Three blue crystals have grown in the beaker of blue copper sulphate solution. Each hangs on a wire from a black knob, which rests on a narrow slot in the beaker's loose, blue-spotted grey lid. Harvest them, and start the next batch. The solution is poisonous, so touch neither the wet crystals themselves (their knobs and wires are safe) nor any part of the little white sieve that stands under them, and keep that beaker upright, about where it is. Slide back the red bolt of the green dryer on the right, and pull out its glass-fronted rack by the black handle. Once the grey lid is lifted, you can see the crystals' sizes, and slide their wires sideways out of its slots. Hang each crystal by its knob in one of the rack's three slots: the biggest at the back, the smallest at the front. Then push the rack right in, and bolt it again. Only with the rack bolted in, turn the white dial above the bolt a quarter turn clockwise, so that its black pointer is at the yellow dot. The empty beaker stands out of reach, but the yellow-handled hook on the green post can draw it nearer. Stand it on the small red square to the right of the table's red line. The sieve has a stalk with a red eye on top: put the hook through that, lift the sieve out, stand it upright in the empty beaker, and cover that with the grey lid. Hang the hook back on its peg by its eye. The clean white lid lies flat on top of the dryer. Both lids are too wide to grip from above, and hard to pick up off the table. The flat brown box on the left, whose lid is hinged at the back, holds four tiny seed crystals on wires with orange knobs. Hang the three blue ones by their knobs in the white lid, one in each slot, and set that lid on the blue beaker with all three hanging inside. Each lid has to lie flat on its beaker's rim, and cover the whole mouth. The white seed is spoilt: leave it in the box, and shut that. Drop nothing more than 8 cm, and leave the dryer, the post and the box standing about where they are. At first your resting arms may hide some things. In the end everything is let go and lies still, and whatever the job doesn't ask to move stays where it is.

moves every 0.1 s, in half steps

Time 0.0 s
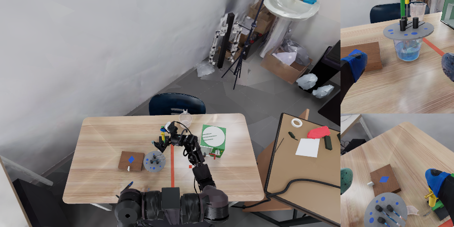C558 R470743367412531535543525586093e536745300 L451784313535501594594507465093e443738237

R526516493500510498460 L502502504503502512460
R553528489500522494460 L506502506507504522460
R563538487498526492460 L508502508507504524460
R563542485496524492469e553514449 L505502510509504524472
R565542483498526492481e553510447 L505500512511504527484
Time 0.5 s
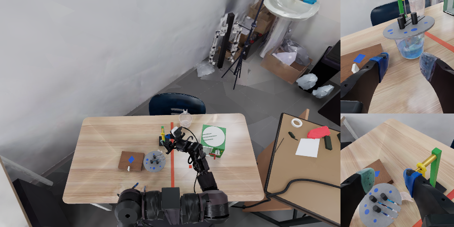C558 R481749365420534550559524577034e541748291 L452785314536503593590525464036e443738238

R565542481499524490493 L505500510509504524494
R563544479497524490500 L505502510509504524500
R567542483496526492500 L505500512511506527500
R563540483498524492500 L505500512509506524500
R563540481498524492500 L505502510509504524500
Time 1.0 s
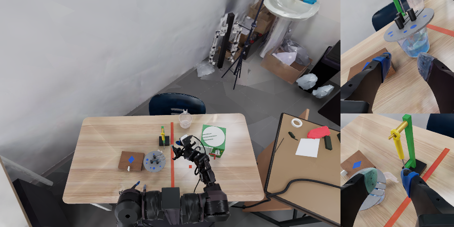C558 R494757361433539563573522565030e548749279 L452787316539505592582544463032e442739239

R565542479496526492500 L507500510509504526500
R563540481496524492500 L507500510509504524500
R563540481496524492500 L507498510509506524500
R565540481499526490500 L507502512509506526500
R561538481498522492500 L505500512509504524500
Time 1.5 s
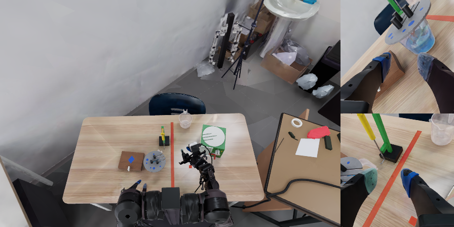C558 R510767357452544576587517545030e551748266 L453788318540509591567566464032e442740240

R559538479496522492500 L505500510511504525500
R567538481497526490500 L507498510511506527500
R561534481498524492500 L507500510509506524500
R559536481498524494500 L507498512509506524500
R563538481498526492500 L507500512509506526500
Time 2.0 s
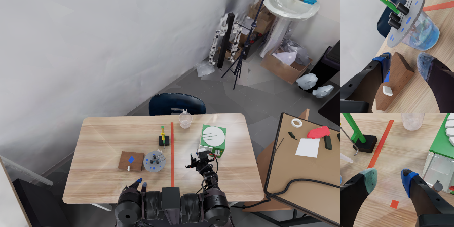C558 R526775354472547584596511526030e551746257 L453789320541512590548581467032e441740240

R561538481496524492500 L507498510511504525500
R559538481496524494500 L507500510511504525500
R563538483498526494500 L509500510509506526500
R559536483498524494500 L509498510509506522500
R559536481498524494500 L509498510509506522500
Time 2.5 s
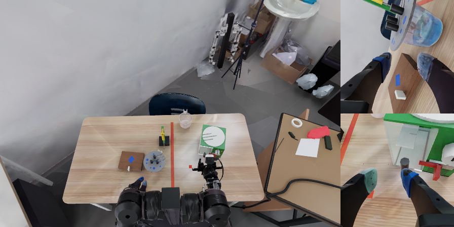C558 R540784350492549587600506506030e549745252 L454789322541515590528592471032e441740241

R559534483498526492500 L509500510509504524500
R555534483496524494500 L509498510511504523500e518508501
R532520492498514496500 L508498508507504514500e520508501
R528516493500512496500 L504496508505502510500
R528512493502512496500 L506496506505502510500
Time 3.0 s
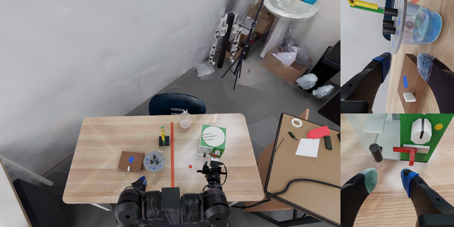C558 R550790347507550586600502490030e547745250 L455790323542518589512596475032e443741241

R530514494500512496500 L506496506505502510500
R524512495500510498500 L506498506505502510500
R520508497500508498500 L504496506506502508500
R516506499500506498500 L504496506504502506500
R516504499500506498500 L504496506504500506500e516504501
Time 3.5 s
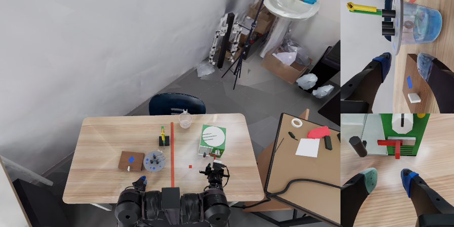C558 R555793345513551585599500484030e547745250 L455790324542519589505597477032e443741241

R516504501502506498500 L504496504504500506500e516506501
R514502501502506498500 L506496504504500504500
R512502501502506498500 L506498504
R506498504 L504496504
R504498504 L504496504
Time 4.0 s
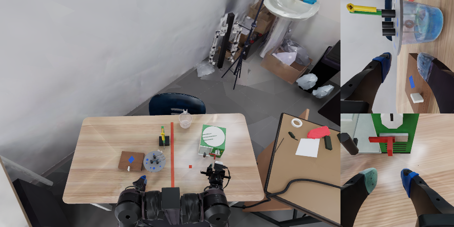C558 R558795344517551584598499480030e546745250 L455790325541520589501598478032e445742241

R502496506 L504498502
R502496506 L504498502
R502494506
R502494504
R502496504
hold
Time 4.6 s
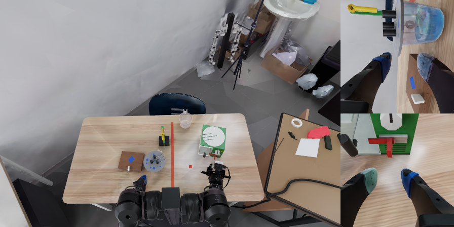C558 R558794345518551584598499480030e546746251 L455790325541519589501598479032e446742242

hold
hold
hold
R507516524 L511500523
R514532549 L522502547
R511528551 L522500549
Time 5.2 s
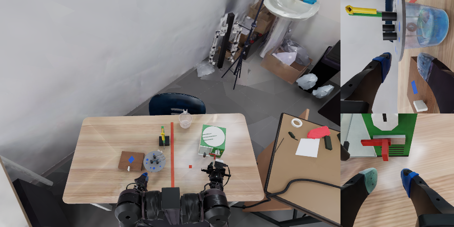C558 R560799349519551584598500478030e546747256 L458790330541519589500598479032e446744244

R507512550 L520502545
R511508551 L520510543e488516531
R524502531 L513508529e481508523
R533496512 L505506510
R542498498 L494506500
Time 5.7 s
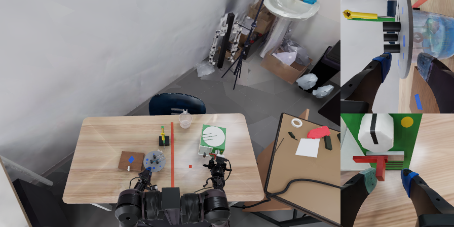C558 R563800356517550585598500480030e547749263 L462790337542518589501598480032e445747249

R547502490 L496504500
R536500492 L496504498
R520500495 L496504498e488498501
R487494477496502500500 L496504498e486496501
R466490456494502500500 L500504498
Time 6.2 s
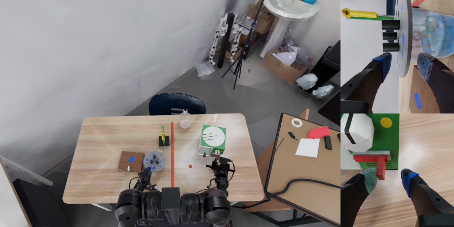C558 R567799354519550584598499479030e549748262 L461791337541518589501598479032e444746249

R462494452494502500500
R443502471488498503500
R430500494484498505500
R419492510486498505500
R427490518488498505500
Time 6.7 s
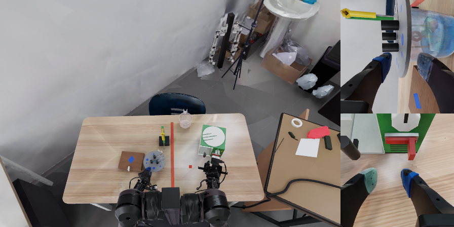C558 R554798350519561577598497478030e545748258 L461791337541519589501598479032e444746249

R439490523490498505500 Le484496501
R453492522494498504500 Le484496501
R463492518496498504500e503504520
R477498519e511502523
R489500523
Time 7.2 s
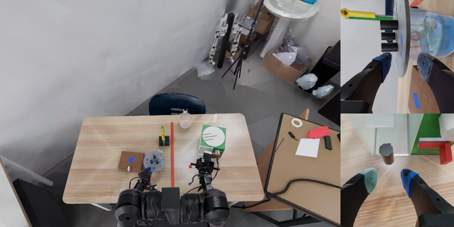C558 R543797354516565575598500479030e542750262 L461791337541519589501598479032e442746249

R501500522
R501502518
R499502518
R499502516
R499502516
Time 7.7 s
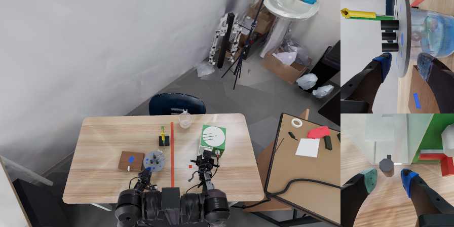C558 R544797358517564575598499479030e543751266 L461791337541519589501598479032e442746249

R498504510e513498515
R498502506e514498509 Le490498501
Le490498501
hold
hold
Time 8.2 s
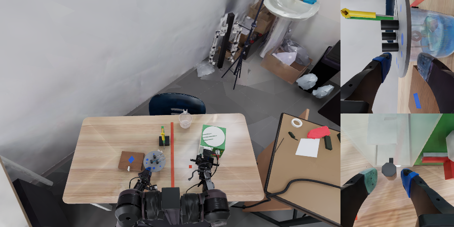C558 R544797359516565575598500479030e544751268 L461791337541519589501598479032e441746250

hold
hold
hold
hold
R500500500500500500470 L500500500500500500468
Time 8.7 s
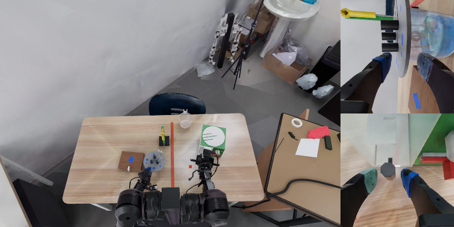C558 R544798359516565575598499479023e544750268 L461791337541519589501598479025e441746250

R498500500500500500470 L500500500500500500468
R500500500500500500483 L500500500500500500482
R500500500500500500485 L500502498500502500495
R498500500500500500485 L500504496
R500500500500500500485 L500504498
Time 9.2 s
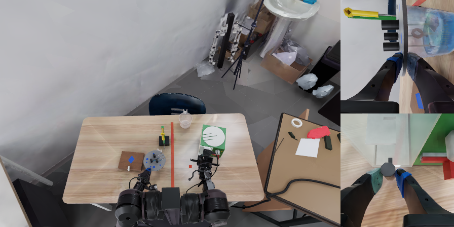C558 R544798359516565575598499479016e544750267 L461790337541517590502598481005e440745249

R495500478 L500484498506500502496
R490500457 L500460500514498503496
R487504433 L500444500518500503496
R486504421 L500440498518500501497
R489504433 L498446500516500501497
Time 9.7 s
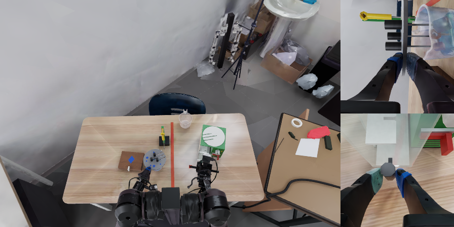C558 R542798350516565575598499480016e545749259 L461783337541512590500599487004e440744247

R487504433 L500440500516500501497
R486504425 L500430500516500501497
R489504433 L500436500514500501497
R489504431 L510450497512506501497
R486504425 L522456497510512501497
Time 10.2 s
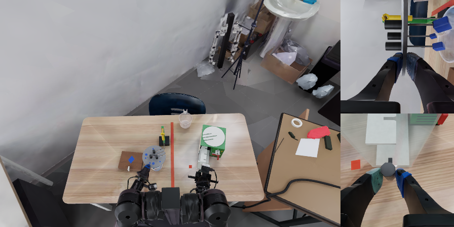C558 R539798334516564575598499480016e544744246 L462771337543505590499600495004e438741244

R489504433 L522462499510510501497
R494504462 L540474496508520498497
R499504484 L560486493504532498497
R500502492 L566488495506536498497
R500502494 L552484501508528498497
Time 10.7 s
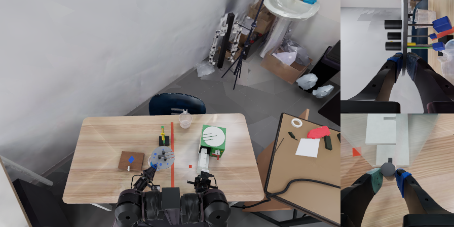C558 R538798328516564575598499480016e543741241 L473769336559504581498600497004e436742246

R500502494 L542486502506522498497
R500502494 L526486503506514498497
R500502496 L522488503506512498497
L522488501506512500497
L522488501506512498497
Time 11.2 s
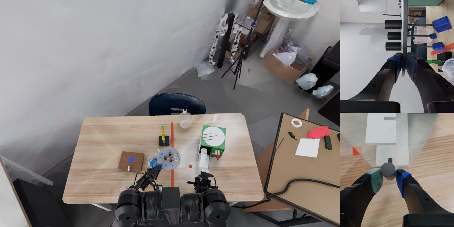C558 R538798328516564575598499480016e543740241 L480769335569504572498600497004e435743250

L520486501506510498497
L518488503506510498497
L518488501506510498497
L516488503506508498497
L514488501504508498497e485500515
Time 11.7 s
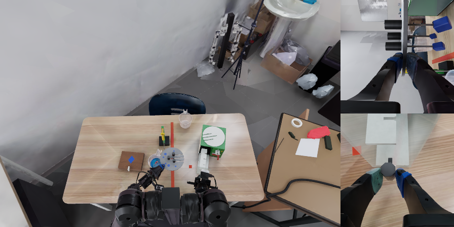C558 R538798328516564575598499480016e543740241 L484768335574503567498600498004e435744252

L510488502504504498497e485498511
L502488504
L500488504506500498497
L502486502506500496497
L502486502506500496497
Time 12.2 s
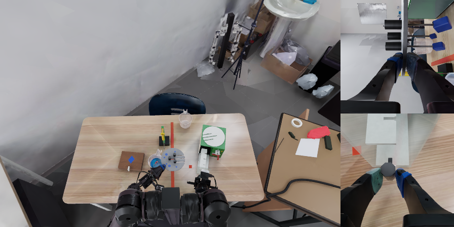C558 R538798328516564575598499480016e543740241 L485769335576504565497600497004e433744253

L502486504506500496497
L502490502
L500494502
hold
hold
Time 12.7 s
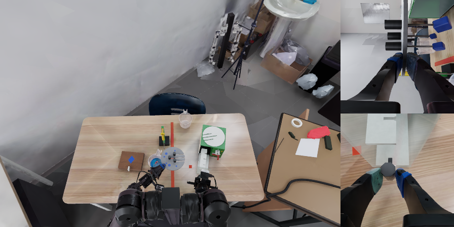C558 R538798328516564575598499480016e543740241 L485767335576501565498600500004e433744254

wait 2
R500500500500500500514
R500500500500500500511
R500500500500500500508
R500496504
R500496504
R502498502
R500478500488498501500
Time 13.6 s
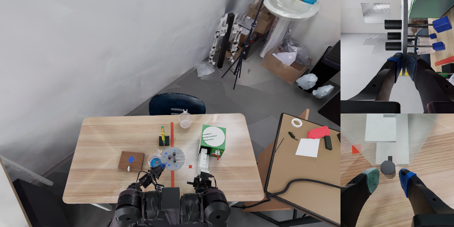C558 R537798327516568572598499479026e544740241 L485767335576501565499600500004e433744254

R498458496474494505500
R494440504476486505500
R492444504478482505500
R488448507480478505500
R483448511482476505500e522514535
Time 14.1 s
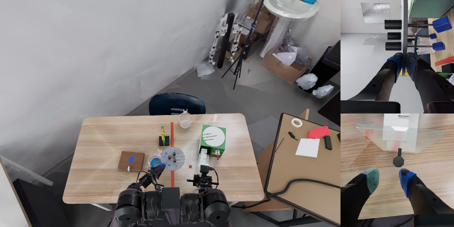C558 R534789324504583555599502489026e550740244 L485767335576501565499600500004e433744254

R481448515484474505500e520518543
R481448519486474505500
R481450525492472502500
R481452529496470502500
R478456531498470502500
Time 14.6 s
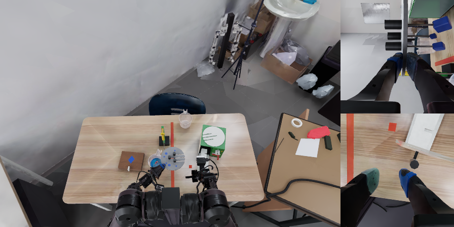C558 R527778326486591539599509514026e556744257 L485767335576501565499600500004e433744254

R480456533500470500500
R480456535502468498500
R478458535504464498500e538488576
R478460537506466498500e542480576
R484462535504468494500
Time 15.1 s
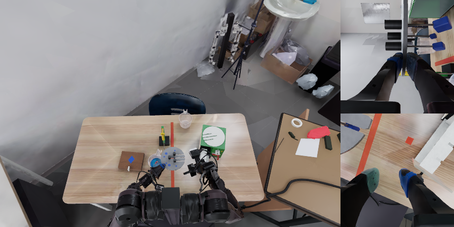C558 R520769331474591533590511542026e561744273 L485767335576501565499600500004e433744254

R480464531504468494500
R477464529506470496500e519478567
R469464526504468496500e516472573
R469464524504466492500
R459464520506468490500
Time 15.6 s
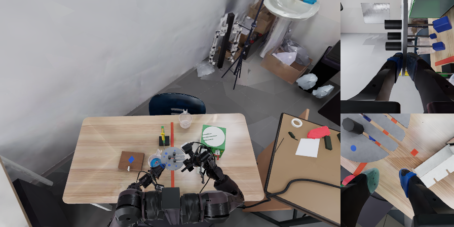C558 R514763335469592525577508564026e563740288 L485767335576501565499600500004e433744254

R453470514506474490500
R456474508504476492500e501462568
R478482509504486494500e508466546
R486484509506490494500
R488490505504492492500
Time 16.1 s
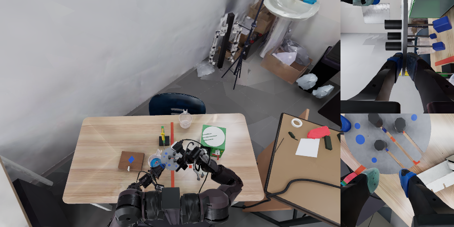C558 R505759336470593522564503576026e563734301 L485767335576501565499600500004e433744254

R482490503502492494500
R480490503502492496500e500474530
R484490503502492496500e505470528
R490492505504494496500
R492492506504496496500
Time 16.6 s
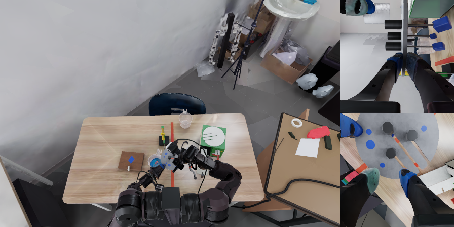C558 R501757335472594520559501581026e561730307 L485767335576501565499600500004e433744254

R488494501502494496500
R492494504e501478518
R496496504e507478514
R504496506
R508498506
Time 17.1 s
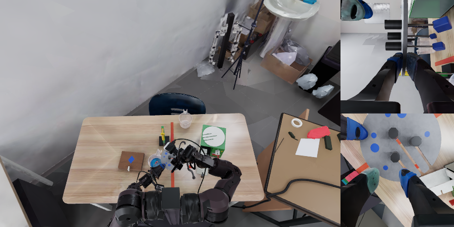C558 R499756335472594520557500582026e561727309 L485767335576501565499600500004e433744254

R504500504
R504500502
hold
hold
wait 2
R498514508
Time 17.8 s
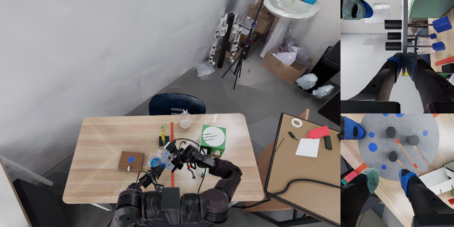C558 R499756336472594520557499582026e561727309 L485767335576501565499600500004e433744254

R495524512
R496528510
R496522504e508482508
R494518502e509476510
R500514506
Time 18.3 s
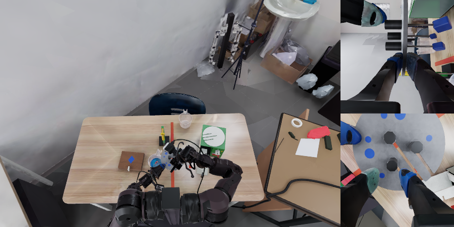C558 R498762337472594519556500583026e562725310 L485767335576501565499600500004e433744254

R500512508
R498514502
R496516502
R496514500e502490506
R496510498e502488506
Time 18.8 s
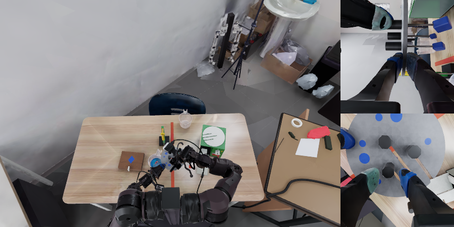C558 R497765338472594520557499582026e562725310 L485767335576501565499600500004e433744254

hold
hold
hold
hold
R500500500500500500474
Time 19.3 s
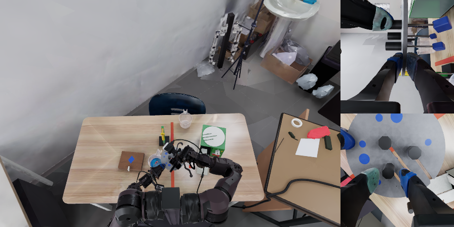C558 R497765338473594520557499582026e562724311 L485767335576501565499600500004e433744254

R500500500500500500474
R500500500500500500487
R500500500500500500487
R500500500500500500487
R520496501
R538494502
R562498503
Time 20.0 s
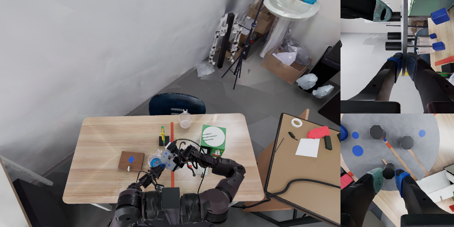C558 R502764339473594520557499582013e566722309 L485767335576501566499600500004e433744254

R572500504
R580502510500508498490
R579502516500512498490
R570500536500520500490
R562502547498528500490
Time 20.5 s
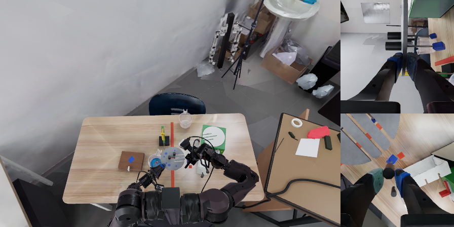C558 R518764344474594522564499577013e575718301 L485767335576501565499600500004e433744254

R548502546498526500490
R544500544500526500490
R545496552500528502490
R542496546500526502490
R550496535504526500490
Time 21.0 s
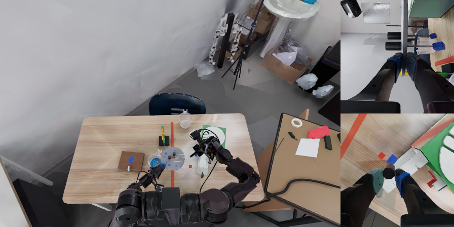C558 R530764355480594527580500560013e576717300 L485767335576501565499600500004e433744254

R561496525506530500490
R553498517504524500490
R558502497504522500490
R563502483508522500490
R575504476508524498490
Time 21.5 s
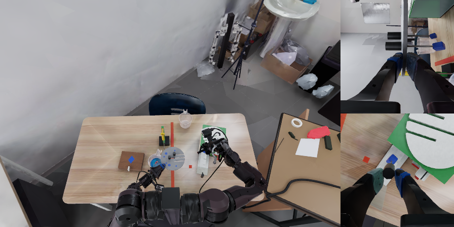C558 R543763357486591538591497541013e581714294 L485767335576501565499600500004e433744254

R557536479498524498490
R537560486490522499490e499520486
R518560491490518501490e490530498
R500556494490514503490
R490548498492510502490
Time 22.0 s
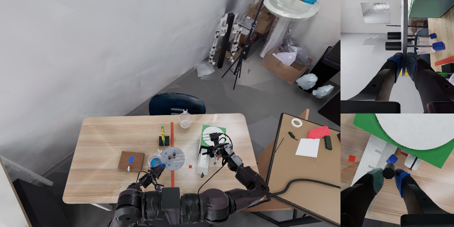C558 R552773356493593536597498524013e582716290 L485767335576501565499600500004e433744254

R486538501494508502490
R486532501494504502490
R490528501496504502490
R490520501
R486516499498504502490
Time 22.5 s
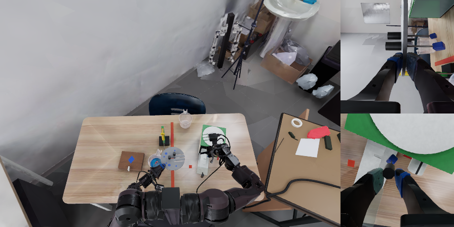C558 R550778357494594534598499519013e579719292 L485767335576501565499600500004e433744254

R484514501498506500490
R482514503498506500490
R480512503498504500490
R484506501
R490502501
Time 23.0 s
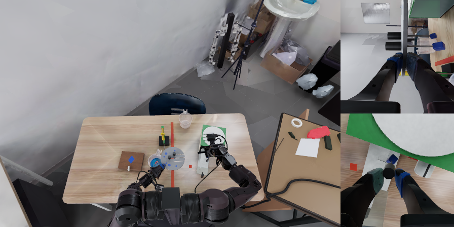C558 R548781357496594534599499514013e577721294 L485767335576501565499600500004e433744254

R494502500
R494502500
R494502500
R494502500
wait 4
R494504498
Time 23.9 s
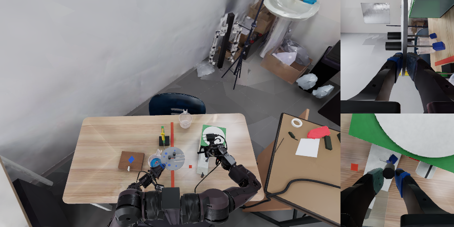C558 R547781358496594534599499515013e577722294 L485767335576501565499600500004e433744254

R490508498
R486516497
R486520499
R490516498
R492514498
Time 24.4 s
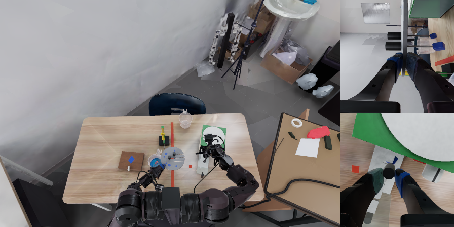C558 R545783358497594534599498515013e576723295 L485767335576501565499600500004e433744254

R490516498
R490518498
R490518498
R492518498
R494516496
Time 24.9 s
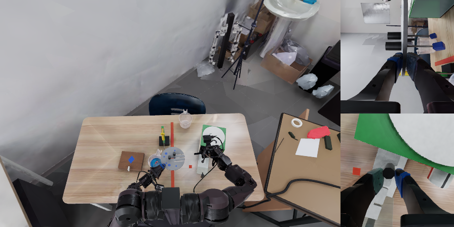C558 R544787358496594534599499515013e574725296 L485767335576501565499600500004e433744254

R496510496
R498506496
R500504496
R500504496
R500502496
R500502496
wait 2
R500502498500500500514
R500502498500500500511
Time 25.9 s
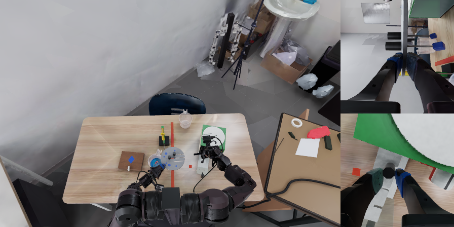C558 R543788358496594534599499515019e574726296 L485767335576501565499600500004e433744254

R500500500500500500508
hold
hold
hold
R498468504508498500500
R498438508516498503500
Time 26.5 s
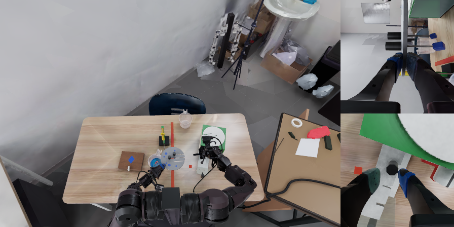C558 R542785358495593536599499516023e575725295 L485767335576501565499600500004e433744254

R483420513518486503500
R473416519516476503500
R459428512512468501500
R460440506508468500500
R464456498502472498500
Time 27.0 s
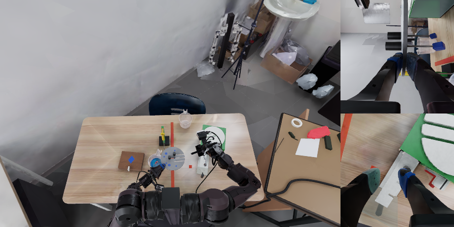C558 R535771359486590541594499535023e577721296 L485767335576501565499600500004e433744254

R470464496500474498500
R464470492500472498500
R463472488498470498500
R457472486496468498500
R457470488496468498500
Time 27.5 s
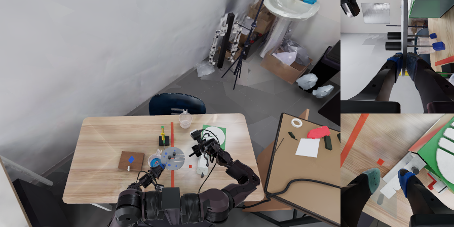C558 R527764355479592533582498558023e576719299 L485767335576501565499600500004e433744254

R455472488498470500500
R454474490498472500500
R457478488498474498500
R456480490498476498500
R443482485496472496500
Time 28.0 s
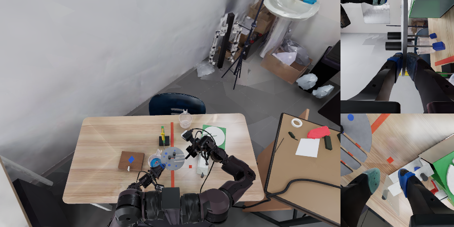C558 R518759352476594524567498574023e572719305 L485767335576501565499600500004e433744254

R433484483496470496500
R433484485496472498500
R456488492498482498500
R464492496500488498500
R468496494500490498500e485482523
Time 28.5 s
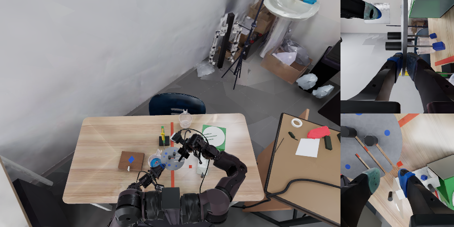C558 R507758348475595517554499584023e565719312 L485767335576501565499600500004e433744254

R468496494498490498500e485478523
R476494499500492498500
R478492501
R480496497500496498500
R480498497498494498500
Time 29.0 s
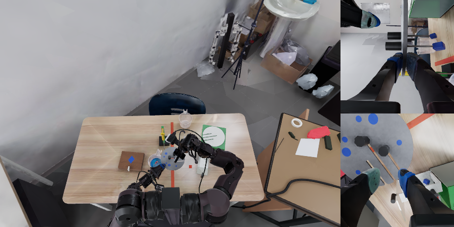C558 R502757347476596515550499587023e562717315 L485767335576501565499600500004e433744254

R480498499500494498500
R482498499
R488496499
R494496502
hold
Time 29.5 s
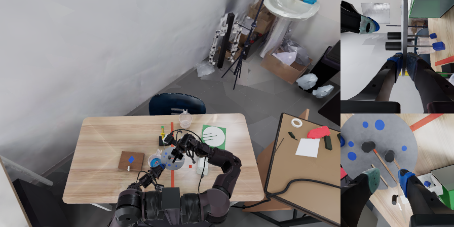C558 R499757346476596514548499588023e559717317 L485767335576501565499600500004e433744254

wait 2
R494512504
R490522503
R488526501
R490520498
R492516500
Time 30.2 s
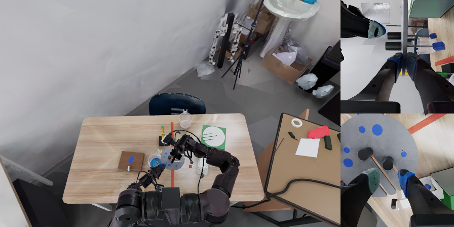C558 R498760347477596515548498588023e558718317 L485767335576501565499600500004e433744254

R494516500
R496518500
R494518498
R494518500
R496514498
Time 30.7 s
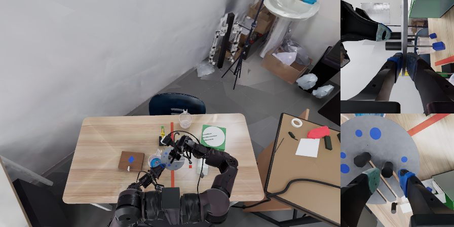C558 R497764348477596515548498587023e557719317 L485767335576501565499600500004e433744254

R498508498
R498504498
hold
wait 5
R500500500500498500476
R500500500500498500476
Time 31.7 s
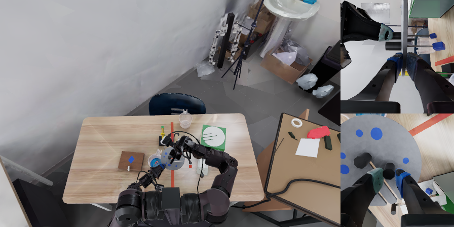C558 R496765348477596514548498588014e557720317 L485767335576501565499600500004e433744254

R500500500500500500487
R500500500498500500487
R500500500498500500487
R518496501
R534494500
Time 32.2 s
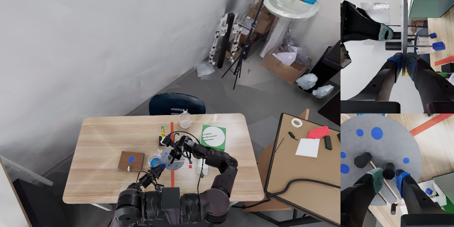C558 R496765348476596514547499588014e557720317 L485767335576501565498600500004e433744254

R558496501
R570498504
R576500504500506500490
R574500502500508500490
R562500495500520500490
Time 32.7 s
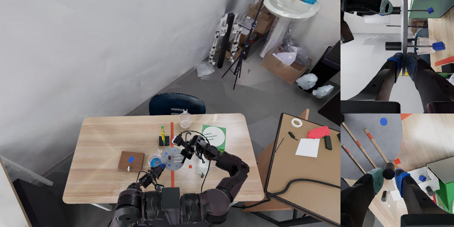C558 R512764348477596515550499587014e568717310 L485767335576501565499600500004e433744254

R551500491498530500490
R541500486498534500490
R539498486500536500490
R539498486500536500490
R541500486500536500490
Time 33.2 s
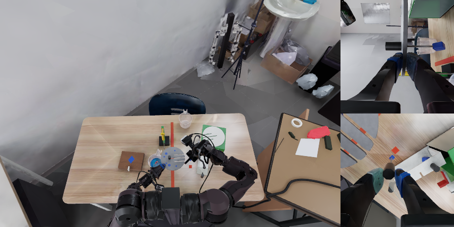C558 R521764345482596520573499569014e575716303 L485767335576501565499600500004e433744254

R541500486500534500490
R541500484500534498490
R545500484500536500490
R549500484500536500490
R563502485502538500490
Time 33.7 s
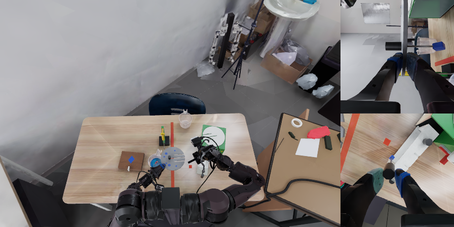C558 R531764343488596526590499543014e580714296 L485767335576501565499600500004e433744254

R569502483504540500490
R575504482504540500490
R575506480502538500490
R567520481500536502490
R555532485498536504490
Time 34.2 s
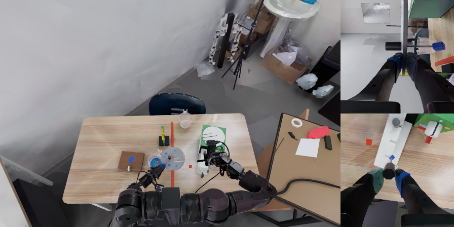C558 R544765340494594533599500516014e585708285 L485767335576501565499600500004e433744254

R535548486494530508490e503510476
R518552491492524510490e497524486
R507554486489518511490
R497544482489512511490
R496530492494510506490
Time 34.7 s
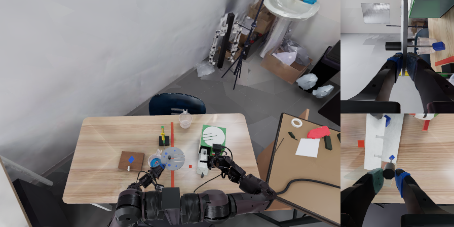C558 R549775339494595530600508496014e585710282 L485767335576501565499600500004e433744254

R490522498496508506490e490532496
R488520499498506506490e488538495
R488520495498506504490
R486520491494504502490
R486512497496504502490
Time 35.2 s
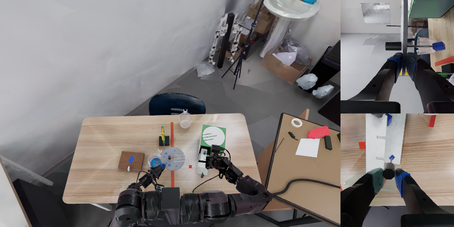C558 R547779339493595530599510491014e584717282 L485767335576501565499600500004e433744254

R486508501
R488504503e486532493
R492502502e488526491
R492504498
R496504494
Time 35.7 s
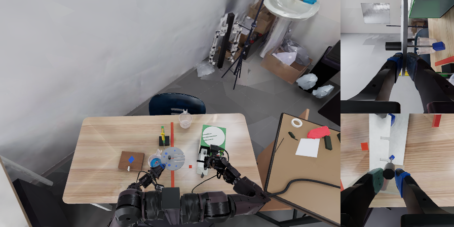C558 R545780339493595529599510490013e582721281 L485767335576501565499600500004e433744254

hold
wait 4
R494504502500502500490
R490508505
R486514507
R486516507e480534497
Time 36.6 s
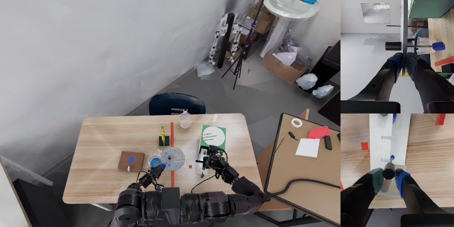C558 R544782339494596528599510489013e580723282 L485767335576501565499600500004e433744254

R488512503e482530493
R484512501
R488512499
R488512501
R490512501
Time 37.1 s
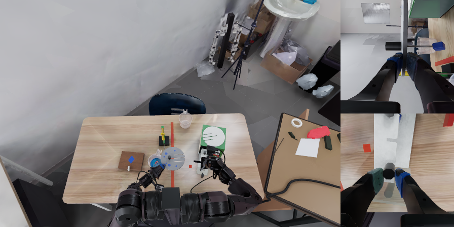C558 R541785340493595529599510489013e577728282 L485767335576501565499600500004e433744254

R490514501
R494510502e484524491
R496504502e486520491
R494502500
hold
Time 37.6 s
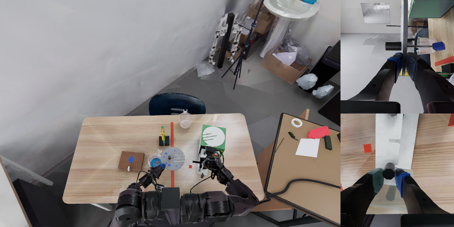C558 R540787340493596529599510489013e575731281 L485767335576501565499600500004e433744254

hold
hold
R500500500500500500514
R500500500500500500511
R500500500500500500508
hold
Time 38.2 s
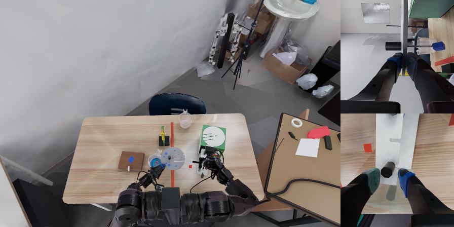C558 R540787340493596529599510489023e575731281 L485767335576501565499600500004e433744254

hold
hold
R500470504508496498500
R498440508518492497500
R496442508518482495500
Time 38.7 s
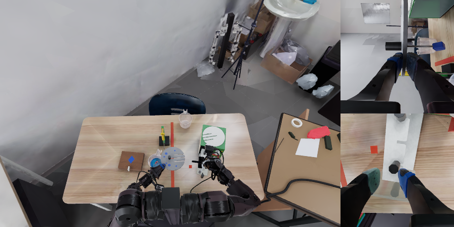C558 R538781341491593535599511494023e576730280 L485767335576501565499600500004e433744254

R498462506510476493500e506492496
R496472508508470492500e500500500
R490472509508470492500
R484474505506468492500
R486470509508468492500
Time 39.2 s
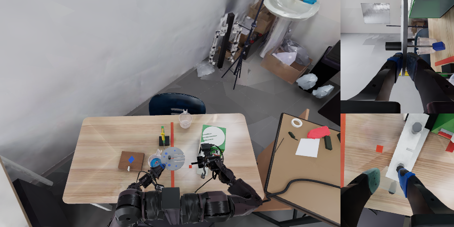C558 R536775342488592537598506518023e577728281 L485767335576501565499600500004e433744254

R486470509508470492500
R484472507508470494500
R466464504508466494500
R454458504506462494500
R440454503506462496500
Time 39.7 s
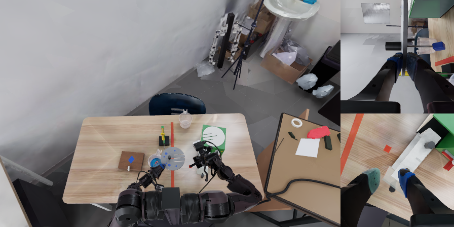C558 R528767342481591536588499548023e577727286 L485767335576501565499600500004e433744254

R432454503504466500500
R444464503504476502500
R442468505504478502500
R434470499500474498500
R446474501502478500500
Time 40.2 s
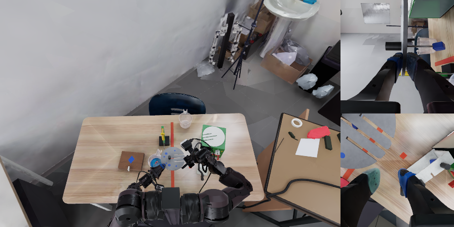C558 R516761340475592530576500564023e571730295 L485767335576501565499600500004e433744254

R442476507504480500500e477484553
R438484503498480496500e471478561
R434482503498478496500
R454482508502486500500
R462490504500490498500
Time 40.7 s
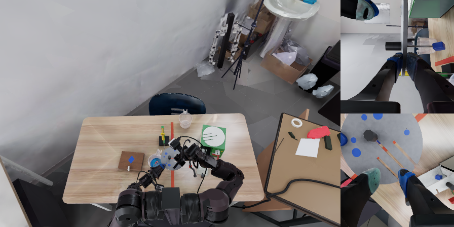C558 R502758340472593525565499576023e563728307 L485767335576501565499600500004e433744254

R466496502498492496500e482474535
R464496502500490498500e486468537
R476492509502492496500
R480494509
R480496503500496500500
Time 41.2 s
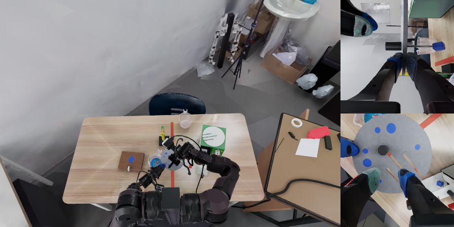C558 R495757341472594522561499580023e559724313 L485767335576501565499600500004e433744254

R482498499498494498500e495474520
R484498501e497468522
R488494507502496498500
R490494507
R492498502
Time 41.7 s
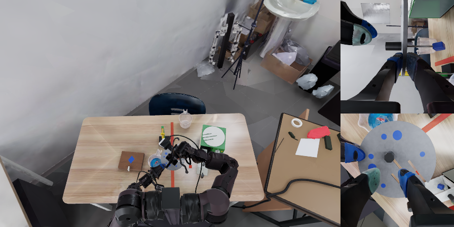C558 R492757341473594520558499581023e557721316 L485767335576501565499600500004e433744254

R496498500e500490506
Re502490506
R502498504
hold
hold
hold
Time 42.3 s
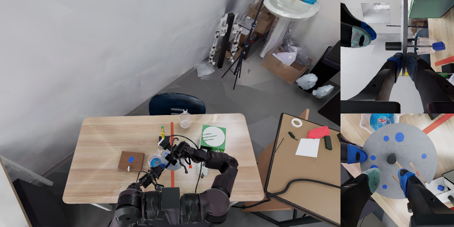C558 R491757341472594520557499582023e557720317 L485767335576501565499600500004e433744254

R498512504
R496524506
R496528504
R496522502
R494516500
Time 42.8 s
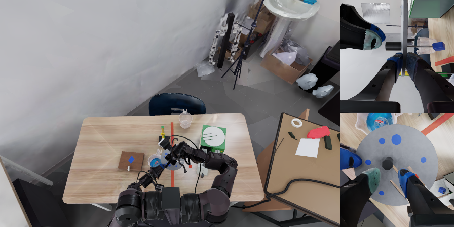C558 R491761342473594521558499581023e557721316 L485767335576501565499600500004e433744254

R494516502
R494518500
R494518500
R494518500
R496512500
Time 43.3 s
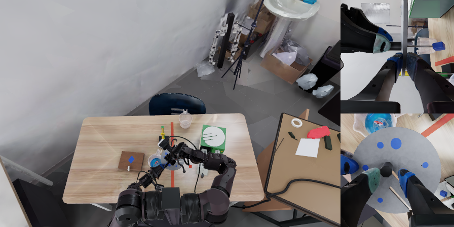C558 R490764343473594521558499581023e556722316 L485767335576501565499600500004e433744254

R498506498
hold
hold
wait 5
R500500500500500498476
R500500500500500498476
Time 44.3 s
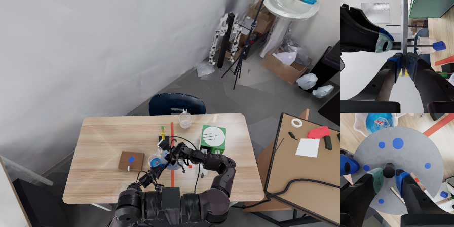C558 R490765343473594520558499582013e556723316 L485767335576501565499600500004e433744254

R500500502500500500487
R502500500500500500487
R502500500500500500487
R520496499
R538494500
R562496503
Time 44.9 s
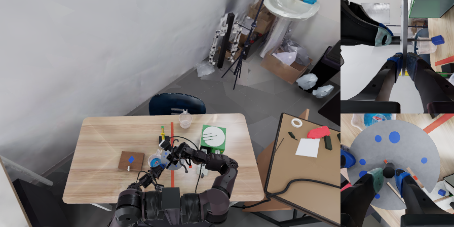C558 R494764342473594520556499583013e559722314 L485767335576501565499600500004e433744254

R574498506
R582502506
R582502506
R582500510498508498490
R579500512500514498490
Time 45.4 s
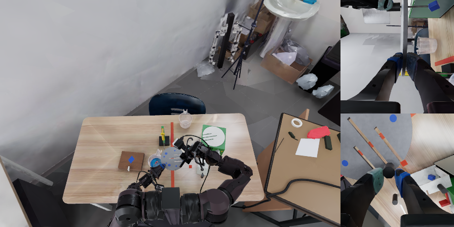C558 R511764344473594520558499581013e571718306 L485767335576501565499600500004e433744254

R577498522500526500490
R575498524500536500490
R571498526500540500490
R573498522500538500490
R578500512502534500490
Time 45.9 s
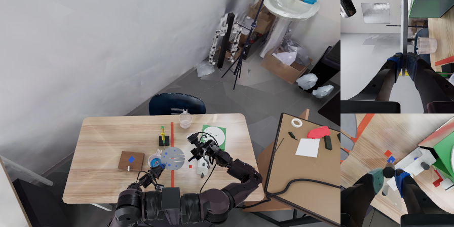C558 R525764349479594527576499565013e577715300 L485767335576501565499600500004e433744254

R582502504504530502490e529490449
R572504498502524500490e524492453
R571510488502522502490
R573514482502520502490
R579514480502518500490
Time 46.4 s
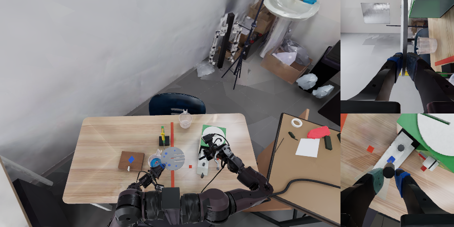C558 R542765350482592535588499547013e584711288 L485767335576501565499600500004e433744254

R553536485496522498490
R529552489492526496490
R508554494492520498490
R496536494496510500490
R492528498498508500490
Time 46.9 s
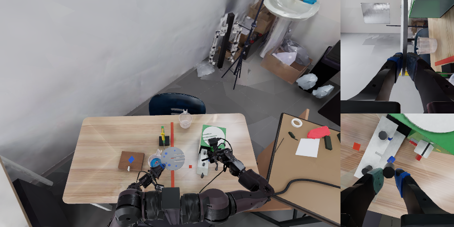C558 R550773348490593535595498531013e584711286 L485767335576501565499600500004e433744254

R490528499496508500490
R488528497496508500490e488532505
R488522499498506500490e490530503
R488520497498506502490
R488518495
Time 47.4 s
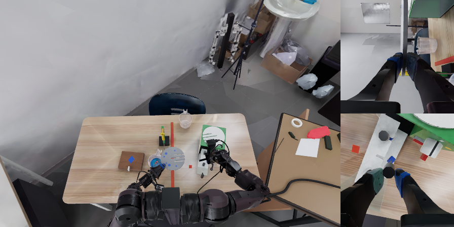C558 R548779348493594533597499525013e582716288 L485767335576501565499600500004e433744254

R488512497
R486510499500502500490
R486510499498504500490
R490508499
R494504500
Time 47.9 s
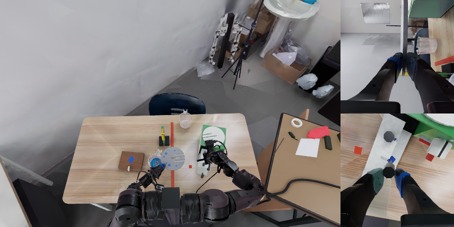C558 R545781348493594533597499523013e581719289 L485767335576501565499600500004e433744254

hold
hold
R496504502
R492510504
R488518503
R488520503
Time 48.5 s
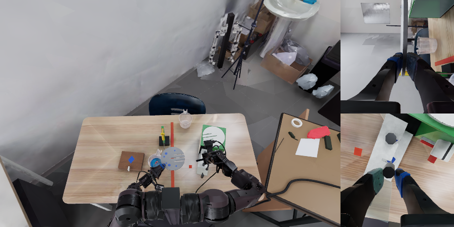C558 R544783348494594533597499523013e580720289 L485767335576501565499600500004e433744254

R490514501
R492512500
R492512500
R490514499
R492514500
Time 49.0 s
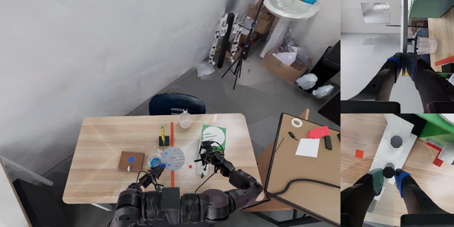C558 R542786349494594533597499523013e579722290 L485767335576501565499600500004e433744254

R492516500
R496514500
R496508498
hold
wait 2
R498502500500498500514
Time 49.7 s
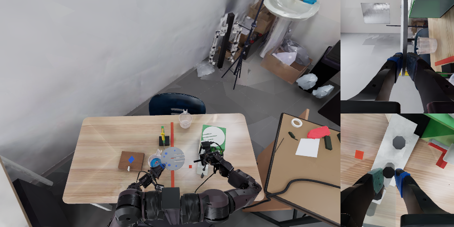C558 R542787349494594533597499523014e578723291 L485767335576501565499600500004e433744254

R500500500500500500511
R500500500500500500509
hold
hold
hold
R498478498504502500500 L470500496
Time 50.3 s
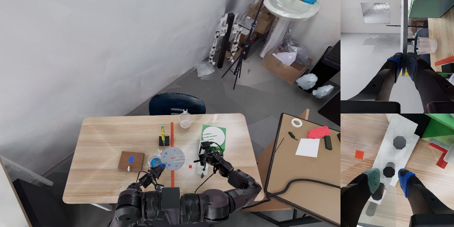C558 R541787349494594533597499523023e578723291 L485767335576500565499600500004e432744254

R498454498508504500500 L440500493
R498440496510504502500 L420506492
R506460500506504500500 L448510491
R502466494502510498500 L448508491
R497464488500520496500 L436504491498500502497
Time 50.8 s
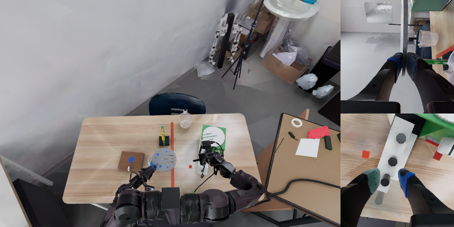C558 R540778347496593536599498516023e580720289 L471766333576499565500600501004e426740253

R489454485502520496500 L420508492496500506497e482484493
R492468494502512498500 L448508493496500504497e498494494
R491480484504504504500e501510482 L446506495494498504497
R492488466504504506500e498528456 L436506491492500504497
R487496447499504510500 L418508490492498508497
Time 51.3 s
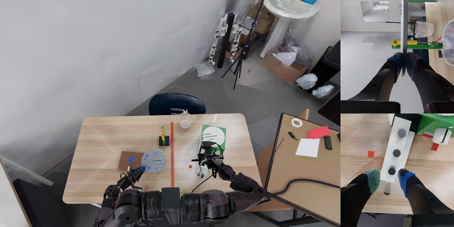C558 R539771343499591541600498507023e580722285 L456767331577503564498600498004e422736253

R488508453494502508500 L446506493494498506497
R487518447498496510500 L448506493494500508497e496496500
R487520439503492514500e512492430 L436504491490502507497e492494504
R490528419499488516500e514478417 L418506494488498509497
R497528436494492510500 L448504497492500508497
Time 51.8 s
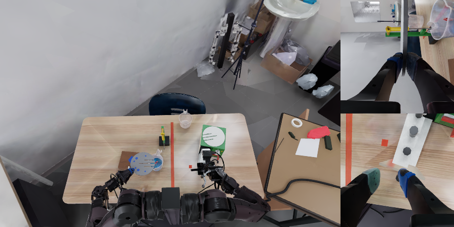C558 R534773331486589543599510512023e581723272 L441768329577513562491599492004e418733254

R505534450494500500500 L446502497492500508497
R505530472502508494500 L436500493490502507497
R503532476504510494500e484524465 L418502494487500511497
R497522480e482526467 L444498501494498508497
R502532490502514494500 L476498505
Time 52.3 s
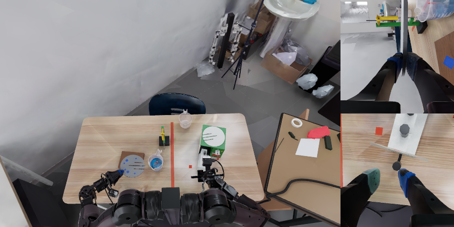C558 R536780326492588546600505507023e579725265 L428768327577522560484598485004e414729257

R512542503509524484500 L496496506
R505538514506520490500 L498498504e490488505
R499524528506516500500 L498498504e490486505
R506512548512512501500e456544494
R511504565520512499500e448548493
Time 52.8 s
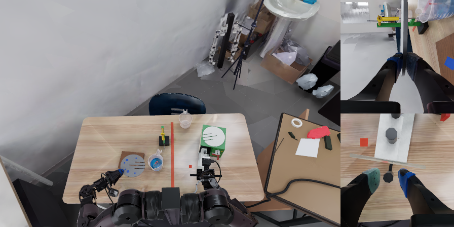C558 R539786332505584553600497495023e570736262 L429768327577521560485598485004e413728257

R510504571524514501500
R512504575526512499500
R514502579526512497500
R514500579526512497500e439540515
R514500579526510497500e433540517
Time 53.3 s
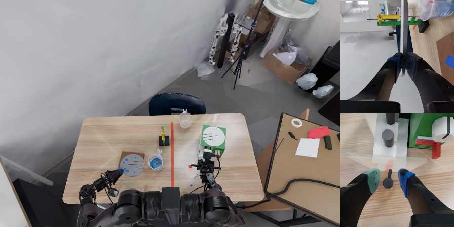C558 R542788350513571569599496486023e560744265 L428768328577521561485598485004e412728257

R512502577526512501500
R509502565522510501500
R509498555516506501500
R506496544512502499500
R506494540510502499500e475510521 Le494490502
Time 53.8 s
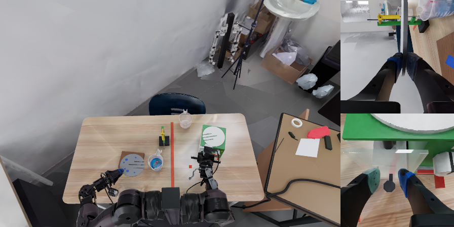C558 R545789362517561577598498481023e552748269 L428768328577521561485598485004e412727258

R505494526e477508513 Le494490502
R501494514
R503490480
R505490450
R505500432
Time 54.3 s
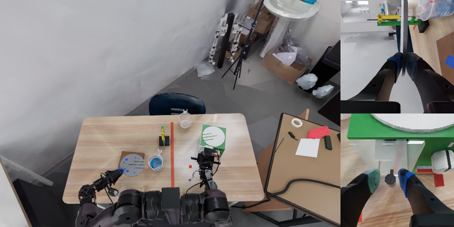C558 R544788359516559579598500480023e550749265 L428768328577521560485598485004e412727258

R529518435500500498500
R549524450506500498500
R554526459504502496500e506486458
R546526468502502496500e503490472
R539520478
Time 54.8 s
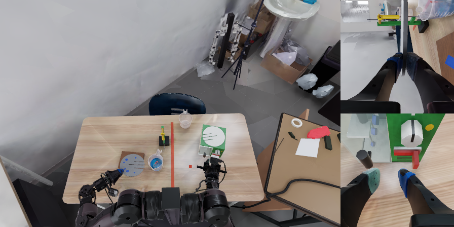C558 R553791350518554582598499480023e552746256 L428768328577521561485598485004e411726258

R531518484502500500500
R529512489
R524510491502500498500
R520506493
R518508493
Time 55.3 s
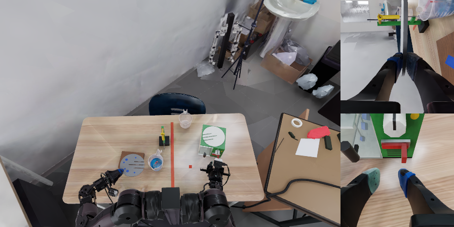C558 R558794347517552584598500480023e553744254 L428768328577521561485598485004e411726258

R518506495502500498500
R518506495
R516506495
R510504499
R506500500
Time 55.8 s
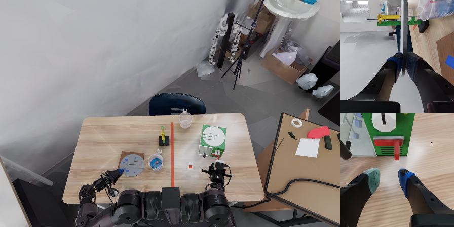C558 R560796346518551584598499480023e553744254 L428768328577521561485598485004e411726258

R504498502
R504498502
R504498502
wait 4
R511514525502500500500
R522528547
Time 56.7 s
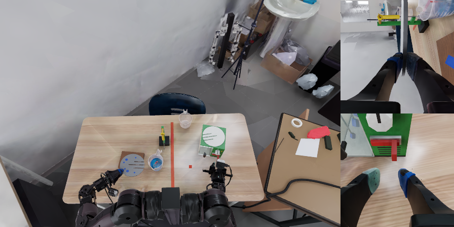C558 R562798348518552584598499480023e554745256 L428768328577521561485598485004e411726258

R518518543
R504504542
R496504540
R480502533
R463498522
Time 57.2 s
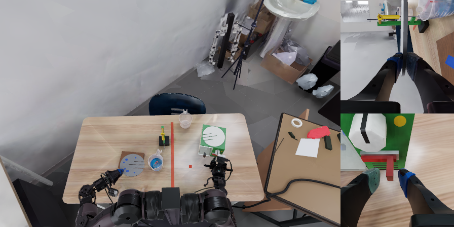C558 R564800356519551584598498479023e553747264 L428768328577521561485598485004e411726258

R455498514
R451500510
R462500508
R476500505
R491490474502498494500
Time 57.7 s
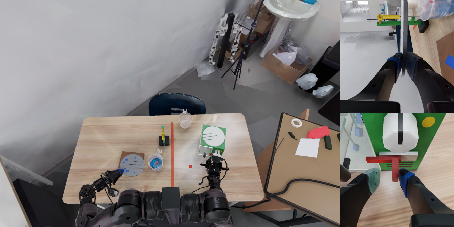C558 R558800357520550584598497479024e550748264 L428768328577521561485598485004e411726258

R497480450505498488500
R496490452501498490500
R502494470501496484500
R503484488507496474500
R504478494510494468500
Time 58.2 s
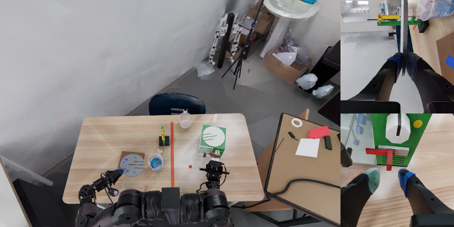C558 R559796351525542587597483481024e551747258 L428768328577521561485598485004e411726258

R502480496510494466500
R504478496510494464500
R502478498510494464500
R504480496508494464500
R504480498510492464500
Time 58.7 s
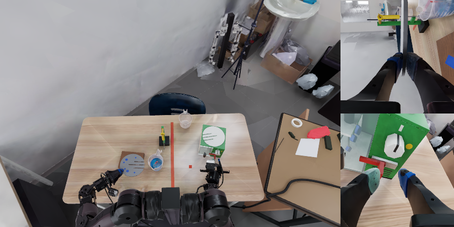C558 R560790351530527591590459482024e552746257 L428768328577521561485598485004e411726258

R504478498510492462500e484504495
R504478498510494462500e478506495
R504490496507500482500
R498502496
hold
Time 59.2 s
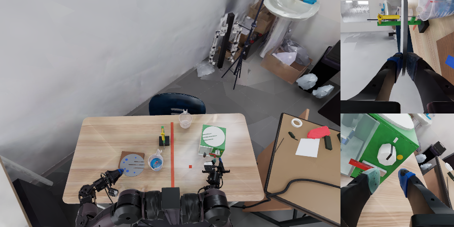C558 R562786351530514594579441483024e550747257 L428768328577521561485598485004e411726258

hold
hold
hold
hold
hold
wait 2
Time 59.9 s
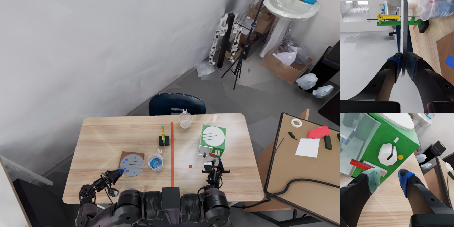C558 R561786351530514594579441483024e549747257 L428768328577521561485598485004e411726258

R501502510497500488520
R503504518495500478520
R505504528495500480511
R502502532497500486500e479512525
R503498526501500490500e473512519
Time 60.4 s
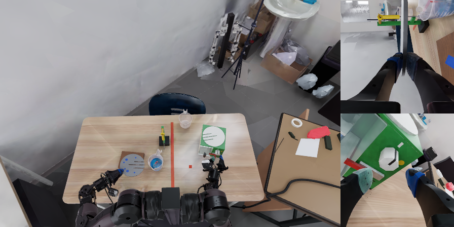C558 R562786355532512594569429486043e548748261 L428768328577521561485598485004e411726258

R503502520
R501504518
R503500520
R503498520
R503500518e485506515
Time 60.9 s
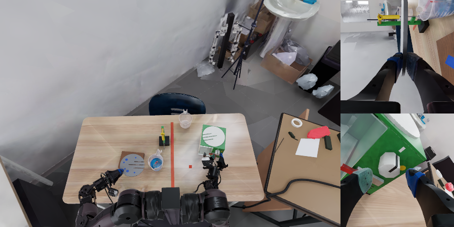C558 R563787358533512594569429485043e546749264 L428768328577521561485598485004e411726258

R503500514e483506511
R502500508
R498500504
hold
hold
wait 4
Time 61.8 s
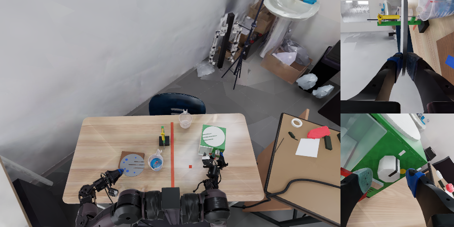C558 R563787360533512594569429485043e544750265 L428768328577521561485598485004e411726258

R500500502500498500460
R500500500500500500460
R502500500500500500471
R500500500498500500475
R500500500498500500475
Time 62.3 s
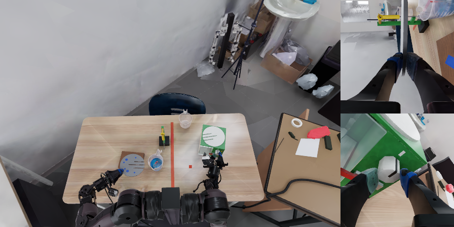C558 R563787360533511594569429485026e544750265 L428768328577521561485598485004e411726258

R502502500498500500475
R500504498501500516490
R500504500506500532490
R498502500508498540490
R498500500508500540490
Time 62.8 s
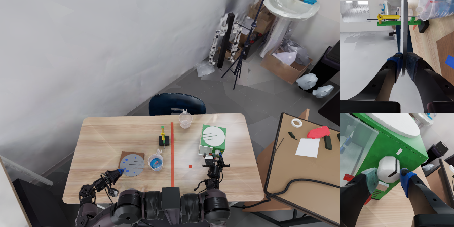C558 R563787360529514595582446482026e544750265 L428768328577521561485598485004e411726258

R498500500506500538490
R500502500506500538490
R500502500508500540490
R500500500508500538490
R498498500508500538490
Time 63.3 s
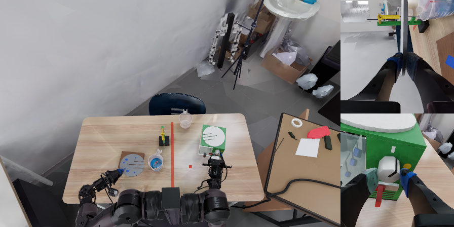C558 R563787360524517596595475480026e543750264 L428768328577521561485598485004e411726258

R500500500508500538490e510498497
R500502498506500538490e512498497
R500500498506500536490
R502498498506500536490
R500500498508500538490
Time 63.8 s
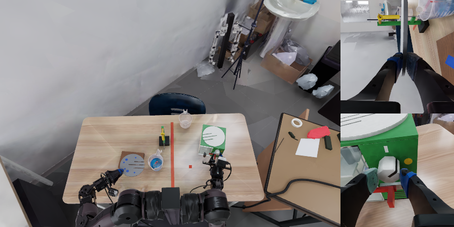C558 R562787360518518597597515479026e543750264 L428768328577521561485598485004e411726258

R500502498508500538490
R502498500508500536490
R502498500508500538490
R502498500508500538490
R502498500508502536490
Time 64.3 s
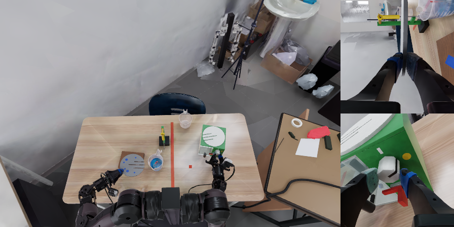C558 R562787360512517598587546482026e543750264 L428768328577521561485598485004e411726258

R502498500508502538490
R502498500508502538490e512498503
R502498500508502538490e514498503
R504502498505500520490
R506500498
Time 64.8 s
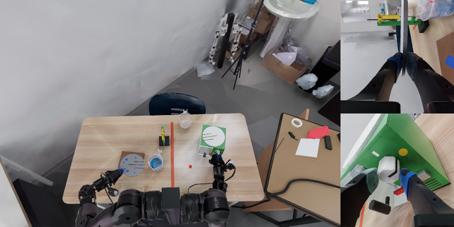C558 R561787361508513599568572485026e544750265 L428768328577521561485598485004e411726258

R504500500
R504500500
R504500498
R504502498
R504500500
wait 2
R502500500498500500514
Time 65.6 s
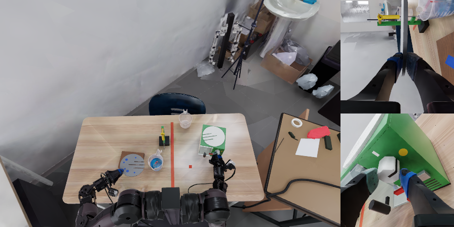C558 R561787361507513599568571485026e544750265 L428768328577521561485598485004e411726258

R502500500498500500514
R502500500500502500512
hold
hold
hold
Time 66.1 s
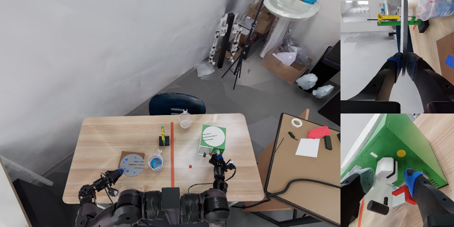C558 R562787360508514599569571485038e544750265 L428768328577521561485598485004e411726258

hold
R487494471498498498500
R477488445
R480498451496498498500
R461500474489492489500
R440484497485488479500
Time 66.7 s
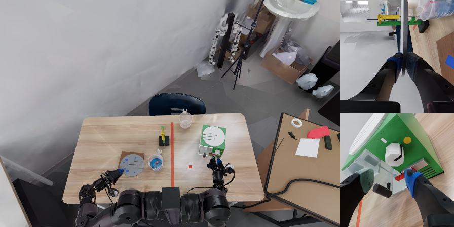C558 R557785354506518598575565483039e543748256 L428768328577521561485598485004e411726258

R442478501489488483500e507490476
R440482499489488485500e513490481
R434482499485484479500
R444478501489486481500
R444478503489488483500
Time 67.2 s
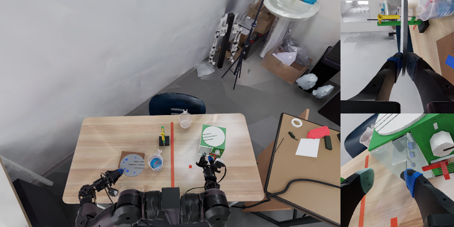C558 R543780354500527596584552486039e543747253 L428768328577521561485598485004e411726258

R436480503485486479500
R442478505491486484500
R441476509491486484500e515502513
R435478511489484479500e517506525
R441472513495482484500
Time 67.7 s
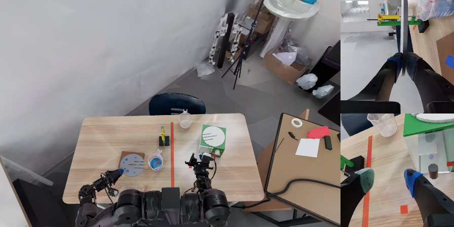C558 R527777355494541591594534491039e545748255 L428768328577521561485598485004e411726258

R445474519497482486500
R439478521493480482500
R443476521497482486500
R445474527501480488500
R438480531499476486500
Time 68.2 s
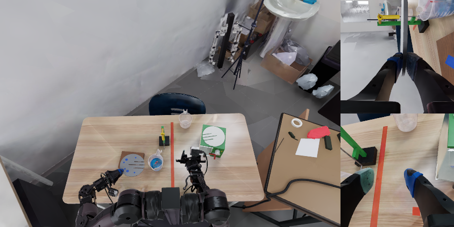C558 R514773359484548586598521506039e545750264 L428768328577521561485598485004e411726258

R444480529501478488500
R444480531501478488500
R436482533499474486500
R442480531501476488500
R442478535503478488500
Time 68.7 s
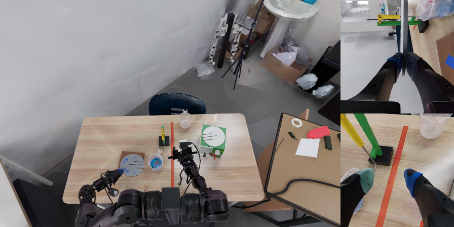C558 R500771365474552581596510525039e544751276 L428768328577521561485598485004e411726258

R440482533501476488500
R440480531501476490500e491490566
R465482522502488494500e500492544
R473486517502490494500
R473492515498490494500
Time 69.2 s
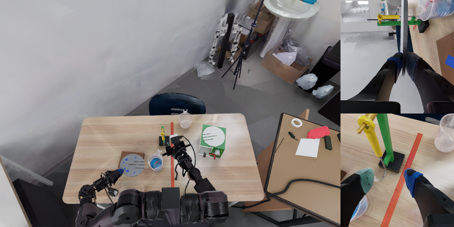C558 R491769369467555576592503538039e542749287 L428768328577521561485598485004e411726258

R471492515498488496500
R473488515500490498500
R477492511500492498500
R480494507500492498500
R480494507500492498500e503490524
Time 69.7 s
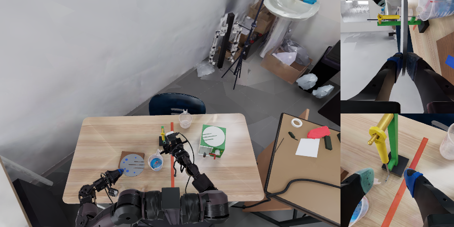C558 R487768372464557574590500544039e540748292 L428768328577521561485598485004e411726258

R480494507500494498500e505488526
R484492509500494496500
R496496508
R498498504
hold
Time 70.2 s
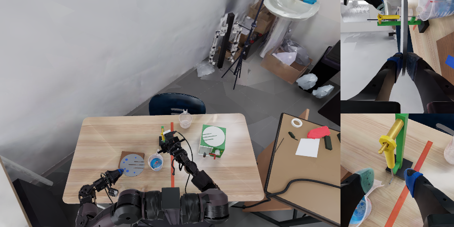C558 R483767373461558572588499548039e540746296 L428768328577521561485598485004e411726258

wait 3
R489510511500498500493
R485518521500500500493
R485518523500500500495
R483508515
R487506513
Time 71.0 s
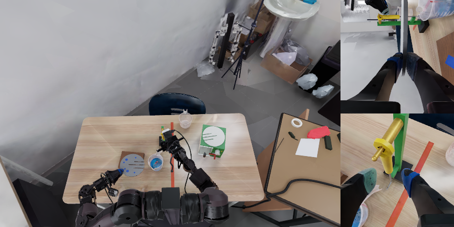C558 R481771377462558572588498548032e537745298 L428768328577521561485598485004e411726258

R487508511e499490518
R489508511e501488520
R495506514
R499506516
R495506514
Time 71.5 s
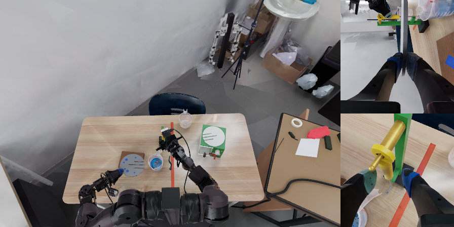C558 R480773379462558572588498548032e537744301 L428768328577521561485598485004e411726258

R494502508
R492498502
R494498500e506496506
R496498500e506496506
hold
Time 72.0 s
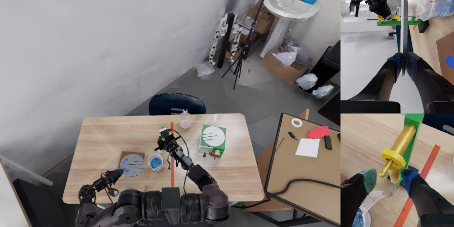C558 R477774379460558571587500549032e536743303 L428768328577521561485598485004e411726258

R506498504
R504500502
hold
hold
hold
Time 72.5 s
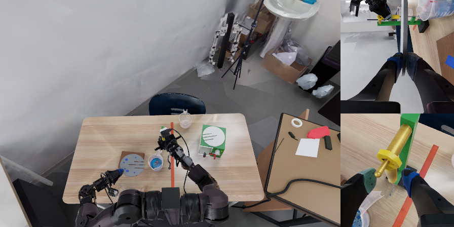C558 R478774380461558571587499549032e536743303 L428768328577521561485598485004e411726258

hold
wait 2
R500500500500500500468
R500500500500500500468
R500500500500500500482
R500500500500500500486
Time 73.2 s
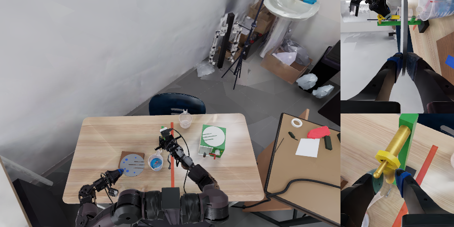C558 R478773380461558572588499548015e536743303 L428768328577521561485598485004e411726258

R500500500500500500486
R500500500500500500486
R502496490
R507492482
R508492466
R506494452
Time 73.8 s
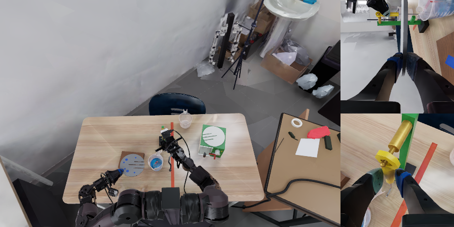C558 R479772376461558572588499548015e539744301 L428768328577521561485598485004e411726258

R542472470510494501490
R575452492518488499490
R593454517518496497490
R583462526516502497490
R567470525512502497490
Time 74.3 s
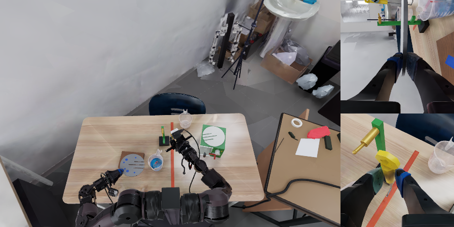C558 R494762377458549577585493551015e552742297 L428768328577521561485598485004e411726258

R560474535510508497490
R558476547508514498490
R551472553510514501490
R534482536506510500490
R532482536506510498490
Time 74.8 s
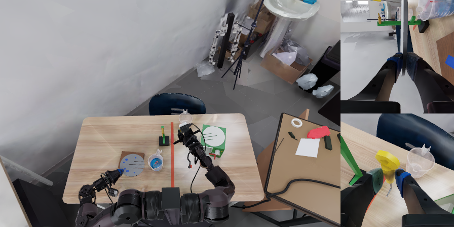C558 R506757386466544583590488543015e555740299 L428768328577521561485598485004e411726258

R540480546506512498490
R549474557508516498490
R530480538506510500490
R518488545508508500490
R517494559510508501490
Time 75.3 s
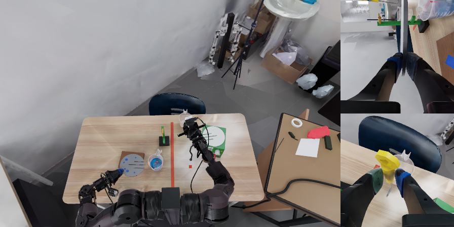C558 R515754398476540588593485532015e554738303 L428768328577521561485598485004e411726258

R517492565510508501490
R502490538508504500490
R492494534508502500490
R486502535508500502490
R488504535
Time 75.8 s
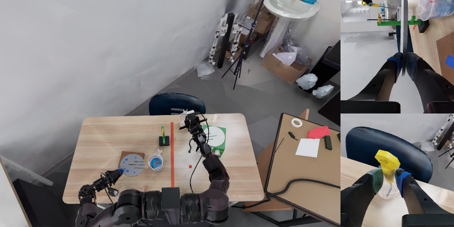C558 R518754408480534592595484527015e548735309 L428768328577521561485598485004e411726258

R485502529504498500490
R485496525
R487498519504498500490
R487498515
R489500513504500500490
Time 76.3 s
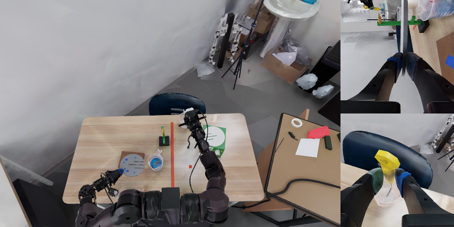C558 R518755414480531593595483526015e544733313 L428768328577521561485598485004e411726258

R487500515
R487500515
R488498509
R488496503
R488498499
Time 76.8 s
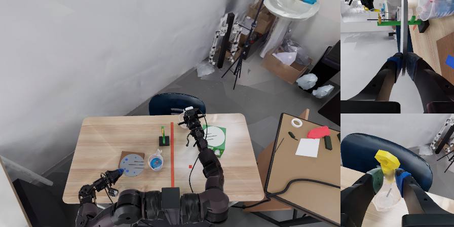C558 R517755416481530593595483525015e542731315 L428768328577521561485598485004e411726258

R490498499
R490498499
R492500500
R496500500
hold
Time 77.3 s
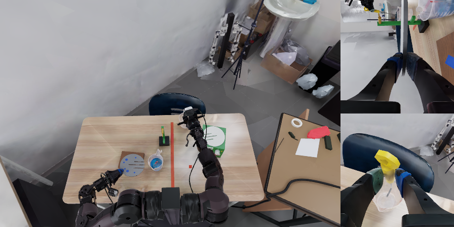C558 R516755416480530593595483526015e541731315 L428768328577521561485598485004e411726258

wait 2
R500528498502502498490
R502556496502504496490
R503564484498506496490
R503554474
R502534464
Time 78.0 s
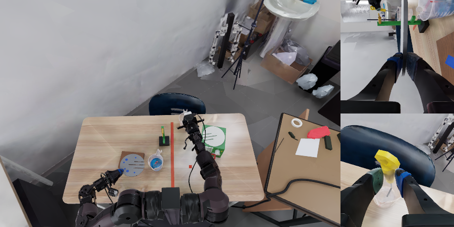C558 R516764413482529594595481524015e540733313 L428768328577521561485598485004e411726258

R506526456
R513520439494498500490
R518524425488498499490
R515520445490498499490
R515520443490498499490
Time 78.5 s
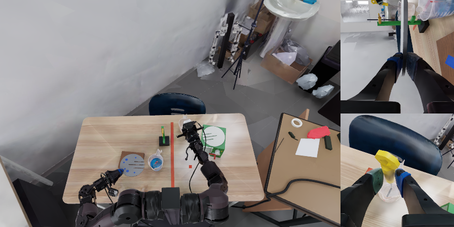C558 R514766401479532592594482528015e547740304 L428768328577521561485598485004e411726258

R513516433488498501490
R511514446492498502490
R515518445490498499490
R513514433488498501490
R511512446492498502490
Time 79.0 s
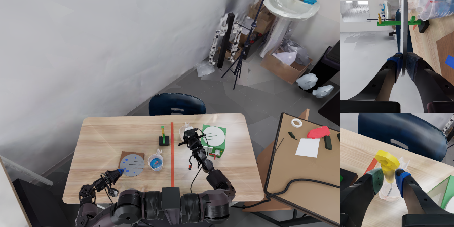C558 R515768387475539589593486533015e556742293 L428768328577521561485598485004e411726258

R513516445490498499490
R513514433486498499490
R513510447490498499490
R515514445490496499490
R517512433486496501490
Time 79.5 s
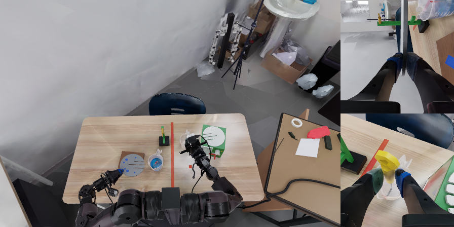C558 R517769374472545585592489537015e563741285 L428768328577521561485598485004e411726258

R515510447488498499490
R517512445488498499490
R517510433486496499490
R515510447488496497490
R517512447488496497490
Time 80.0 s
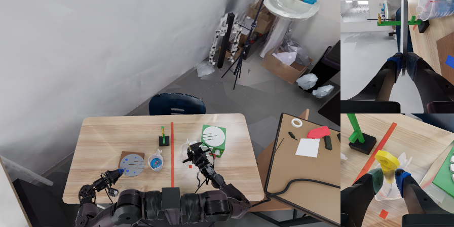C558 R519770361468552579591493541015e570738277 L428768328577521561485598485004e411726258

R517508445488496499490
R517510445488496499490
R514510453492498498490
R512506461494500498490
R510506466
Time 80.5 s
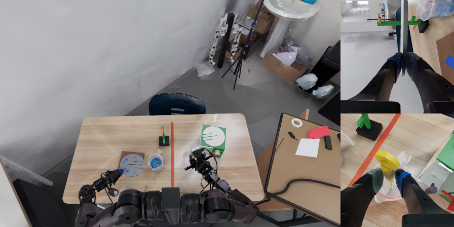C558 R521771351467556575590495544015e574733272 L428768328577521561485598485004e411726258

R509506474
R507504478
R507504480
R507504480
R507504480
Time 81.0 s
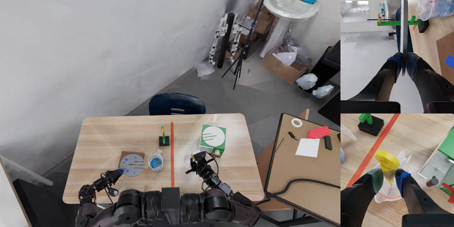C558 R522771346467557575590495544015e576730269 L428768328577521561485598485004e411726258

R505504480
R505502488
R504502494
R504502498
R504502498
R504502498
R504502498
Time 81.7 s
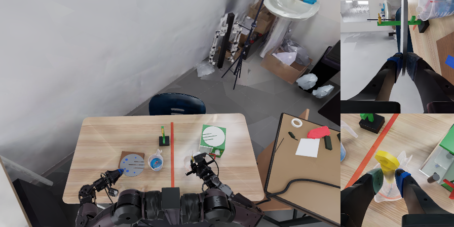C558 R522771344467557575590495544015e577729268 L428768328577521561485598485004e411726258

hold
hold
hold
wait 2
R503480520498498500490
R506460542
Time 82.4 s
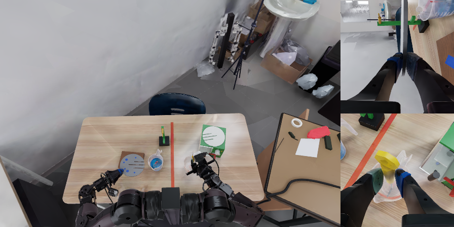C558 R523771345467560573590497544015e578728269 L428768328577521561485598485004e411726258

R500426544506482500490
R491408530508470500490
R477418517506466498490
R461432514504468496490
R441456513504474498490
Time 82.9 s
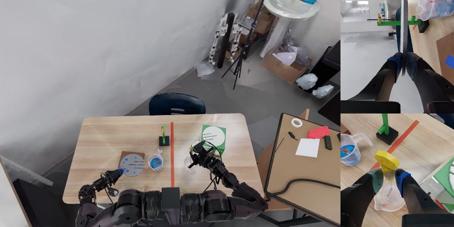C558 R517755350451560563577496563015e579725277 L428768328577521561485598485004e411726258

R427472514506480502490
R415486512506482504490
R415488512504482504490
R413488510504482504490
R413486510504482502490
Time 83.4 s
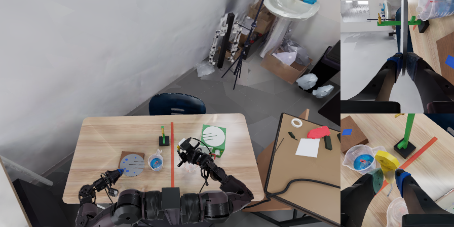C558 R501753351443559557568496573015e571734287 L428768328577521561485598485004e411726258

R414488508502482502490
R413488510504482504490
R413488510504482502490
R414490506502480502490
R412488506502480502490
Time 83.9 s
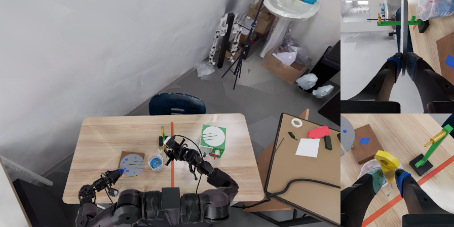C558 R481753353434558547556496583015e558739298 L428768328577521561485598485004e411726258

R416490508502482502490
R420496506504484500490
R430502504504486500490
R440504501502486502490
R458500502502490500490
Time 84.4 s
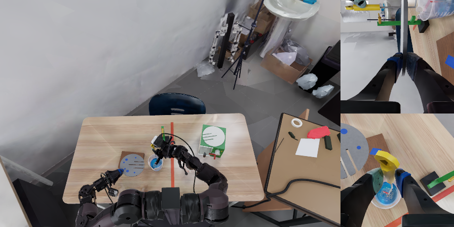C558 R465754354429558540547497588015e547740305 L428768328577521561485598485004e411726258

R476510503
R488516501
R494522498
R494520498
R494520496
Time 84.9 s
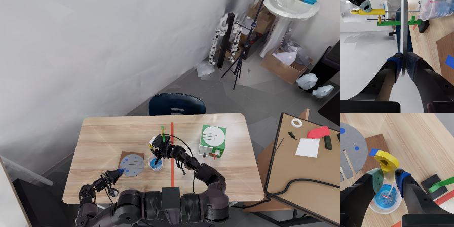C558 R464757354429557540546495589015e545740305 L428768328577521561485598485004e411726258

R494518498
R492518496
R492518498
R494512496
R496506496
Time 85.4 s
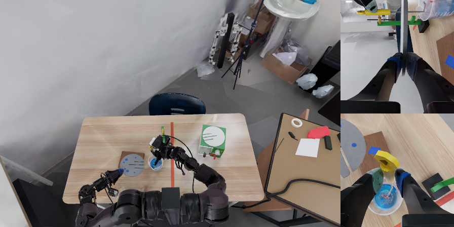C558 R463761355429558540546496589015e545741304 L428768328577521561485598485004e411726258

R494500496
R496500498
R496502498
R496500498
hold
hold
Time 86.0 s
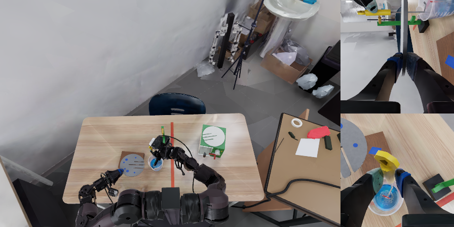C558 R463761354428558539545495589015e544741304 L428768328577521561485598485004e411726258

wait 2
R496510502498498500490
R492518506
R490522505
R490518505
R492512504
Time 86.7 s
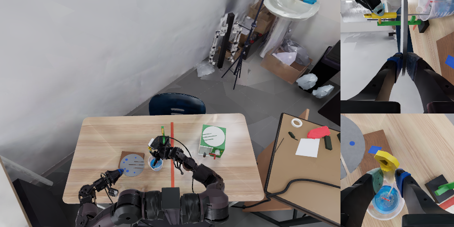C558 R461765355428558538544496590015e543741304 L428768328577521561485598485004e411726258

R498512502
R498512500
R500516500
R500512498
R502506494
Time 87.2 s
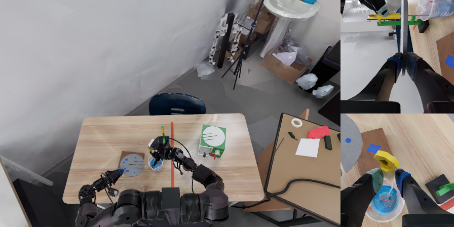C558 R461768355428558538544496590015e542741304 L428768328577521561485598485004e411726258

R502502494
R504502496
hold
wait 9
R502500500
R504498498
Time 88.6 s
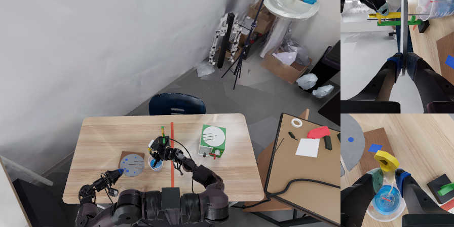C558 R461768354428558538544496590015e543742303 L428768328577521561485598485004e411726258

R504498498
R504498498500498502490
R504500496
R506500494
R504498492
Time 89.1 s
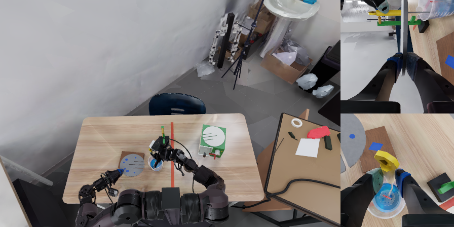C558 R462768353428558537543496590015e544742303 L428768328577521561485598485004e411726258

R504498492
R504500494
R506500494
R504498496
R502494498
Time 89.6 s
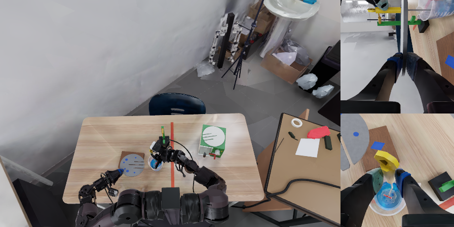C558 R463768352427557537543496590015e545742302 L428768328577521561485598485004e411726258

R504494496
R504494496
R506496492
R508498490
R508500490
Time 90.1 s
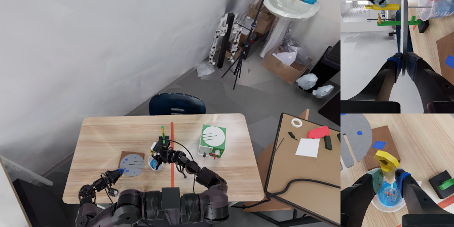C558 R464767350427557537543496590015e547742301 L428768328577521561485598485004e411726258

R506502496
hold
hold
hold
R500490502
R500480502
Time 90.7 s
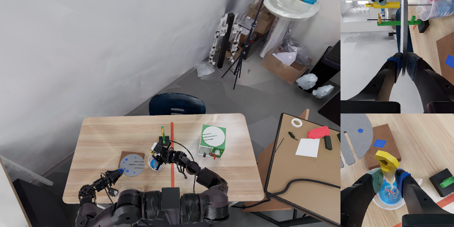C558 R465767350427558537543497590015e548742300 L428768328577521561485598485004e411726258

R500462502
R498446504
R498424506
R496410506
R494400508
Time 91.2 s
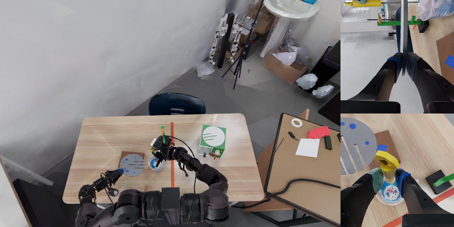C558 R466753350429560536544498590015e548740304 L428768328577521561485598485004e411726258

R494398506
R516418503504502504490
R538440500504504504490
R564474499502508500490
R576492502502510498490
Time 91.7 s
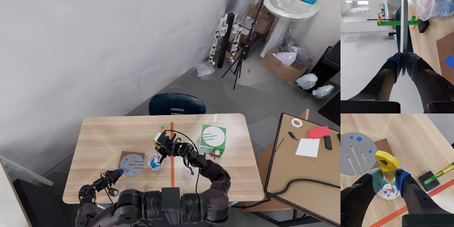C558 R471739349428557539546498589015e550736307 L428768328577521561485598485004e411726258

R564502501500508498490
R566506499500508498490
R572504496500508500490
R564504497500508498490
R564506497500508498490
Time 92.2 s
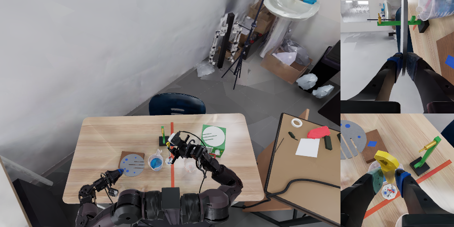C558 R489739349431557544552498585015e564734299 L428768328577521561485598485004e411726258

R570502496500508500490
R564506497500508498490
R566508497500508496490e538486456
R570506496500506498490e541480448
R562504497500508498490
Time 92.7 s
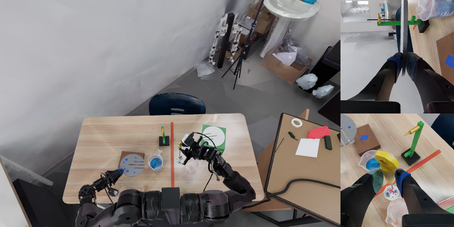C558 R504738349433557549558497582015e574730288 L428768328577521561485598485004e411726258

R558508495498508496490
R550506495
R548506496498506498490
R540506496498506498490
R530506498
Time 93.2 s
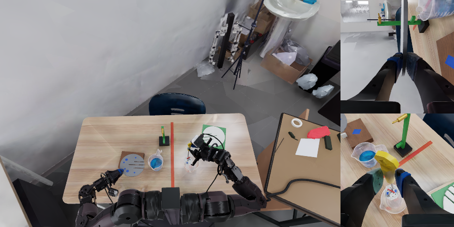C558 R515738348436557551561497579015e580724280 L428768328577521561485598485004e411726258

R522512497
R516514499
R514516499498502500490
R512514499
R512514499
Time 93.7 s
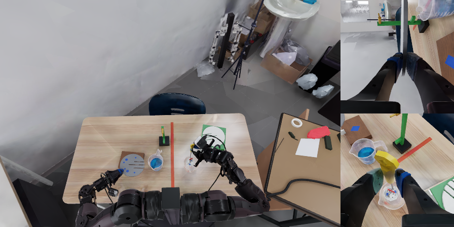C558 R518741347436557551561498579015e581723277 L428768328577521561485598485004e411726258

R512514501e497508488
R510510501e496510492
R506506502
hold
hold
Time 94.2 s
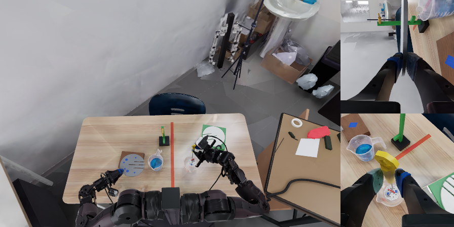C558 R520742347437558551561497579015e581723276 L428768328577521561485598485004e411726258

hold
hold
hold
hold
hold
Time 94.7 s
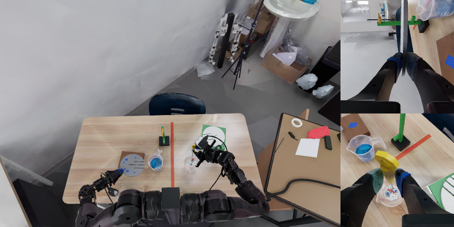C558 R520742347437558551561497579015e581724276 L428768328577521561485598485004e411726258

R500522496
R502546492
R503568488
R501570490494502502490
R496548492494502502490
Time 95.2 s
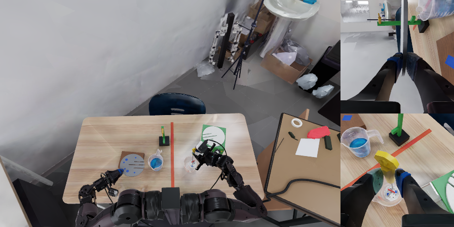C558 R521753347438558552562496578015e579727272 L428768328577521561485598485004e411726258

R494538494
R496536498
R498540498
R498532496
R498522498
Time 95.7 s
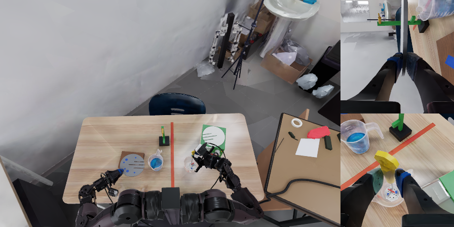C558 R521761347438558552562496578015e577730270 L428768328577521561485598485004e411726258

R498516498e506494502
R498514498e508490504
R500516498
R504514502
R502514502
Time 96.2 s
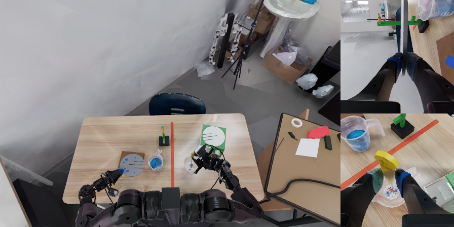C558 R520765346437558552562498578015e577730270 L428768328577521561485598485004e411726258

R500514502
R498508500
Re504494504
Re506492504
hold
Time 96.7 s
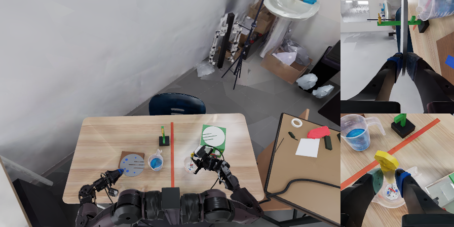C558 R520767346437558552562498578015e577730270 L428768328577521561485598485004e411726258

R502498502
hold
hold
hold
hold
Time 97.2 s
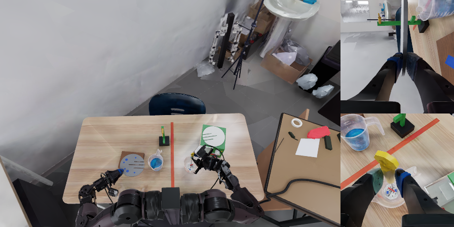C558 R520766346437558552562498578015e577730271 L428768328577521561485598485004e411726258

hold
R498500506
R495500512
R493500518
R491500518500502502490
R489500515
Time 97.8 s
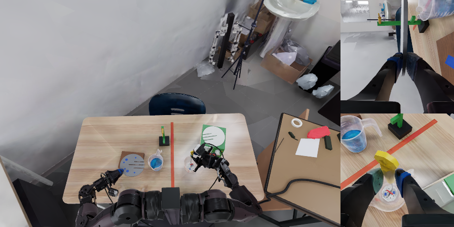C558 R520767349438558552563497578015e576731273 L428768328577521561485598485004e411726258

R489498513
R491498514e497502516
R491498514e499500516
R493500516
R493498518
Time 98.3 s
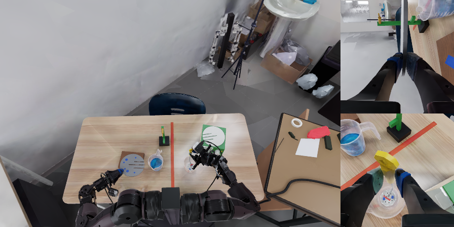C558 R518767352437558552563498578015e575732276 L428768328577521561485598485004e411726258

R496498510
R494498504
R496502500
R496502500
hold
hold
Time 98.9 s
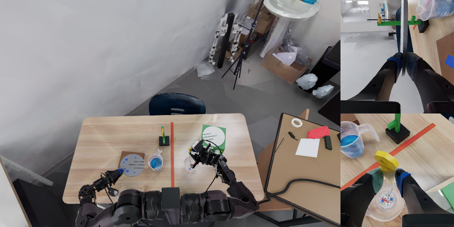C558 R517766353437558553563498578015e574733277 L428768328577521561485598485004e411726258

hold
hold
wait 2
R502482500
R502462502
R500432500
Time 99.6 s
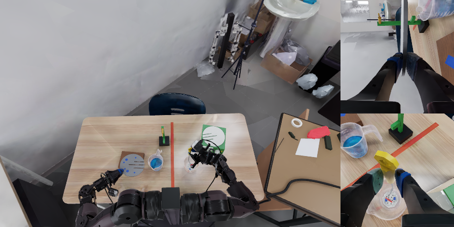C558 R517765352437559551562500578015e575732278 L428768328577521561485598485004e411726258

R506410502
R481434519506510498490
R456466538506518498490
R444484531504514502490
R436486535506514506490
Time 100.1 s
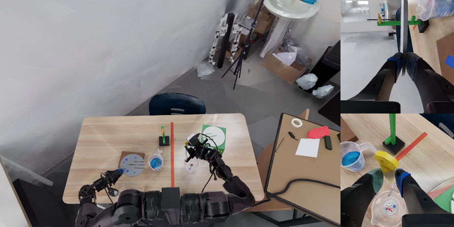C558 R511753358445559559571497570015e571734285 L428768328577521561485598485004e411726258

R438494541506520504490
R426498540504520504490
R451494526504510504490
R449500521504508504490
R446514529506514498490
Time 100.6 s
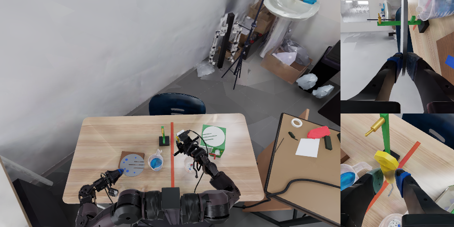C558 R501754366453556568580494560015e560741292 L428768328577521561485598485004e411726258

R432520529504512500490
R433526521506506498490
R441534517508504494490
R448540507506502494490
R462530504504502496490
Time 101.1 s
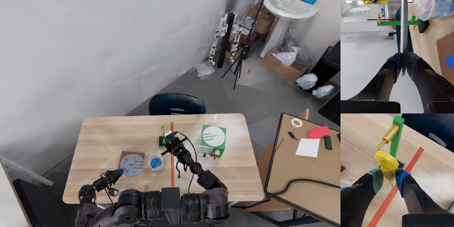C558 R486763371461554574583487554015e547745296 L428768328577521561485598485004e411726258

R472524505
R478522505500504500490
R480520505
R482516503
R486512503
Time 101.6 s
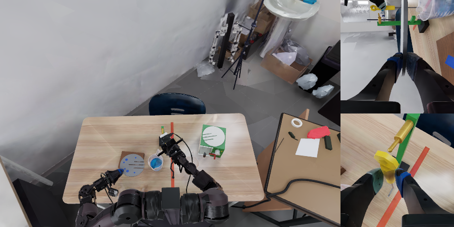C558 R481768372462555575584487553015e542746297 L428768328577521561485598485004e411726258

R490510503500504500490
R492508504
R494508502494506508490
R498512504485510515490
R500512502485510515490e498498506
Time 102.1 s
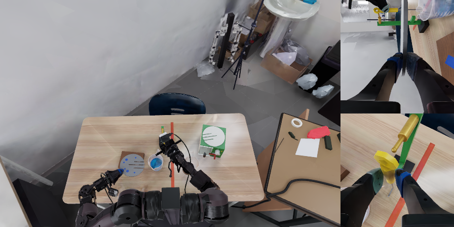C558 R479771372462557573586492550015e539746297 L428768328577521561485598485004e411726258

R502506502492506508490e504496506
hold
R504498504
hold
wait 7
R500502504 L528508501
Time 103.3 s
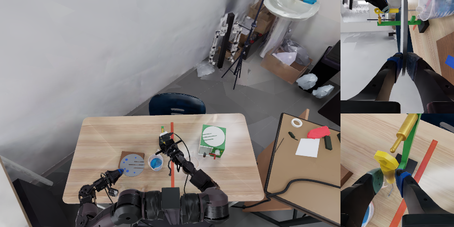C558 R479771372462558572588498548015e539746298 L428768328576522561484598485004e412727258

R500502508500500502490 L558514505
R496502510 L578516502
R494500506 L554512497
R496498508 L552512499
R494496510e503492514 L562516503
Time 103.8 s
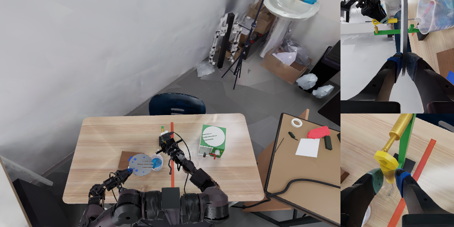C558 R480773374463559572588498547015e539745299 L442771330576522561483597485004e414728255

R493496512e503490516 L580514502e531532486
R496496510502496500490 L554510501e527526489
R501498512 L552506505
R499500512 L562510509
R497500514 L580510508
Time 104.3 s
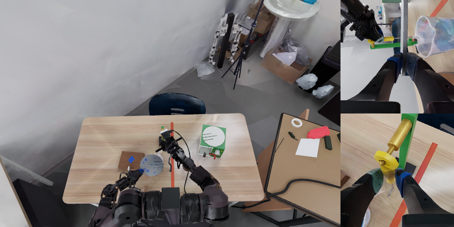C558 R479772377461558572587498549015e539743301 L457776330576523561483597484004e419734253

R498500508 L554504505
R498504506 L552500507
R496506508 L564504509
R498508510 L580502510504500494497
R498506506e503492512 L554498507504500494497
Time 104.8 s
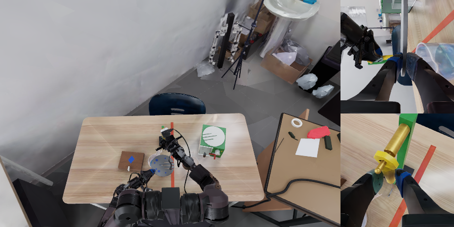C558 R479773379461558572587499549015e538743303 L471778330577522560484598484004e426739253

R498504502e507492510 L552496509
L566498509504498498497
L582496508504500494497
L556494507504500494497
L552492509504498494497
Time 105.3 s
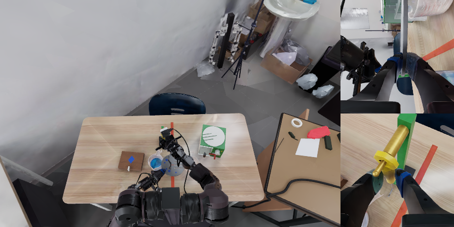C558 R479773379461558571587499549015e538742304 L485779331576520561486598485004e432744253

L564494511504498496497e517516515
L582492508504498494497e521518521
L554492505504500496497
L552494507504500496497
Re508494506 L556498511
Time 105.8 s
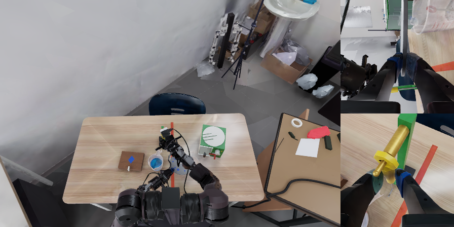C558 R478773379461558571587499549015e539742304 L499779333576517563488598487004e437747256

Re510492508 L562496509504500494497e515516529
L552496507504500494497e502510532
L530496506
L518504509
L513510513
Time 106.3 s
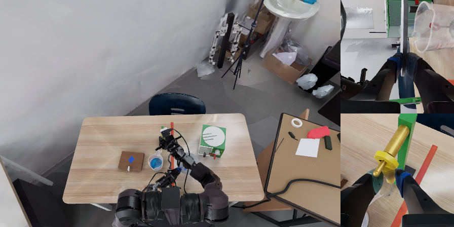C558 R479773379461558571587499549015e539741305 L507781334576516563490599488004e439749261

L515510513e494504534
L517504511e488502537
L516502509
L507506510
L509506510
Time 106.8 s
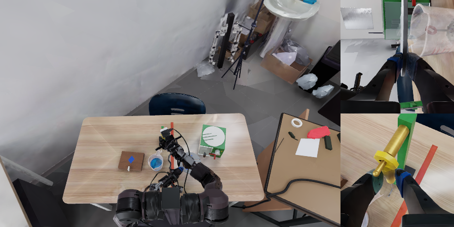C558 R479773379461558571587499549015e540741305 L510784335576516563490599488004e439750266

L512506509e496502530
L512498507e493500526
L506494504
L498496506
L500496504
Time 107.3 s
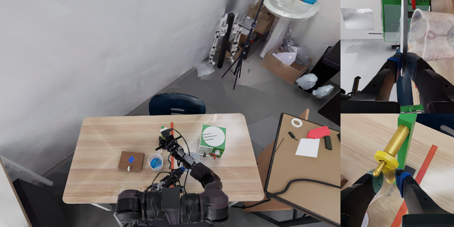C558 R479773379461558571587499549015e540741305 L512784336576515563491599488004e439750269

L500494504
L500494504
L500496502
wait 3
R500500500500500500540
R500500500500500500540
R500500500500500500540
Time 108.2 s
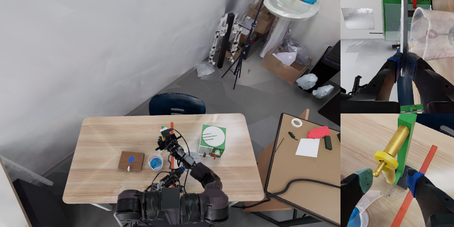C558 R479773379461558572587499549048e540741305 L512784336576514563491599489004e439750269

R500502498500500500520
R500500500500500500506
hold
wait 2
R513484479 L500512502
R528468457500500496500 L500524500
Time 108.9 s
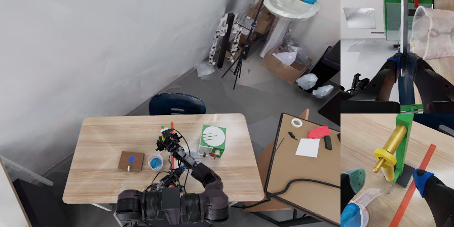C558 R479772379461558572588499548061e541741305 L512784336576513564492599490004e439750269

R526474463 L498528500
R544490470503500484500 L502518500
R562498469502502470500 L504516500e497500524
R547498480501500478500 L504514498e493498526
R547496484503500478500 L502508500
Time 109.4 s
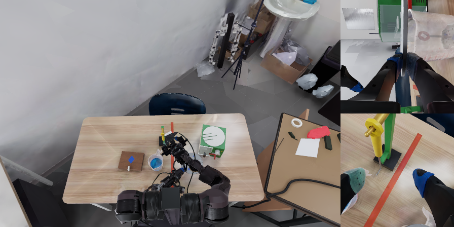C558 R490768370470563572586485548061e551740302 L513788336576513563492599489004e439751273

R563494479504500470500 L498504502
R549492484503500476500 L498504502
R553492487503500474500e523496487 L498504500
R563492481504500468500e527494485 L498504500
R547498484501502478500 L498504500e491496514
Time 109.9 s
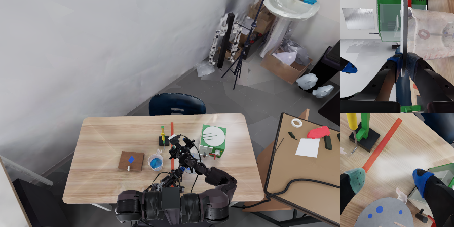C558 R504767366486566574581465547061e558737300 L512788336576513564492599489004e439751273

R551502485501498476500 Le491496516
R561502481502496468500
R551500489501498476500
R551502491499494476500
R563502489500490470500
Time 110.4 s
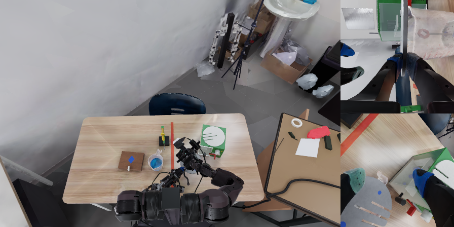C558 R516768362497568573569449551061e565733298 L512788336576513563491599489004e438750275

R579506492500488464500
R582508494498486464500
R582512498496484464500
R580514502496484464500 Le493498514
R580516502496482466500 Le493496514
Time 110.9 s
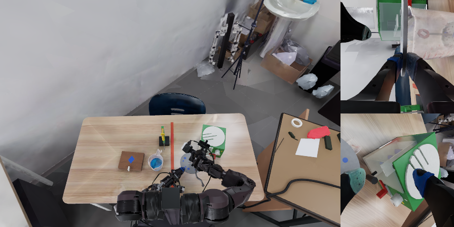C558 R532770361506570571546435560061e574726295 L512788336576513564492599489004e438750276

R582516504496482466500
R558508503497490478500
R548506502499492480500
R544508502497488480500
R546510500497490480500
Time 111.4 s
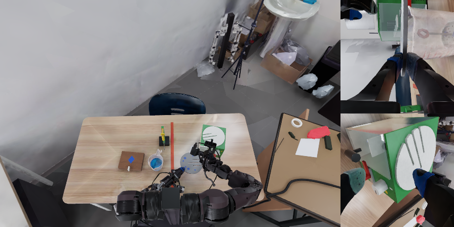C558 R546774361511570570523430567061e579720291 L512788336576513563491599489004e437750277

R536506502499494486500
R522508507498496492500
R517510511500498494500
R515510513500498494500
R509512510
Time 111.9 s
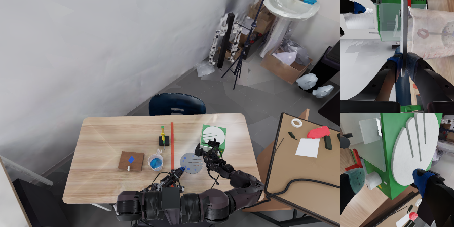C558 R552776363515570570517429568061e580719291 L512788336576514563491599489004e437750277

R507510510
R505510510500496498500
R503510510
R504506508500498496500
R500502504 Le498498510
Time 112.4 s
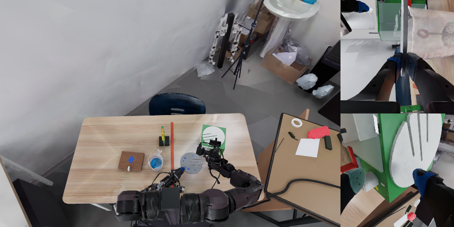C558 R555778365515570570515429568061e580719291 L512788336576514564491599489004e437750277

R494502502 Le498498510
R496502502
R496500502
R496500502
hold
hold
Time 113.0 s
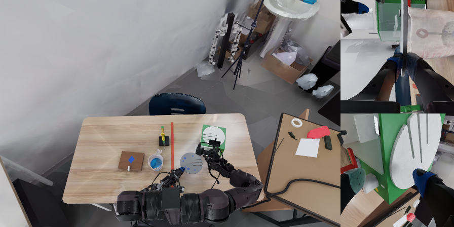C558 R554778365515570570514428568061e579720291 L512788336576514563491599489004e437749278

hold
hold
hold
L500500500500498500533
L500500500502498498533
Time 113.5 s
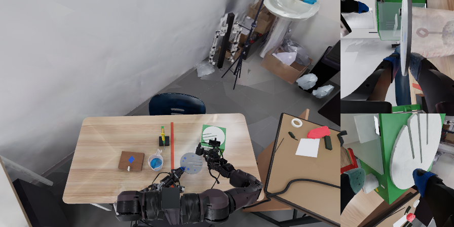C558 R554778365515570570514428568061e579720292 L512788337576513564492599489021e437749278

L502498498500500498524
L500504498498500502506
hold
hold
hold
R502516504 L477500481
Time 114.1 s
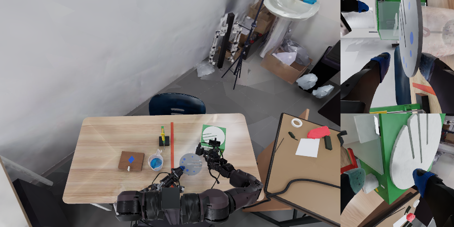C558 R554778365515570570514428568061e579720292 L512789337575514564491599489036e437749278

R501530510 L454500462
R500526506 L458508468
R496522502 L455502474488492497500
R496522500 L445488477480484491500
R498518498 L435484475475480487500
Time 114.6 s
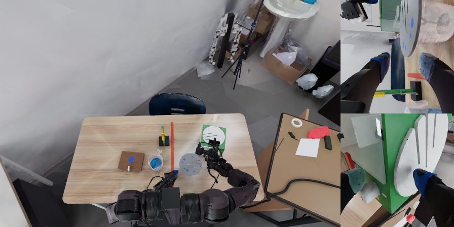C558 R555782368516569571513427567062e578722293 L501786330572515568498598481036e427745271

R498516494 L425492476472478491500
R495514480 L427490476470478491500
R494514468 L429490476471478489500e462460454
R492514458494498502500 L429492480473478487500e470462454
R492516452492496502500e509502474 L429494480473476483500
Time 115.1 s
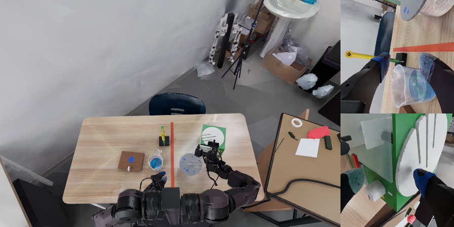C558 R553782365515567572514426566062e578722291 L483783326560524577515590460036e418736262

R496516452492498502500e509502472 L433498485477476483500
R497516450494500500500 L438498489481476485500
R500516462494502500500 L442502493485476483500
R501516476492500500500 L444502495487478481500e498482468
R501504484492500502500 L444506499485476481500e504488462
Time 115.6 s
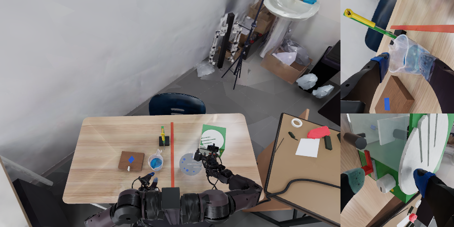C558 R552782360514567572514426566062e579722288 L468782325547526584539580453036e414730258

R501494484492500502500 L440512497483472481500
R501478478494500500500 L444514497485474481500
R501460476 L444514501487474481500
R501470484 L442512505489472479500e516500469
R506488494 L444512503489474479500e520502463
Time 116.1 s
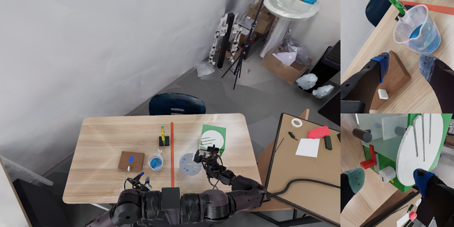C558 R550777355513570570513428569062e581719286 L455784327533529590562565457036e415728252

R504498498 L444516501489474477500
R504500498 L448518501489476477500
R504500498 L448520505491476476500
R504500498 L450520505493478474500
L448524507493478472500
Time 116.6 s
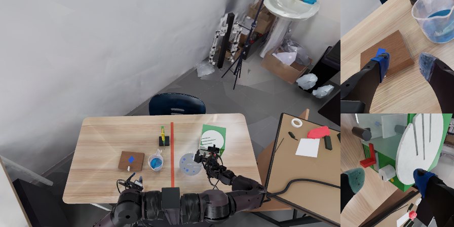C558 R551777355514570570513429569062e582719286 L443788327521530593583544466036e418730249

L445526511495478472500
L447528515500480470500
L451528518502482468500
L469516512501488482500
L473514513501490486500
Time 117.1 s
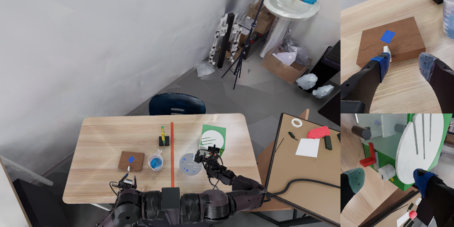C558 R551777355514570570513429569062e582718286 L433794329516528595595523477036e421734251

L473516513501490480500
L467520512501488480500
L479510511502494490500
L484508509502494492500
L486508507502494490500
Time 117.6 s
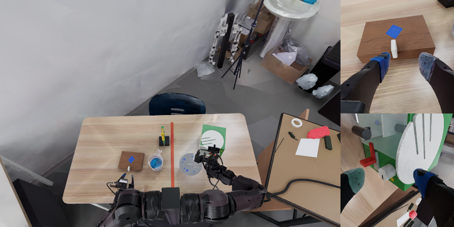C558 R551777355514570570513429569062e582718286 L429798331514526596598511483036e423738253

L486508507502494490500
L486508507502494490500
L486508507501494490500
L486508507501494490500
L488506507502496492500
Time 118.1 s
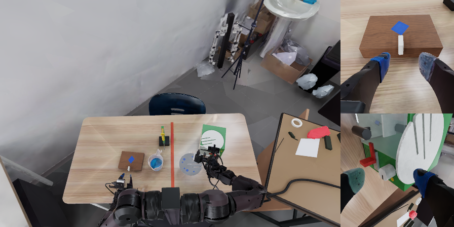C558 R551777355514570570513429569062e582718286 L426800332512524596599502487036e425740256

L492502506
L496500504
hold
hold
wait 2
R502498502512494501465 L503508522500500500488
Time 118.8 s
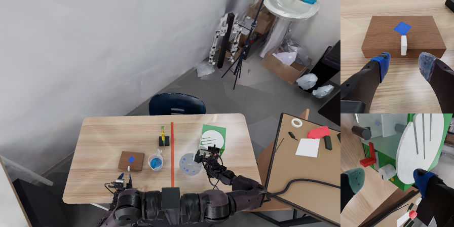C558 R551777355514570570513429569062e582718286 L425800332511523597599501488036e425741256

R504498502526486499465 L506518542500500500488
R508500496530482496478 L507514554500500500493
R509508488524484495500 L507510550
R506508490514490497500 L504504532
R506508492516488497500 L503504512
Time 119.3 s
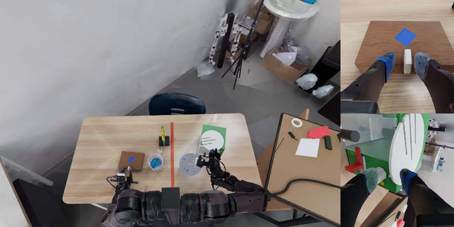C558 R552776356505552585506415552028e583717283 L425802342510523597599501489025e428745264

R504502498526484497500 L504504502
R506506494526486497500
R504508494524486497500
R502508498528486497500
R498510498530486500500e485538481
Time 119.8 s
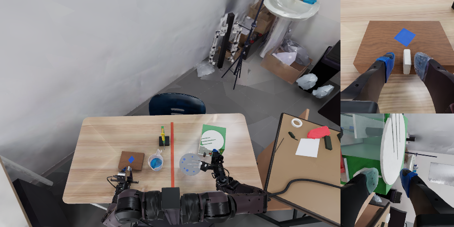C558 R554774357494525596498403525028e582719280 L425803342510523597599501489025e428745265

R494514504532490502500e475554481
R496516508534496504500
R494518504518498503500
R498518500504504504500
R492512504e483524485
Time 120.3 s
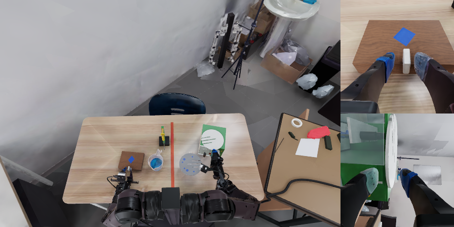C558 R554775359490508599498400508028e577730275 L426803342511523597599501489025e428745265

R491502516502500502500e481526485
R493504514
R493508512502500502500
R494504510
R496498508
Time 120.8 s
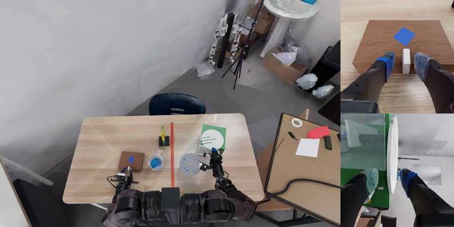C558 R553777362490507599499400507028e574734274 L426803342511523597599501489025e428745265

R494496504e490510492
R494496504e491510490
R494502500
R494504498
hold
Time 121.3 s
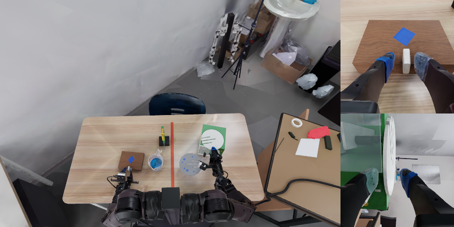C558 R553776363490506599499400506028e573735274 L426803342511523597599501489025e428745265

hold
hold
hold
hold
R500500500500500500472 L500500500502500500475
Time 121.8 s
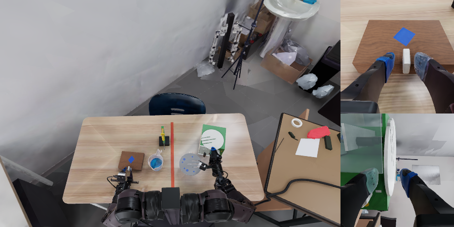C558 R553776363490506599499400506021e573735273 L426803342511523597599501489018e428745265

R500500500500500500472 L500500500500500500475
R500500500500500500485 L500498500500500500488
L498498500500500500493
L498498500502500500493
L500498500502500500493
R494472492 L500488504486500501493
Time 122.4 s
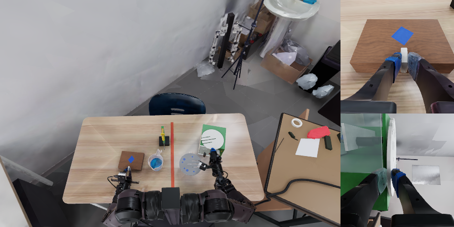C558 R552775362490506599500400506005e573735273 L426803343511525596599501489008e427744264

R489444481 L502476508472502503493
R489448481 L506476504476504503493
R473464477502490498496 L504478500478504503493
R449476471502486498496e501496472 L502478504474502503493
R441478471502484498496e496502470 L506476506476502503493
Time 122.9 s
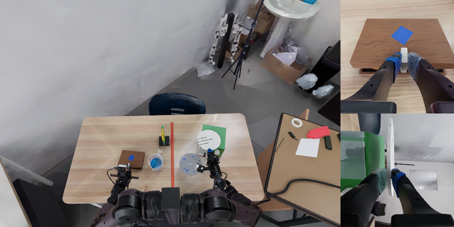C558 R545767357484506599497400506004e577730269 L427798345511546588599500488008e420737259

R441488469502486502496 L506478508478502503493
R431496469502482504496 L505478510476502503493
R427496468502480504496 L503478512476504503493
R451496480500488502496 L501484510486502501493
R451496480500488502496e485514485 L501486512484502501493
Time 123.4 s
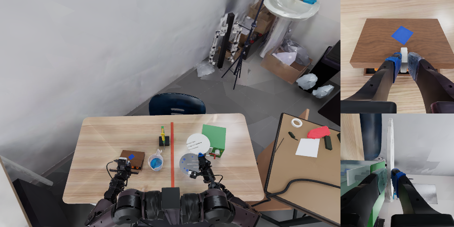C558 R531766351471506595497400505004e575732266 L427793347510561578599500487008e415733261

R439496477502484502496e481518483 L503482516480500503493
R427496470504480504496 L503478520476500503493
R451496482502488504496 L501486514484500501493
R449498483502488504496 L503486516484502501493
R437498481504484502496 L503484518480500503493
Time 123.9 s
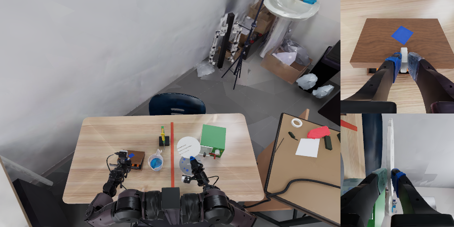C558 R517766345459504591497400504004e571735264 L428790350509574566599500487008e413732266

R423500478504480502496 L505482522476500503493
R451498488502488502496 L503488516486500501493
R450498491502488504496 L505488518486502501493
R439502487504484502496 L503488520480502503493
R423502484504480504496 L501484526476500503493
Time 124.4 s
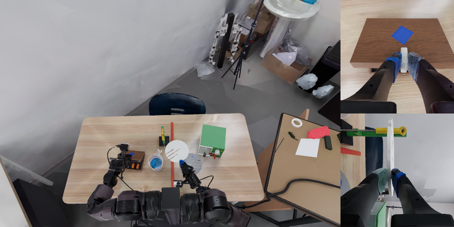C558 R502768341446503584498400502004e566740264 L428787354507585552599500487008e413732275

R448498491504488504496 L501488520486500501493
R450498493504488502496 L499490520486500503493
R438504491504484502496 L501490524480500503493
R423506486504482504496 L503488528476500503493
R446500493504488504496 L501492522486500501493
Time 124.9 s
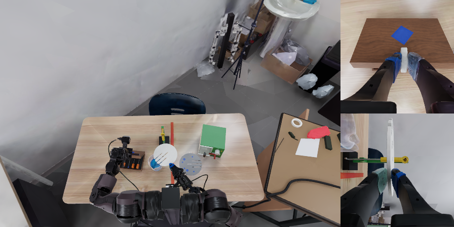C558 R488771337436502577499400501004e560744267 L429785358505593536599499487008e416733286

R452496494504488504496 L501492520488500501493
R450500493504488502496 L501494518484500503493
R448498493504488502496e484510531 L503494522484500503493
R456498494502490502496e488506533 L501496518488500501493
R466496498504492502496 L501496516490500501493
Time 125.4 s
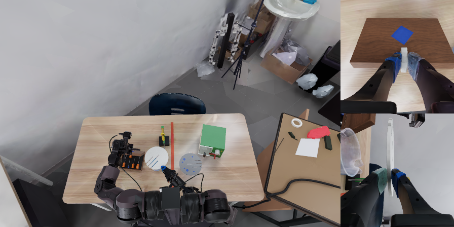C558 R477772334429501570499400501004e556747271 L429784361504597524599499487008e419732295

R474496501504494502496 L501498512492500502493
R484494503 L502500508
R494492502 L501500510494500502493
R498492502e507496518 L501498514488500501493
R498492502e509496520 L501498516486500501493e514478543
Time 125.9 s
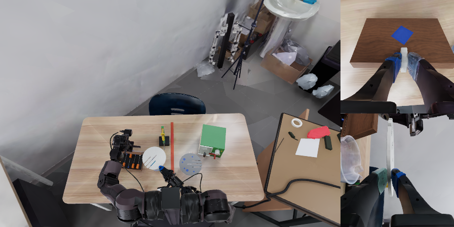C558 R474772334428501569500400501004e554748273 L429783363503598517599499487008e421731300

R498492504 L503498518486500501493e514474543
R504494506 L499496518486500503493
R504496504 L499498514490500501493
L502498508
L500500504
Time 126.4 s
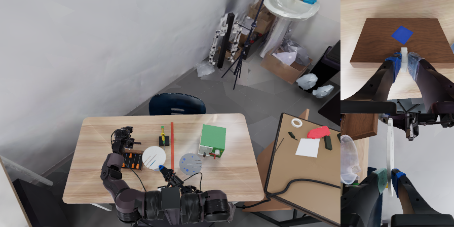C558 R474772335428499569500400499004e555747275 L429783365502600508599499488008e425727308

hold
hold
hold
L500500502500500500514
L500500502500500500512
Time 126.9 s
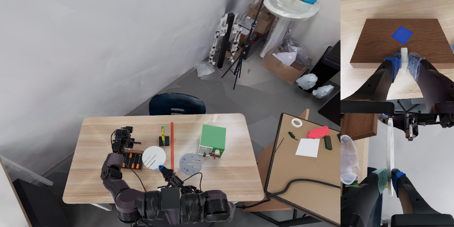C558 R474772335428499569500400499004e555747275 L429783366502600507599499488014e425727308

L500500500500500500509
hold
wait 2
L498476492506500500500
L497454482512500499500
L492468462524500497500
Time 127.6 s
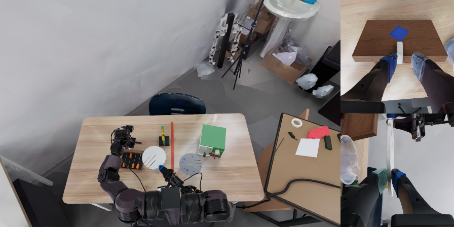C558 R474772335428499569500400499004e555747275 L431777365504599516599498486018e421726303

L487494445532498498500
L483516431532498498500e434492385
L484518427530498498500e442476387
L482518429530498500500
L485522433530500498500
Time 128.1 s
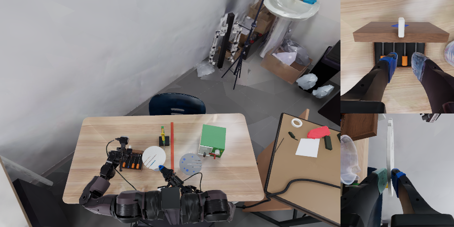C558 R474772335428499569500400499004e555747275 L429776355508587549599499486018e408724279

L489532437528500497500
L491540441526498499500
L496550452526498497500
L500556460528498497500
L499564472530498498500
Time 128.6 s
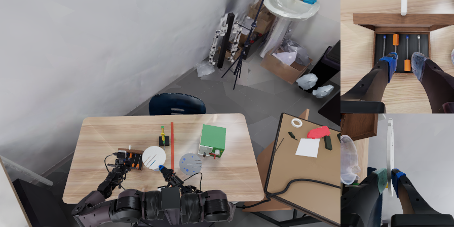C558 R474771335428499569500400499004e555747275 L428783348509566575599501487018e407720266

L507570478530498494500
L507570482528496493500
L507558488524496495500
L506548492518498497500
L504528496510498499500
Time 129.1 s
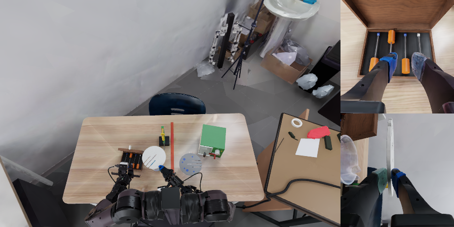C558 R474771335428499569500400499004e555747275 L429796346510547588599501488018e415733263

L500520502510498499500
L502518502512500499500
L500522500510498501500
L502518500510500501500
L502516502510500499500
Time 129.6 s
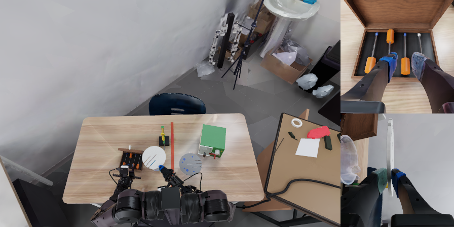C558 R474771335428499569500400499004e555747275 L430799346511539592599501488018e419738263

L502518500508498498500
L502516500508498498500
L502512500
L500506500
hold
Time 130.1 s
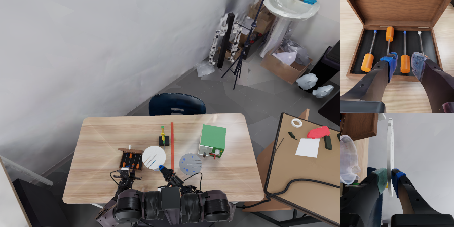C558 R474771335428499569500400499004e555747275 L430802346510534594599500489018e422741265

hold
hold
L502512504500502502500
L504520508500504502500
L505520510500504500500
L503514510
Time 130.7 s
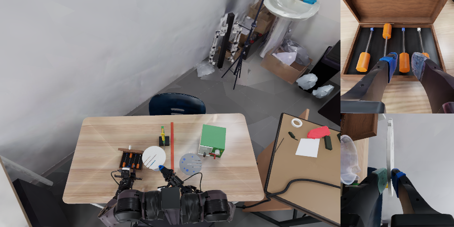C558 R474771335428499569500400499004e555747275 L431805347512534593599501487018e424743267

L502514506
L502516504
L502516504
L502514504
L500508502
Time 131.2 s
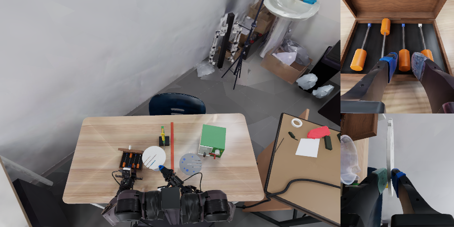C558 R474771335428499569500400499004e555747275 L431808348512533593599501487018e427745270

hold
hold
hold
L500502500500502500482
L500500500500502500482
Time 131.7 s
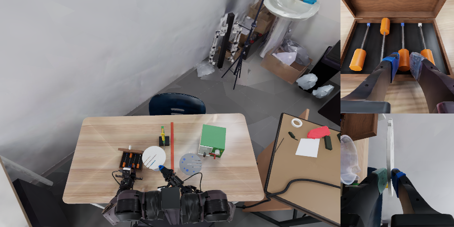C558 R474771335428499569500400499004e555747275 L431808348513533593599501486013e427745271

L500500500500500500488
L500500500500500500488
L500500500500500500488
L498488498
L496476496
L496472492
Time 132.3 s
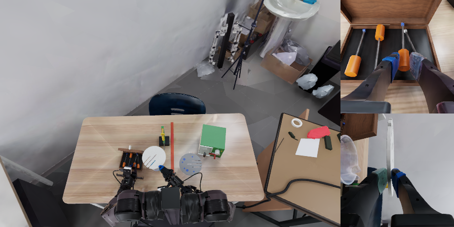C558 R474771335428499569500400499004e555747275 L433806349515532594599499485013e426744270

L489472489
L494456462484504503490
L493440434470510506490
L499442436466514508490
L508456454464512508490
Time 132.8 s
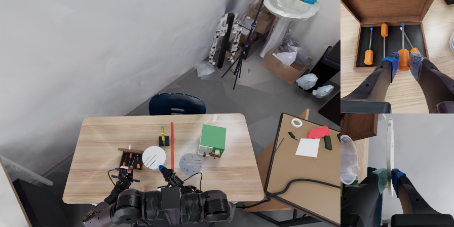C558 R474771335428499569500400499004e555747275 L432794339517550585598501480013e412728261

L517462477466510508490
L523462487468510508490
L518462495469508510490
L522460497467508510490
L522458501470510508490
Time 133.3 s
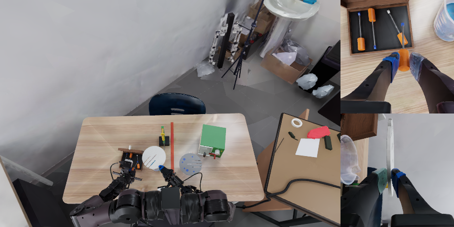C558 R474771335428499569500400499004e555747275 L437788335517574565597500474013e405716264

L522454507474510509490
L518456505475510511490
L522456505480510509490
L520456503480512509490
L522456501478516509490
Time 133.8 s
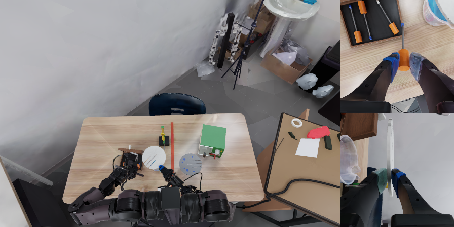C558 R474771335428499569500400499004e555747275 L441779333515589543594501466013e404714269

L526452497480522509490
L532452492482524509490
L531454486484528509490
L531456486488530507490
L527462487490528505490
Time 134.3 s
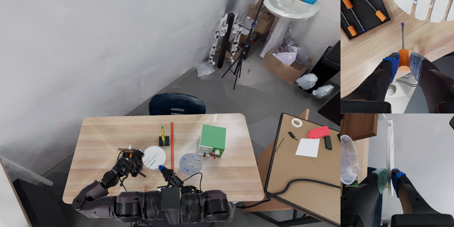C558 R474771335428499569500400499004e555747275 L446769328512597521585501447013e405718276

L527466487490528505490
L524478501494518504490
L523488513500508500490e506500534
L519496517e502492530
L511496517500502500490
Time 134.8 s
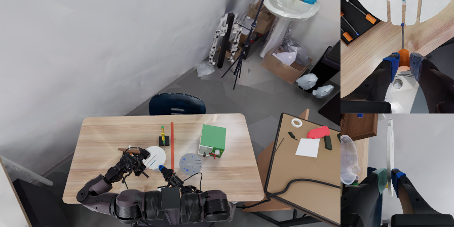C558 R474771335428499569500400499004e555747275 L452766326512598512576499435013e407720283

L509494516
L513496513500502500490
L511498513e503488524
L508500508e499484518
L500496508
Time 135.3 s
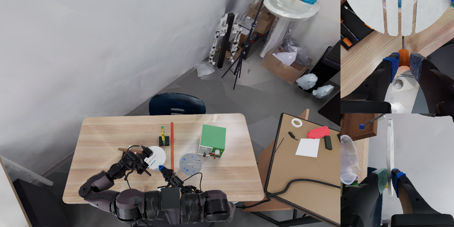C558 R474771335428499569500400499004e555747275 L455765328512599512575499434013e408719288

L496496506
L496498504
hold
hold
hold
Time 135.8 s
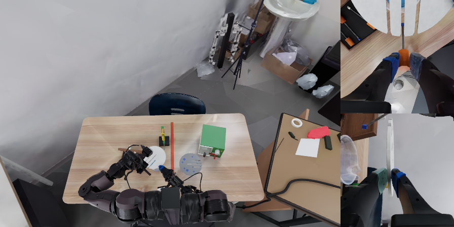C558 R474771335428499569500400499004e555747275 L454765329512598512575499434013e408719288

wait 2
L506502508
L511504515
L519504521
L523504523e512496537
L534504540e523496555
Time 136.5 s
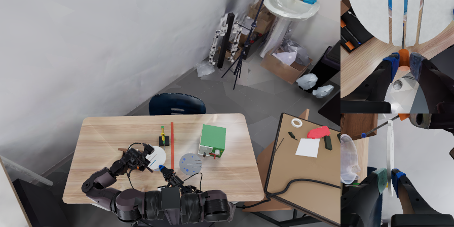C558 R474771335428499569500400499004e555747275 L456766332512599512576499435013e409720292

L539500552
L538498544
L530498536
L527500529e520486541
L524500531e518478539
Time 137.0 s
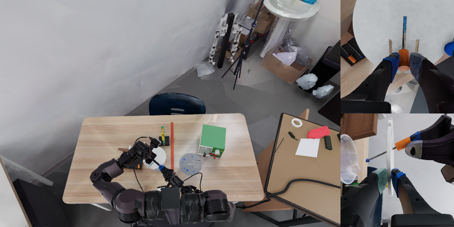C558 R474771335428499569500400499004e555747275 L465767342512599511576498435013e416720303

L519496529
L517498523
L511498515
L509500512e507488516
L509502512e507486516
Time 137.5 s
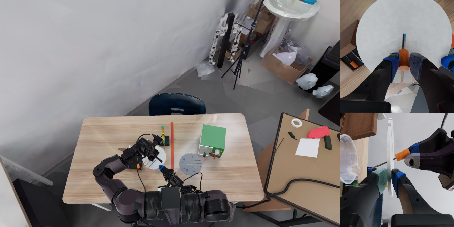C558 R474771335428499569500400499004e555747275 L468767346512599512576498435013e418718308

L509502516
L511502517
L509502514
L505500510
L502500506
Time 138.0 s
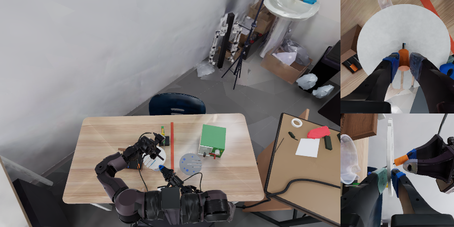C558 R474771335428499569500400499004e555747275 L470767348512599511576498436013e420718310

L502500504
hold
hold
hold
hold
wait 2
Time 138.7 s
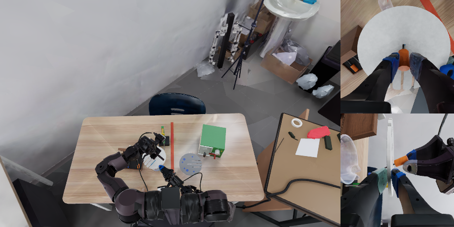C558 R474771335428499569500400499004e555747275 L470767348512599512576498435013e420718310

L498500502500500502514
L498500502500500502508
L498500500500500500505
L502500494
L502502494
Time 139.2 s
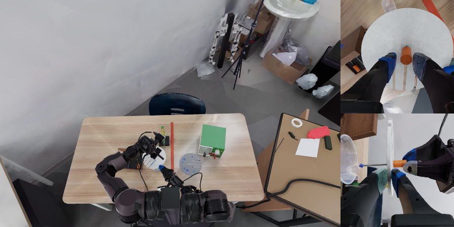C558 R474771335428499569500400499004e555747275 L469767349511598513576500435020e420717310

L502502494
L502500496
L483478483500496500500
L465458470500492498500
L439470471506480496500
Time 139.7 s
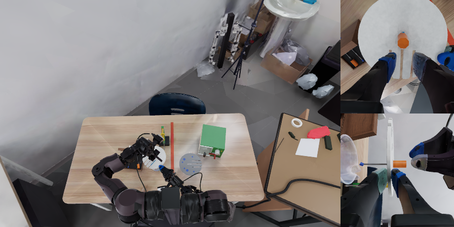C558 R474771335428499569500400499004e555747275 L468764345512598512576498435020e418716308

L429490478510470497500
L443506479506476498500
L447516477508480494500
L441522477517476489500
L449520477508482494500
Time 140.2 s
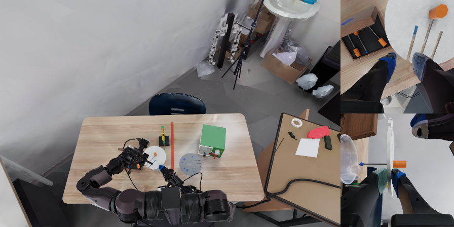C558 R474771335428499569500400499004e555747275 L453764341515595527588500453020e406712291

L455526480510486497500
L463530488520490491500
L449544477522488491500
L449550475525490489500
L451554472525492489500
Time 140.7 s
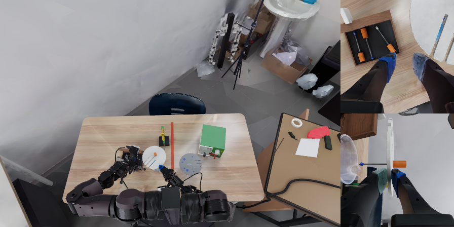C558 R474771335428499569500400499004e555747275 L445771341522583551592500460020e402706277

L447556473526492491500
L445558477524490491500
L449558477522492491500
L455554488522492493500
L460554494520492493500
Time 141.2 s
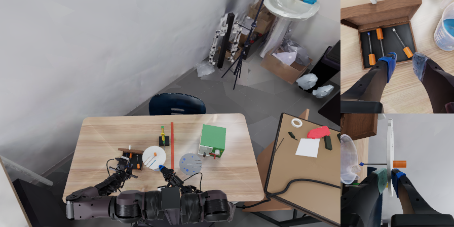C558 R474771335428499569500400499004e555747275 L433781340524565572595502467020e402706274

L471558511520492491500
L471564525520488493500e520582497
L483544519512492495500e518564491
L489542523506490496500
L492546538504490498500
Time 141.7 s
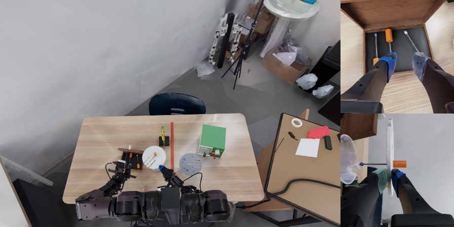C558 R474771335428499569500400499004e555747275 L427793345521555581597501475020e406719275

L491542552508488498500
L500522540508494498500
L496516534506494498500
L496514534506494498500
L496514534506494500500
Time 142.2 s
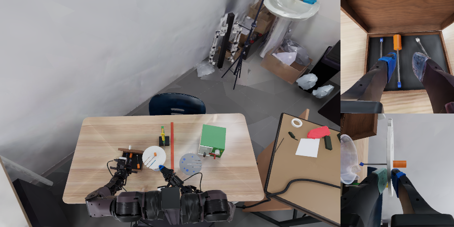C558 R474771335428499569500400499004e555747275 L426800354516551585598501481020e411729279

L498512530504496500500
L497508526
L497506522504498500500
L499506518504496500500
L499506516
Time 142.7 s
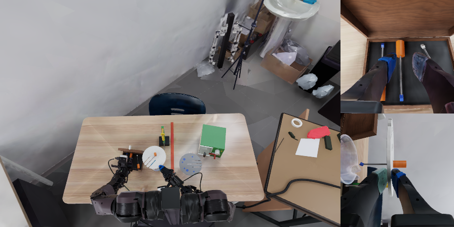C558 R474771335428499569500400499004e555747275 L426803358514549586599500484020e414733281

L499504518504498500500
L495504518
L497502512
L500498506
L500498504
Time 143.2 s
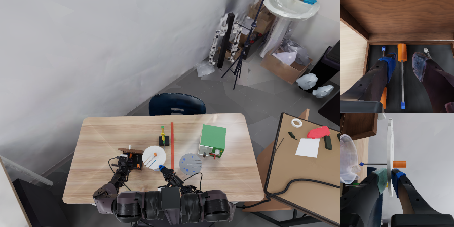C558 R474771335428499569500400499004e555747275 L426803360513548587599501484020e416735283

hold
hold
L500496504
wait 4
L499506510
L499512518
L501512522
L503510520500498498500
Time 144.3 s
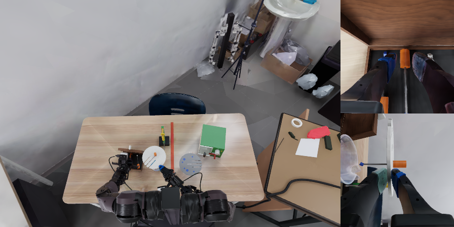C558 R474771335428499569500400499004e555747275 L425805363513548587599501485020e419736285

L503506512
L504508504
L502512502
L500516502
L502518502
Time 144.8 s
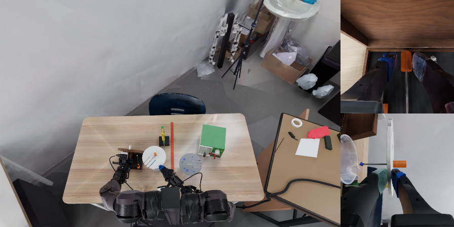C558 R474771335428499569500400499004e555747275 L425807365512547587599500486020e422739288

L504512500
L504506500
hold
hold
hold
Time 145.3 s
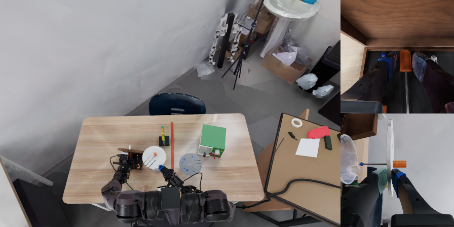C558 R474771335428499569500400499004e555747275 L425808365512547587599500486020e423739289

hold
L502502500500500500480
L500502500500500500480
L500502500500500500488
L500500498500500500488
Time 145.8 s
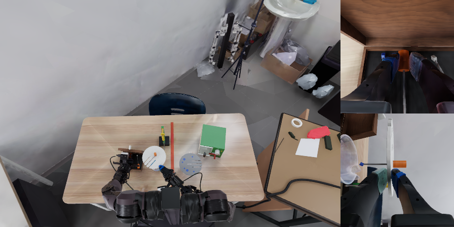C558 R474771335428499569500400499004e555747275 L425808365512547587599500486013e423739288

L500500498500500500488
L501484490
L499468482500502500490
L496474452500506500490
L488488429498506502490
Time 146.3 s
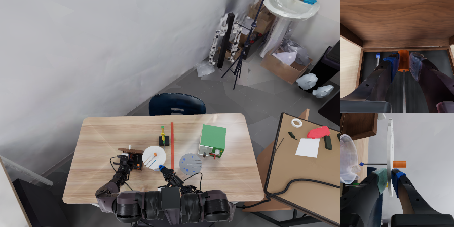C558 R474771335428499569500400499004e555747275 L428804363516546587598500482013e418736285

L494500422496506502490
L496500422498506502490
L498500418498508500490
L498502420496508500490
L496504424498508502490
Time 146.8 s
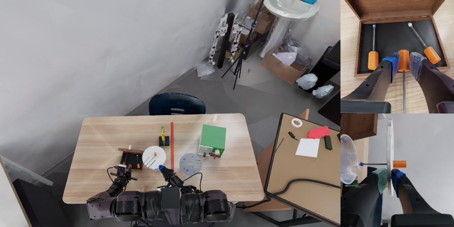C558 R474771335428499569500400499004e555747275 L427802344522546586597499476013e411730275

L497504432498508502490
L497508436496506502490
L496504458
L495514472
L497520480
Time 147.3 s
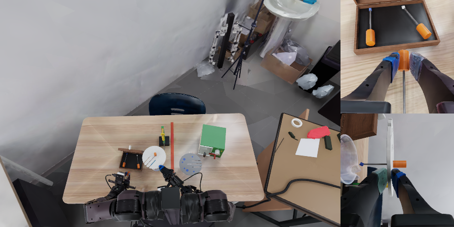C558 R474771335428499569500400499004e555747275 L426804333524547585596501472013e410728272

L495524480
L503520482
L501516484
L499512488
L501514490
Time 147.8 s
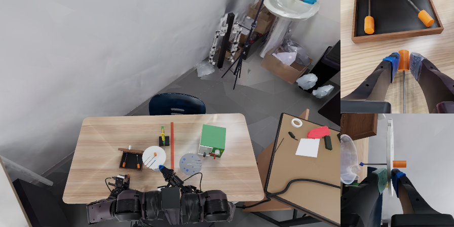C558 R474771335428499569500400499004e555747275 L426808331524548585596501472013e412731271

L500516494
L502516496
L502508500
hold
hold
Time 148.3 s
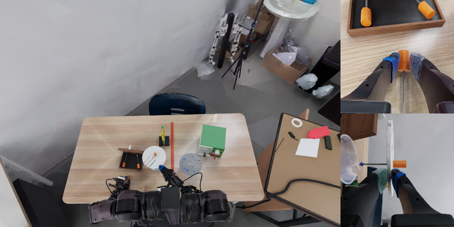C558 R474771335428499569500400499004e555747275 L426810330524548584596501472013e414733271

hold
hold
L500500502502502500514
L500500500502502500514
L500500500500500500512
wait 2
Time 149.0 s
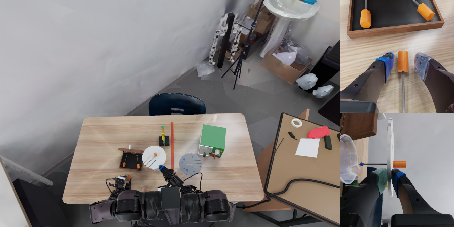C558 R474771335428499569500400499004e555747275 L426810330525547585596501472026e413733271

hold
hold
L498500500488500503500
L498502500478500507500
L496496502474500509500
L494494504474500509500
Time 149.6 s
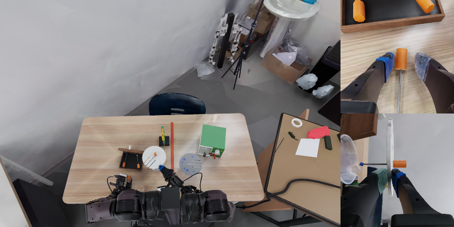C558 R474771335428499569500400499004e555747275 L427811329523561576596499471026e410729272

L498494504472500509500
L496496504469500510500
L498494504474500509500
L496494506478500509500
L498496504478500507500
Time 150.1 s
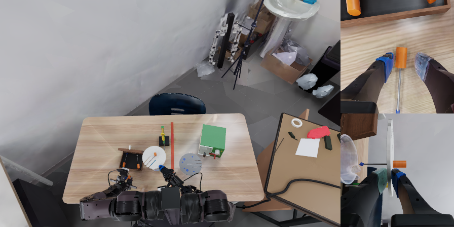C558 R474771335428499569500400499004e555747275 L427811328518579559596499471026e407723274

L498496506476500507500e496494502
L498494506476500509500e498496504
L498494506478498509500
L500500500476500507500
L500496506478500507500
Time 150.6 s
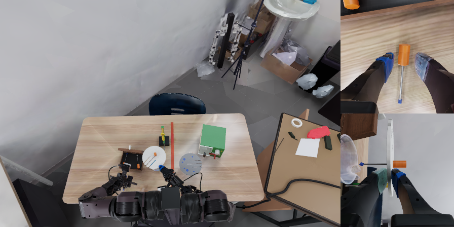C558 R474771335428499569500400499004e555747275 L425811327511592537596500471026e407722277

L502496506478500507500
L504498506478500505500
L504500508474500507500
L500502506469500510500
L504502508472500509500
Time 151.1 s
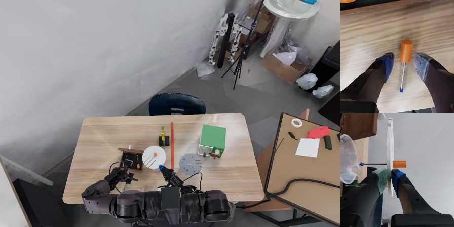C558 R474771335428499569500400499004e555747275 L425812326503599512596500472026e408724282

L505502510474500507500
L503500510486500503500
L503500510
hold
hold
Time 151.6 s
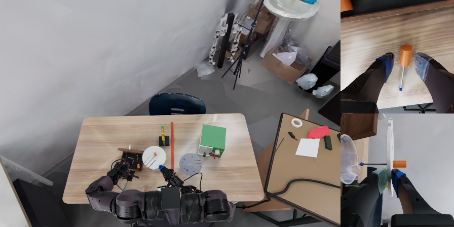C558 R474771335428499569500400499004e555747275 L425812328501600504596500472026e411726286

hold
hold
L500500500498500500474
L500500500498500500474
L500500500500500500487
L502500498500500500488
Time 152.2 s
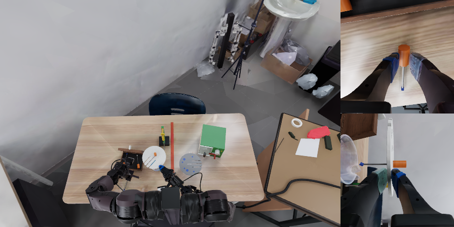C558 R474771335428499569500400499004e555747275 L425812328501600503596500472013e410726286

L500500498500500500488
L500500498500500500488
L502480498
L502462500502500498490
L504458504512502495490
L500464508520504495490
L508474502524506491490
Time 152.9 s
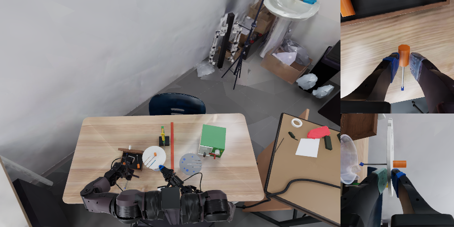C558 R474771335428499569500400499004e555747275 L428805329507599512595497468013e407721283

L510478497524506491490
L510478497524506491490
L510478499525506489490
L510480499525506489490
L510480497525506489490
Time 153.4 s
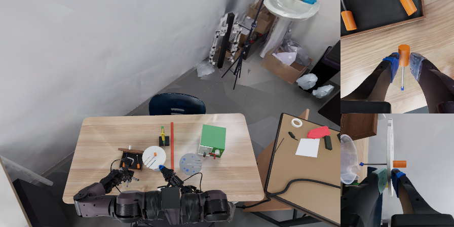C558 R474771335428499569500400499004e555747275 L432799330518592535593496463013e404715277

L514480495525508489490
L512480497524508491490
L512480495524508491490
L514480495525508489490
L514480493523508489490
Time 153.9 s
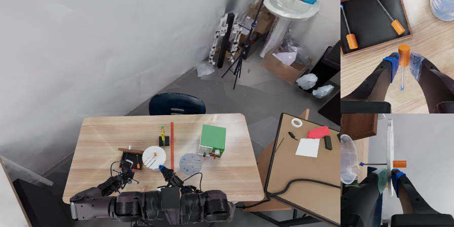C558 R474771335428499569500400499004e555747275 L436793332529579555590497457013e403711274

L512480493520508491490
L512478495520508491490
L512478495518508491490
L514476495521508489490
L516472495523510487490
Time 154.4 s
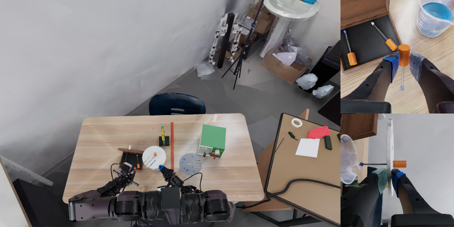C558 R474771335428499569500400499004e555747275 L440786333540563567587498450013e402709272

L518466495527512485490
L516460495529512485490
L516456493527512485490
L516454493525512485490
L514454495523510485490
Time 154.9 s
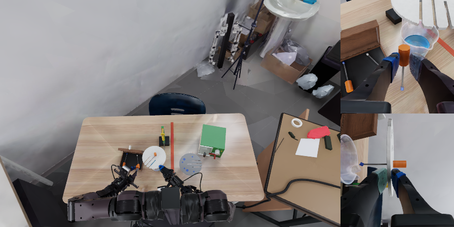C558 R474771335428499569500400499004e555747275 L445774333554537575581499442013e402708272

L514452493521510485490
L516454495521512487490
L518456497521512487490
L516474503512508491490
L512490507504502496490
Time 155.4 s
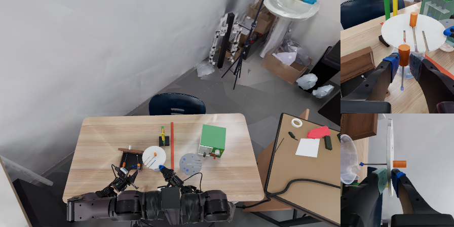C558 R474771335428499569500400499004e555747275 L449765332563521575576500436013e402707271

L509496510
L511494513504502498490
L513492515506502498490
L513492515
L507494510
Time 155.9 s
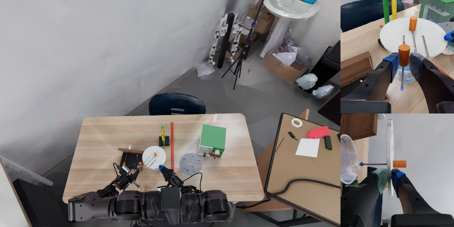C558 R474771335428499569500400499004e555747275 L451764334564520575576500435013e402708272

L506494506
L502496504
L502496504
L502496504
L502496504
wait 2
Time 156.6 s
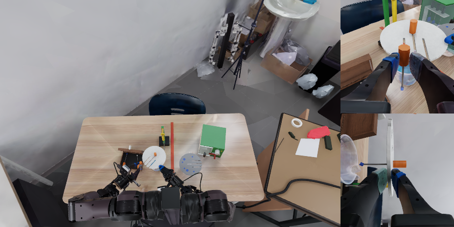C558 R474771335428499569500400499004e555747275 L452764335564519575576501435013e402709272

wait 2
L506500504
L511500511500502500490
L515498513
L515498515
L519500517
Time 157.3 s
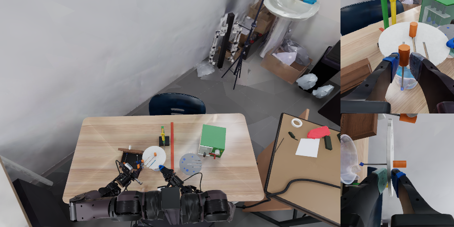C558 R474771335428499569500400499004e555747275 L455764338564519574576501435013e403711273

L521502521
L525502527
L525502529
L523500527
L517502521
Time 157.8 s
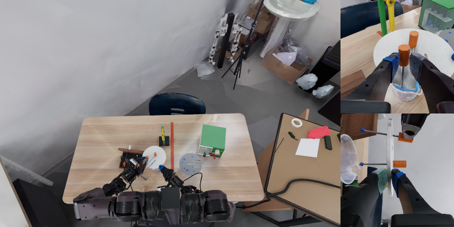C558 R474771335428499569500400499004e555747275 L460765344564519574575501434013e404716274

L513502515
L509504512
L509504510
L509506510
L509506510
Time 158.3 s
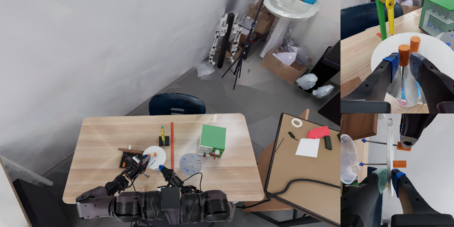C558 R474771335428499569500400499004e555747275 L463765347564519574576501434013e405719276

L509506510
L506504506
hold
hold
hold
L500502500500502500514
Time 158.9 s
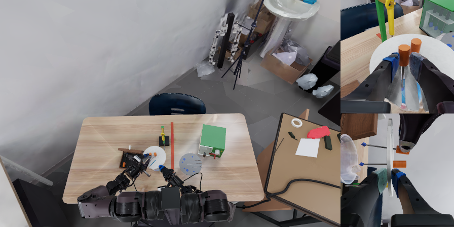C558 R474771335428499569500400499004e555747275 L464766348564518574576501435013e406720276

L500500500500502500508
L498500500500500500505
hold
hold
hold
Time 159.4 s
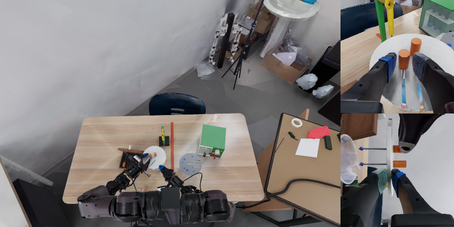C558 R474772335428499569500400499004e555747275 L464766348565519574575501434020e406720276

hold
L479496479500498500500
L458492458498494500500
L464500462496494502500
L458508468494486504500
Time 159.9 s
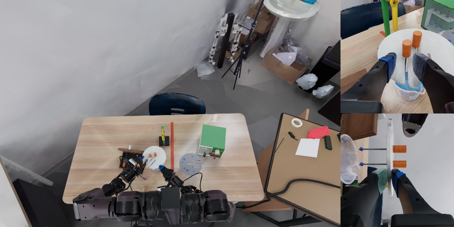C558 R474772335428499569500400499004e555747275 L458764343563519576577502436020e404715274

L446510465494476502500
L448512463494478504500
L447528471490482505500
L443538479488482503500
L445538485490484505500
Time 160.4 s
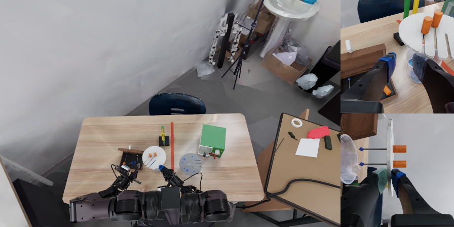C558 R474772335428499569500400499004e555747275 L447768338549523584587500450020e403711271

L448544489490486505500
L446550495490486505500
L444554497488484505500
L450554501490484503500
L450558503490484503500
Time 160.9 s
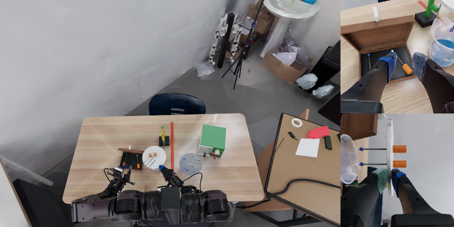C558 R474772335428499569500400499004e555747275 L433779338536532588592501462020e403713271

L454552506492486504500
L459552516494484502500
L461554526496482502500
L467550528496484500500
L479530521500490500500
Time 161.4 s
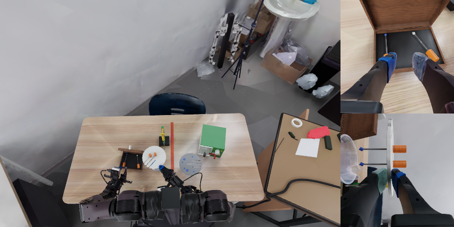C558 R474772335428499569500400499004e555747275 L421793341523539589597501475020e408724272

L483524521502490500500
L485524521500490500500
L487522523500490498500
L489518519502492498500e520528503
L491516518502494500500e518526501
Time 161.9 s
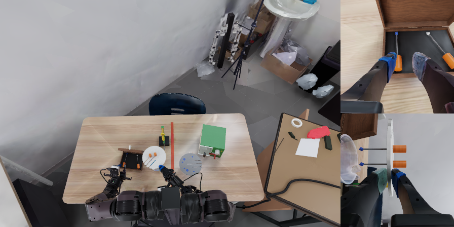C558 R474772335428499569500400499004e555747275 L418798346516537591598501482020e411730274

L494516510
L496518504498496500500
L496512508
L495510512500496498500
L493508512
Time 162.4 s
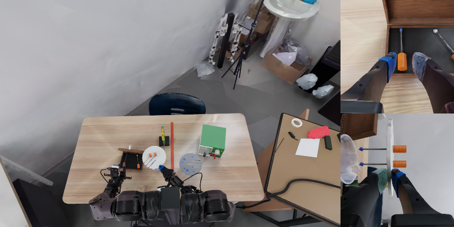C558 R474772335428499569500400499004e555747275 L416801347514538591599501485020e414733275

L498504508
L500500504
hold
hold
L502510506504498500500
L501518510508498500500
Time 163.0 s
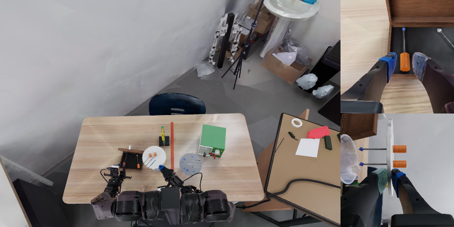C558 R474772335428499569500400499004e555747275 L415803348512538592599501486020e415735276

L505520510508500498500
L505516510508500498500
L504514508
L504514506
L504514506
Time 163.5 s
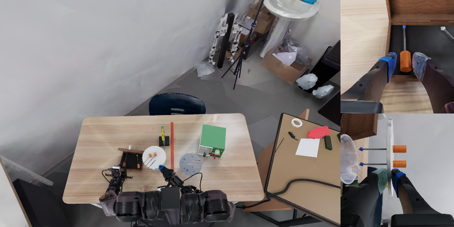C558 R474772335428499569500400499004e555747275 L416807350512533594599501487020e423742281

L502512504
L502506504
L502502502
hold
hold
hold
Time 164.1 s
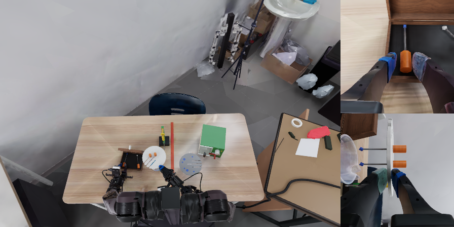C558 R474772335428499569500400499004e555747275 L416808350512532594599501487020e426743283

L502502500498500500480
L502500500498500500480
L502500500500500500488
L496500498500500502488
L496502498500500502488
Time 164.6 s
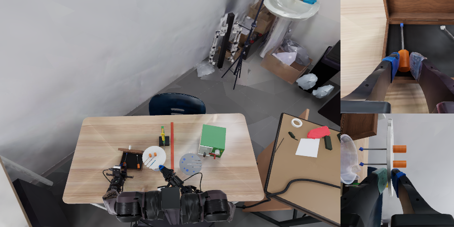C558 R474772335428499569500400499004e555747275 L416808350512533594599501487013e425743282

L500488498
L496476494
L498468492
L489470489
L496452460484504501490
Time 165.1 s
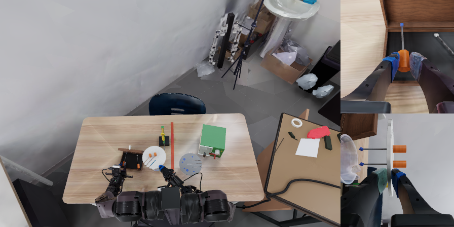C558 R474772335428499569500400499004e555747275 L417803350514532594599501485013e419738278

L498436430468510504490
L514434431462514508490
L533442448459512510490
L556450471462510508490
L563456481464510508490
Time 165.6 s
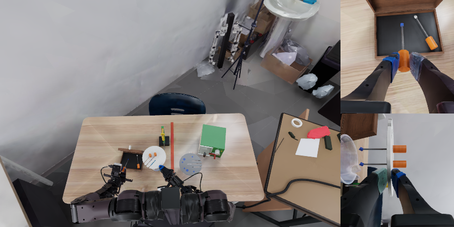C558 R474772335428499569500400499004e555747275 L424791336516564575597502477013e403712271

L567454489466510506490
L562450497468508508490
L562448499470510508490
L564448499470510506490
L558448499474512509490
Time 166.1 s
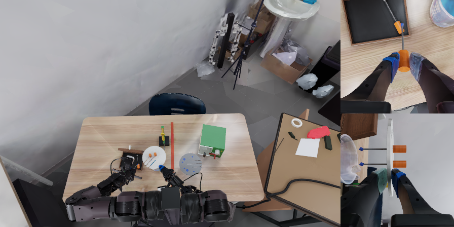C558 R474772335428499569500400499004e555747275 L438782331514587547595501470013e402707273

L556448499478516509490
L554450495480522507490
L548452492482524507490
L541452488484528509490
L539452484486534507490
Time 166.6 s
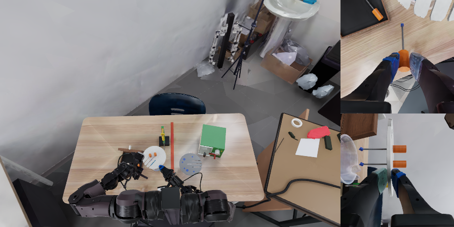C558 R474772335428499569500400499004e555747275 L447773326512596525589500454013e403711277

L533456486490534507490
L531460488490530507490
L530474502494520504490
L527484515500510498490
L521492517
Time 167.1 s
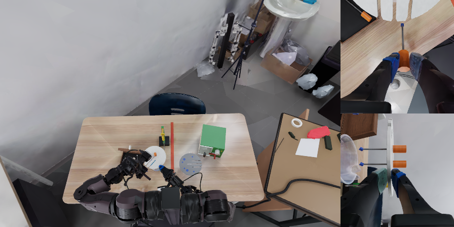C558 R474772335428499569500400499004e555747275 L454766324512598513578499437013e405715284

L515496515500504500490
L513498515
L513498515500504500490
L513496513e505492526
L510496508e501486520
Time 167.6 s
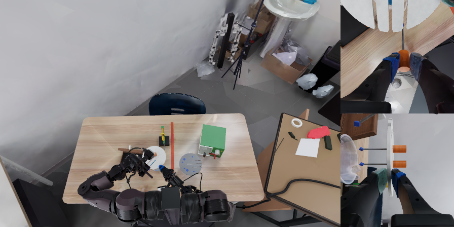C558 R474772335428499569500400499004e555747275 L457766325511599511576499435013e407717289

L504494508
L500496508
L502498504
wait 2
L506500508
L511500513500502500490
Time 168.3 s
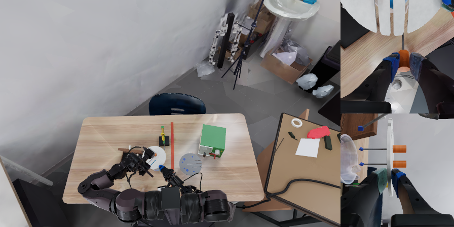C558 R474772335428499569500400499004e555747275 L458765327512599512576499435013e407716291

L517500517
L517502519
L521502523e512490535
L523504525e514488541
L526500535
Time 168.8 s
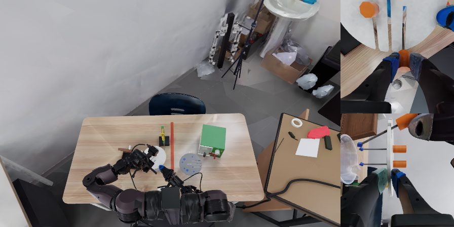C558 R474772335428499569500400499004e555747275 L462767332511599511575499434013e410717297

L528500535
L527500527
L519500521
L515502517
L509502512e507490516
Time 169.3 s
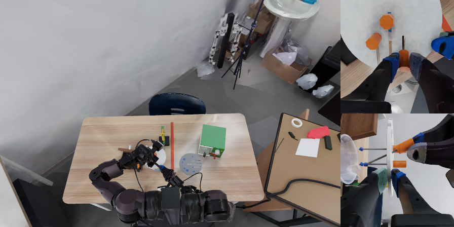C558 R474772335428499569500400499004e555747275 L467767337512599512575499434013e415718303

L510502508e507490516
L509500512
L511502515
L511504513
L510502508
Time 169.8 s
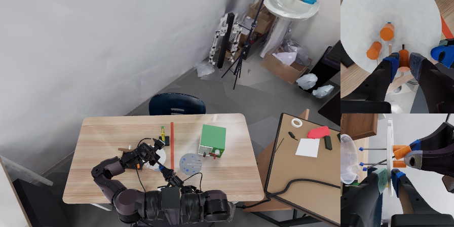C558 R474772335428499569500400499004e555747275 L469768340512599511576499434013e417718306

L506500504
hold
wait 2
L502500502500502500514
L500500502500502500512
L500500500500500500509
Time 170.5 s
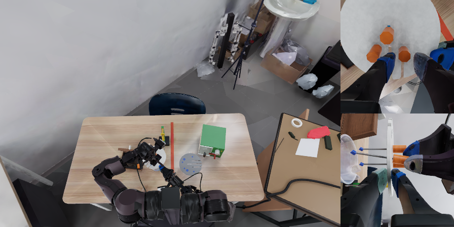C558 R474772335428499569500400499004e555747275 L470768340512599511575499434023e417718307

hold
hold
hold
L485478485502498500500
L467458472502494500500
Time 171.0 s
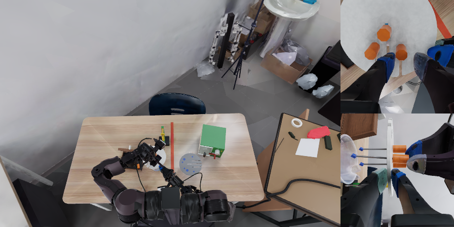C558 R474772335428499569500400499004e555747275 L469765338512598512575499434023e416717305

L443468471506480498500
L431490475508470494500
L451504480504478496500
L453512484500478500500
L448512493502474496500
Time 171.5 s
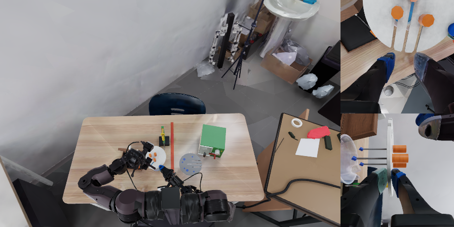C558 R474772335428499569500400499004e555747275 L457763335512597520586500449023e407713294

L435518511496472500500
L436522531492474502500
L458516530494482500500
L468516536494486500500
L470518549492486502500
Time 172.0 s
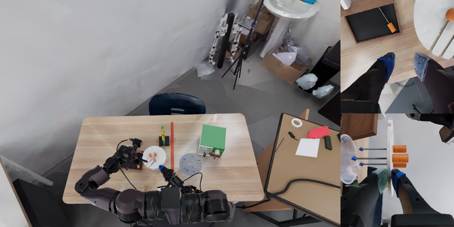C558 R474772335428499569500400499004e555747275 L444767342508598518594499466023e406712291

L465518554492484502500
L469516557492486502500
L467518556492486502500
L471516555494486502500
L480510533496492502500
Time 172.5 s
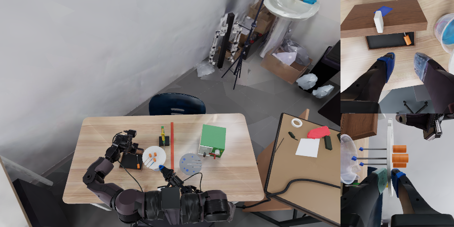C558 R474772335428499569500400499004e555747275 L437771355505599513597498477023e411715299

L487506527496494502500
L485508525494494502500
L485508527496494502500
L489506521498494500500
L491504518498496500500
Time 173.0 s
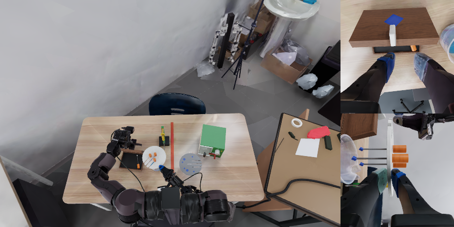C558 R474772335428499569500400499004e555747275 L433773361503599510598498483023e415715305

L491504516498496500500
L493504514
L493504512498498502500
L493504512496498502500
L495502512
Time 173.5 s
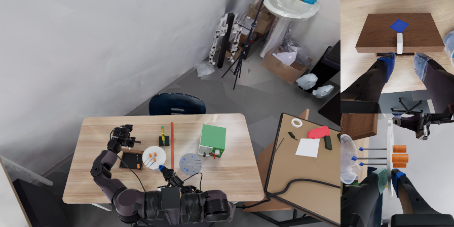C558 R474772335428499569500400499004e555747275 L431774364503600509599499485023e417716308

L498502506
hold
hold
hold
R504512506498500500496 L496518500502498500500
R507524512 L492536500
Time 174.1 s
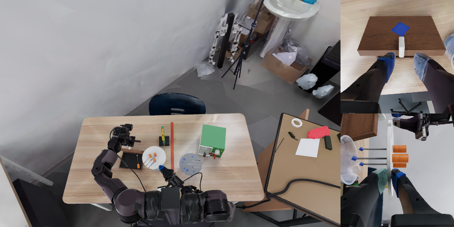C558 R475773335427500569500400500004e555747275 L430775366503599510599499486023e418716308

R507540512494500496496 L494546498
R502546508490500496496 L498542494
R496536504492500498496 L502532496
R494528502494500498496 L500518496
R494524502496500498496 L500510496
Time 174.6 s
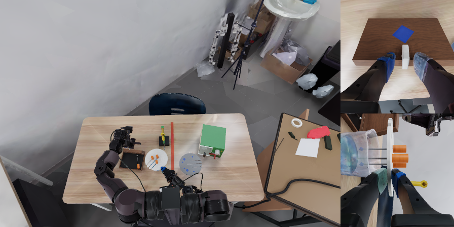C558 R476783336428508569495400506004e553748276 L429782365502600509599499486023e419718309

R496520502496500500496 L500506498
R496516504496500500496 L500506498
R496512504 L500504496
R496508504 L500504496
R496508502 L500504498
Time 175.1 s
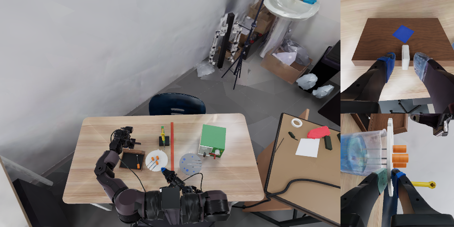C558 R476788336428510569494401509004e551749277 L429782365502600509599499486023e420719309

R494510500
R494508500
R494502502
R496500502
hold
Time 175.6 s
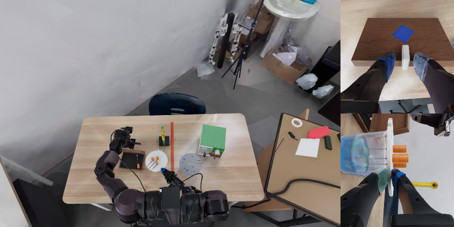C558 R476789336428510569495401509004e550749277 L429782365502600509599499486023e420719309

R496498500
R496498500
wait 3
R500500502498502500532 L500500500500500500477
R500500500498502500532 L500500500500500500477
R500500500498500500524 L500500500500500500489
R502504500498500498506 L498500500500500500493
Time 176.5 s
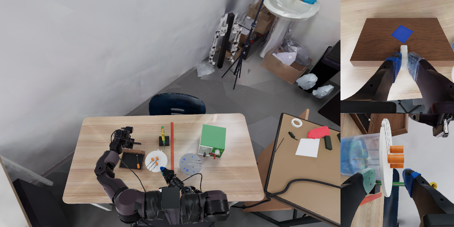C558 R475789336428509569496400509035e549749277 L430782365503600509599499486008e420719309

R502504500 L498500500500500500493
L498500500500500500493
hold
R521502481 L497502484516500497493
R540502464 L496506470532500496493
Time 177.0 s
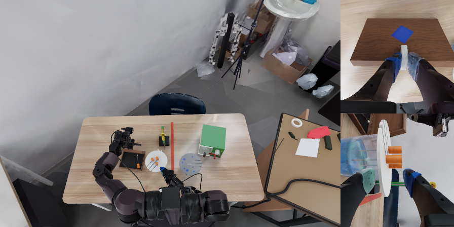C558 R476787335428508569497400509035e551749276 L430783364503599516599499485008e417719305

R544488456490504498500 L496512456538500494493
R536472460482508495500 L494516454536500494493
R520442465478512497500 L494518456536500494493
R517436471474514497500 L492520456534498494493e474500421
R511454479482508499500 L494514468520498497493e487504449
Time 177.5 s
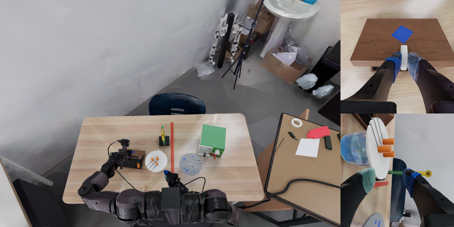C558 R482777327434521572495403524035e561744269 L429786356508588548599500484008e407718285

R507484488494502500500 L498518468520498497493
R506506496 L498520466528498495493
R504504500 L496528460534498494493
R504504500 L496530458534500494493
R504504500 L496532460534500494493
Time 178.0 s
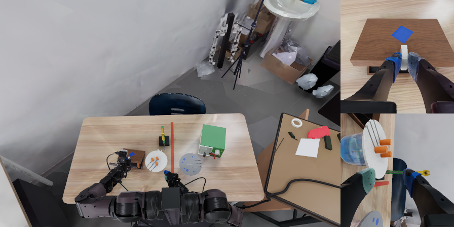C558 R482776326434522572495404526035e563743268 L428790350511569571599500484008e405719276

R504504498 L498534464534500494493
L496538468534498496493
L497538472534498496493
L499538476534498496493
L499534480528498495493e539560482
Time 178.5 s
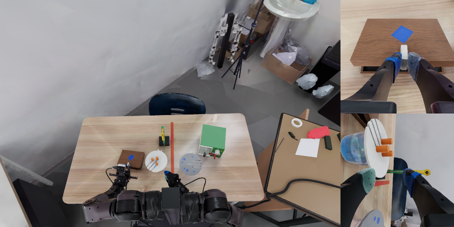C558 R482776326434523572495404526035e563743268 L426798344513543589599501485008e410728272

L499528486522498497493
L501526488516498497493
Re503498510 L500522492512498499493
Re503498510 L500520494510498499493
L498518496510498499493
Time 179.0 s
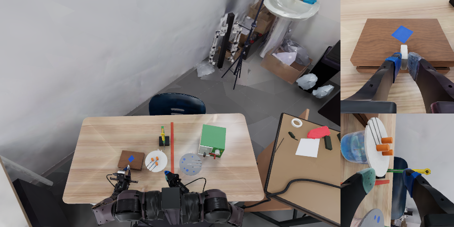C558 R483777326435523572495404526035e563743269 L426802342514528595599501485008e418737271

R498498502 L498518498510498499493
L498518498510500499493
L500514498506500500493
L500510500
L500508502
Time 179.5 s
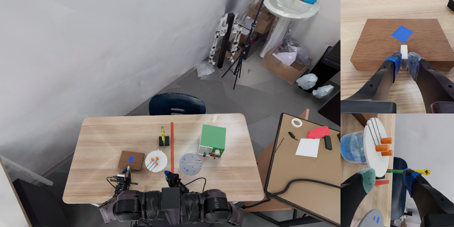C558 R483776326434523572495404526035e563743269 L426804342514521597599501485008e423742273

L500508502
L500508500
L500508500
L502508500
L502508500
L502508500
L502508500
L502508500
L502508500
L502508500
L502508500
L502508500496498500519
L502508500496498500519
L502500502500500500515
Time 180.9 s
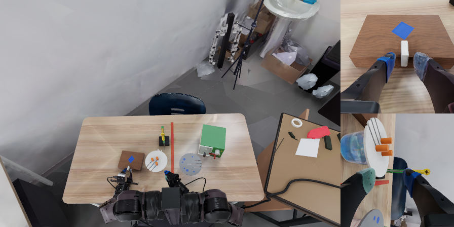C558 R483776326434523572495404526035e563743269 L426805341514523596599501486024e423742273

L502496502
L500496502
L498496502
hold
L495488478
L494482454498500500500
L492490456
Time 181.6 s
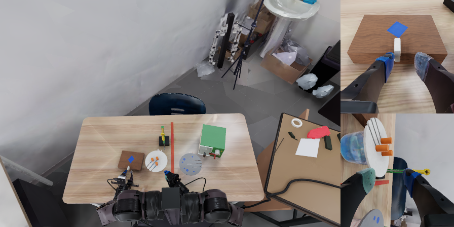C558 R483776326434523572495404526035e563743269 L427803337515524596599500485026e420739270

L488478463488498503500
L490462467482498503500
L490450463476502503500
L490448461472502505500
L495466476482502503500
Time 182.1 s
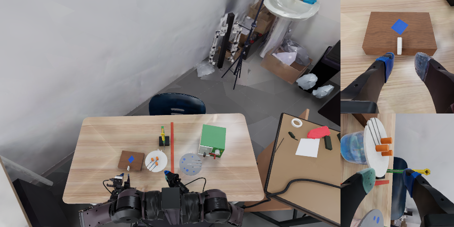C558 R483776326434523572495404526035e563743269 L425794330513539591599500485026e408724265

L497488488492502502500
L496502496
hold
hold
hold
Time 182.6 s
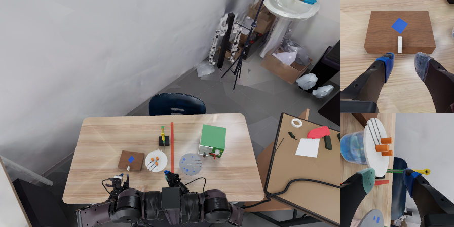C558 R483776326434523572495404526035e563743269 L425793329514541590599501485026e407721265

hold
hold
hold
hold
hold
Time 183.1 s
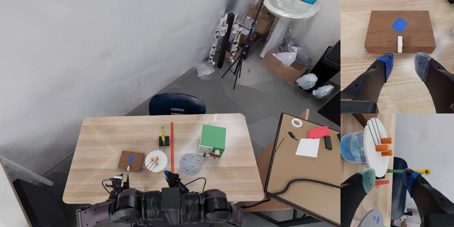C558 R483776326434523572495404526035e563743269 L425793329514541590599501485026e407721265

hold
hold
hold
hold
hold
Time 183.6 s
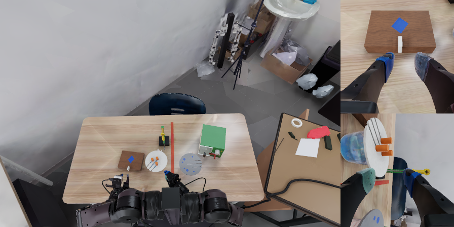C558 R483776326434523572495404526035e563743269 L425793329514541590599501485026e407721265

done
